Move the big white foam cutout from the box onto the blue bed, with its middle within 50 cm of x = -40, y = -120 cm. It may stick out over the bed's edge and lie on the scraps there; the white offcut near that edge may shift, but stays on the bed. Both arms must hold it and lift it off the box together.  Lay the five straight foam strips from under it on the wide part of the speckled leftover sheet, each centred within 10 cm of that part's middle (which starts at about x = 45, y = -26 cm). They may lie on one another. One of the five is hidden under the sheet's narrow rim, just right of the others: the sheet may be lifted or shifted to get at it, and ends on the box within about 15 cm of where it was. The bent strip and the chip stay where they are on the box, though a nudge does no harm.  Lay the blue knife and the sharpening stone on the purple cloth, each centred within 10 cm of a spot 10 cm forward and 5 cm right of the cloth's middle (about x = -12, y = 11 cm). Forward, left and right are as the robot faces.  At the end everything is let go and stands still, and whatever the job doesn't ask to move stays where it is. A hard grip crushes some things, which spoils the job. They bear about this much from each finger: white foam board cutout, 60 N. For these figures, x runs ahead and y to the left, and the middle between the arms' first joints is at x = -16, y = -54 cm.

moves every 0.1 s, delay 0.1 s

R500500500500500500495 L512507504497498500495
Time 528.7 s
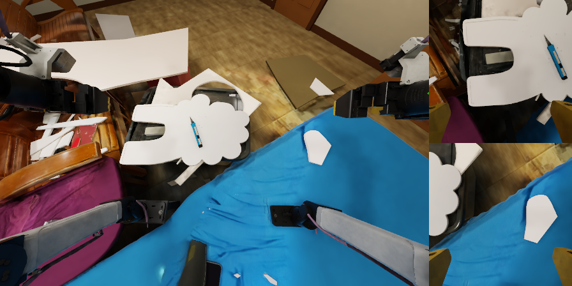C566 R591564306502589546600498499094 L415562310500588547600502496094

R500500500500500500495 L525514509495496499495
R500500500500500500492 L529518511494495499492
R500500500500500500492 L528522513493492499492
R500500500500500500492 L526522515493489499492
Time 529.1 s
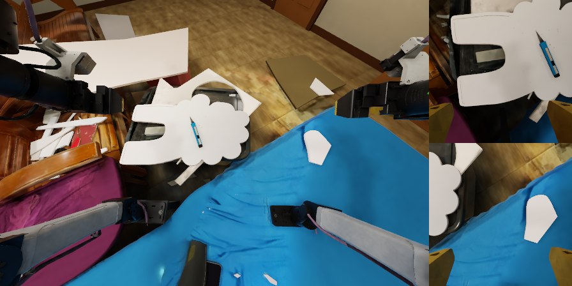C566 R591564306502589546600498499086 L424566312502591542600500495086

R500500500500500500492 L530522517493489499492
R500500500500500500492 L522517513495490500492
R500500500500500500492 L522517513495490500492
R500500500500500500492 L524517513495490500492
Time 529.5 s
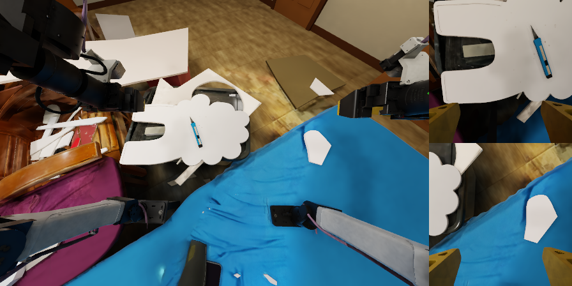C566 R591564306502589546600498499074 L434573316501594534600499501074

R500500500500500500492 L531519515494490500492
R500500500500500500492 L524514514496492500492
R500500500500500500492 L522513514497491500495
R500500500500500500492 L523514514497490499500
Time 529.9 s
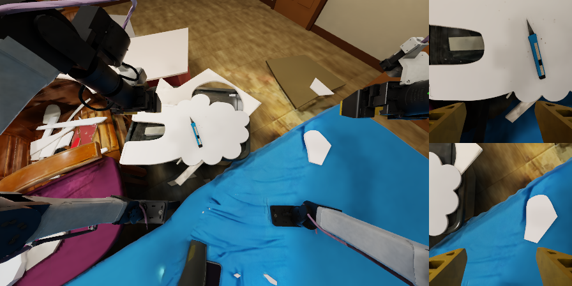C566 R591564306502589546600498499062 L443580319499597525600499506064

R500500500500500500492 L529518516496490499500
R500500500500500500492 L524516513496492500500
R500500500500500500492 L522519512496492500500
R500500500500500500492 L522520512496492500500
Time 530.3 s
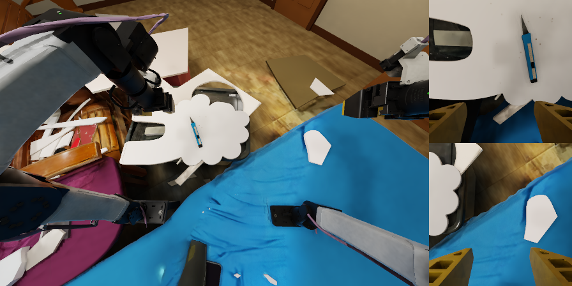C566 R591564306502589546600498499051 L452587322498598519599499513063

R500500500500500500492 L526525513495492499500
R500500500500500500494 L522521511496493499500
L520525509495493499500
L520526509495493498500
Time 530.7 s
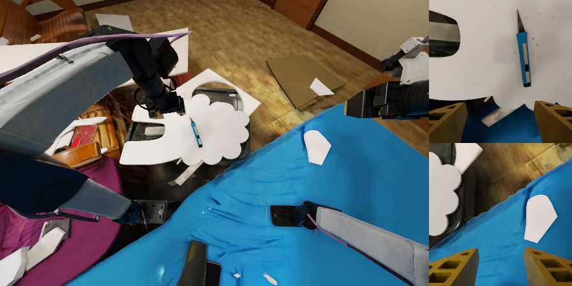C566 R591564306502589546600498499041 L458595325497599513598501519063

L523532509493493498500
L520527507494494498500
L518529506494494498500
L518530506494494498500
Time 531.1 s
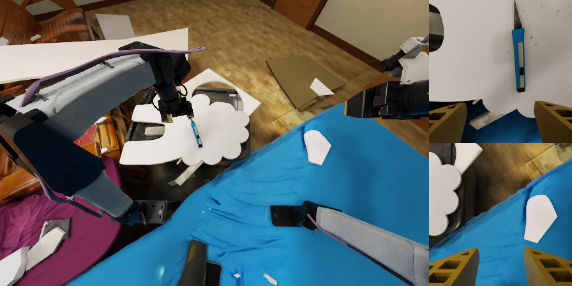C566 R591564306502589546600498499041 L464605328497600506597501524063

L518534506494493498500
L516532504494494499500
L514527503496496499500
L512522502497497499500
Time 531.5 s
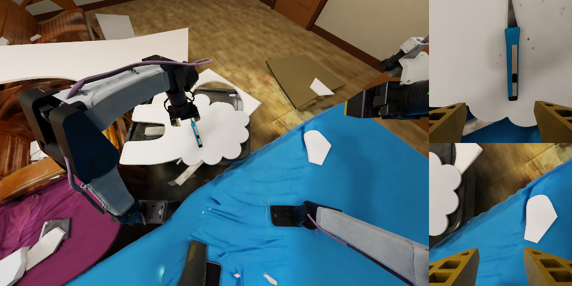C566 R591564306502589546600498499041 L469614330499600501595501530063

L510522501497498500500
L508523499497499500500
L506521498496499501500
L504518496496499501500
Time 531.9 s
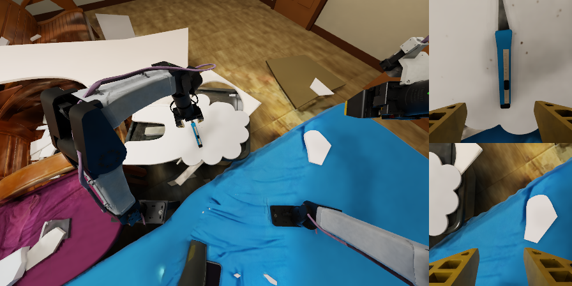C566 R591564306502589546600498499041 L472619332500600502595499531063

L504516496496499501500
L504516496497500501500
L503516495497500502500
L503517494496500502500
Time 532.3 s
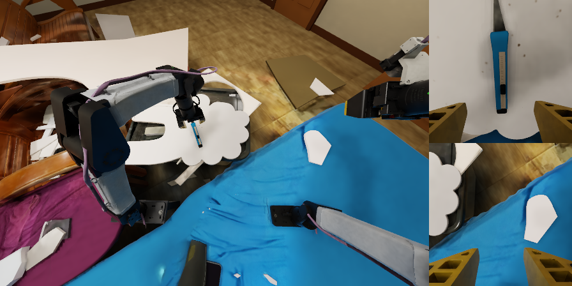C566 R591564306502589546600498499041 L473622333501600502595498532063

L501515494496500502500
L500512494496500502500
L499510493496500502500
L498509493496500502500
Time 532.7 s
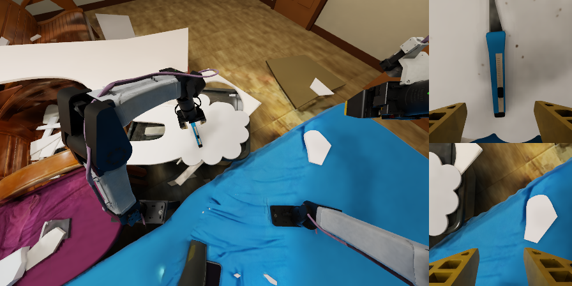C566 R591564306502589546600498499041 L474624333501600502595498532063

L498509492496500502500
L498509492495500502500
L499508493496500502500
L499505494497500502500
L499501495
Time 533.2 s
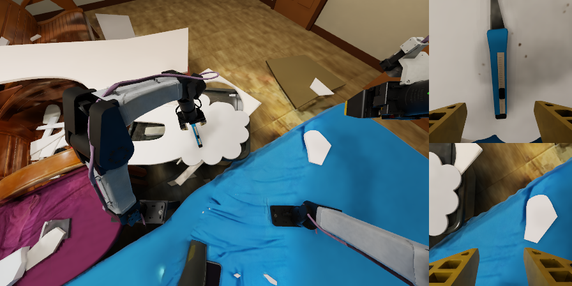C566 R591564306502589546600498499041 L474626332500600500595500532063

L498499497
L498498498
L498498499
L499498500
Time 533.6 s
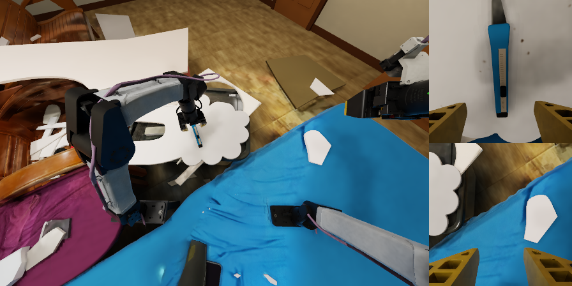C566 R591564306502589546600498499041 L474627331499600498595501532063

hold
L499498501
L499498501
L499499501
L500499501
L500499501
L500498502
L500498502
L500509501
L501519500
L502527500501499499500
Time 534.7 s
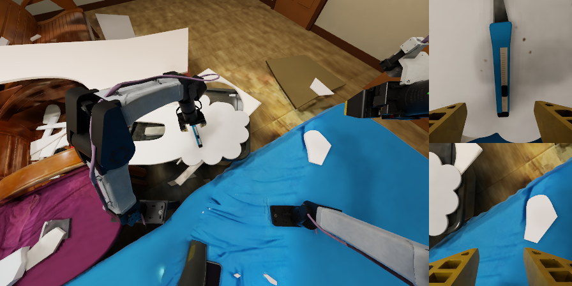C566 R591564306502589546600498499041 L474628330499600497595502532063

L504528502
L506526505
L506521506
L506520505
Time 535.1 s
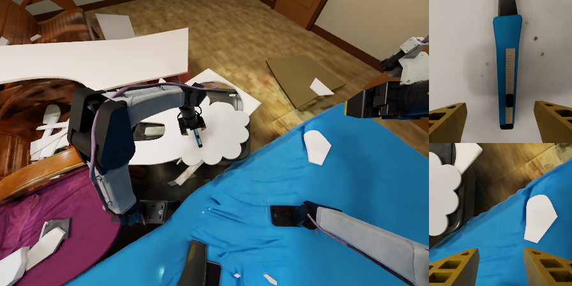C566 R591564306502589546600498499041 L473634329499600498594502533063

L505519503
L505519502
L504519501
L504518501499499500500
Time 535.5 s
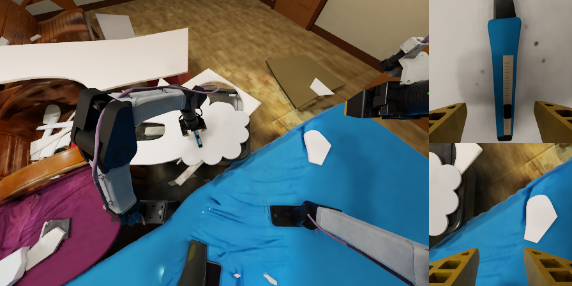C566 R591564306502589546600498499041 L474637330500600499594501533063

L504516500
L504515500
L504514500
L503513500
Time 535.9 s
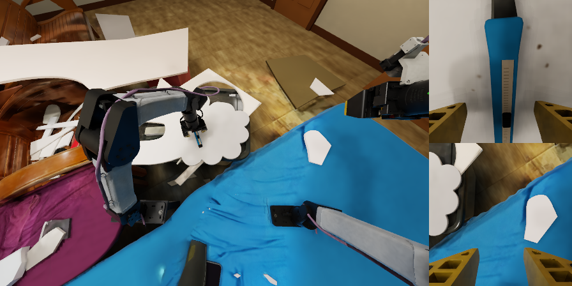C566 R591564306502589546600498499041 L474640330499600499594501534063

L502512499
L502510499
L502509499
L502509499499501500492
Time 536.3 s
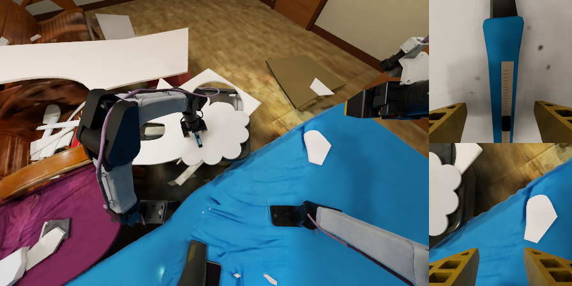C566 R591564306502589546600498499041 L474641330500600499594501534063

L502509499500501500492
L502508499499501500484
L502505499500501500484
L502502501500500500484
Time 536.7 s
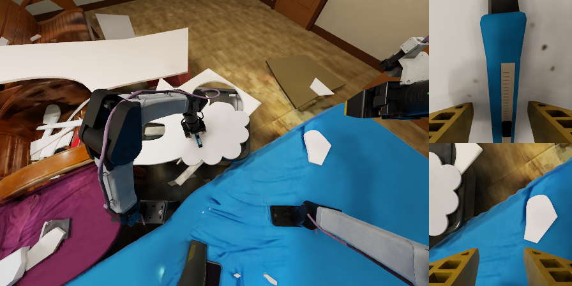C566 R591564306502589546600498499041 L474643330499600498594502534047

L502499501500500499484
L502499501500500499484
L502499501500500499484
L502499501500500499484
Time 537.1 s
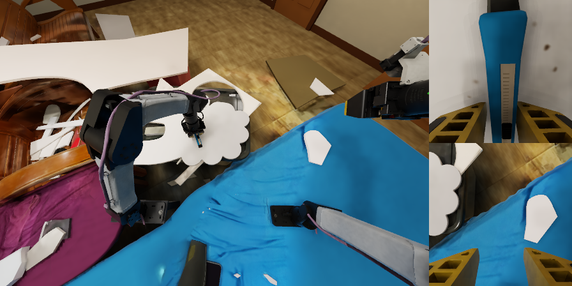C566 R591564306502589546600498499041 L474643330499600498594502534023

L502499501500500499487
L502499501500500499492
L501499501501500500492
L501499502501500500492
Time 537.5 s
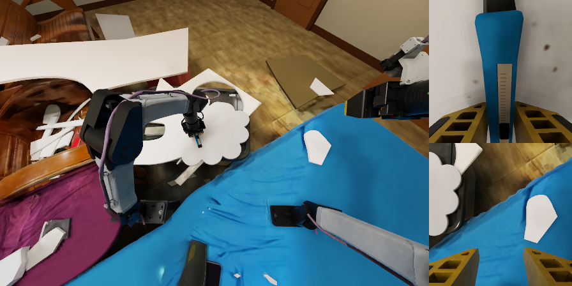C566 R591564306502589546600498499041 L474643330499600498594502534021

L501499502
hold
hold
hold
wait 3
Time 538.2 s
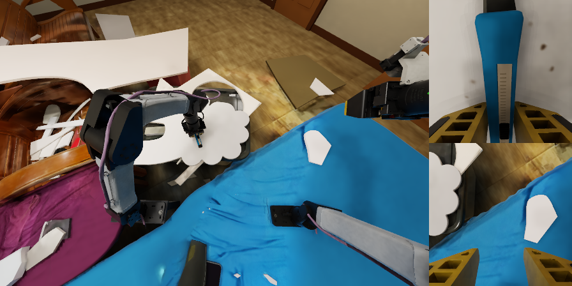C566 R591564306502589546600498499041 L475643330499600498594501533021

L499482500
L498464499
L485447492500495500490
L471436483499489500490
L460441475499486500490
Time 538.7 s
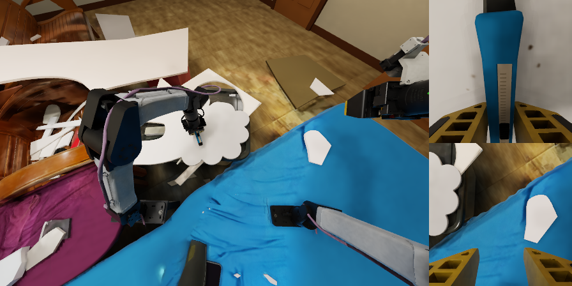C566 R591564306502589546600498499041 L475637331500600499594501534021

L452455471499484501490
L449474466497485502490
L463488472495489502490
L465491475497489502490
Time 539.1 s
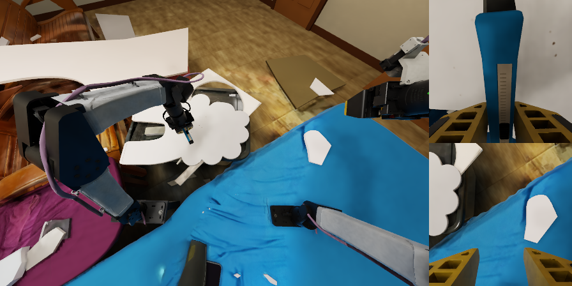C566 R591564306502589546600498499041 L463624325501600500588499548021

L464491476499489501490
L456490472500487501490
L465489480501490500490
L467489482502490500490
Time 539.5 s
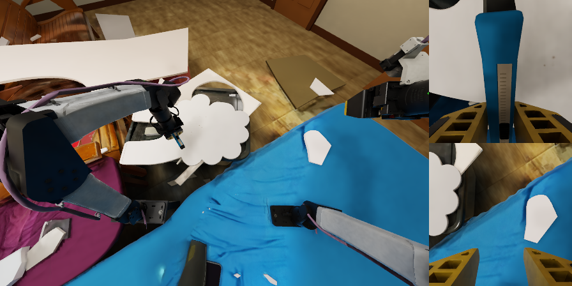C566 R591564306502589546600498499041 L452623318500600496582502558021

L465492480502489500490
L459494473501488500490
L466493479501490500490
L468492481501490500490
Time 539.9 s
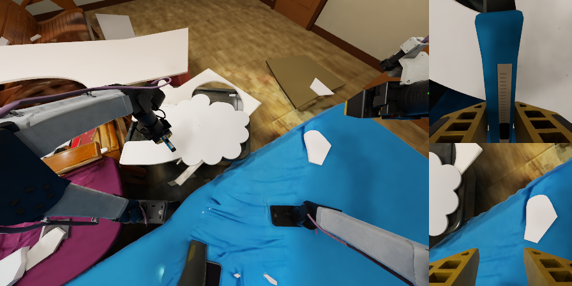C566 R591564306502589546600498499041 L441622313500600497574502567021

L467494479501490500490
L461495472500489500490
L468495477500491501490
L469494477500493501490
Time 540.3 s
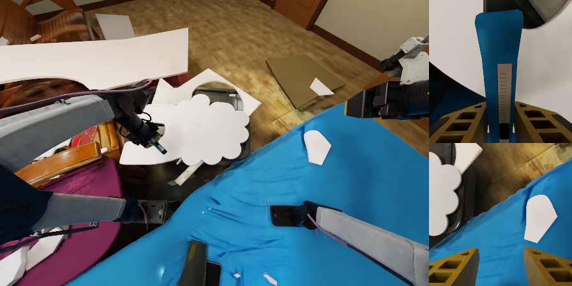C566 R591564306502589546600498499041 L430621309501600498565501576021

L468496475499493501490
L460497469499490501490
L468496474499493501490
L471496473499494500490
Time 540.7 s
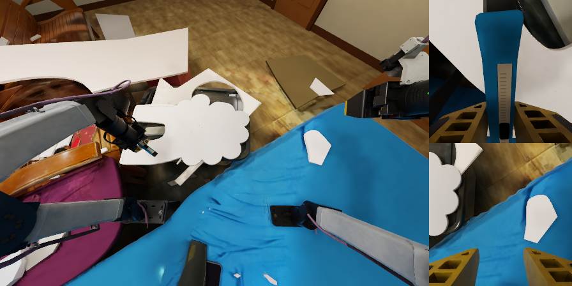C566 R591564306502589546600498499041 L419620304501600500555500584021

L470497471498494500490
L463498466498491500490
L472497471498493500490
L475498471498495500490
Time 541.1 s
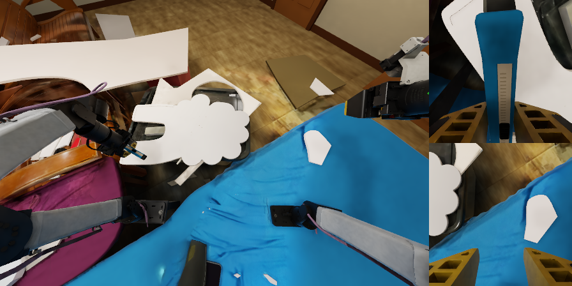C566 R591564306502589546600498499041 L408619299501600500545499590021

L474499470498494500490
L468500464498492500490
L476499470498494500490
L479500470498495500490
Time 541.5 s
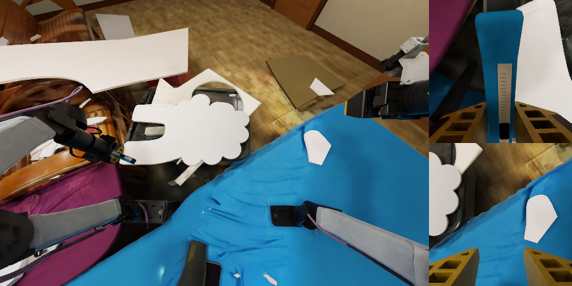C566 R591564306502589546600498499041 L397619292501600500534499594021

L478501468498495500490
L471501463498492500490
L479500470498494500490
L481501471499495500490
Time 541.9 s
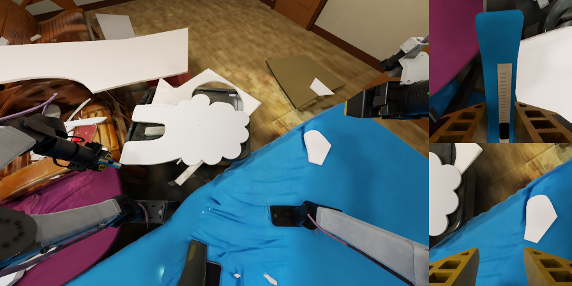C566 R591564306502589546600498499041 L388620285501600500523500597021

L480502469499495500490
L473503464499492500490
L481503471499495500490
L481505474499496500490
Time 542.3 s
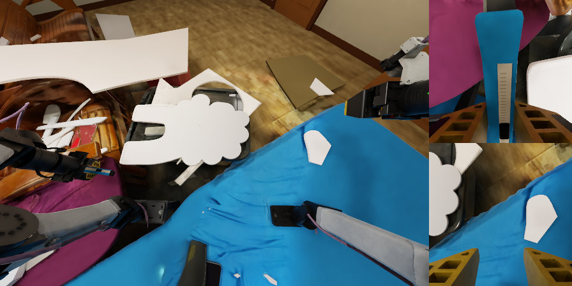C566 R591564306502589546600498499041 L379620276501600500512499599021

L478505473499495500490
L472506467499492500490
L478503475499494500490
L476500477500495502490
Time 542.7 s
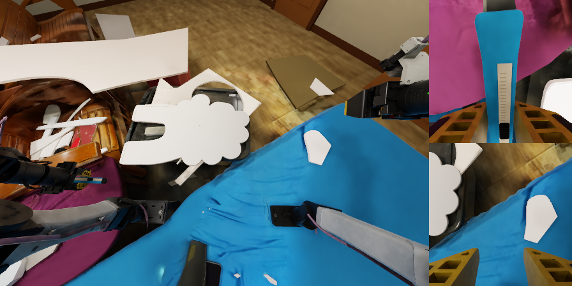C566 R591564306502589546600498499041 L372622267503600499502501600021

L473499476500494502490
L467501470500491502490
L475501476500493502490
L476504477500495502490
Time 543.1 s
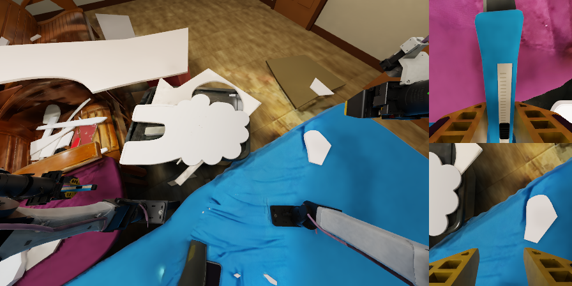C566 R591564306502589546600498499041 L363624260503600500491500600021

L476507476500494502490
L470511472500493501490
L476508477499494502490
L480515482
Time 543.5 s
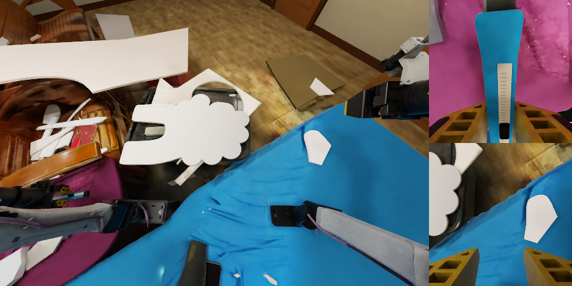C566 R591564306502589546600498499041 L355627252504600500482501598021

L484520485
L484526484
L486525483
L492522488
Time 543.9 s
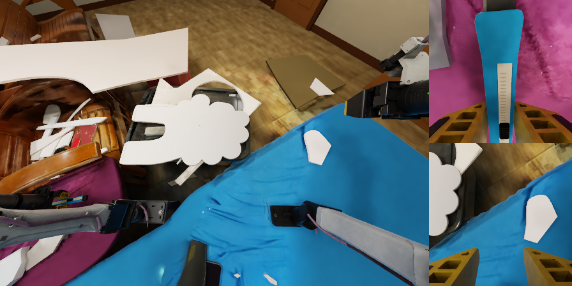C566 R591564306502589546600498499041 L349634249503600500480500598021

L496518492
L501516495
L504515495
L505514495
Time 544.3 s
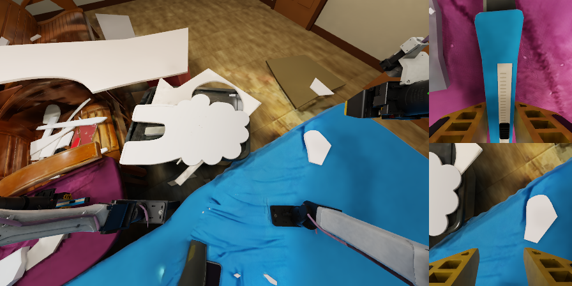C566 R591564306502589546600498499041 L346640247501600500481500598021

L505513495
L505512494
L506512494
L506510494
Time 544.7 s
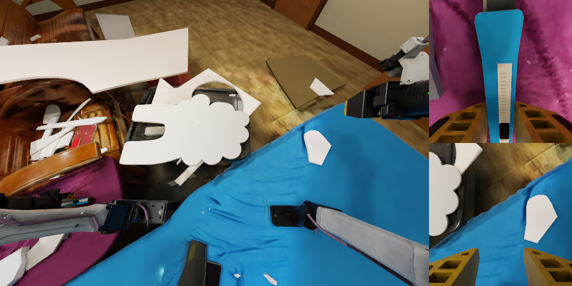C566 R591564306502589546600498499041 L346643247501600500481500598021

L507507494
L507505494
L508503494
L508503494
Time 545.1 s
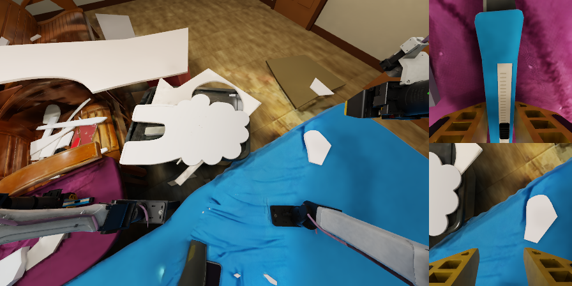C566 R591564306502589546600498499041 L346644247500600501481500598021

L509503494
L509503494
L508502495
L505500497
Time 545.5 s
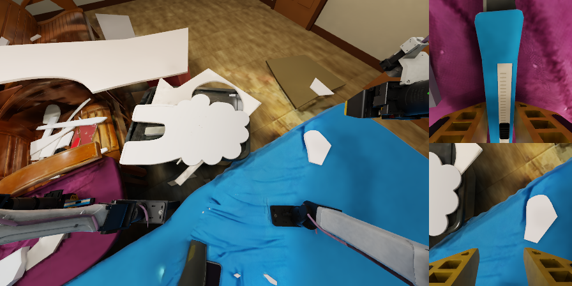C566 R591564306502589546600498499041 L347645247501600500481500598021

L503499498
L501498499
L501498499
L500498499
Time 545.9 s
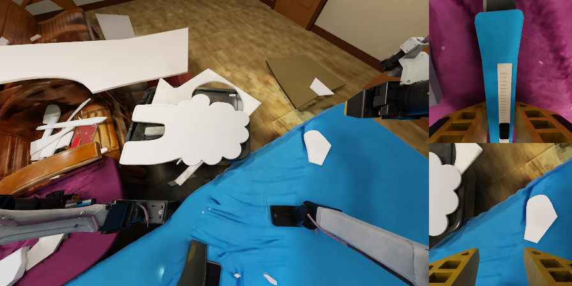C566 R591564306502589546600498499041 L348646246502600500482501598021

L500498499
L500498500
L500498500
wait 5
R492511504498501505500 L499499501501500500526
R484521508496501510500 L499499501501500500525
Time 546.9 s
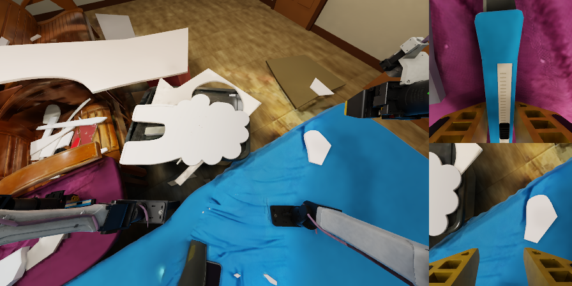C566 R591564306502589546600498499041 L348645246502600499482501598024

R476532512495502515500 L499500501501500500518
R471536515494502519500
R477527514497502516500
R477524515497502516500 L500485501502501500500
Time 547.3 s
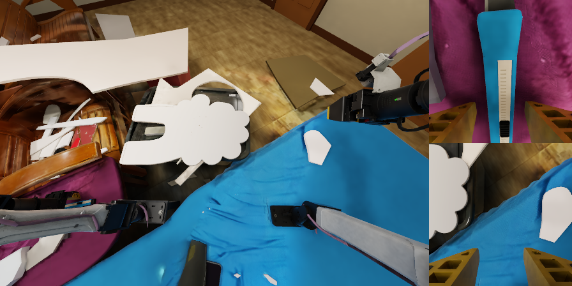C566 R586574308492591540599510497041 L348645246502600499482501598045

R475524516498502517500 L500470502
R476523514497502515500 L499466502503501500500
R474528515496502517500 L504462509509504501500
R472529516496502518500 L514465514516507498500
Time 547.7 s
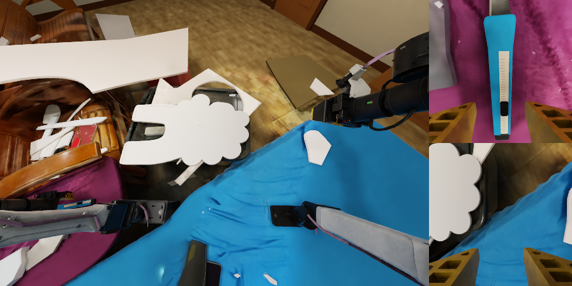C566 R580581311481591537597523494041 L348638246500600500482500598045

R476523513497502515500 L518475514515507497500
R475525514496502516500 L524481521518509496500
R473526515496502518500 L529486528520511497500
R477524512497502516500 L527491526518509497500
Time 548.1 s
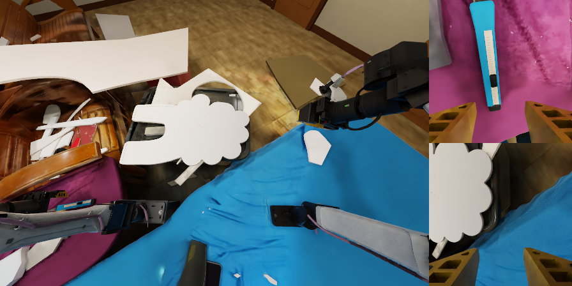C566 R574589315470589533593535491041 L352629249501599514489486598045

R476528511496502517500 L532496528519509497500
R474528513496502518500 L533499530521510497500
R477523512497501516500 L529501526519508497500
R476527512496501517500 L528499529520509498500
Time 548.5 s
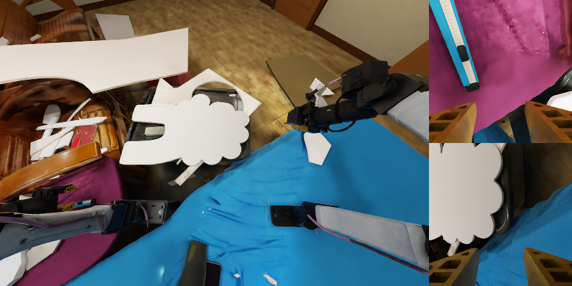C566 R568599317458586530587547487041 L362628255506595530497470595045

R475528512496502518500 L529497531522509499500
R477523510497501516500 L526498528519508499500
R477527510496501517500 L527497530521509500500
R476528511496501518500 L528497532523510500500
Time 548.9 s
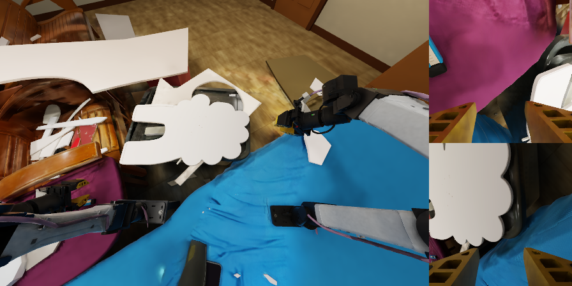C566 R563608320447581527580558483041 L371628261510589544502455589045

R479524509497501516500 L525497529520508500500
R478527508496501517500 L526498531522509500500
R478528509496501519500 L527498534524510501500
R480523508497501517500 L523499530521508501500
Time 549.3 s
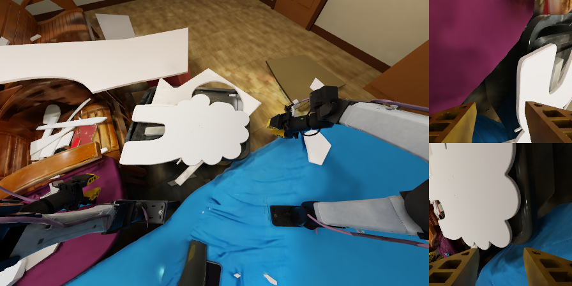C566 R559617323438574525571567478041 L380628268516580558508441580045

R480526506496501517500 L523502530521508501500
R481522507497500517500 L519502529521508502500
R481522507497500516500 L520504528521508502500
R485516504497500513500 L513502522517505501500
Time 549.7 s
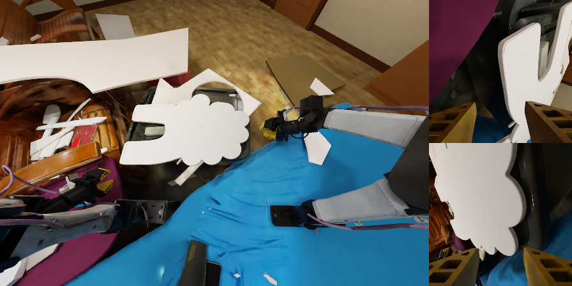C566 R555626325429566523561575474041 L389630275522569569514428568045

R486513501498500510500 L509504519515504500500
R487510502499499509500 L506504517514503500500
R488513501499499508500 L508506516513504500500
R488514499497499507500 L509505514512503500500
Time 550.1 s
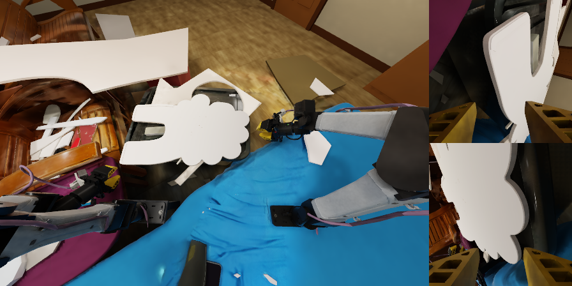C566 R552630327425561524555579473041 L392632279525562575517421560045

R489512497497499506500 L507503513511503500500
R490510498498499506500 L506503513511503500500
R491510497498499506500 L506503512510503499500
R491511496497499506500 L508503512510502499500
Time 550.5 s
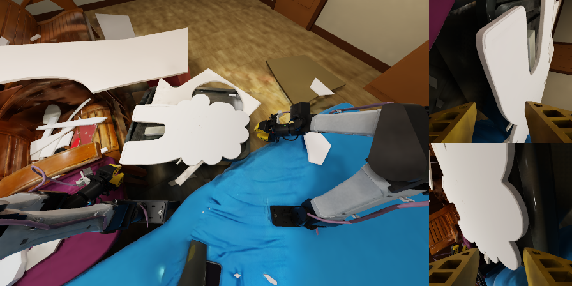C566 R551634328423559524553580473041 L394634281527557578519418554045

R491510495497499506500 L507502510509502499500
R492507495497499505500 L506500508508501499500
R493504494497499504500 L503498507506501498500
R494503495497498504500 L503498506505501498500
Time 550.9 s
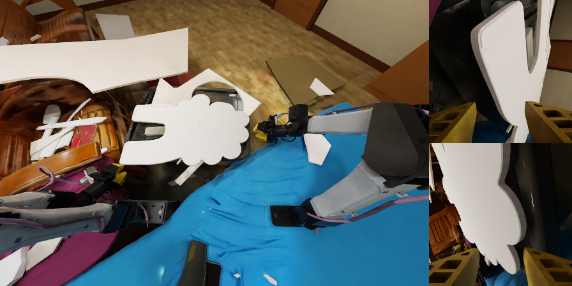C566 R550636328422558524551581472041 L395635282528554579520416550045

R494503494497498504500 L504498505505501498500
R494503494497498504500 L503498505505500498500
R495502495498498503500 L503498504504500498500
R496501496 L502498503503500499500
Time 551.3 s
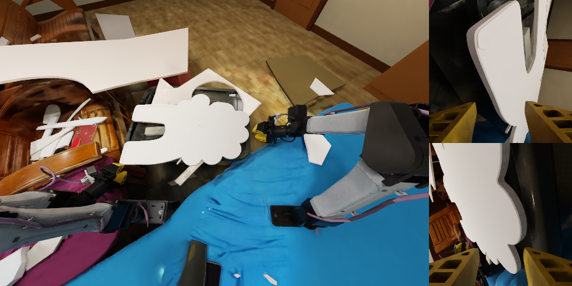C566 R549636328421557523550582471041 L395635283528552581520415548045

R498501497 L502499502
R499501498
R500501498
R500501498
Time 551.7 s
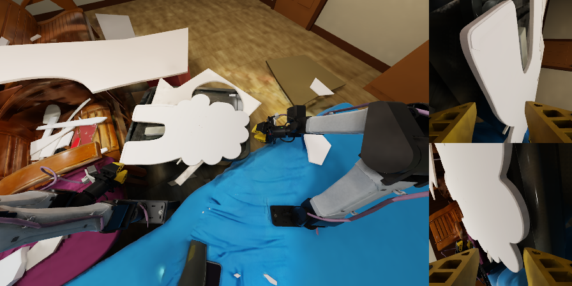C566 R548636327420555522549582471041 L396635284529550582520413546045

R500501498
hold
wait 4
L502506503
L504512506
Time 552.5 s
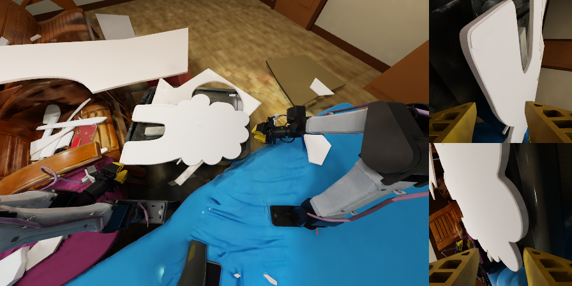C566 R548636327420555521549582471041 L396635284529550582520413546045

L505516509
L502516511
L498514514
L496513516501498502500
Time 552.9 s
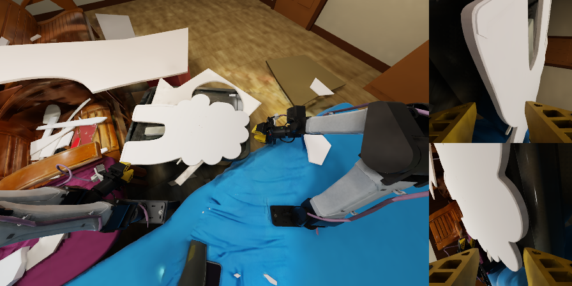C566 R548636327420555521549582471041 L400640286532550580518414547045

L495511518501497502500
L494510519501497502500
L493509520502497503500
L492508520502496503500
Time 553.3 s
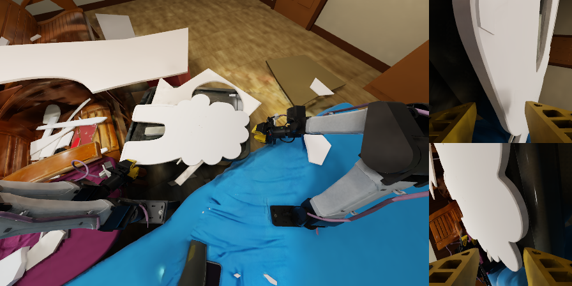C566 R548636327420555521549582471041 L403644290533551579518414548045

L490505516502496504500
L488502512502496504500
L486500508502496505500
L489500505501497504500
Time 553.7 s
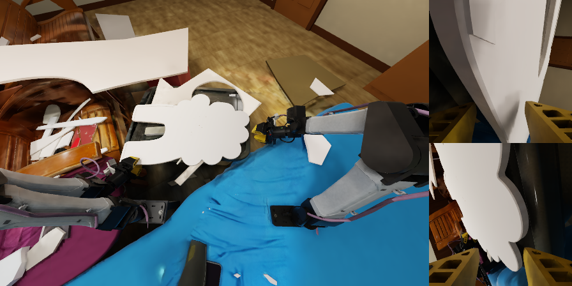C566 R548636327420555521549582471041 L403646294532550580516413547045

L492500503500498503500
L494501502
L494501502500499503492
L495501501500499503492
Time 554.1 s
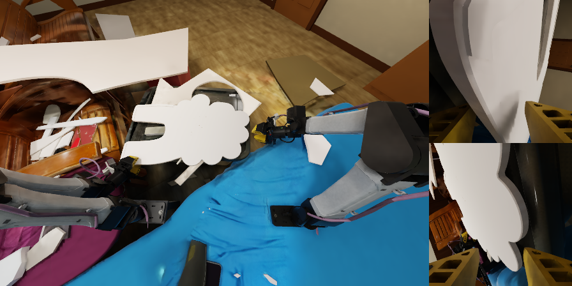C566 R548636327420555521549582471041 L402646295531549581517413547044

L496501501499500502484
L498502500499500501484
L498501500499500501484
L499501500499500500484
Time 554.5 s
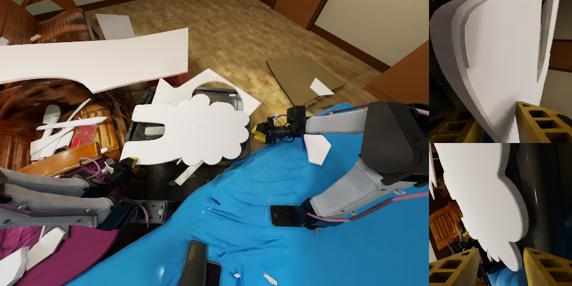C566 R548636327420555521549582471041 L401646295530550582518413546026

L498501500499500501484
L498504499498500503485
L497505498498500504492
L497505498497500504492
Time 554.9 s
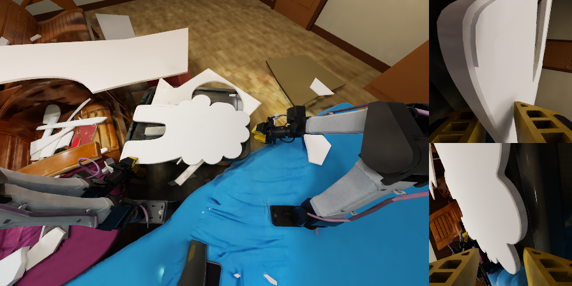C566 R548636327420555521549582471041 L402645296531547583515412545023

L497505498498500504492
L497505498498500504490
L497505498498500503490
L497504498498500503490
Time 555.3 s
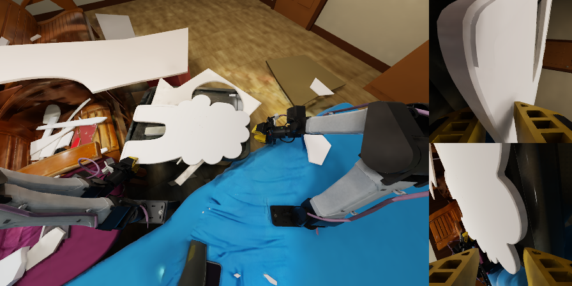C566 R548636327420555521549582471041 L402645296531547583515412545023

L498497498499500502490
L498489498500499501490
L499481498501499500490
L500475499503499499490
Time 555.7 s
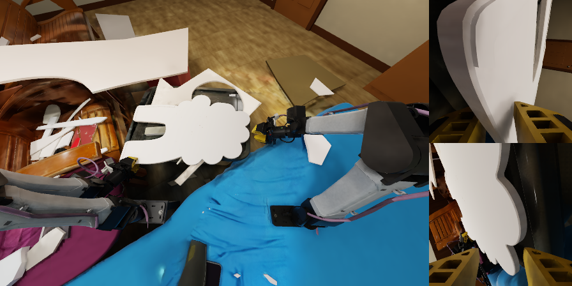C566 R548636327420556521549582471041 L402644295531548582515412546023

L500471500505499497490
L501469501507499496490
L500475502507499496490
L500480504507500496490
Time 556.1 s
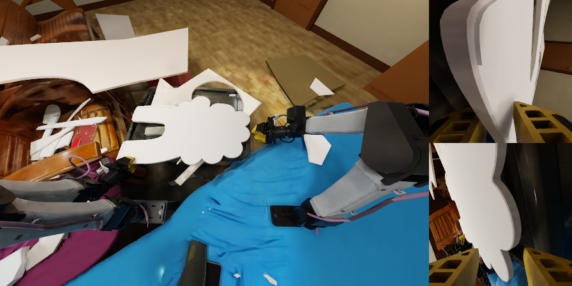C566 R548636327420556521549582471041 L402638294530549582514413547022

L500484505507500496490
L499485505507500497490
L500485505507500497490
L500485505507500497490
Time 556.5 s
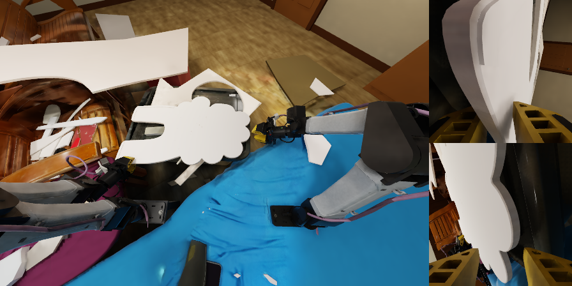C566 R548636327420556521549582471040 L402637294530549582514413547021

L499487505507500497490
L499489505506500497490
L500492504505500498490
L500495503503500498490
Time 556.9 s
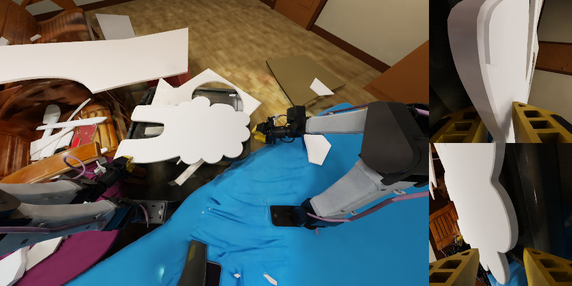C566 R548636327420556521549582471040 L402635295530546584513411544020

L501497502
L501498501
hold
hold
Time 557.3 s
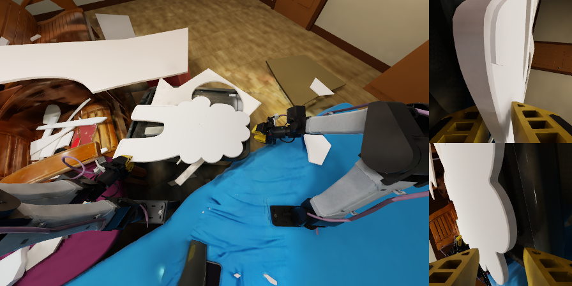C566 R548636327420556521549582471040 L402634295530543585511410542018

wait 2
R496504502
R491508503
R486512505
R485516505
R486518506498503500500 L500502499
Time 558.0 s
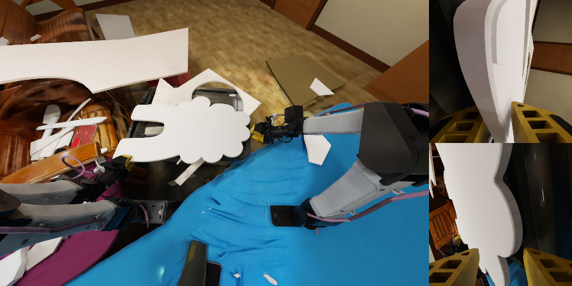C566 R545637327419555521550583473040 L402634295530543585511410541018

R489518506497503500500 L500502499
R491515506498503500500
R492513506498503500500 L501502499
R491513505 L501502499
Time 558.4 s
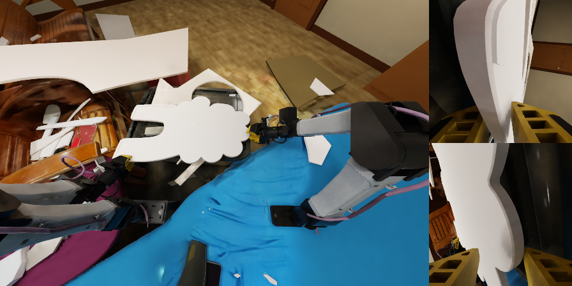C566 R541640328420556521550582472040 L401634295530543585511410541018

R492512505 L501502499
R493512504 L501502499
R494511504 L501502499
R496510503 L501501499
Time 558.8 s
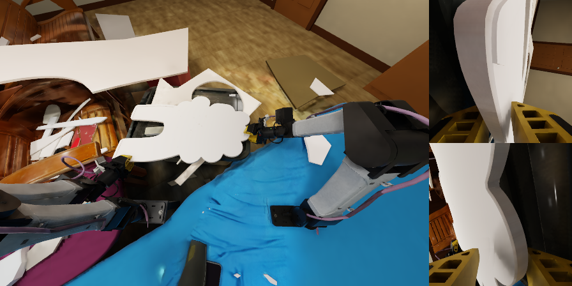C566 R539642329420556522550582472040 L401634295530543585511410541018

R498509503 L501501499
R499508502
R499508502
R499508501 L502501499
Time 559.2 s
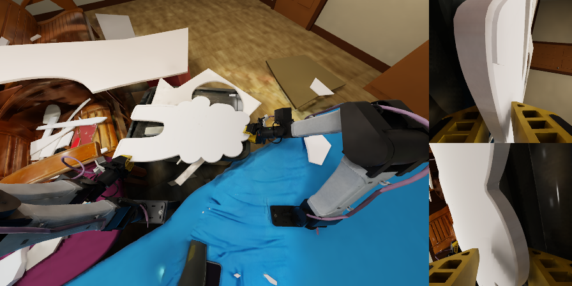C566 R538642329420556522550582471040 L401634295530543585511410541018

R499508501499501500495
R500506501499500500495
R500503501499500500492
R501501501500500500492
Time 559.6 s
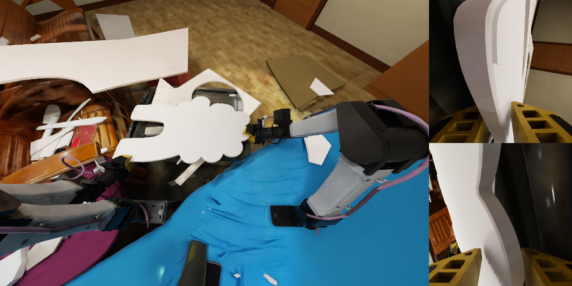C566 R538644329420556522550582470035 L401634295530542585511410541018

R501500501500500500492
R501500501500500500492
R501500501500501500492
R501500501500500500492
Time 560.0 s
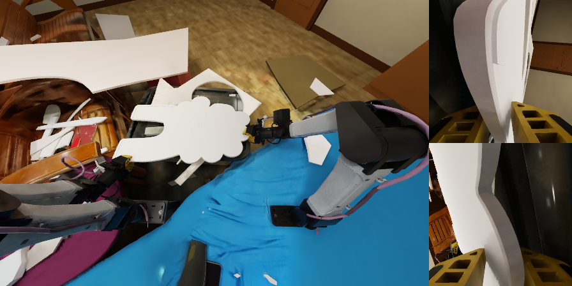C566 R538644330420556522549582471028 L401634295530542585511410541018

R501501501500500500495
R501501501499501499506
hold
hold
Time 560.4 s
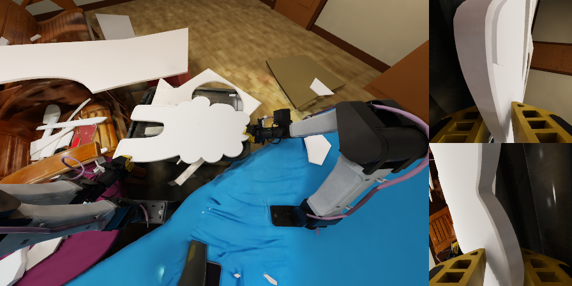C566 R538644330420555522549582471027 L402634295530542585511410541018

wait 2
R500492501501502506500 L500494501503501498490
R499484501501503513500 L499488502506501495490
R499475503502505518500 L499481503510501492490
R497468503504506523500 L499474505512501491490
R497462504505507525500 L500469507513501490490
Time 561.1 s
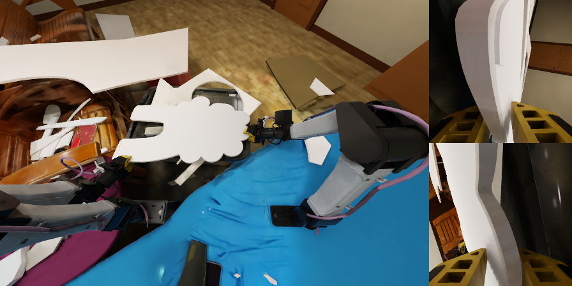C566 R538642330417549525541586469025 L402633295531540586509408539017

R496457505507507526506 L500465508513501490490
R497451509510506526500 L502459512513501491490
R499447513513506525506 L503455515512501491490
R504446516515506520500 L506455521510501493491
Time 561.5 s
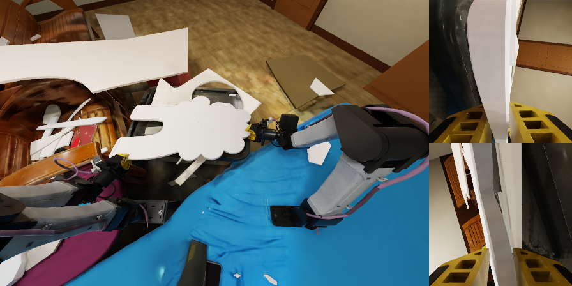C566 R538636332413533537519591464021 L402626296533531589503405532013

R508446518515507515506 L510457525509502494491
R506454512514504510500 L507466521508502495495
R501465505512500506506 L501472515508503497495
R498474500510498504500 L497477509509503499495
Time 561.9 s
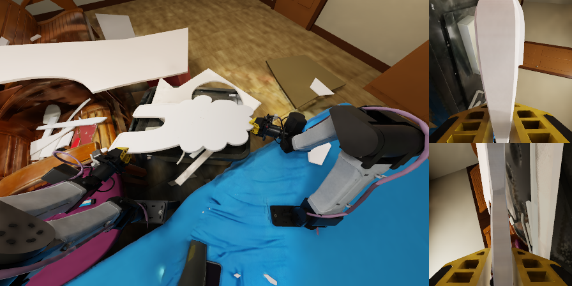C566 R541628338414519547504595468017 L405620301534529589498405532011

R498478498509498502506 L498479507509503500490
R498480497509497502500 L498479506509503501490
R498481497509497501506 L498480506509504502490
R498483496509497501500 L498481505509504502490
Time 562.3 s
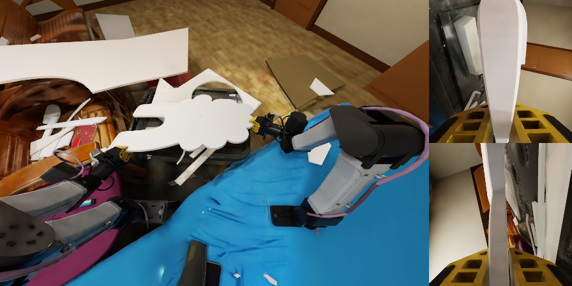C566 R542626338414517548502595469013 L405619302534528590496405531011

R498485496507497501500 L499483504508504502490
R498487497506497501506 L500485503507503501490
R498491498504498501500 L501489502505503501490
R499496498 L502492501504503501490
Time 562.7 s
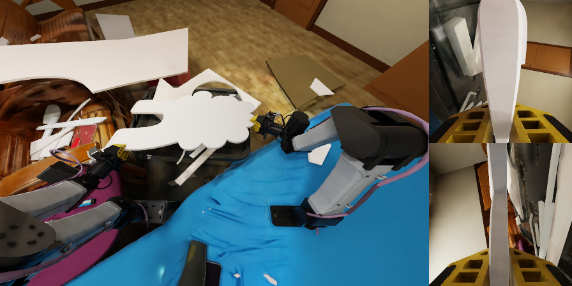C566 R541622338413514548502597475012 L404616303535524591497404527011

R499499498 L502496500502502500490
L503499499
L503500499
L503500499
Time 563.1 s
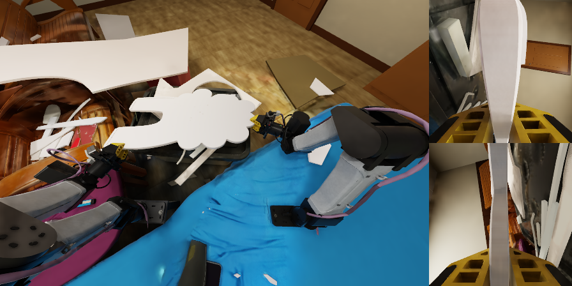C566 R541621338413512548502597477011 L404614303535523591498403525011

L503500499
L503500499
L502500499
L502501499
L502501499
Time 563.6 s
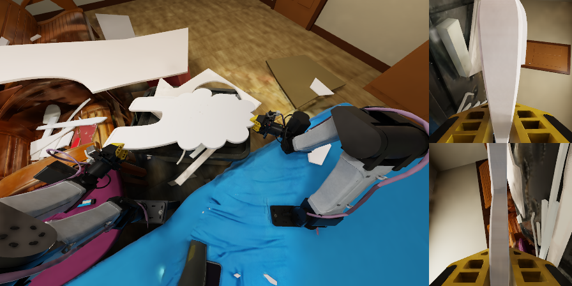C566 R541621338413512547501597477011 L404614303535522591498403525011

L502501499
L502501499
R511497508499505499500 L511497510500502499490
R522493515499510498500 L521492521
R527491519499512497500 L525490526
R531491521499515496500 L528491528499501499490
R532493522500516496500 L528492528500500499490
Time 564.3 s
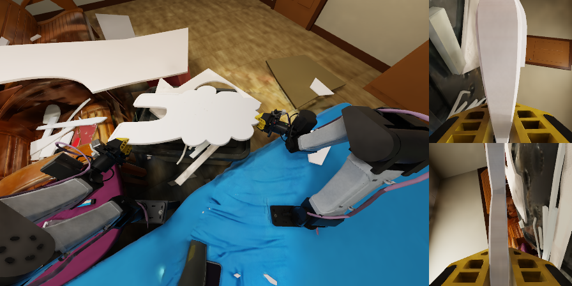C566 R548619340416513553500597476011 L410612309539522589500403524011

R536493523500517495500 L531493530500500499490
R527496519500514496500 L524496522
R530497516500514496500 L526498520499499499490
R534497513500515496500 L529498520500500500490
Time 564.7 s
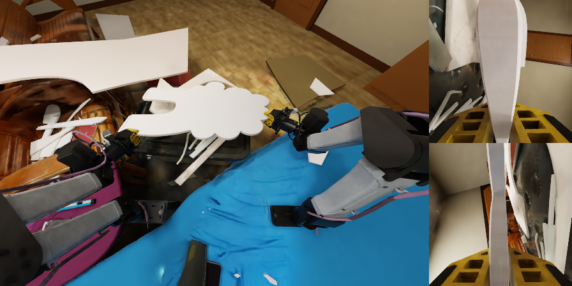C566 R558617344425516564499597476012 L419609317542523588500403525011

R541497511500517496500 L536498524500501500490
R532497509501514496500 L527498519
R532498502501514496500 L527498516501501500490
R535499496501514496500 L530500513500502500490
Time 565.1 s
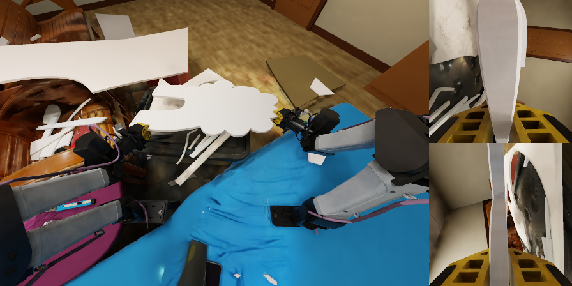C566 R569616346434518573498597475012 L429609322545523586501403525011

R542500491501515496500 L536501514500503500490
R533500494501512496500 L528500511
R531500492501511496500 L527501510501502501490
R533500489501512496500 L529502510501502501490
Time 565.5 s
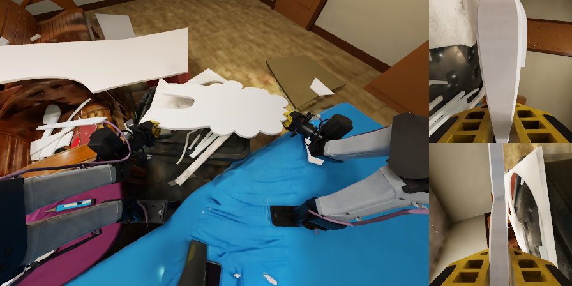C566 R580616342444519581497597475012 L439609325549523584502403526011

R540502484501514496500 L535503512501504501490
R531501488501511497500 L527502510
R530501488502510497500 L527503510501502501490
R532499485502510496500 L529502510502503501490
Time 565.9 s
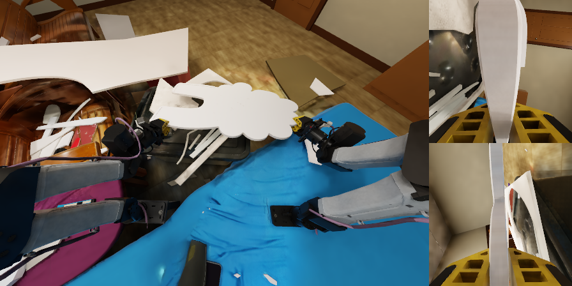C566 R591617336454521586495596474012 L449610328554524581504403526011

R538500480502512496500 L536503512502504501490
R529498485502509496500 L528502510502503501490
R529500485502510496500 L528502510502503501490
R531501483502510497500 L530504510501503501490
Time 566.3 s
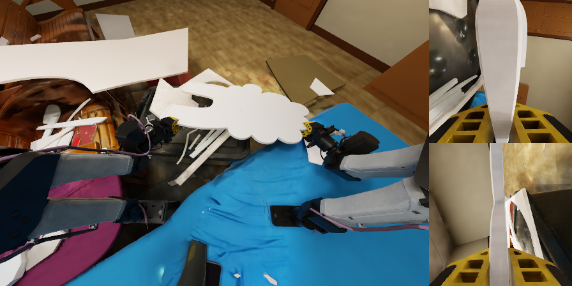C566 R601617330464521591493597475012 L458610330559523577505403525011

R537502478501512497500 L537505511501504501490
R528501483501509497500 L530504509501503501490
R527500483501509496500 L529505509501503501490
R530502481501510497500 L532507509500503501490
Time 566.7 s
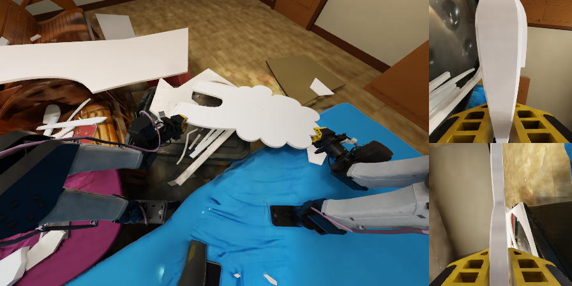C566 R611618323474521594492597477012 L469610333564522573507403524011

R536504476500511497500 L539508511500505501490
R527504481500508497500 L531507509500503501490
R526504481500508497500 L531508508500503501490
R529505479499510497500 L533510508499503501490
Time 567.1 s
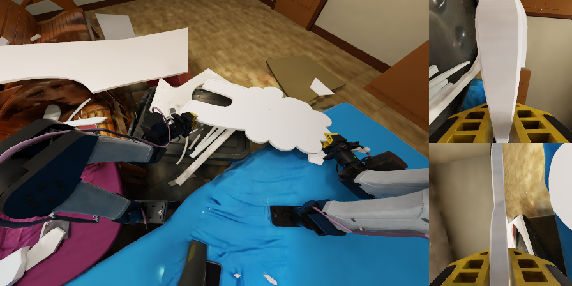C566 R620618316485520597491597479012 L479611336569521569508403522011

R535506473499512497500 L541511510499505501490
R527506479499509498500 L533510508499503501490
R525507479499509498500 L533511507499503502490
R528508477498510499500 L535513508498503502490
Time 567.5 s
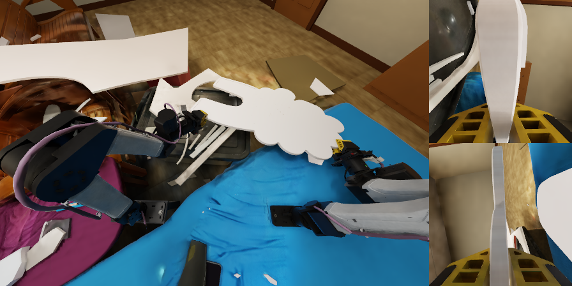C566 R630618309496519598490598480012 L490611338574520564509402520011

R533509472498512499500 L543514510498505502490
R525509478498509499500 L534514507498503502490
R524509479498508499500 L533514506498503502490
R526509478498509500500 L535514506498503502490
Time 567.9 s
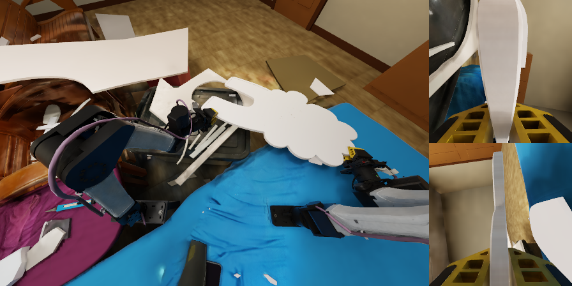C566 R639618300509519598489598482012 L502612341579519558510402519011

R532509473498511500500 L544514508498504502490
R525510478498508500500 L536514505498503503490
R523511477498508501500 L534515502497502503490
R524512475498508501500 L534517500497502503490
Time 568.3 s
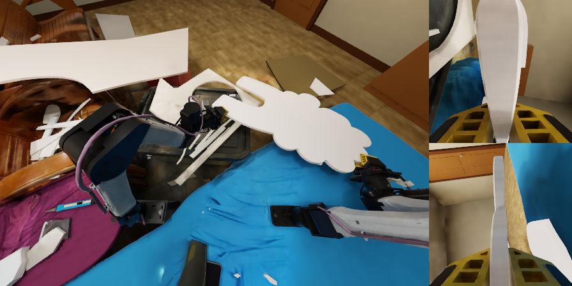C566 R648618292520519596489598483012 L514612343583518552511402517011

R529511469498510501500 L541517499498503503490
R523511475499507501500 L534516498498502503490
R522511475499507501500 L532517495498501503490
R523511472498507501500 L532517493498501503490
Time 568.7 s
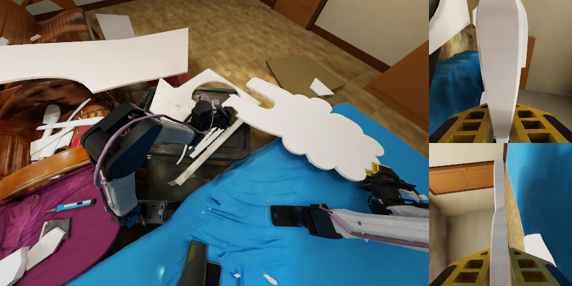C566 R655618283530519593489598484011 L525612342587518547512402516011

R527510466498509501500 L539517491498502503490
R521509473498507501500 L532517492498501503490
R520511473498507502500 L531518490498501503490
R521512470498507502500 L531520489497501503490
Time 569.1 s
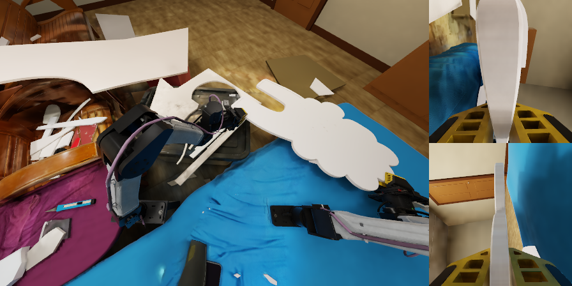C566 R662618273539519590489598485011 L535612339589517542512402515011

R525512464499508502500 L537520487497501503490
R520511471499506502500 L531519488498501503490
R519511471499506502500 L530519487498500503490
R519511469499506502500 L529520487498500503490
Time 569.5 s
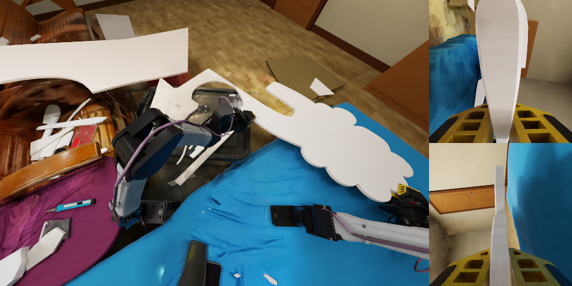C566 R669618263546518587489598485011 L545612335591517537512402514011

R522512463499507502500 L535520485498501503490
R517512470499506502500 L529520486498500503490
R517512469499506502500 L529520485498500503490
R517512467499507502500 L528521485498500503490
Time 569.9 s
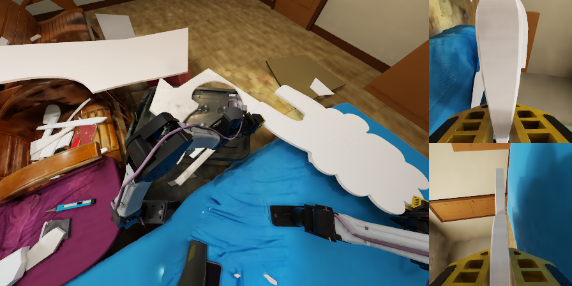C566 R675617252553518583489598486011 L555613331593516533512402513011

R520512462499508502500 L534521483498501503490
R515512469499506502500 L528521486498500503490
R514512467500507502500 L527521484498501503490
R513513465500507502500 L526522484498501503490
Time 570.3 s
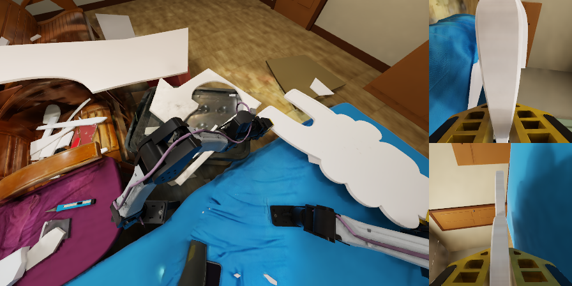C566 R680617242560518578489598486011 L563614325595516528512402513011

R514512460500508502500 L530523482498501503490
R511511468500506502500 L525522484498500503490
R503513466500508501500 L520526485498501502490
R496517467500508501500 L514530488499502502490
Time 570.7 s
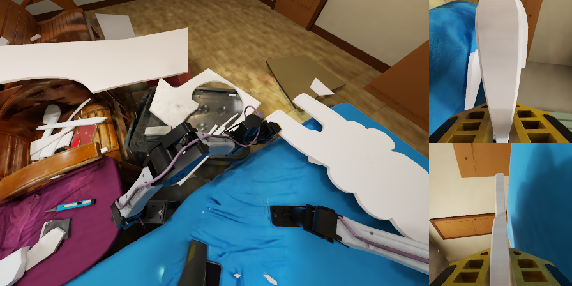C566 R683617230567517573489599487011 L571614320596515523512402512011

R493519467500508500500 L512534490499502501490
R492518471500508500500 L511533490499502501490
R492519477500506499500 L507534493
R493519485500504499500 L504534496500499501490
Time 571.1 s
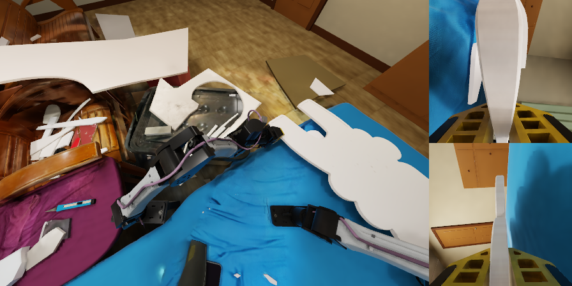C566 R681619220573516566489599488011 L575619316598513517511401513011

R494520490501503499500 L502533499500498500490
R495518493 L502532501
R495516494501502500500 L502529501500498501490
R495514495 L501526501
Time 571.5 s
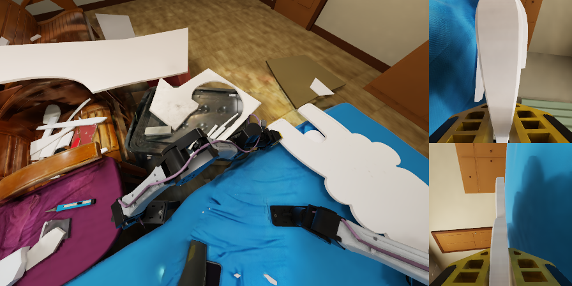C566 R680622216576515563491599487011 L575624315598512515510401513011

R495515495501502500500 L501526501500497501490
R495516495 L500527501
R495516496 L501527502500497501490
R496514498 L500524502500497501490
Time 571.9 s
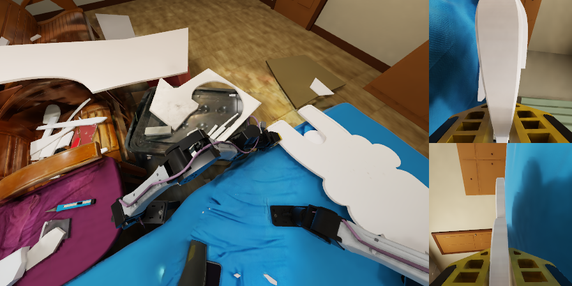C566 R679623215577514562492599487011 L576626315598511514509401513011

R497512499 L500520503500497502490
R497512500 L500518502500496502490
R497512500 L500518503500496502490
R497512500 L500518503500496502490
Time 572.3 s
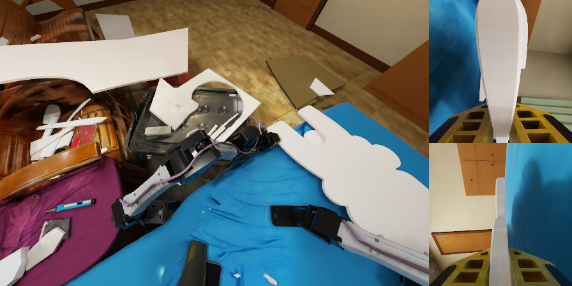C566 R678624214578514561493599487011 L576628315599510513509401513011

R497512501 L500517503500496502490
R498511501 L499514503501496502490
R498507501 L500509503501496502490
R498504502 L500507503500496503490
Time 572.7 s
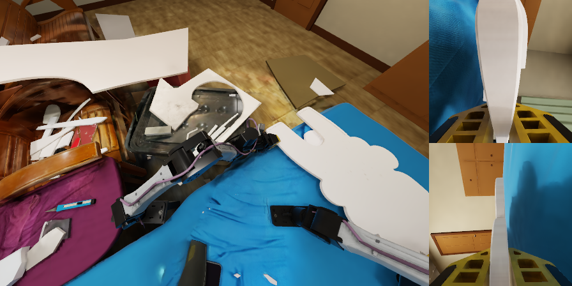C566 R678626214578514561492599487011 L576630314599510513508401513011

R499503502 L500506503500497503490
R499502502 L500506503500497503490
R499502502 L500506503500497503490
R499502502 L500506503500497503490
R499502502 L500506502500497502490
R499501502 L499506502499498502490
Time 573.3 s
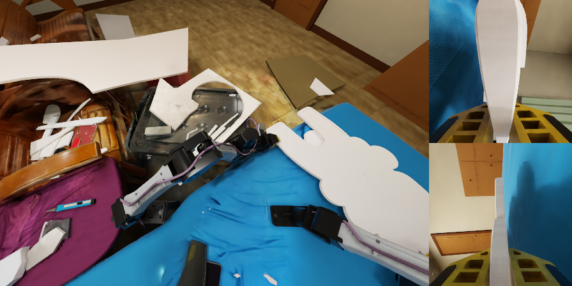C566 R678626214578514561492599487011 L576630315599510514508401512011

R499501502 L499506502499498502490
R499501502 L499506502
R499500502 L499506501
L499505501
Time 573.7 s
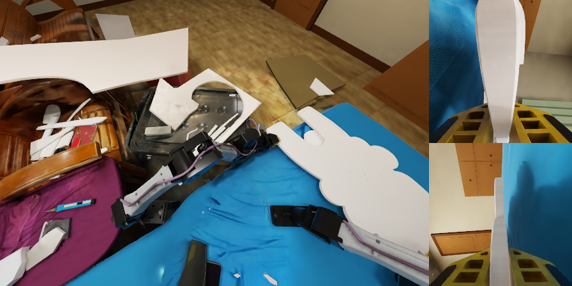C566 R678627214578514561491599488011 L576630315598510515508401511011

L499505500
L499505500
L499505500
L499505500
R499500501501500500517 L499505500499500502518
R499500501501500500517 L499505500499500502518
R501499500499501499511 L499502500498501500515
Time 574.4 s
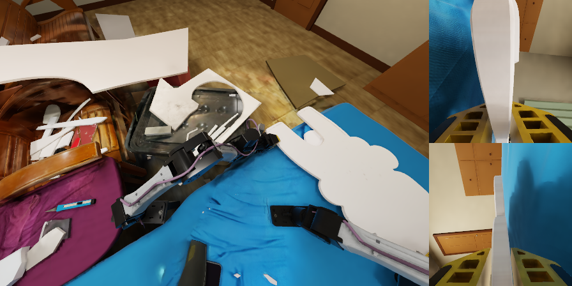C566 R677627215577514563490599491022 L576632315598513517511401510020

R504499496497502497500 L498496499497503497500
R504499494496503497500 L498496499496503497500
R504499494495503497500 L498496499496502497500
R502501487493506502500 L490496497496502497500
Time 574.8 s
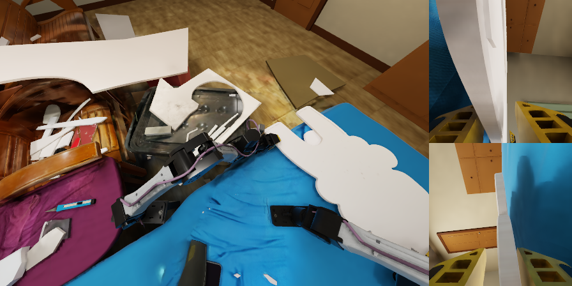C566 R677627216576513564489599492028 L576633315597513518512401509027

R500503480491509507500 L482496495497503498500
R497504474490511512500 L473496492499504502500
R497502469488512514500 L467495493500506508500
R495503465488512513500 L465492494502507513500
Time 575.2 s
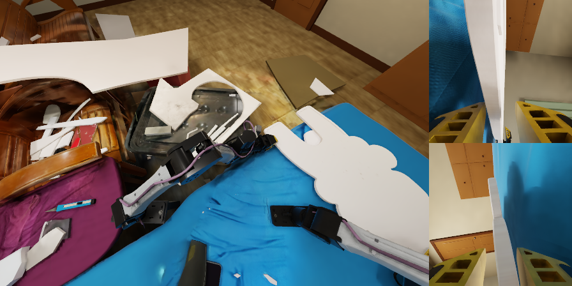C566 R676629213578522559481598489028 L571633314598513516511401512027

R492507466490510513500 L465489496503508515500
R488493475489503510500 L469483497505508515500
R485475482488497506500 L474472499507508511500
R485463491487493503500 L483456502509508505500
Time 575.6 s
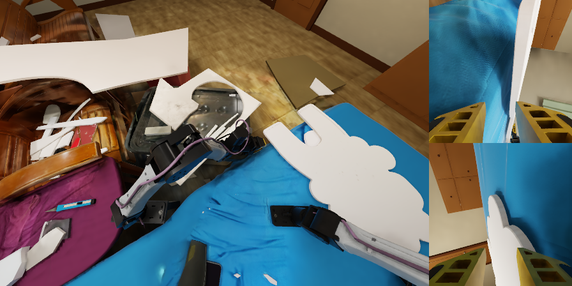C566 R674629204579535551470594483028 L559639311593535509533407515027

R479464506487490503500 L487448503511507502500
R473472521489488505500 L487450504511507501500
R468477530489487506500 L485455504510507502500
R474482523491491505500 L489460505509506500500
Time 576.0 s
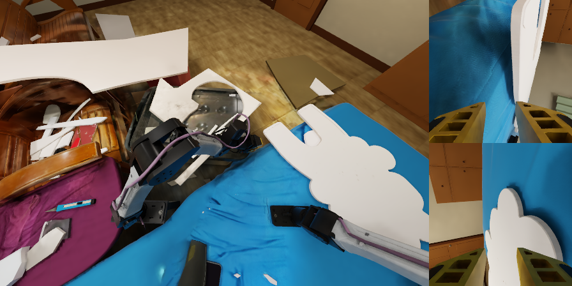C566 R670618205574540553473591469028 L553635311590544505544411511027

R477486528490490504500 L488461506509505501500
R477491534490489504500 L487462506509506501500
R474494542489488504500 L485460506509506502500
R476497535491490504500 L489459507509505499500
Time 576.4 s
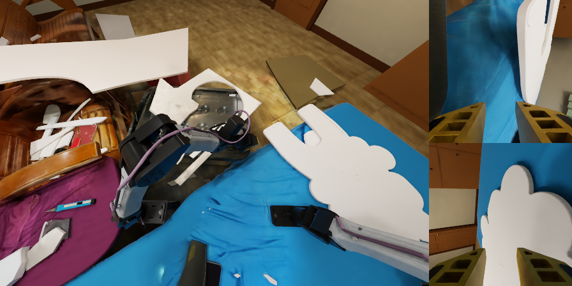C566 R665613214568546557476587458028 L547634311585552501552415508027

R477499533490491504534 L489459508509505499500
R478501534489491504534 L488461507510506500500
R475503541488489505519 L486461508510506501500
R479501532490491504500 L490459509510505499500
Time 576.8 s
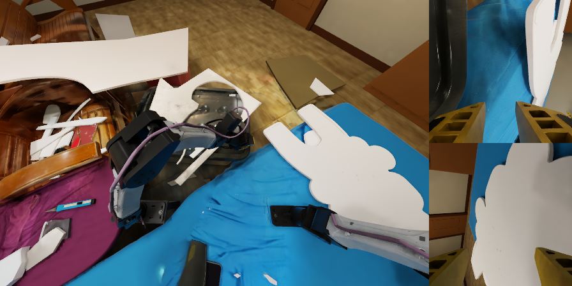C566 R659612226561552560480583448061 L541634311580560498560420505027

R480502529490492503500 L491458511510506499500
R478503530489492504500 L491458512510506500500
R475503538488490504500 L489457513511507500500
R480501529489493503500 L492457513511506498500
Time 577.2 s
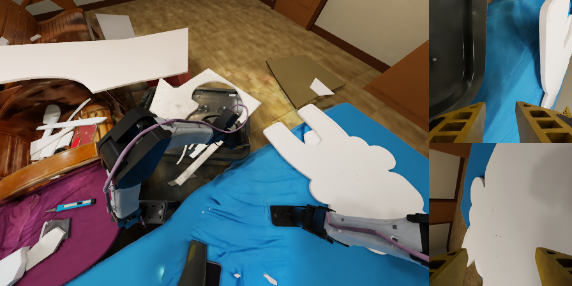C566 R654612238553558562487578438062 L535634311574567495567426502027

R480503527490494504500 L492458513511506498500
R479505528489494506500 L491459513511506499500
R477505535488492506500 L489460513511506501500
R481503525490495505500 L492459514511505499500
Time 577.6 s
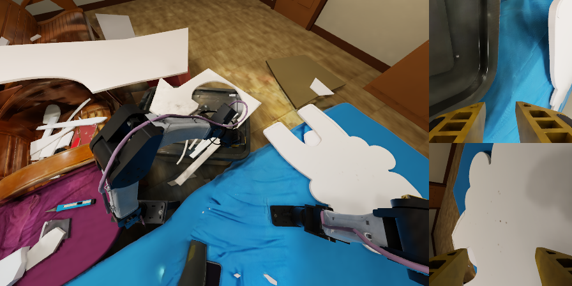C566 R649612250546564562496571430062 L530633312569572492572431497027

R481504523490496505500 L491460515512505499500
R480506525489496505500 L489463516512505501500
R477506532488494505500 L486464517512505502500
R481504523489497504500 L490463517512504500500
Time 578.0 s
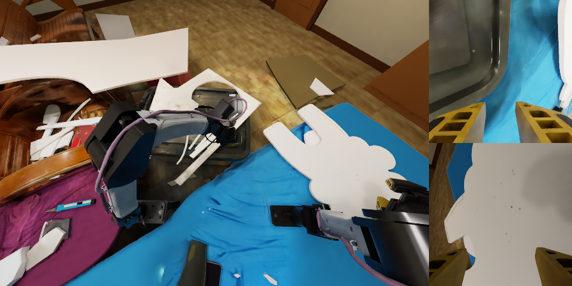C566 R644612261538570561504565424062 L525632312563577489577436493027

R483504519489498504500 L489465516512504501500
R481506520488498504500 L488466516512505502500
R477505527486495504500 L487466518512505503500
R482503519488497502500 L490466518512504501500
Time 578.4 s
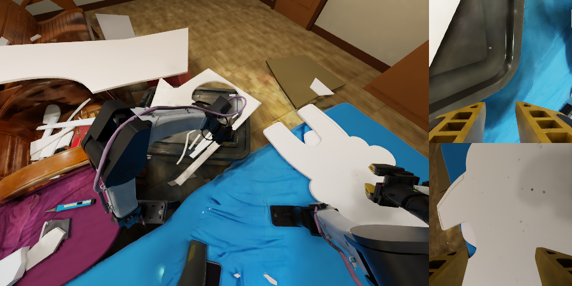C566 R638613273530576558511558419062 L519632313556582487581442488027

R484501516488499501500 L488468517512504502500
R484498517488498500500 L486471515512505503500
R480497524487496499500 L484470517512505503500
R486495517489498499500 L489469518512504501500
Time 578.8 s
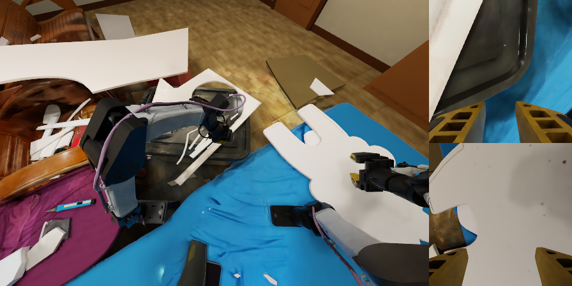C566 R629614283522582553519550416062 L514631314549586486585449484027

R486498514488499499500 L488470518512504502500
R483500514487498500500 L487471517512505503500
R476500519486495499500 L485472517512505504500
R482499514489497499500 L488473517511504502500
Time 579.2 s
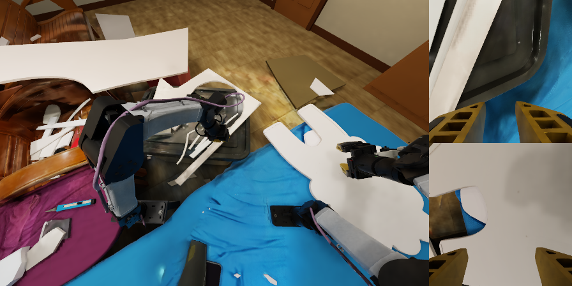C566 R621615292516586548528543414062 L509631315542590486587456479027

R483499511489498498500 L486475517511504503500
R481500511488498498500 L485475517511505503500
R475500516487496498500 L484476518511505505500
R481499512489497498500 L487476517511504503500
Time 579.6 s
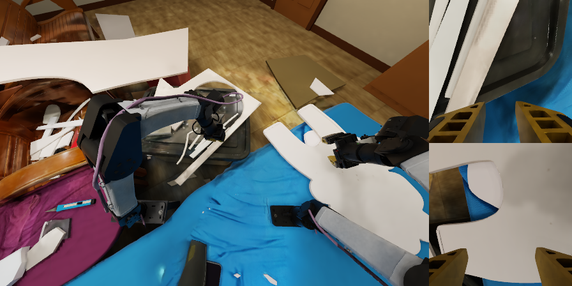C566 R612616300510590541537535414062 L503631316534593486589463474027

R482499511489498498500 L487478517511504504500
R481499511488497497500 L485481516510505504500
R474499517487494497500 L482482516510505506500
R481499511489496497500 L486481517510504504500
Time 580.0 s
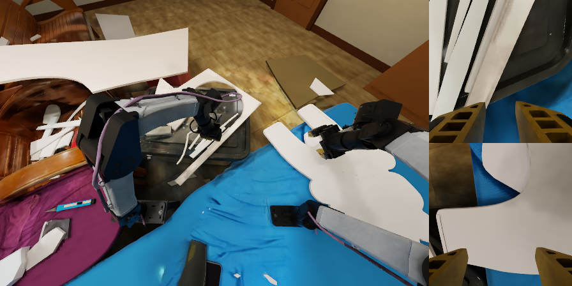C566 R602617307505594534545528415062 L498632317526596487591471469027

R483499510489497497500 L486483517510504504500
R481500510488496497500 L485484516510505505500
R475500516487494496500 L483485517510505506500
R480499511489495496500 L486485516510504505500
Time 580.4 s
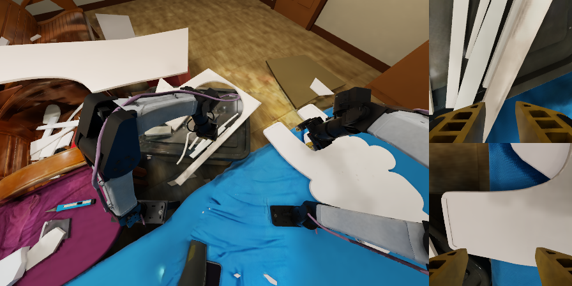C566 R593618314502597526554521418062 L493632318518598489591479465027

R482499510488495496500 L485486516510504505500
R482499510487495496500 L484487516509504506500
R476500515486493496500 L481489516509505507500
R481500509488494496500 L483489515508504506500
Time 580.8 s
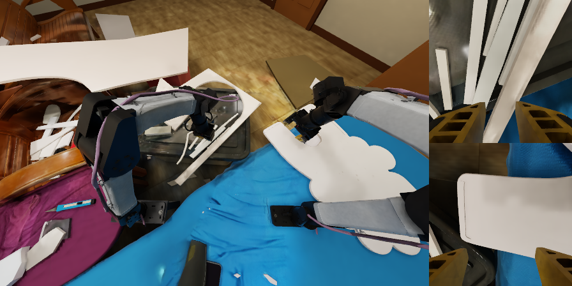C566 R583619322499598518561515422062 L488633319511599491591486460027

R482500507488494496500 L483491514508504506500
R481500507487494496500 L481493513508504506500
R476500513486492496500 L479495513508504507500
R481500507487493496500 L481495511507504506500
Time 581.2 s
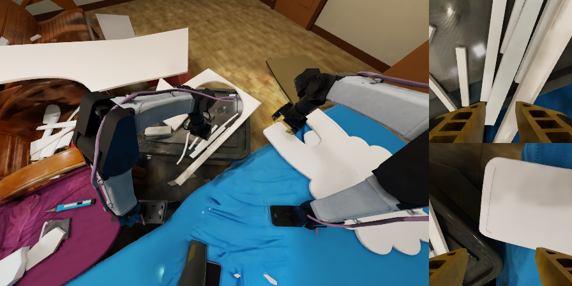C566 R574620330497599511569509428062 L483634320503600493590494457027

R481501504489496496500 L479496512507503503500
R480502502490498496500 L477497512506502501500
R473503507491498496500 L473499513506501500500
R478503504492499497500 L480493516508501498500
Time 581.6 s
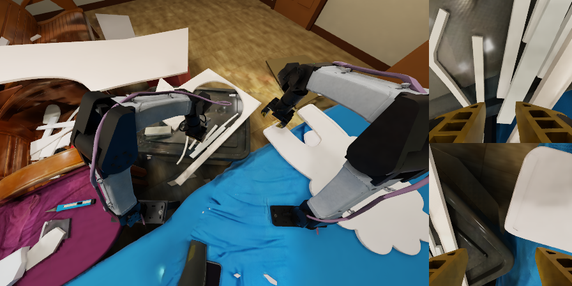C566 R564621337497600505574505433062 L475638320497600491589498455027

R479505503493501496500 L492487517510501497500
R478506503494503496500 L501482517511502496500
R473508507495503496500 L504479517511501496500
R478507504495502496500 L504479515510501496500
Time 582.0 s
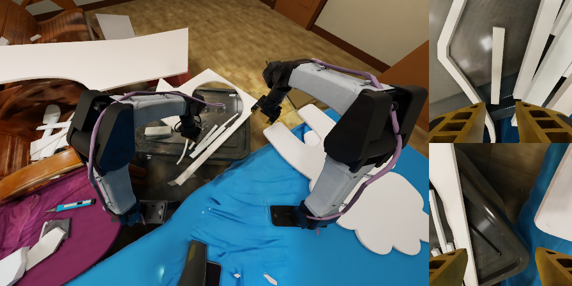C566 R554624342497600503575504434062 L471640321496599490589499455027

R478509502495503496500 L504480514509501497500
R479510501495503496500 L504480513509501497500
R476512504495503496500 L503482512508500497500
R479511500495502496500 L502487509506500498500
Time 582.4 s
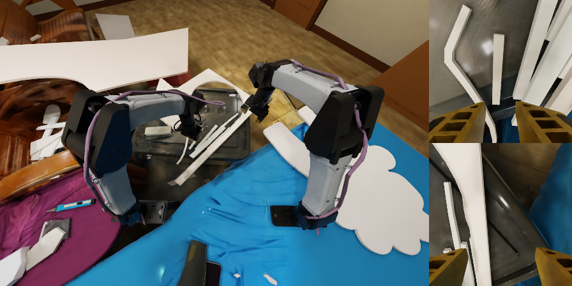C566 R543627347496600503575505434062 L471638322498600495589499454027

R482510497495503495500 L501495505
R488508495495503495500
R491507497495503495500 L500503500
R494507496495503495500 L500502500
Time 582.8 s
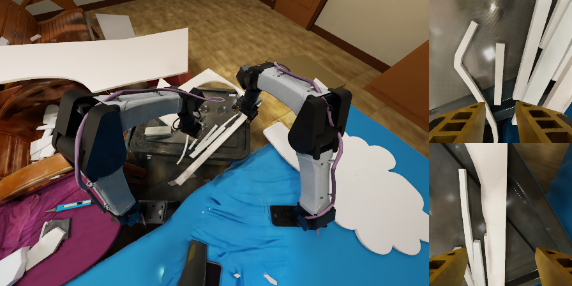C566 R534631349496600503575505434062 L472635324500600499589500454027

R497507494495503495500 L500502500
R500505492495502495500 L500502500
R501504492495502495500 L500502500
R501503494496502495500 L500502500
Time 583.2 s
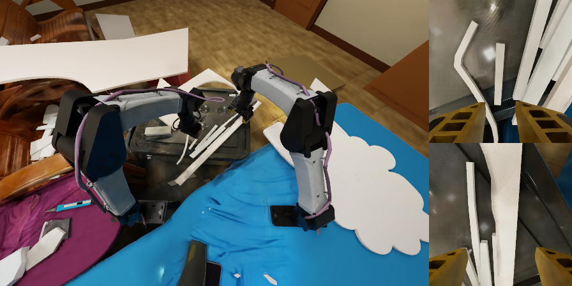C566 R530633350496600502575504433062 L472635324499600499589500454027

R500504494496501495500 L500502500
R500504493496501495500 L500502500
R503503492496501495500 L500502500
R506502491495501495500 L500502500
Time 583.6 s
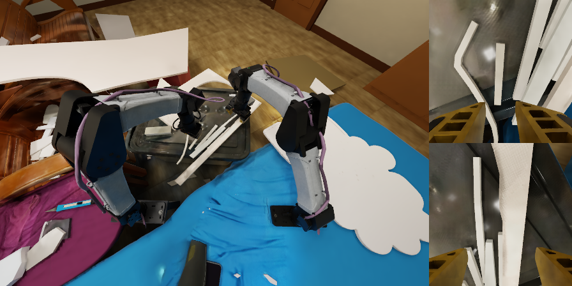C566 R527634351496600502575505433062 L472635324499600499589500454027

R509501492496502495500
R509501492496502495500
R510501492496501495500
R510501492496501495500
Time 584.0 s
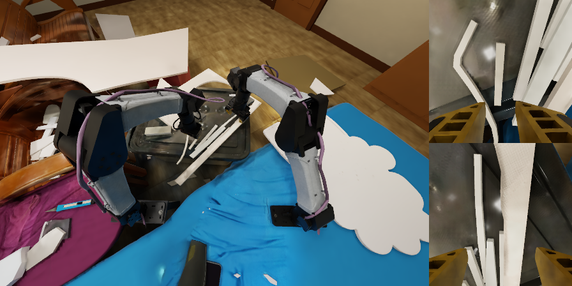C566 R527634350496600502574504433062 L472635324499600499589500454027

R509501493496501495500
R508501496497501496500
R506501498499501497500
R504500499
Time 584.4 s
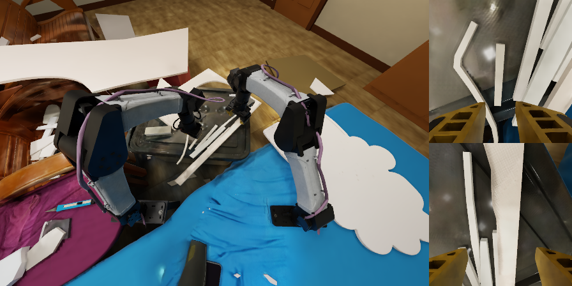C566 R528634349499600498574500433062 L472635324499600499589500454027

R503500500
R502500500
hold
hold
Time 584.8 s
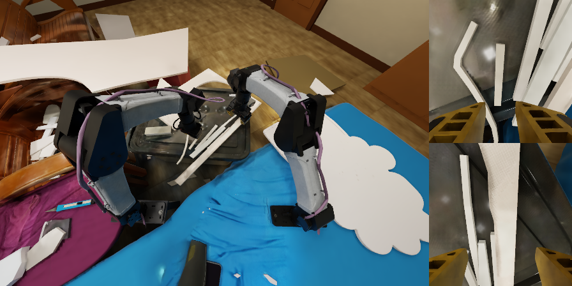C566 R529635349500600499574499432062 L472635324499600499589500454027

hold
hold
hold
R499498501
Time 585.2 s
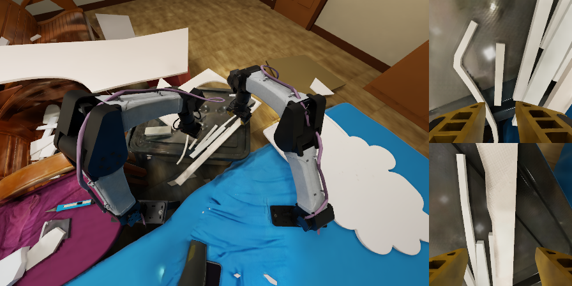C566 R529635348501600498574498432062 L472635324499600499589500454027

R499498501
R500508501 L500511501500502500500
R500517501 L500522502500504500500
R500524501 L500531503500505500500
R498521504503499501500 L499534503500505500500
R497517507504499502500 L499531502500505500500
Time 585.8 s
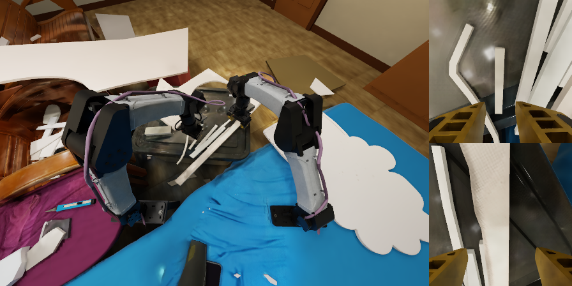C566 R530642346502600495574495432062 L472640325499600498587500451027

R496511509504499502500 L499522503501504499500
R497509508504499502500 L499518503502503499500
R497509506503499501500 L498516502
R498511503 L498516501501502500500
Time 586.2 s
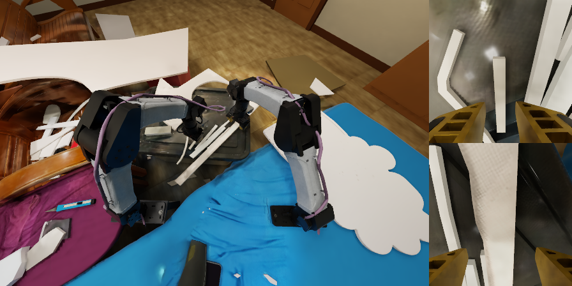C566 R529646347501600497574497432062 L472646326499600499585500447027

R498510504 L497516500
R499511503 L497515499500502500500
R500512502 L497514499
R500513501 L496513498
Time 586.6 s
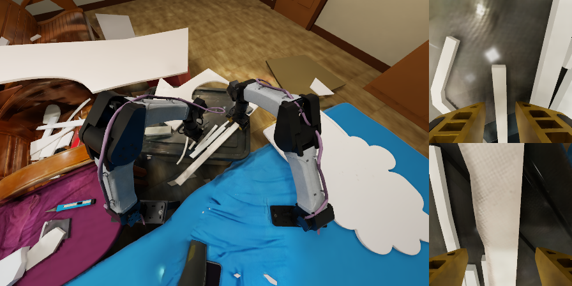C566 R529648347501600498574498432062 L473650326499600499584500445027

R500512502 L496512498
R500510502 L496510498
R501510501 L497508498
R501510500 L497507497
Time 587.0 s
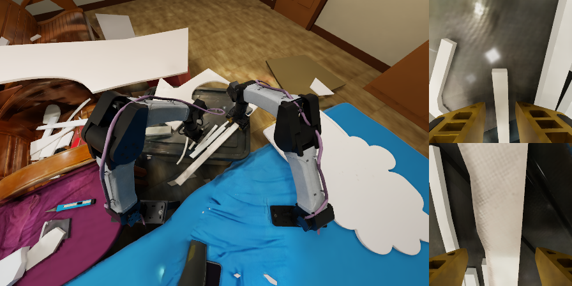C566 R529648348500600499574499432062 L472652326499600499583500445027

R500509500 L497506497
R500509499499499500495 L496506497499500500495
R501508499499499500495 L496506497499500500495
R501506500499499500492 L497505497499500500492
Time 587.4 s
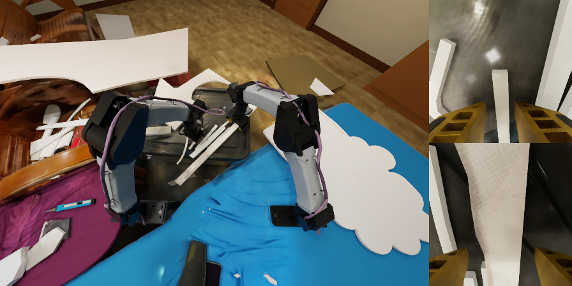C566 R529650348500600499574499432059 L472652327499600499583500445025

R500503500500499500492 L497505496499500501492
R499501500500499500492 L498505496499500501492
R499498501501499500492 L499505495499500501492
R499498501500500500492 L499504495498500501493
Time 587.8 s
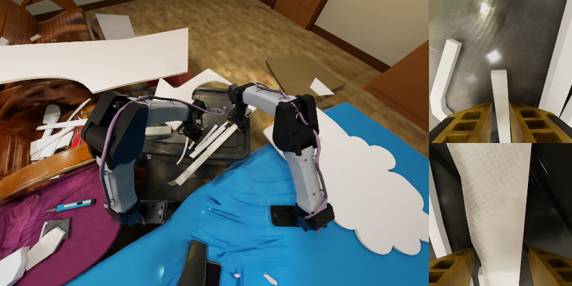C566 R529651347501600498574498433048 L472652327499600500583501445014

R500498500500500500492 L499504495498500501495
R501498499500500500492 L499505494498500501495
R500498499500500500492 L499504495499500501495
R500498499499500500492 L499504495499500501495
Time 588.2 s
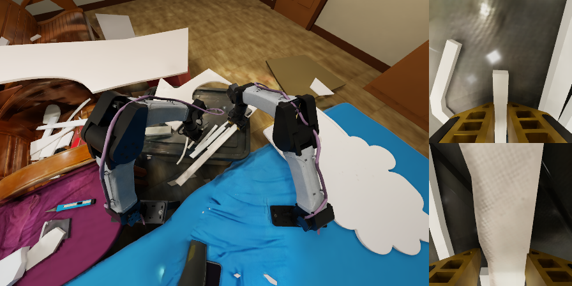C566 R529651348500600499574499433036 L472652327499600500583501445009

R500498499499500500492 L498504495498500501506
R501498499499500500492 L498504495
R500498499500500500495 L498504495
R500498499500500500495 L499504495
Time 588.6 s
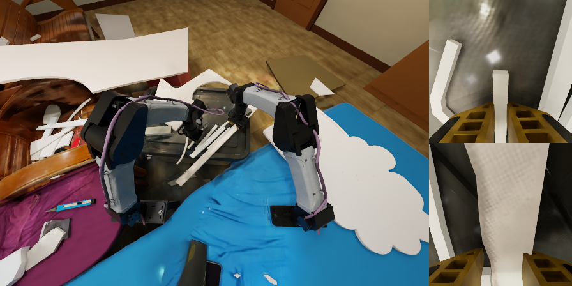C566 R529651348500600499574499433032 L472652327499600500583501445009

R500498499500500500506 L499504495
L499504495
L499504496
L498504496
L499504496
L499504496
L499504496
L499504496
L499504496
L499504496
L499504496
L499504496
L499504496
R500495499 L499490496499502501500
R500492499 L499476496499505501500
R500488499 L497464499499513501500
R501485500 L496453502500520501500
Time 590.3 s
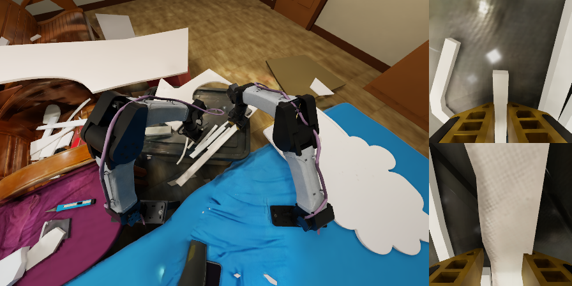C566 R529651348500600499574499433032 L471652326498600499582501443009

R500486500 L494448515503525499500
R500488501 L492446529506527497500
R505489497 L486455537507528497500
R510490493 L483465538506529498500
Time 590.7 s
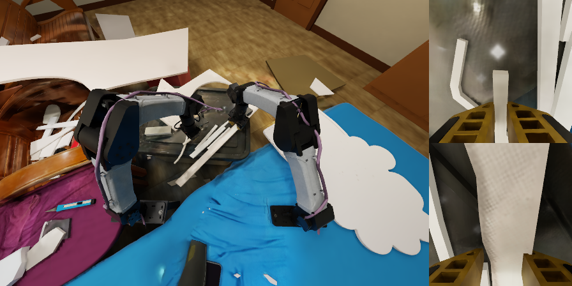C566 R530650347501600498574498433032 L468644329498600497568500427009

R515491489 L482474536505531499500
R516493489 L482482536504532500500
R516496491 L482489535503532501500
R516498492 L481492534502532501500
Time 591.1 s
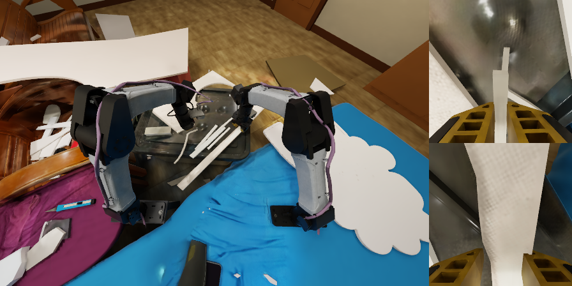C566 R535648341501600496573497432032 L462639340499600503546503411009

R512504495502498501500 L481490534502532501500
R508510498502498501500 L481487535503532501500
R503509502503498501500 L481487535503532501500
R501506503 L481488534503532501500
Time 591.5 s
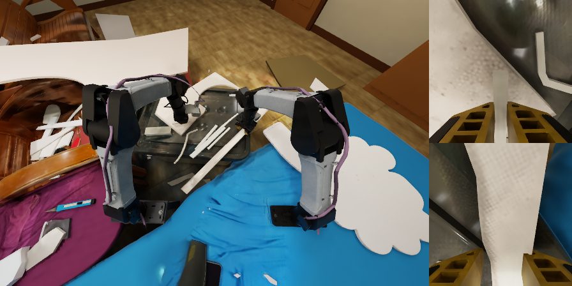C566 R539650338501600497573497432032 L455640351499600504520504402009

R501501503 L482494532502529500500
R500499503 L484498528501525500500
R500499502 L487500522501520500500
R500499503 L493503514501514499500
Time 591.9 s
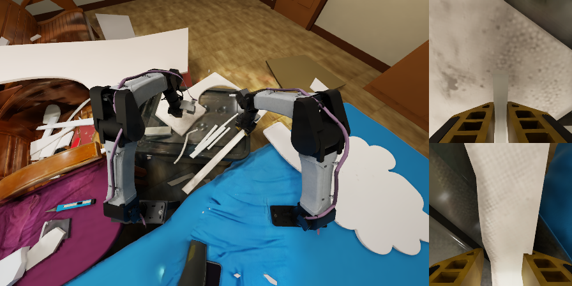C566 R539651338500600498573498432032 L449641361499600506495506400009

R500498502 L498503508501509499500
R500498502 L502501507501505499500
R499498502 L503501508502503498500
R500498502 L503500509503502498500
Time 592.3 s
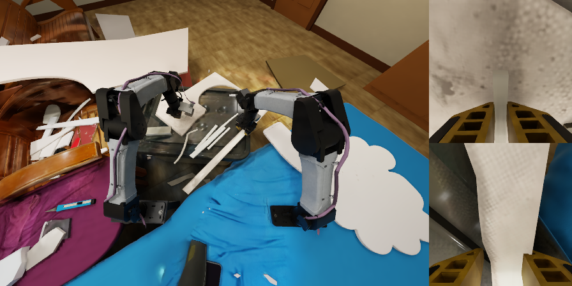C566 R539651339500600498574498432032 L446646362499600504486503401009

R500498502 L503498510504501498500
R500499502 L502499510504500498500
R499499502 L502501509503500498500
R499499502 L501502506
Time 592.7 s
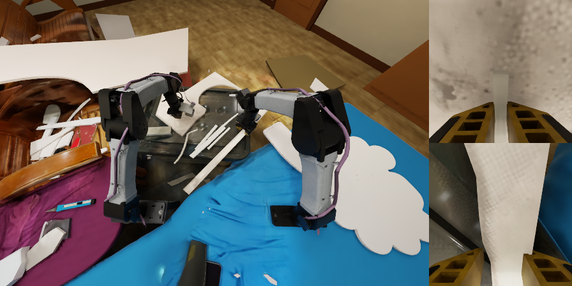C566 R540651339501600498574498433032 L447647363499600505485505401009

L501501505
L501500504
L500500503
L500500503
L501500503
L500500503
L501500503
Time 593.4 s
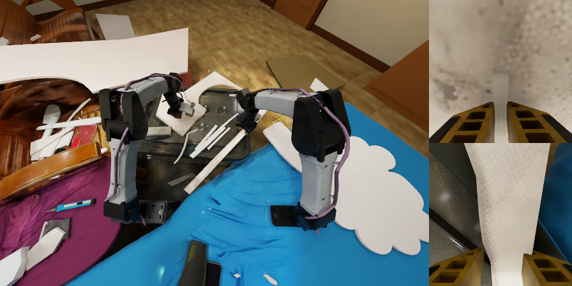C566 R540651339501600499574498433032 L447648363500600506485506401009

L501500503
L501500502
L501500502
L501500502
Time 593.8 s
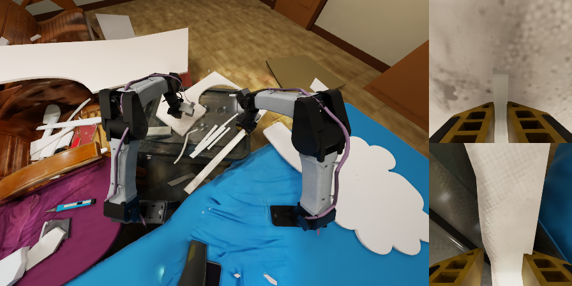C566 R540651339501600499574498433032 L447648363500600505485505401009

L501499502
L501500502
R499499500500501500520 L501500502501500500519
R499499500500501500520 L501500502500500500519
R500499501500501500513 L500500500500500500513
R500499503 L500501496
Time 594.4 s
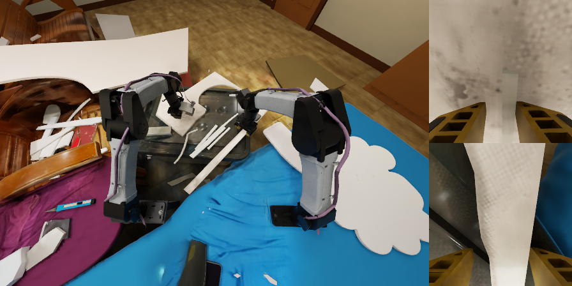C566 R540651338501600498574498433051 L447647365501600508485508401027

R500500503 L499501495
R500501502 L499501495
R500487501 L501484495
R500473501 L502467494498498500500
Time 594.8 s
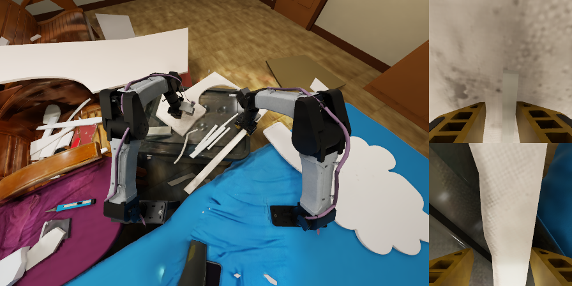C566 R539650339500600498574498433051 L447647365501600508485508401027

R503454499 L513457486498490500500
R507441496 L525449481499482499500
R516445488 L533454477500478499540
R523456481 L540456476502477499540
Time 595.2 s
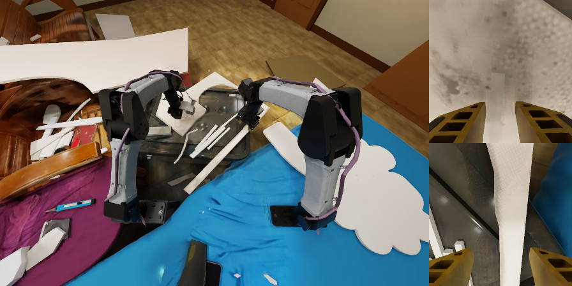C566 R539636340499600501574501433051 L449644361500600502494502400036

R527470477496500498500 L536461479503478499535
R532483473494499498500 L533468480503477500514
R535490469494498498500 L531471481503477500508
R534494470495498498500 L529472482503477500500
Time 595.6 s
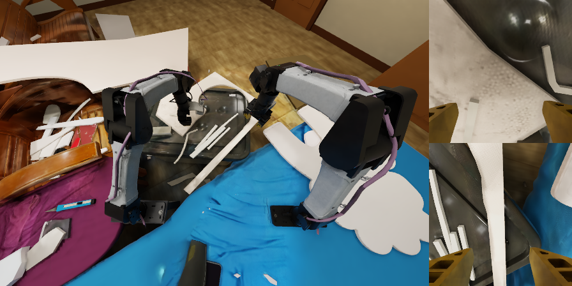C566 R547623336499600502573502432051 L462640354499600500512500401079

R535493471496498498500 L531470482504477500500
R534491474498497499500 L532468482504477499500
R533493475498497499500 L531468482505478499500
R534493474498497499500 L532470481505477499500
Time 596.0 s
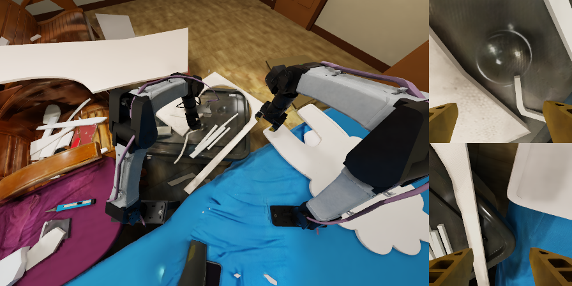C566 R558618328499600501572501431051 L471640347498600498531498405080

R534493474497497499500 L533472481504477499500
R531495475497497499500 L532473484505478499500
R521499482497497499500 L534475482504477499500
R509504488497496499500 L533477482504477498500
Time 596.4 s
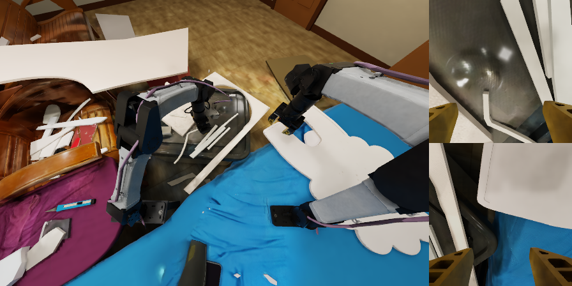C566 R569613322500600502572502430051 L481639340497600497548499412080

R503508493496496499500 L531478482504478498500
R500510494496497499500 L527479485504481498500
R500510495496498499500 L522479489504485498500
R500510495496498499500 L519479492504488498500
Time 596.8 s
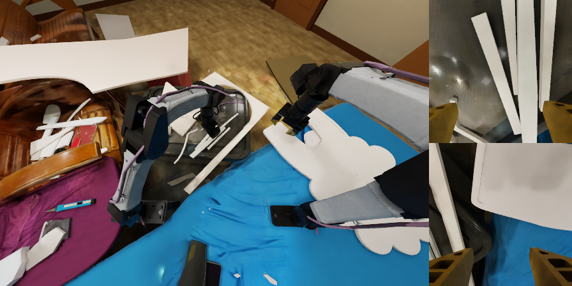C566 R570612320500600502573501431051 L490640333496600496563499422080

R500509496497498499500 L516480494504490498500
R500508497497499499500 L514480496504492498500
R500506498 L513481497504494498500
R500505500 L513482497504495498500
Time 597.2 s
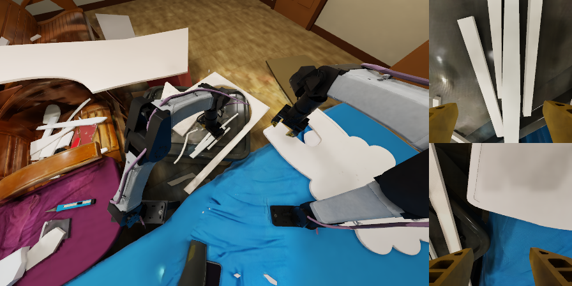C566 R570613319500600500574500432051 L494640331496600496569499428080

R501503500 L513482498504496498500
R501502500 L513483497504496498500
L511483499504497498500
L509483501504497498500
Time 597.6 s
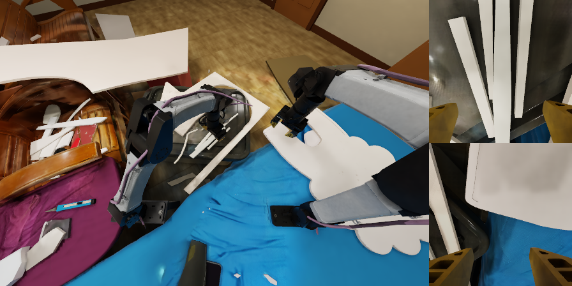C566 R570614319500600499574499432051 L496640329497600496571499430080

L507483503504498498500
L506483503504498498500
L506483503504499498500
L506483503504499498500
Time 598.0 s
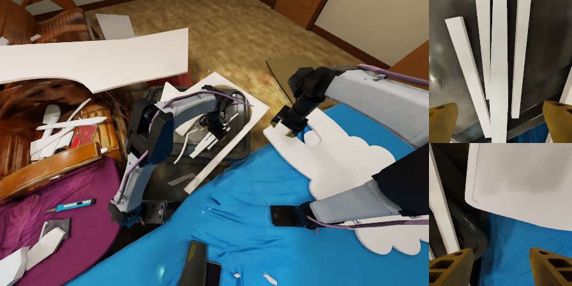C566 R571614319500600499574499432051 L497640329497600495573499431080

L506483503504500498500
L505483504504500498500
L503485504504500498500
L501487503503500499500
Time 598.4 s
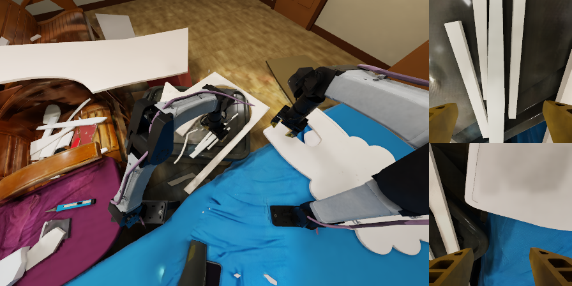C566 R571614319500600499574499432051 L498638329498600497573500431080

L499492502
L499498501
L498503500
L498503500
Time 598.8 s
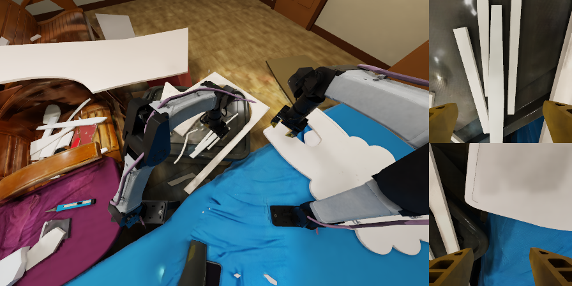C566 R571614319500600499574499432051 L499635329499600499573500432080

L499503500
L499503500
L499503500
L499503500
L499503500
L499503500
L500503500
L497513502499500500515
L493524505499500500515
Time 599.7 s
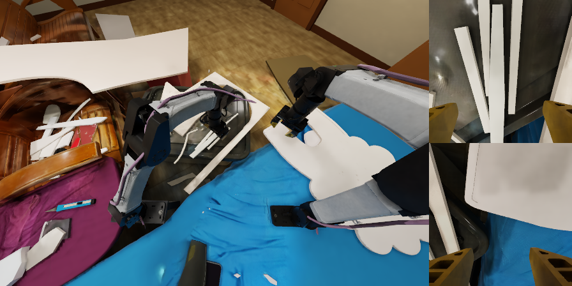C566 R571614319500600499574499432051 L499635329499600499573500432083

L493534505499500500508
L493541504
L494541503
L496536502
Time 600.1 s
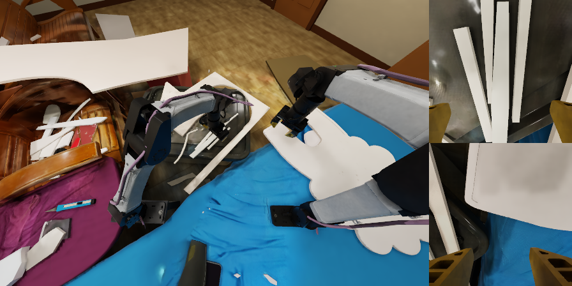C566 R571614319500600499574499432051 L498640330499600499573500432093

L497531501
L498527501
L497525500
L496526498
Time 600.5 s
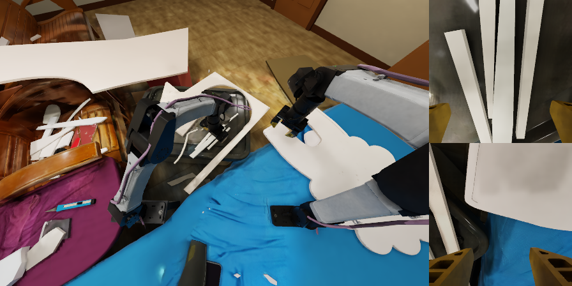C566 R571614319500600499574499432051 L498646331500600500573500432093

L495526497
L495525497
L495524497
L495522497
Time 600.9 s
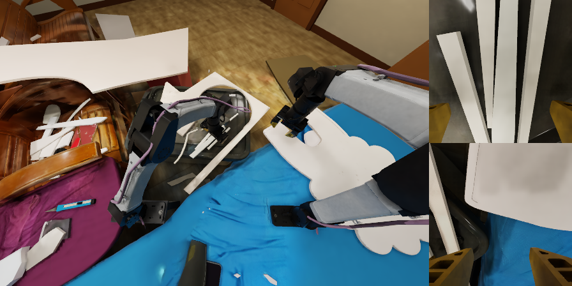C566 R571614319500600499574499432051 L498649331500600500573500432093

L495520496
L494519496
L494517496
L494517496497500502500
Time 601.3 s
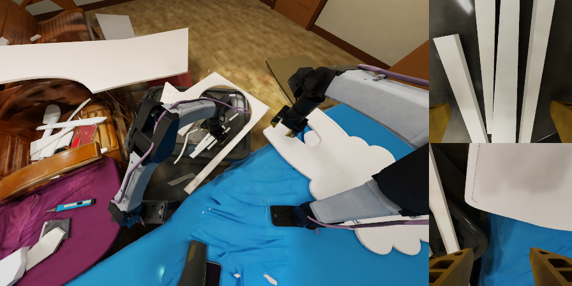C566 R571614319500600499574499432051 L498650331500600501573500432093

L494517496497500502460
L494517496497500502460
L495514496498500501460
L496508497499501501460
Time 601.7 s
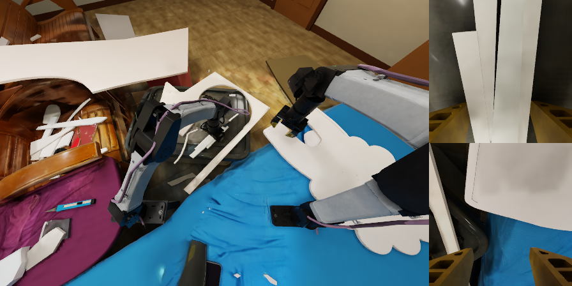C566 R571614319500600499574499432051 L497652331499600500573500432052

L496508496498500501460
L497508496498500501460
L497508496498501501460
L497508497
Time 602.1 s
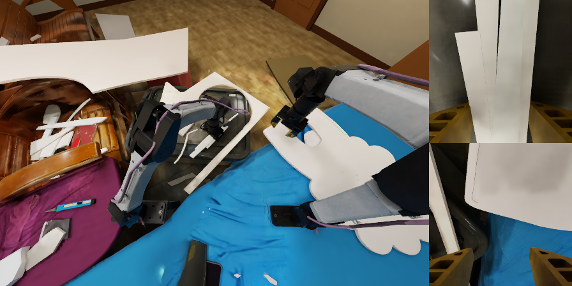C566 R571614319501600499574499432051 L497652331499600500573501432048

L497508497
L497508497
L497508496
L497507496
L497507496
L497507497
L497507496
L497507496
L497507496
L497507496
L497507496
L497507496
L497507496
L497507496
L497507496
L497499496
L497491496
L497480496
L498470497
L498471497
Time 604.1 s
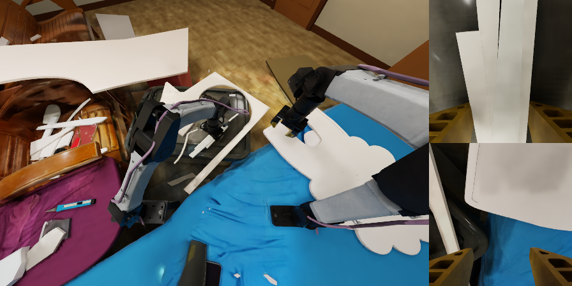C566 R571614319501600499574499432051 L497652331499600500572500431047

L500472498
L501475500
L502475501
L502476501
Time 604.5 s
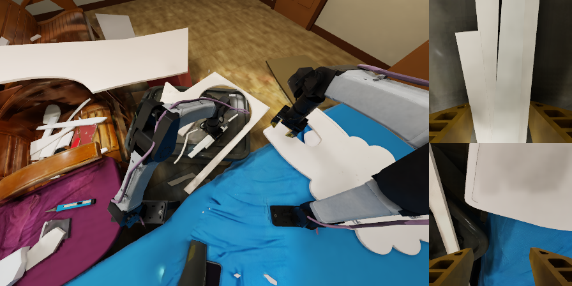C566 R571614319501600499574499432051 L496650331498600498572500431047

L502476501
L503478502502499498490
L504480504503499498490
L505484506504499497490
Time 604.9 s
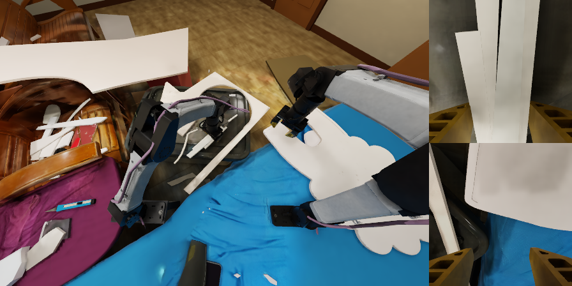C566 R571614319501600499574499432051 L495648329496600496572500431048

L506489506504499497490
L504497503
L503502502
L502505501
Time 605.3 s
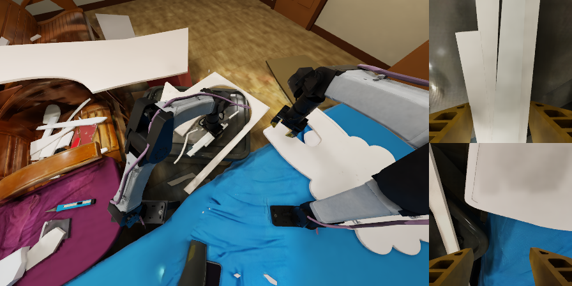C566 R571614319501600499574499432051 L496643331498600499572500431048

L501504501
L500504500
L499504499
L499504498
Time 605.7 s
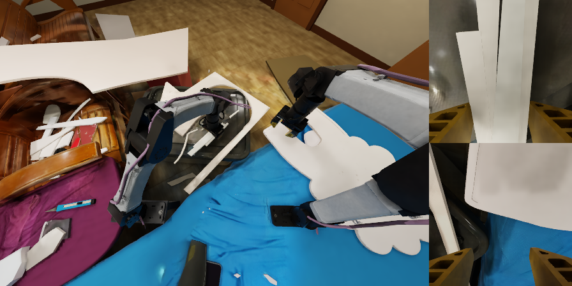C566 R571614319501600499574499432051 L497643331499600500573500431047

L498504498
L498504497
L498504498
L499503498
L499502499
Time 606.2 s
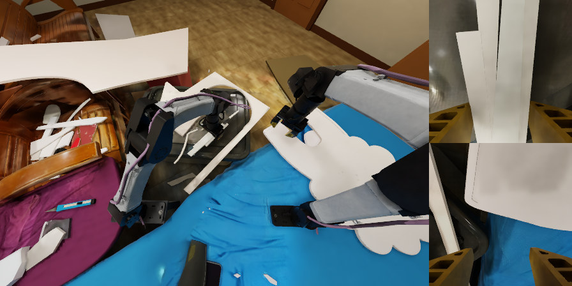C566 R571614319501600499574499432051 L496644331499600500573500431047

L500502499
L500502500
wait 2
L499487500
L499473501
L495464506500495500490
L492458511501490498490
L487465514501482497490
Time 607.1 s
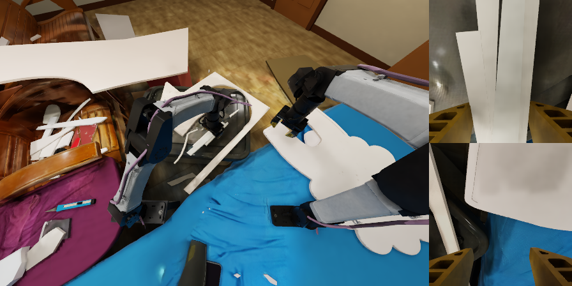C566 R571614319501600499574499432051 L496640332499600499574500432048

L482471514501477496490
L483475516501474495490
L486477517502473494490
L488480517503472494490
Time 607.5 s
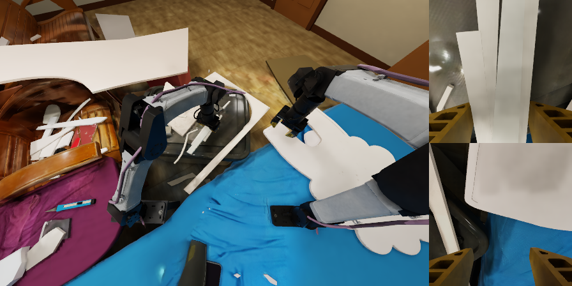C566 R571614319501600499574499432051 L491636336500600499586500450047

L489481518504472493490
L489482520505471493490
L488484521504471492490
L488486521504471493490
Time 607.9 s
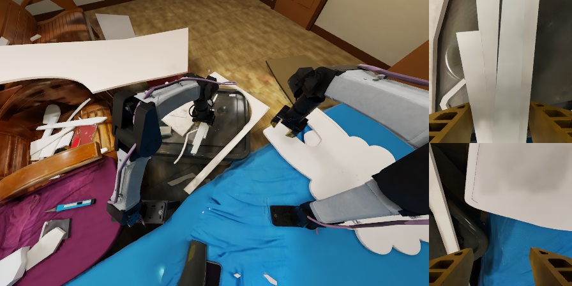C566 R571614319501600499574499432051 L486634341503600500597497475048

L487488520504472493490
L488488519504472493490
L488488519504472493490
L488486521504471493490
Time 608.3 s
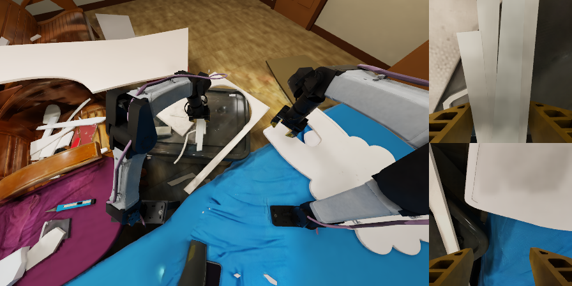C566 R571614319501600499574499432051 L480635347506600503600494503047

L487485522505471493490
L487486522505471493490
L487486523505471493490
L487486522505472494490
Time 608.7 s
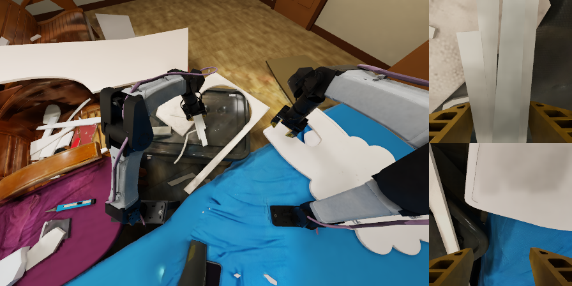C566 R571614319501600499574499432051 L476634352508599507595490530048

L486487522505472494490
L486487523505471494490
L486487524505471494490
L486488524505471494490
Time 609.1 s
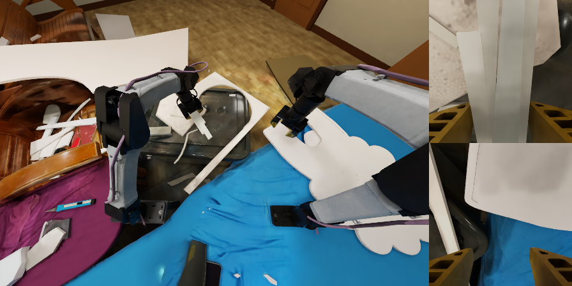C566 R571614319501600499574499432051 L471634357509599511583486555048

L486488526505471494490
L485490526505471494490
L484492526505471495490
L483497525504471496490
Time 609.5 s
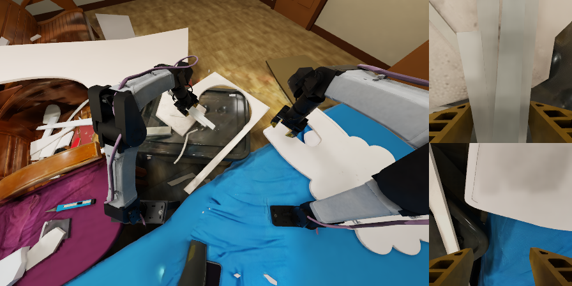C566 R571614319501600499574499432051 L466631363511598516564480575047

L483500525503471496490
L482503525502471496490
L481505523502471497490
L480508522502470497490
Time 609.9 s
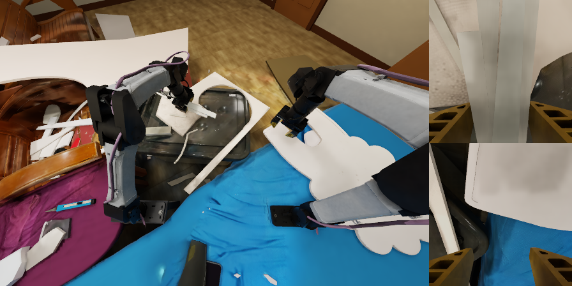C566 R571614319501600499574499432051 L462630369510597522540476589048

L481509521502470497490
L483518521502477498490
L484524520502484499490
L486527517501490500490
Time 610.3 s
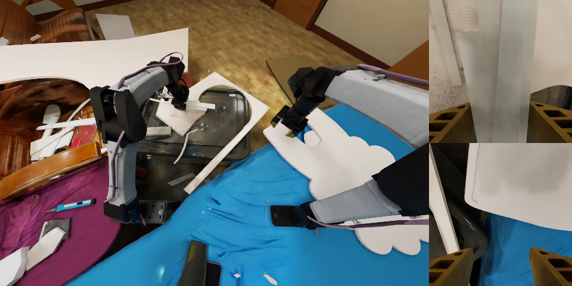C566 R571614319501600499574499432051 L457633374507597524516475595047

L488523514501494501490
L492518512502497501490
L495514510503498501490
L497513509503499501490
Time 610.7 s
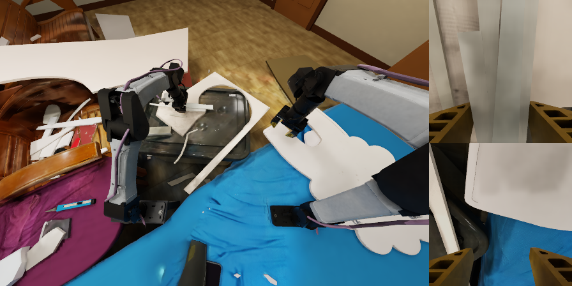C566 R571614319501600499574499432051 L454640376507597524510476596047

L496516506
L495520502
L495522500
L495523500
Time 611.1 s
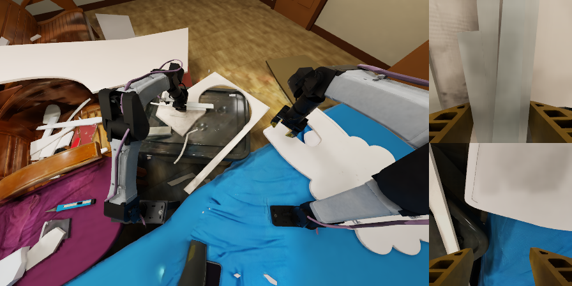C566 R571614319501600499574499432051 L455641378507596527510472596048

L495520501
L495517501
L495514500
L495512500
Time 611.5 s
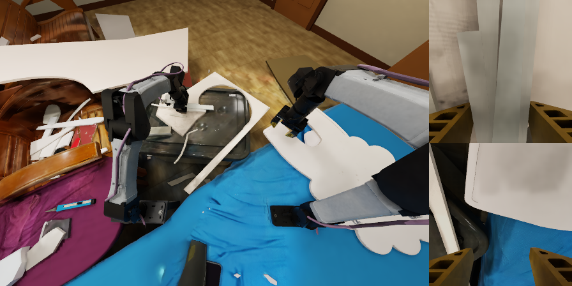C566 R571614319501600499574499432051 L455643378507596527510473596048

L495512499
L495512499
L494512499
L495511499
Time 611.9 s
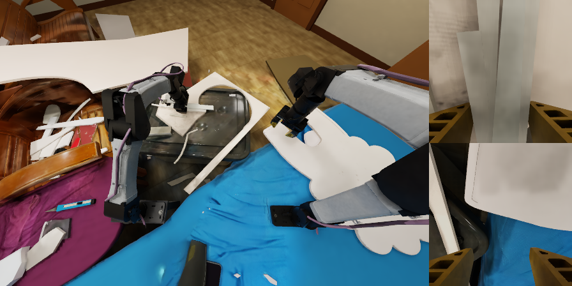C566 R571614319501600499574499432051 L455644378507596527510472596048

L496508499
L497505499
L497505499
L498504498
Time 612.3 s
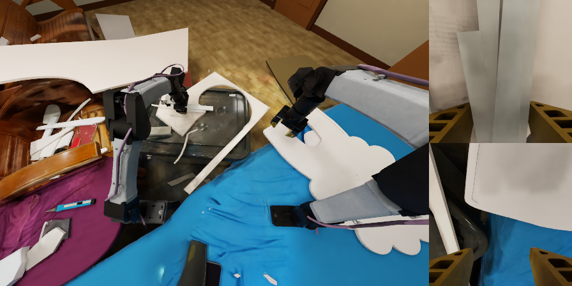C566 R571614319501600499574499432051 L454645378506596527509473596048

L498504498
L498504498
L498504498
L499504498
L499504498
L499504498
L499503498
L499503498
L499503498
L499503497498500500520
L499503497498500500520
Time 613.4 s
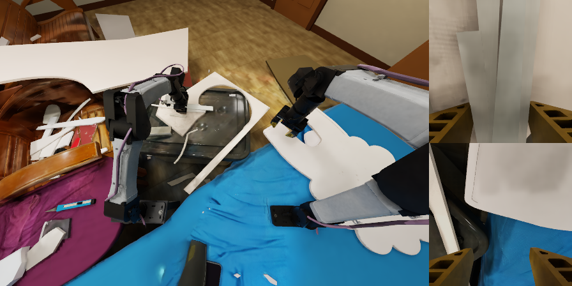C566 R571614319501600499574499432051 L454645379505596527509472596048

L499502498499500500518
L500505492496500501500
L500505492496500501500
L500505492496500501500
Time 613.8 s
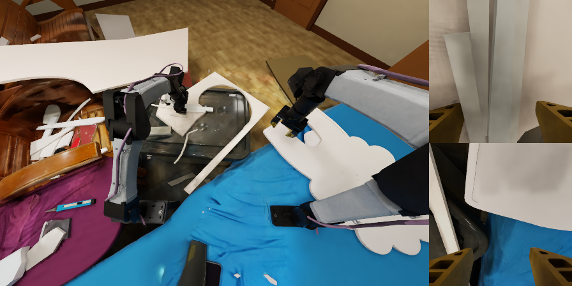C566 R571614319501600499574499432051 L454645381506595530509470595066

L499490491496500501500
L499476491496500501500
L487464479495499501500
L478452471495499501500
L472451469497498500520
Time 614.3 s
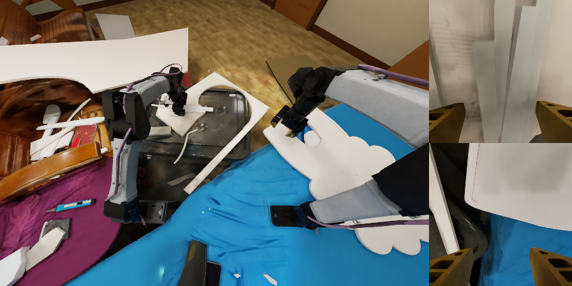C566 R571614319501600499574499432051 L451645376504597522508478597066

L470451468498498500520
L474452478503498499511
L489453492508501498500
L490455494508501498500
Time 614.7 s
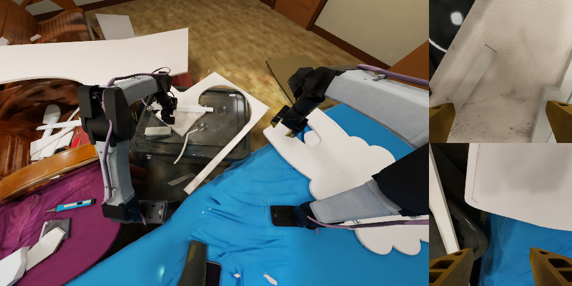C566 R571614319501600499574499432051 L438644361501600507502493600085

L488458493508501498500
L482459487506500498500
L487459495508500498500
L486460496508500498500
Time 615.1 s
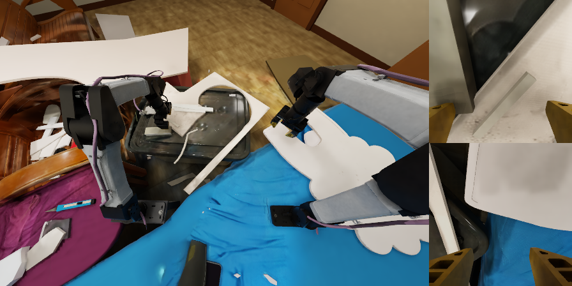C566 R571614319501600499574499432051 L431643353500600500499500600085

L486462493507500498500
L483464487506500498500
L487464493507501498500
L489465497508501499500
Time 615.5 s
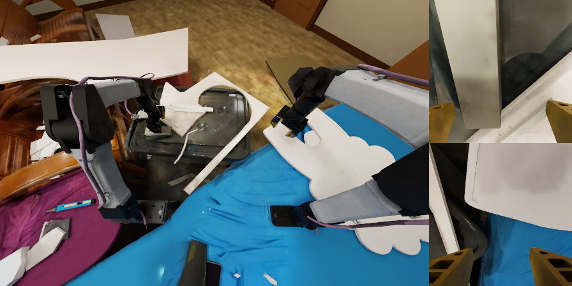C566 R571614319501600499574499432051 L423643345500600495495505600085

L493466501509502499500
L494468500508502499500
L494468503509502499500
L495468505509502499500
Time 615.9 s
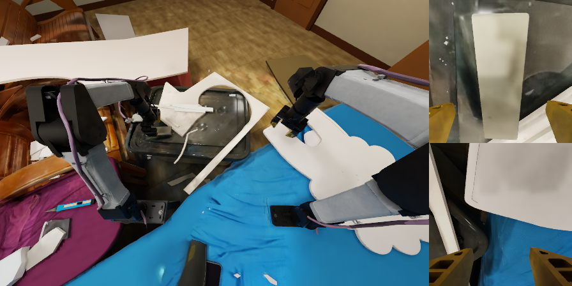C566 R571614319501600499574499432051 L419642340501600491493509599085

L497468506510502499500
L499468508510502500500
L499468508510502500500
L499468510510502500500
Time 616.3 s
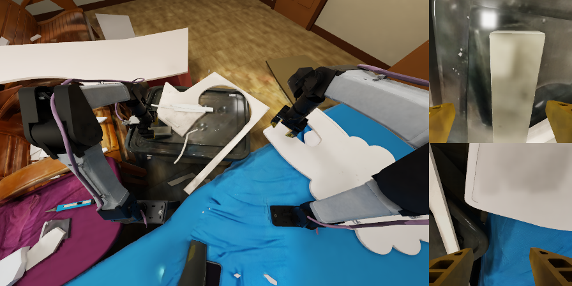C566 R571614319501600499574499432051 L416643337501599489492511599085

L498468509510502500500
L500468510510502500500
L502468512511502500500
L503468514511503500500
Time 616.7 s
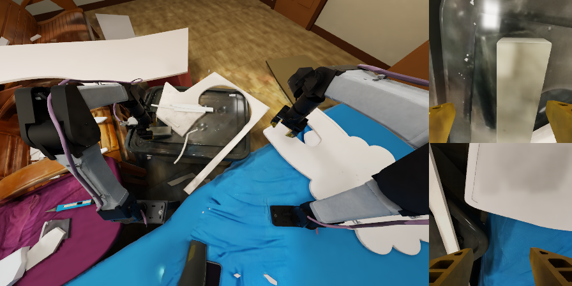C566 R571614319501600499574499432051 L415643335501599488492512599085

L503468515511503500500
L504468515511503500500
L503468515511502500500
L503470514511502500500
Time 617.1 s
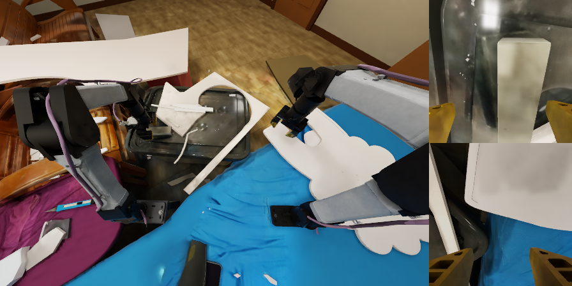C566 R571614319501600499574499432051 L415641336501599489492511599085

L503477512509501500500
L503486509506501500500
L502495506503500500500
L502500504
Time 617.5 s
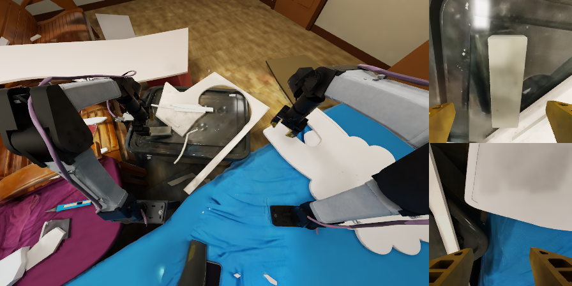C566 R571614319501600499574499432051 L415635338501600497493504600085

L502500504
L501500504
L501500503
L500500503
hold
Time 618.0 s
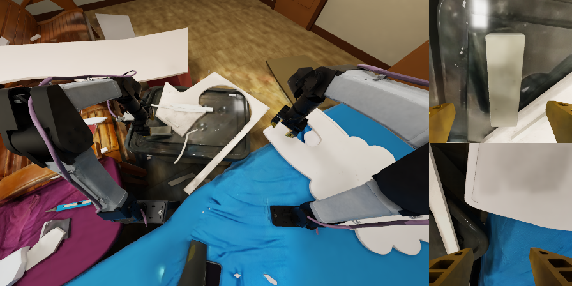C566 R571614319501600499574499432051 L415635338501600497493503600085

hold
hold
hold
hold
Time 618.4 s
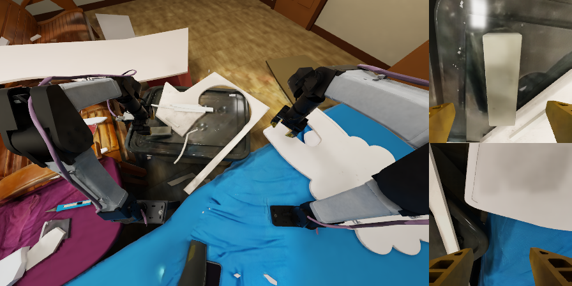C566 R571614319501600499574499432051 L415634339501600498493502600085

L508501505500508500460
L516500512500516500460
L523500517499523500464
L525504516497527500485
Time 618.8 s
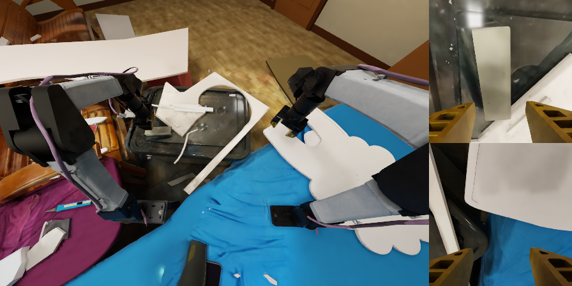C566 R571614319501600499574499432051 L418632343501600502501498600044

L524509511495528500492
L523510507494528500500
L521509506494527501500
L519508506494524501500
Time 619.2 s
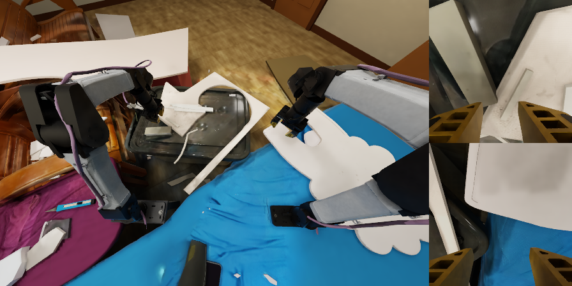C566 R571614319501600499574499432051 L427632350501600503527497596033

L515508503494521501500
L507509498494514501500
L504510496494512501500
L504510496494511501500
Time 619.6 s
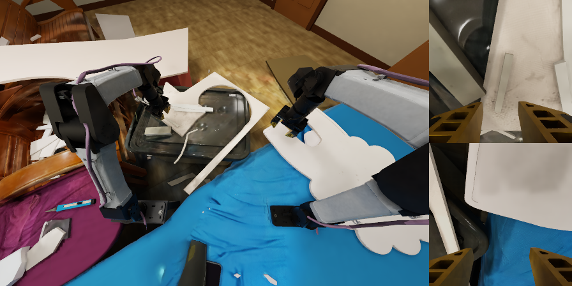C566 R571614319501600499574499432051 L432631354501600503544497590033

L506510499495511501500
L507510499495510500500
L506510498495510501500
L505510498495510501500
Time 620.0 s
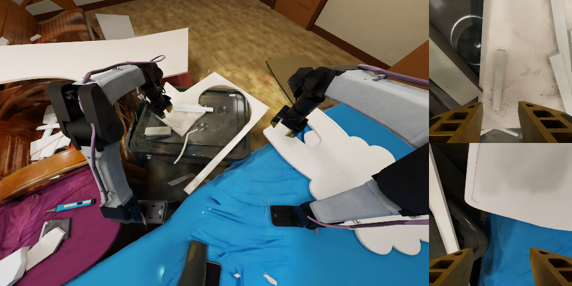C566 R571614319501600499574499432051 L434631355501600502552498585033

L504510497495508501500
L502510496495506501500
L500510494496504501500
L498511494496503500500
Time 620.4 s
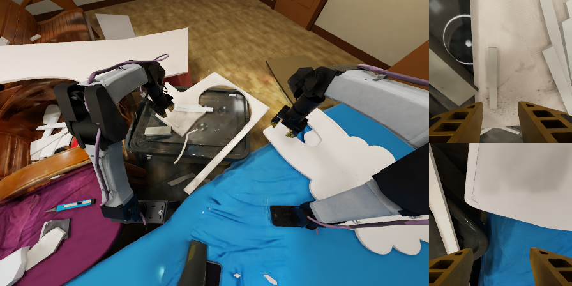C566 R571614319501600499574499432051 L436631356501600502557498582033

L498511494496502500500
L498511494496502501500
L498511494496501501500
L498510494496501500500
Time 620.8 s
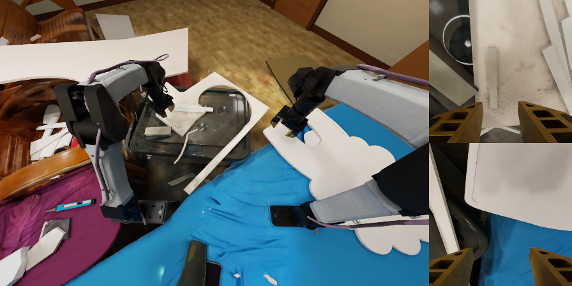C566 R571614319501600499574499432051 L436631356501600501558498581033

L498509494496501500500
L498506495
L499503496
L500501498
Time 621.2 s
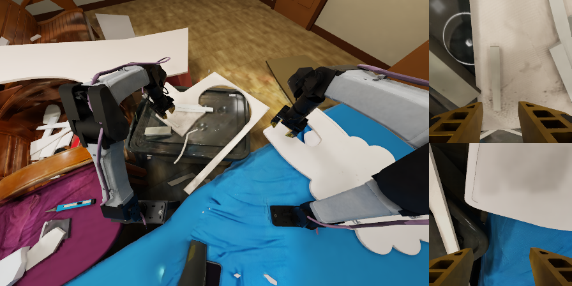C566 R571614319501600499574499432051 L436633355501600498560501580033

hold
hold
hold
hold
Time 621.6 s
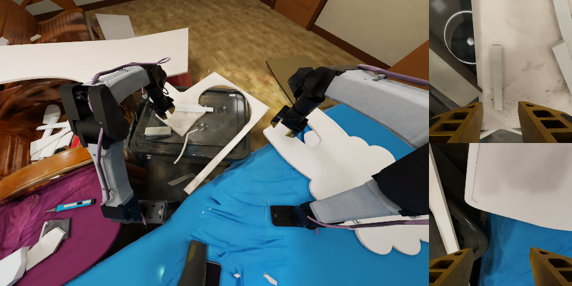C566 R571614319501600499574499432052 L436633355501600498560501580033

L499512500500499500495
L498521499500499500495
L498526500
L498524503
L498518508504499500500
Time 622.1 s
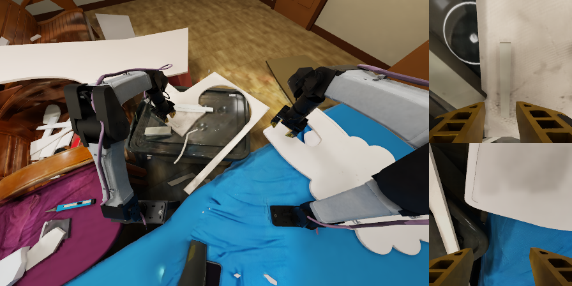C566 R571614319501600499574499432052 L436640352500600494560505580028

L498513509505500500500
L498510509505499500500
L498510508504499500500
L497509507503499500500
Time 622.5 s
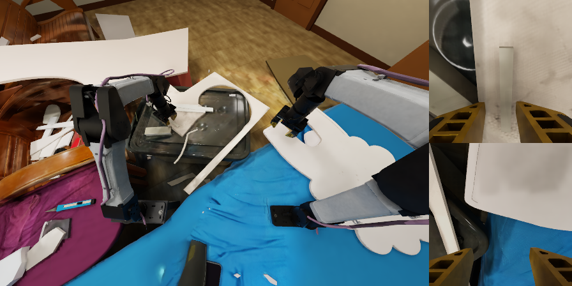C566 R571614319501600499574499432052 L436644352501600495560504580028

L497508507503499500500
L497508506
L497507506
L498505506
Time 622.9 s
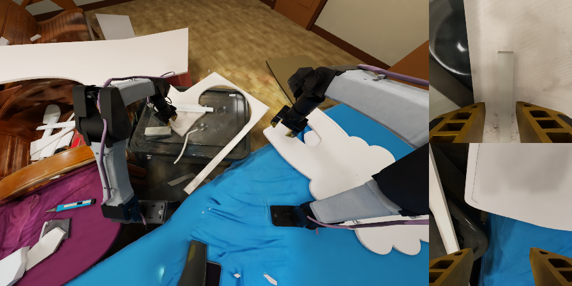C566 R571614319501600499574499432052 L436647353501600496560503580028

L498503505
L498501505
L498500505
L498500505502500500495
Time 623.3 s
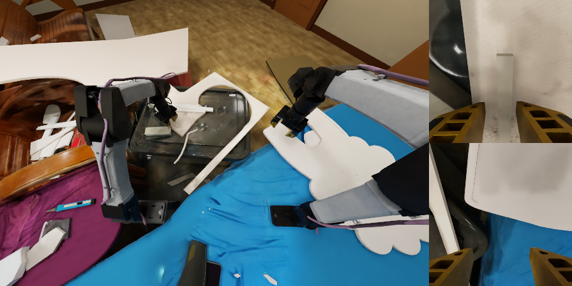C566 R571614319501600499574499432052 L436648353501600496560503580028

L498500505502500500495
L497500504502500500492
L498500503502500501492
L498500503502500501492
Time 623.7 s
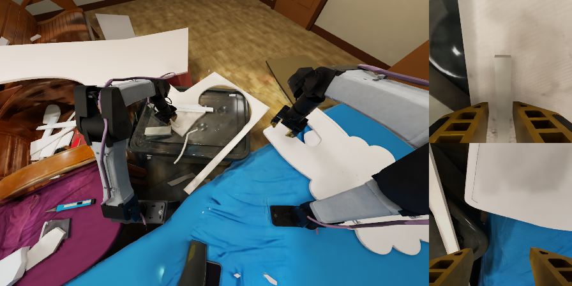C566 R571614319501600499574499432052 L436648353501600497560502580020

L498500502501500501492
L499500501501500501493
L498499500500500501495
L499499500500500501495
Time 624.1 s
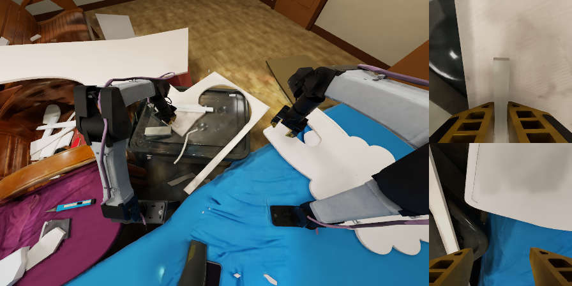C566 R571614319501600499574499432052 L436648354501600498560501580010

L499499499500500501495
L498499499500500501495
L499499499500500501506
hold
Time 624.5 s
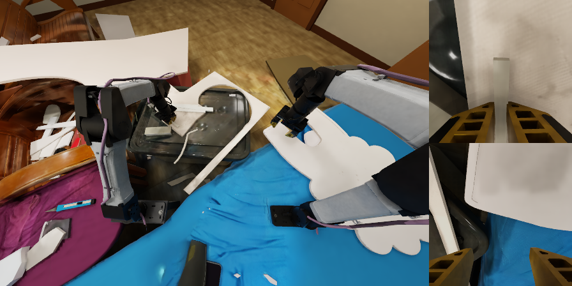C566 R571614319501600499574499432052 L436648354501600498560501580009

hold
hold
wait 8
L500488500500495500500
L501478501500490500500
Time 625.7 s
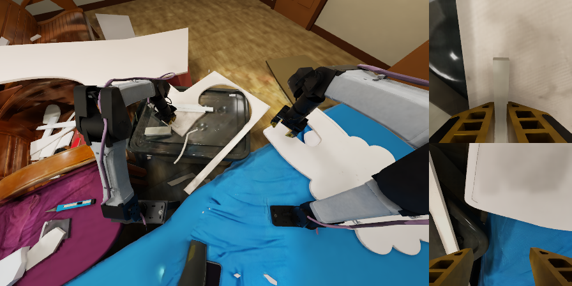C566 R571614319501600499574499432052 L435648354500600498560501580009

L506473507501483499500
L512469515503478497500
L519473524505474496500
L524482526505472495500
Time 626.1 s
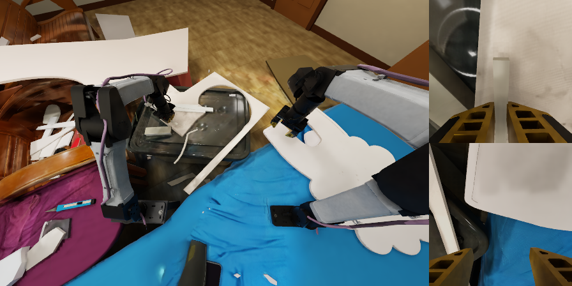C566 R571614319501600499574499432052 L434643356498600498547502588009

L527497522503473495500
L526511515499475495500
L521516510497478495500
L516516507498483495500
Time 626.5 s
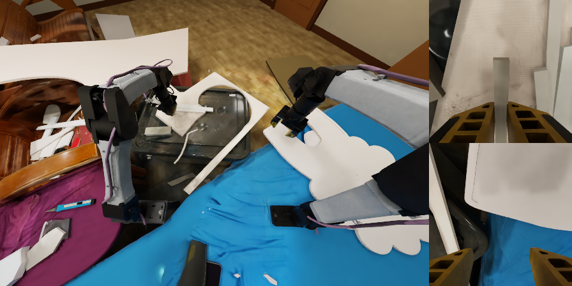C566 R571614319501600499574499432052 L440639363498600504525497597009

L512513505499488496500
L511511504500492496500
L511513505500495496500
L512516505500496495500
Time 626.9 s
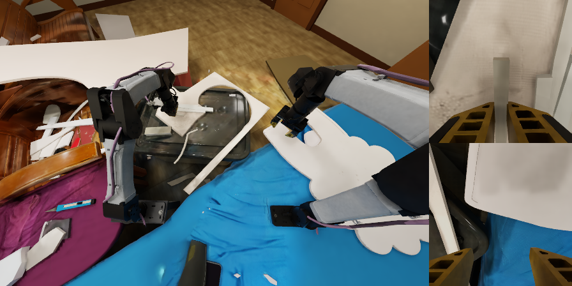C566 R571614319501600499574499432052 L440642364498600503513498599009

L512517505500497495500
L512516505500497495500
L512514504500498495500
L512512503500499496500
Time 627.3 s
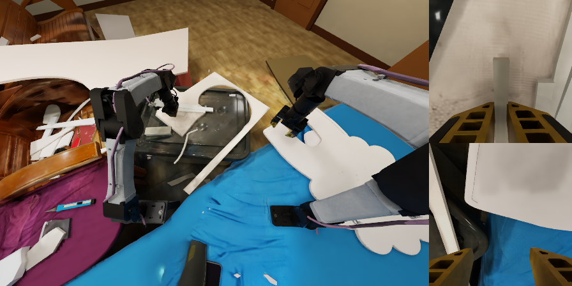C566 R571614319501600499574499432052 L441644364498600503510497599009

L512510502500499496500
L512510501499500496500
L511510501499500496500
L510509502499500495500
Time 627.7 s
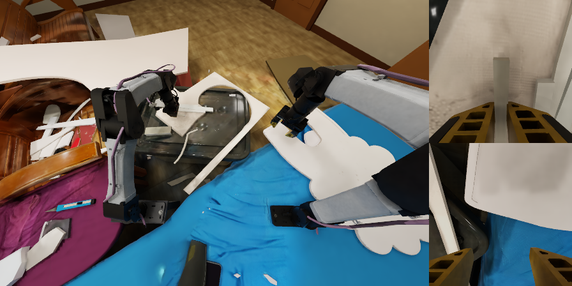C566 R571614319501600499574499432052 L441645365498600504510497599009

L509508502499500495500
L508503503500500496500
L506498504502500497500
L504498503
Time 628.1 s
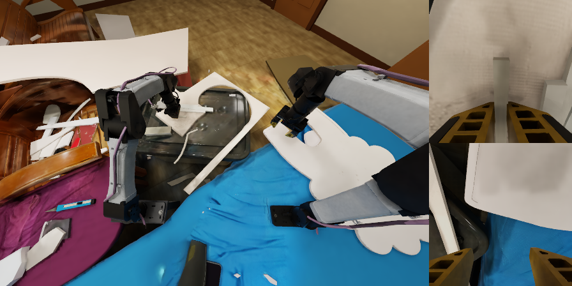C566 R571614319501600499574499432052 L443647364500600502509498600009

L502498502
hold
hold
hold
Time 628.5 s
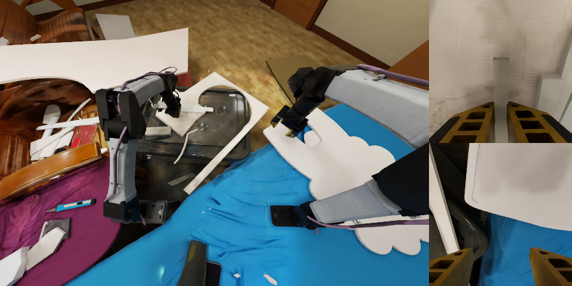C566 R571614319501600499574499432052 L444647365502600503509497599009

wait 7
L499499499500500500514
L499499499500500500513
L499498500500500500509
L499498500
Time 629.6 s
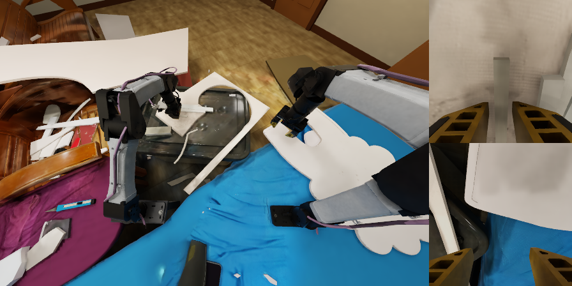C566 R571614319501600499574499432052 L444647365502600503509497600021

L499498500
L500498500
L500484500
L500471499
L490458491500498500540
L480448484500497500540
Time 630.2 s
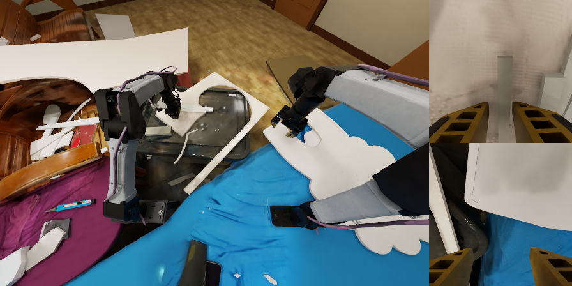C566 R571614319501600499574499432052 L444645364502600501509498600030

L472457475500496500540
L464473470499495500526
L463491468498495500518
L466502472499495500505
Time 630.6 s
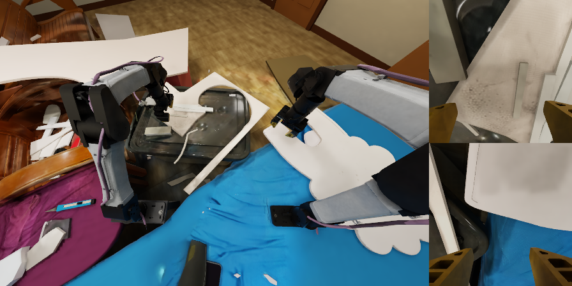C566 R571614319501600499574499432052 L435632356501600500504500600083

L469503477501496500500
L472499482502497500500
L480495492504498500500
L483496496504499500500
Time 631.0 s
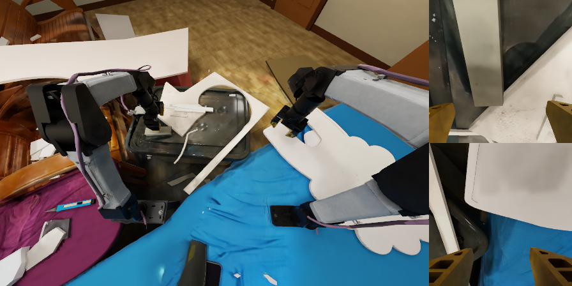C566 R571614319501600499574499432052 L425634345501600495498505600086

L486498495504499500500
L486500492
L486500493502499500500
L488498497
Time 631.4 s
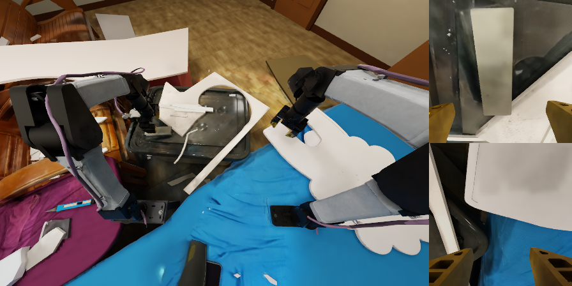C566 R571614319501600499574499432052 L421635341501600496495504600086

L490498499
L492498498502500500500
L492498498
L491498498
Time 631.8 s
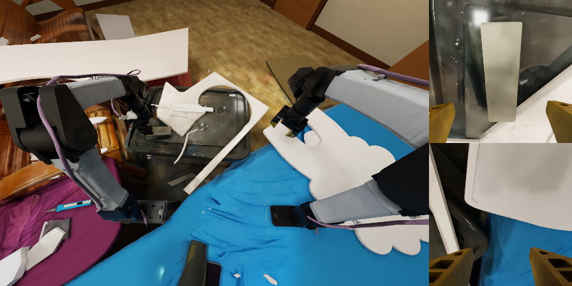C566 R571614319501600499574499432052 L418635339502600496494504600086

L492498499
L494498500
L497498502
L498498503
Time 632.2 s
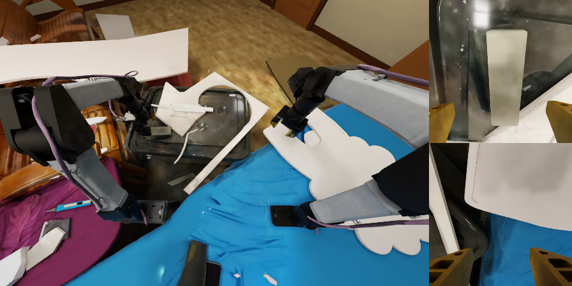C566 R571614319501600499574499432052 L416635338502600496493504600086

L498497503
L498497503
L498497503
L499498502
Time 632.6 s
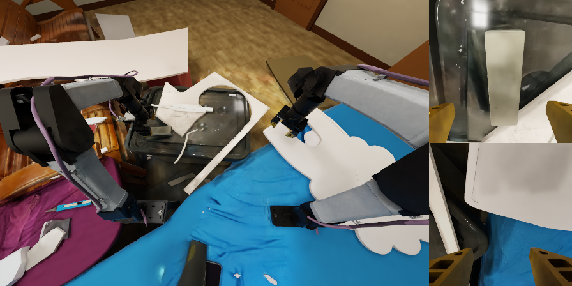C566 R571614319501600499574499432052 L416635339501600497494503600086

hold
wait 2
L501511500
L501522500
L502530500
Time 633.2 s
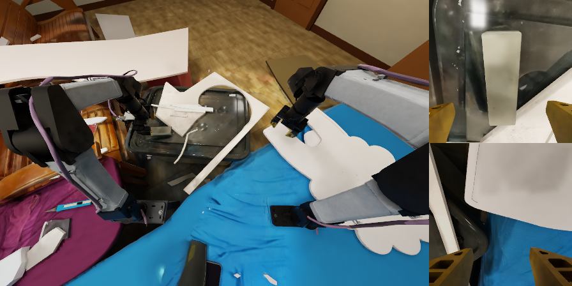C566 R571614319501600499574499432052 L416635339501600498494502600086

L502533501
L502533502
L502531501
L502529499
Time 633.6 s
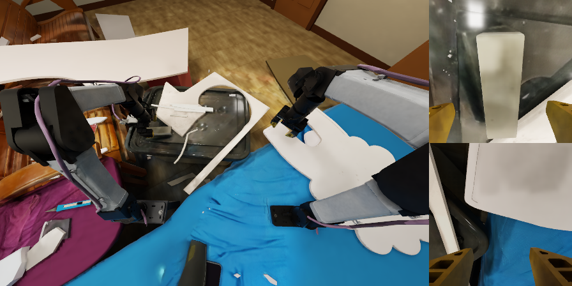C566 R571614319501600499574499432052 L416641339501600500494500600086

L503526499
L503525498497501500500
L503525497497501500500
L503525496496501500500
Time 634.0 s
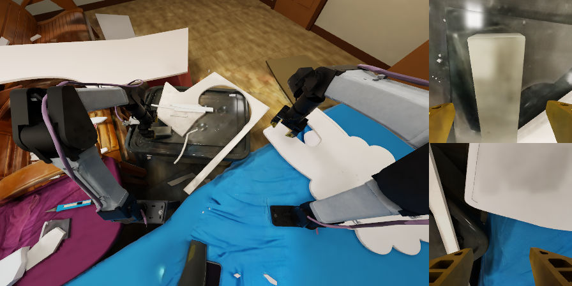C566 R571614319501600499574499432052 L415644340501600502494499600086

L502524496496501500500
L502523496496500500500
L502522495496500500500
L502520494496500500500
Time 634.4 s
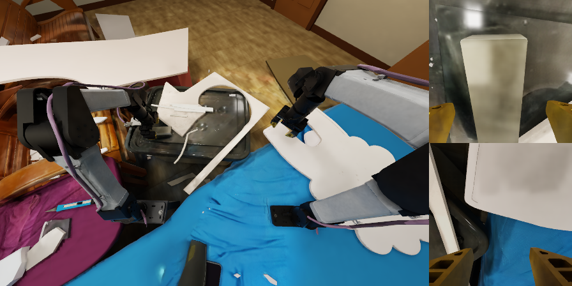C566 R571614319501600499574499432052 L415647340501600502495498600086

L502518494496500500500
L502517494496500500500
L502516494496500500500
L502516494495500500492
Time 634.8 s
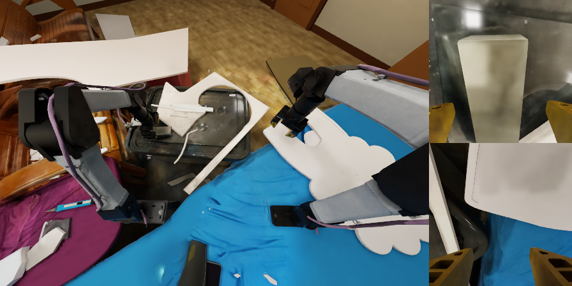C566 R571614319501600499574499432052 L415648341501600502495498600086

L502514494496500500492
L501508496497500500484
L501501499499500500484
L501499500500500500484
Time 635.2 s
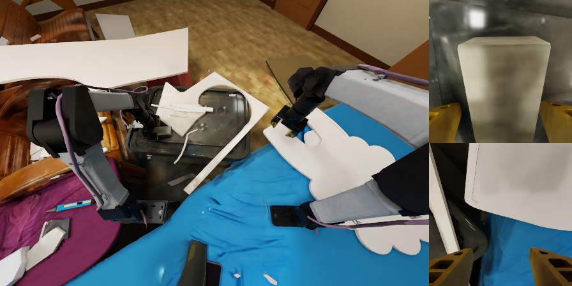C566 R571614319501600499574499432052 L416652339501600498495502600070

L501499500500500500484
L501499500500500500484
L500499500500500500484
L500499500500500500484
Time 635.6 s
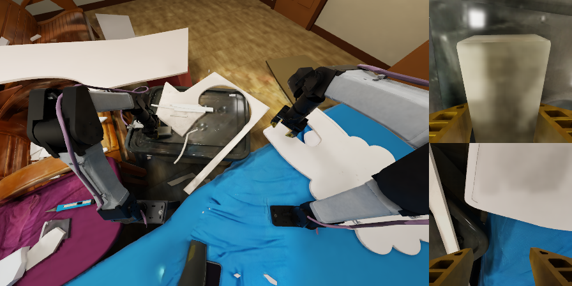C566 R571614319501600499574499432052 L416652339501600498495502600047

L500499500500500500484
L500499500500500500492
L500499500500500500492
L500499500500500500492
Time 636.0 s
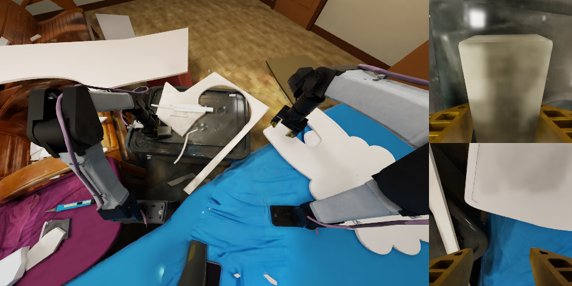C566 R571614319501600499574499432052 L416652339501600498495502600046

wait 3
L498483496
L496466491
L492444482
L488424477501499500490
L482417468504498501490
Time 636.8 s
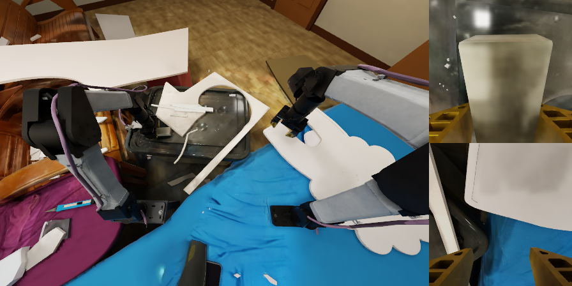C566 R571614319501600499574499432052 L416647335502600495495505600046

L478422458504497501490
L478444450501497500490
L480463449499498500490
L482475453499499500490
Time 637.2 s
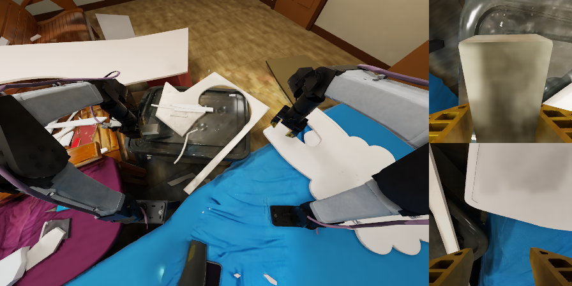C566 R571614319501600499574499432052 L409626324501600499490501600046

L488482468
L487483470502500500490
L485484470504500501490
L482486462504499501490
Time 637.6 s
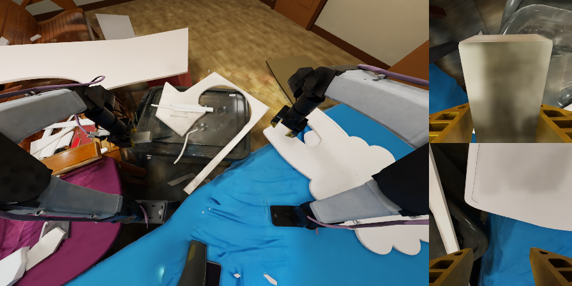C566 R571614319501600499574499432052 L405623312502600495488506599046

L485486471505499501490
L484487473505500501490
L481489472504501501490
L478490466504500501490
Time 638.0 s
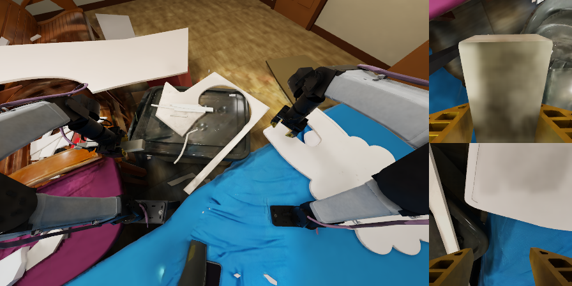C566 R571614319501600499574499432052 L400622301502600495485505599046

L482490473504501501490
L481491475504502501490
L477492474503502501490
L472494470503501501490
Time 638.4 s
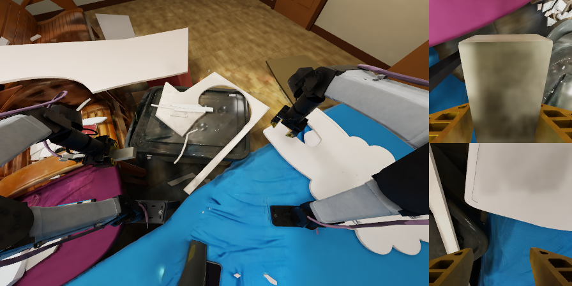C566 R571614319501600499574499432052 L393621291502600496482504598046

L477493476503501501490
L476493479503503502490
L472494480503503502490
L466494477503502502490
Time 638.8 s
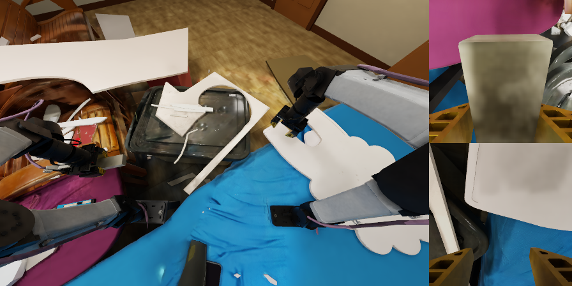C566 R571614319501600499574499432052 L385621282503600496479504598046

L471494483503502502490
L468495488503504502490
L462495491504504503490
L453494489504502504490
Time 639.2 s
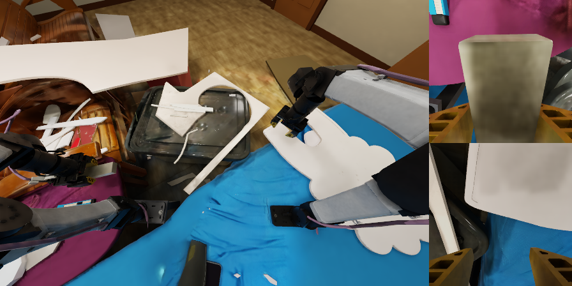C566 R571614319501600499574499432052 L377622274505600495477506597046

L460493492505502505490
L459493493504502505490
L458494492504502505490
L451495489504501504490
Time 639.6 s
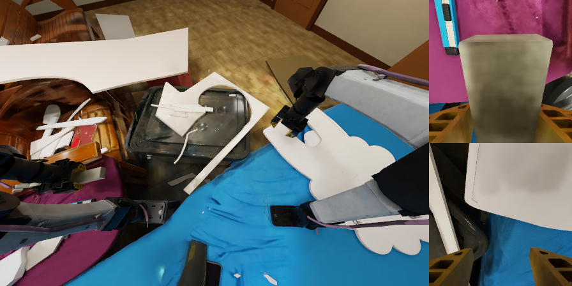C566 R571614319501600499574499432052 L366623269506600496476505597046

L459494491504501505490
L460498492503501505490
L460503492503501505490
L454507489503501505490
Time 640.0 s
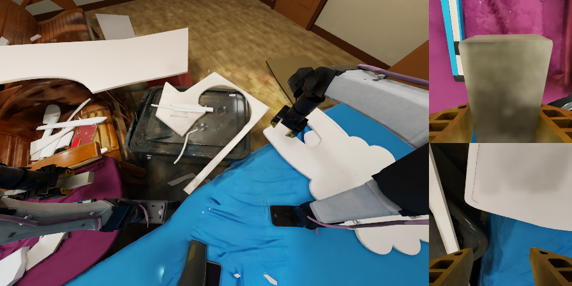C566 R571614319501600499574499432052 L356625265506600497474505596046

L460505490503500506490
L465511493503501506490
L470516496503501506490
L471522497503501506490
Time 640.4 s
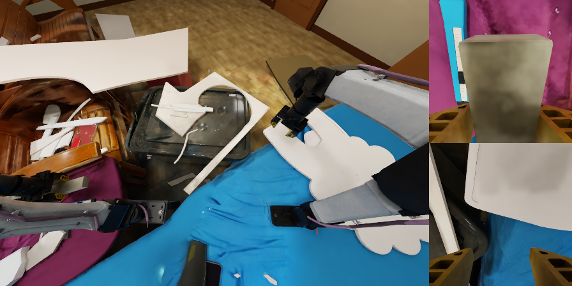C566 R571614319501600499574499432052 L347631261507600497472505596046

L471521497503501507490
L475509498503500507490
L481507501503501507490
L486507502503501506490
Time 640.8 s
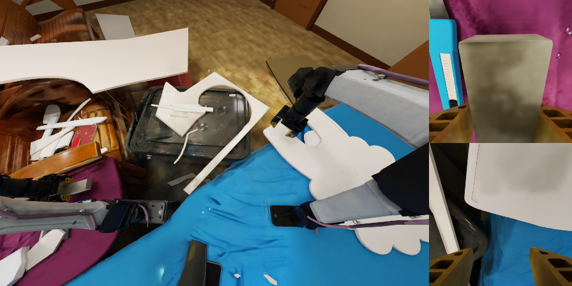C566 R571614319501600499574499432052 L343638260506600497473504596046

L488509502502501505490
L491510501502500504490
L493509500502500503490
L493507501502500504490
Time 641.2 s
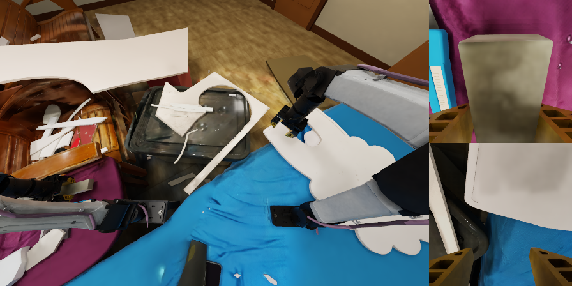C566 R571614319501600499574499432052 L342642260505600498473504596046

L492507501502500504490
L492507501502500504490
L492506501502500503490
L492503500502500503490
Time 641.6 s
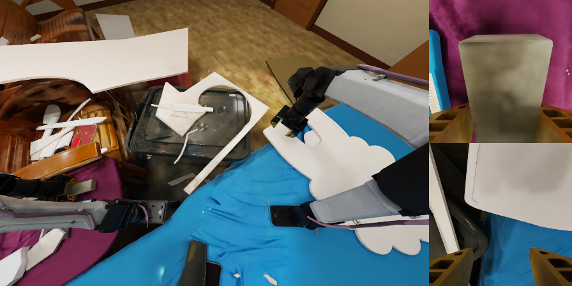C566 R571614319501600499574499432052 L342645260504600498473503596046

L492500501502500503490
L493498500502500503490
L493498500502500503490
L493498500502500503490
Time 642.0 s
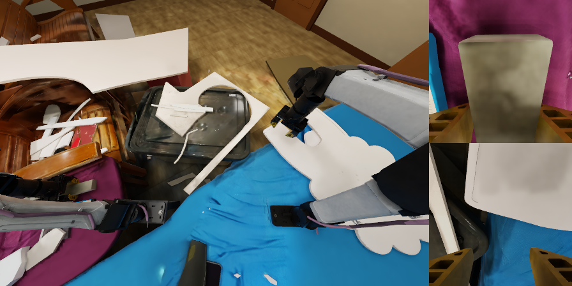C566 R571614319501600499574499432052 L341646260504600498473503596046

L493498500502500503490
L494498500502500503490
L496498501
L498498501
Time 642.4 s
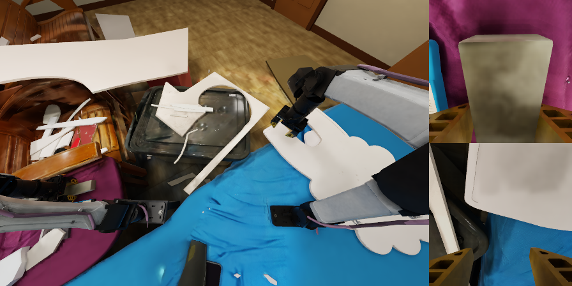C566 R571614319501600499574499432052 L340646259502600498473502596046

L500498502
L500498501
L500498501
L500498501
L500498501
L500498501
L500498501
L500498501
L500497501
L500498501500500500515
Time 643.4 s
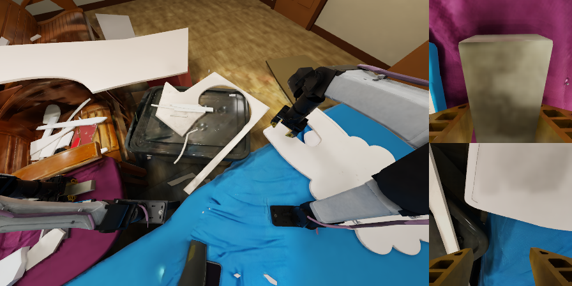C566 R571614319501600499574499432052 L340646260502600499473501596046

L500498500500500500515
L500498500500500500512
hold
L502504499
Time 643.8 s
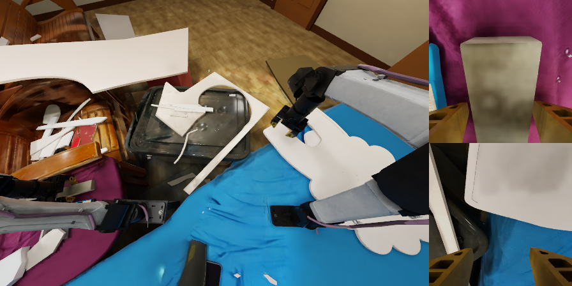C566 R571614319501600499574499432052 L339644260500600500473500596060

L502504499
L501488499
L501472499
L503451500
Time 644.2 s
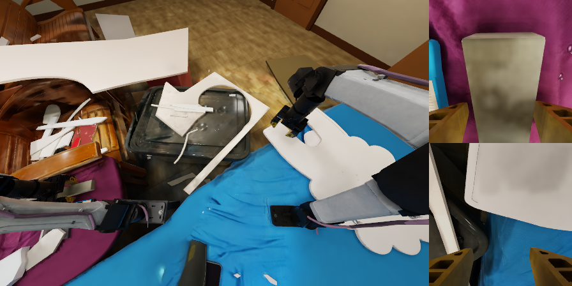C566 R571614319501600499574499432052 L340644260502600500473501596060

L505435502
L517430503
L530435503
L544448505499500496500
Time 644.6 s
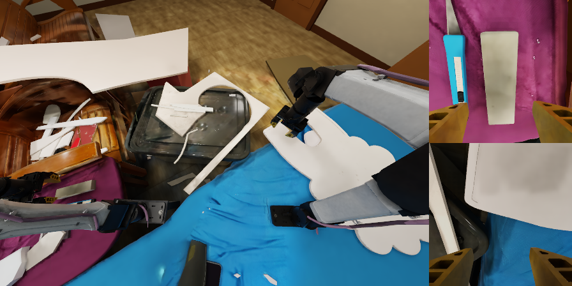C566 R571614319501600499574499432052 L341625260498600501473499596060

L550457506499499495500
L536474503499499496500
L523489500499498496500
L512502498498498496500
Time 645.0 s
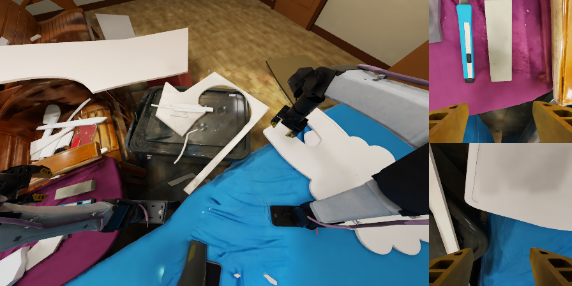C566 R571614319501600499574499432052 L352610262498600501475498597060

L507506499498498496500
L505506499499498497500
L503505500
L502505500
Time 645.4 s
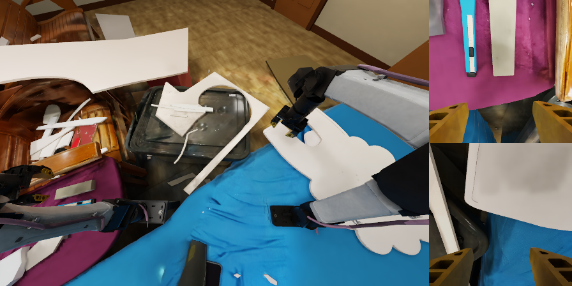C566 R571614319501600499574499432052 L354610262500600500473500596060

L501504500
L501504500
L501503500
hold
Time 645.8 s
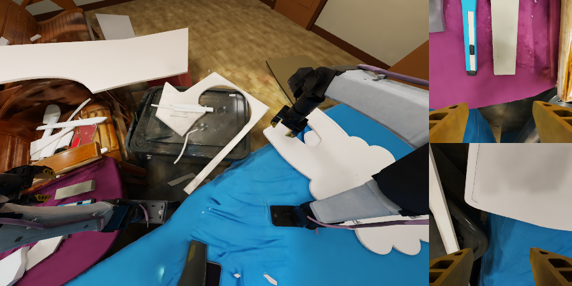C566 R571614319501600499574499432052 L354611262502600500472500596060

hold
hold
hold
hold
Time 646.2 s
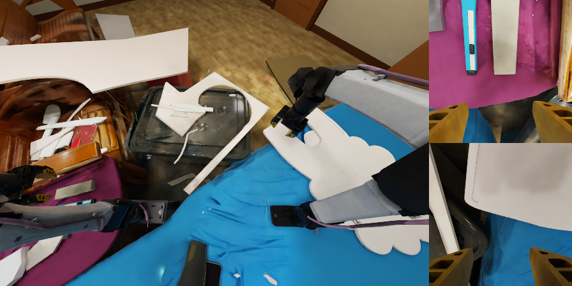C566 R571614319501600499574499432052 L355611262502600500472501596060

hold
hold
hold
hold
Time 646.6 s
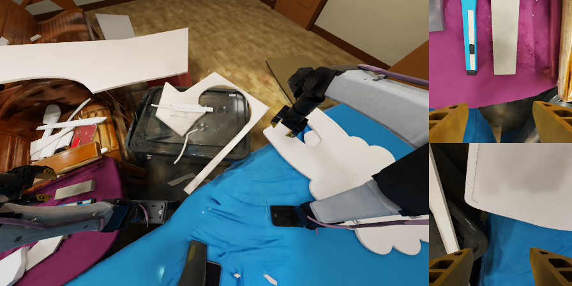C566 R571614319501600499574499432052 L355611262502600500472501596060

hold
hold
hold
hold
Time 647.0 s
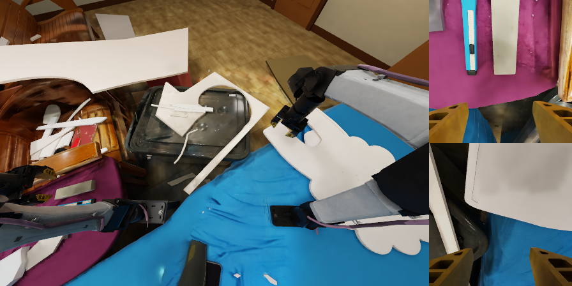C566 R571614319501600499574499432052 L355611262502600500472501596060

done
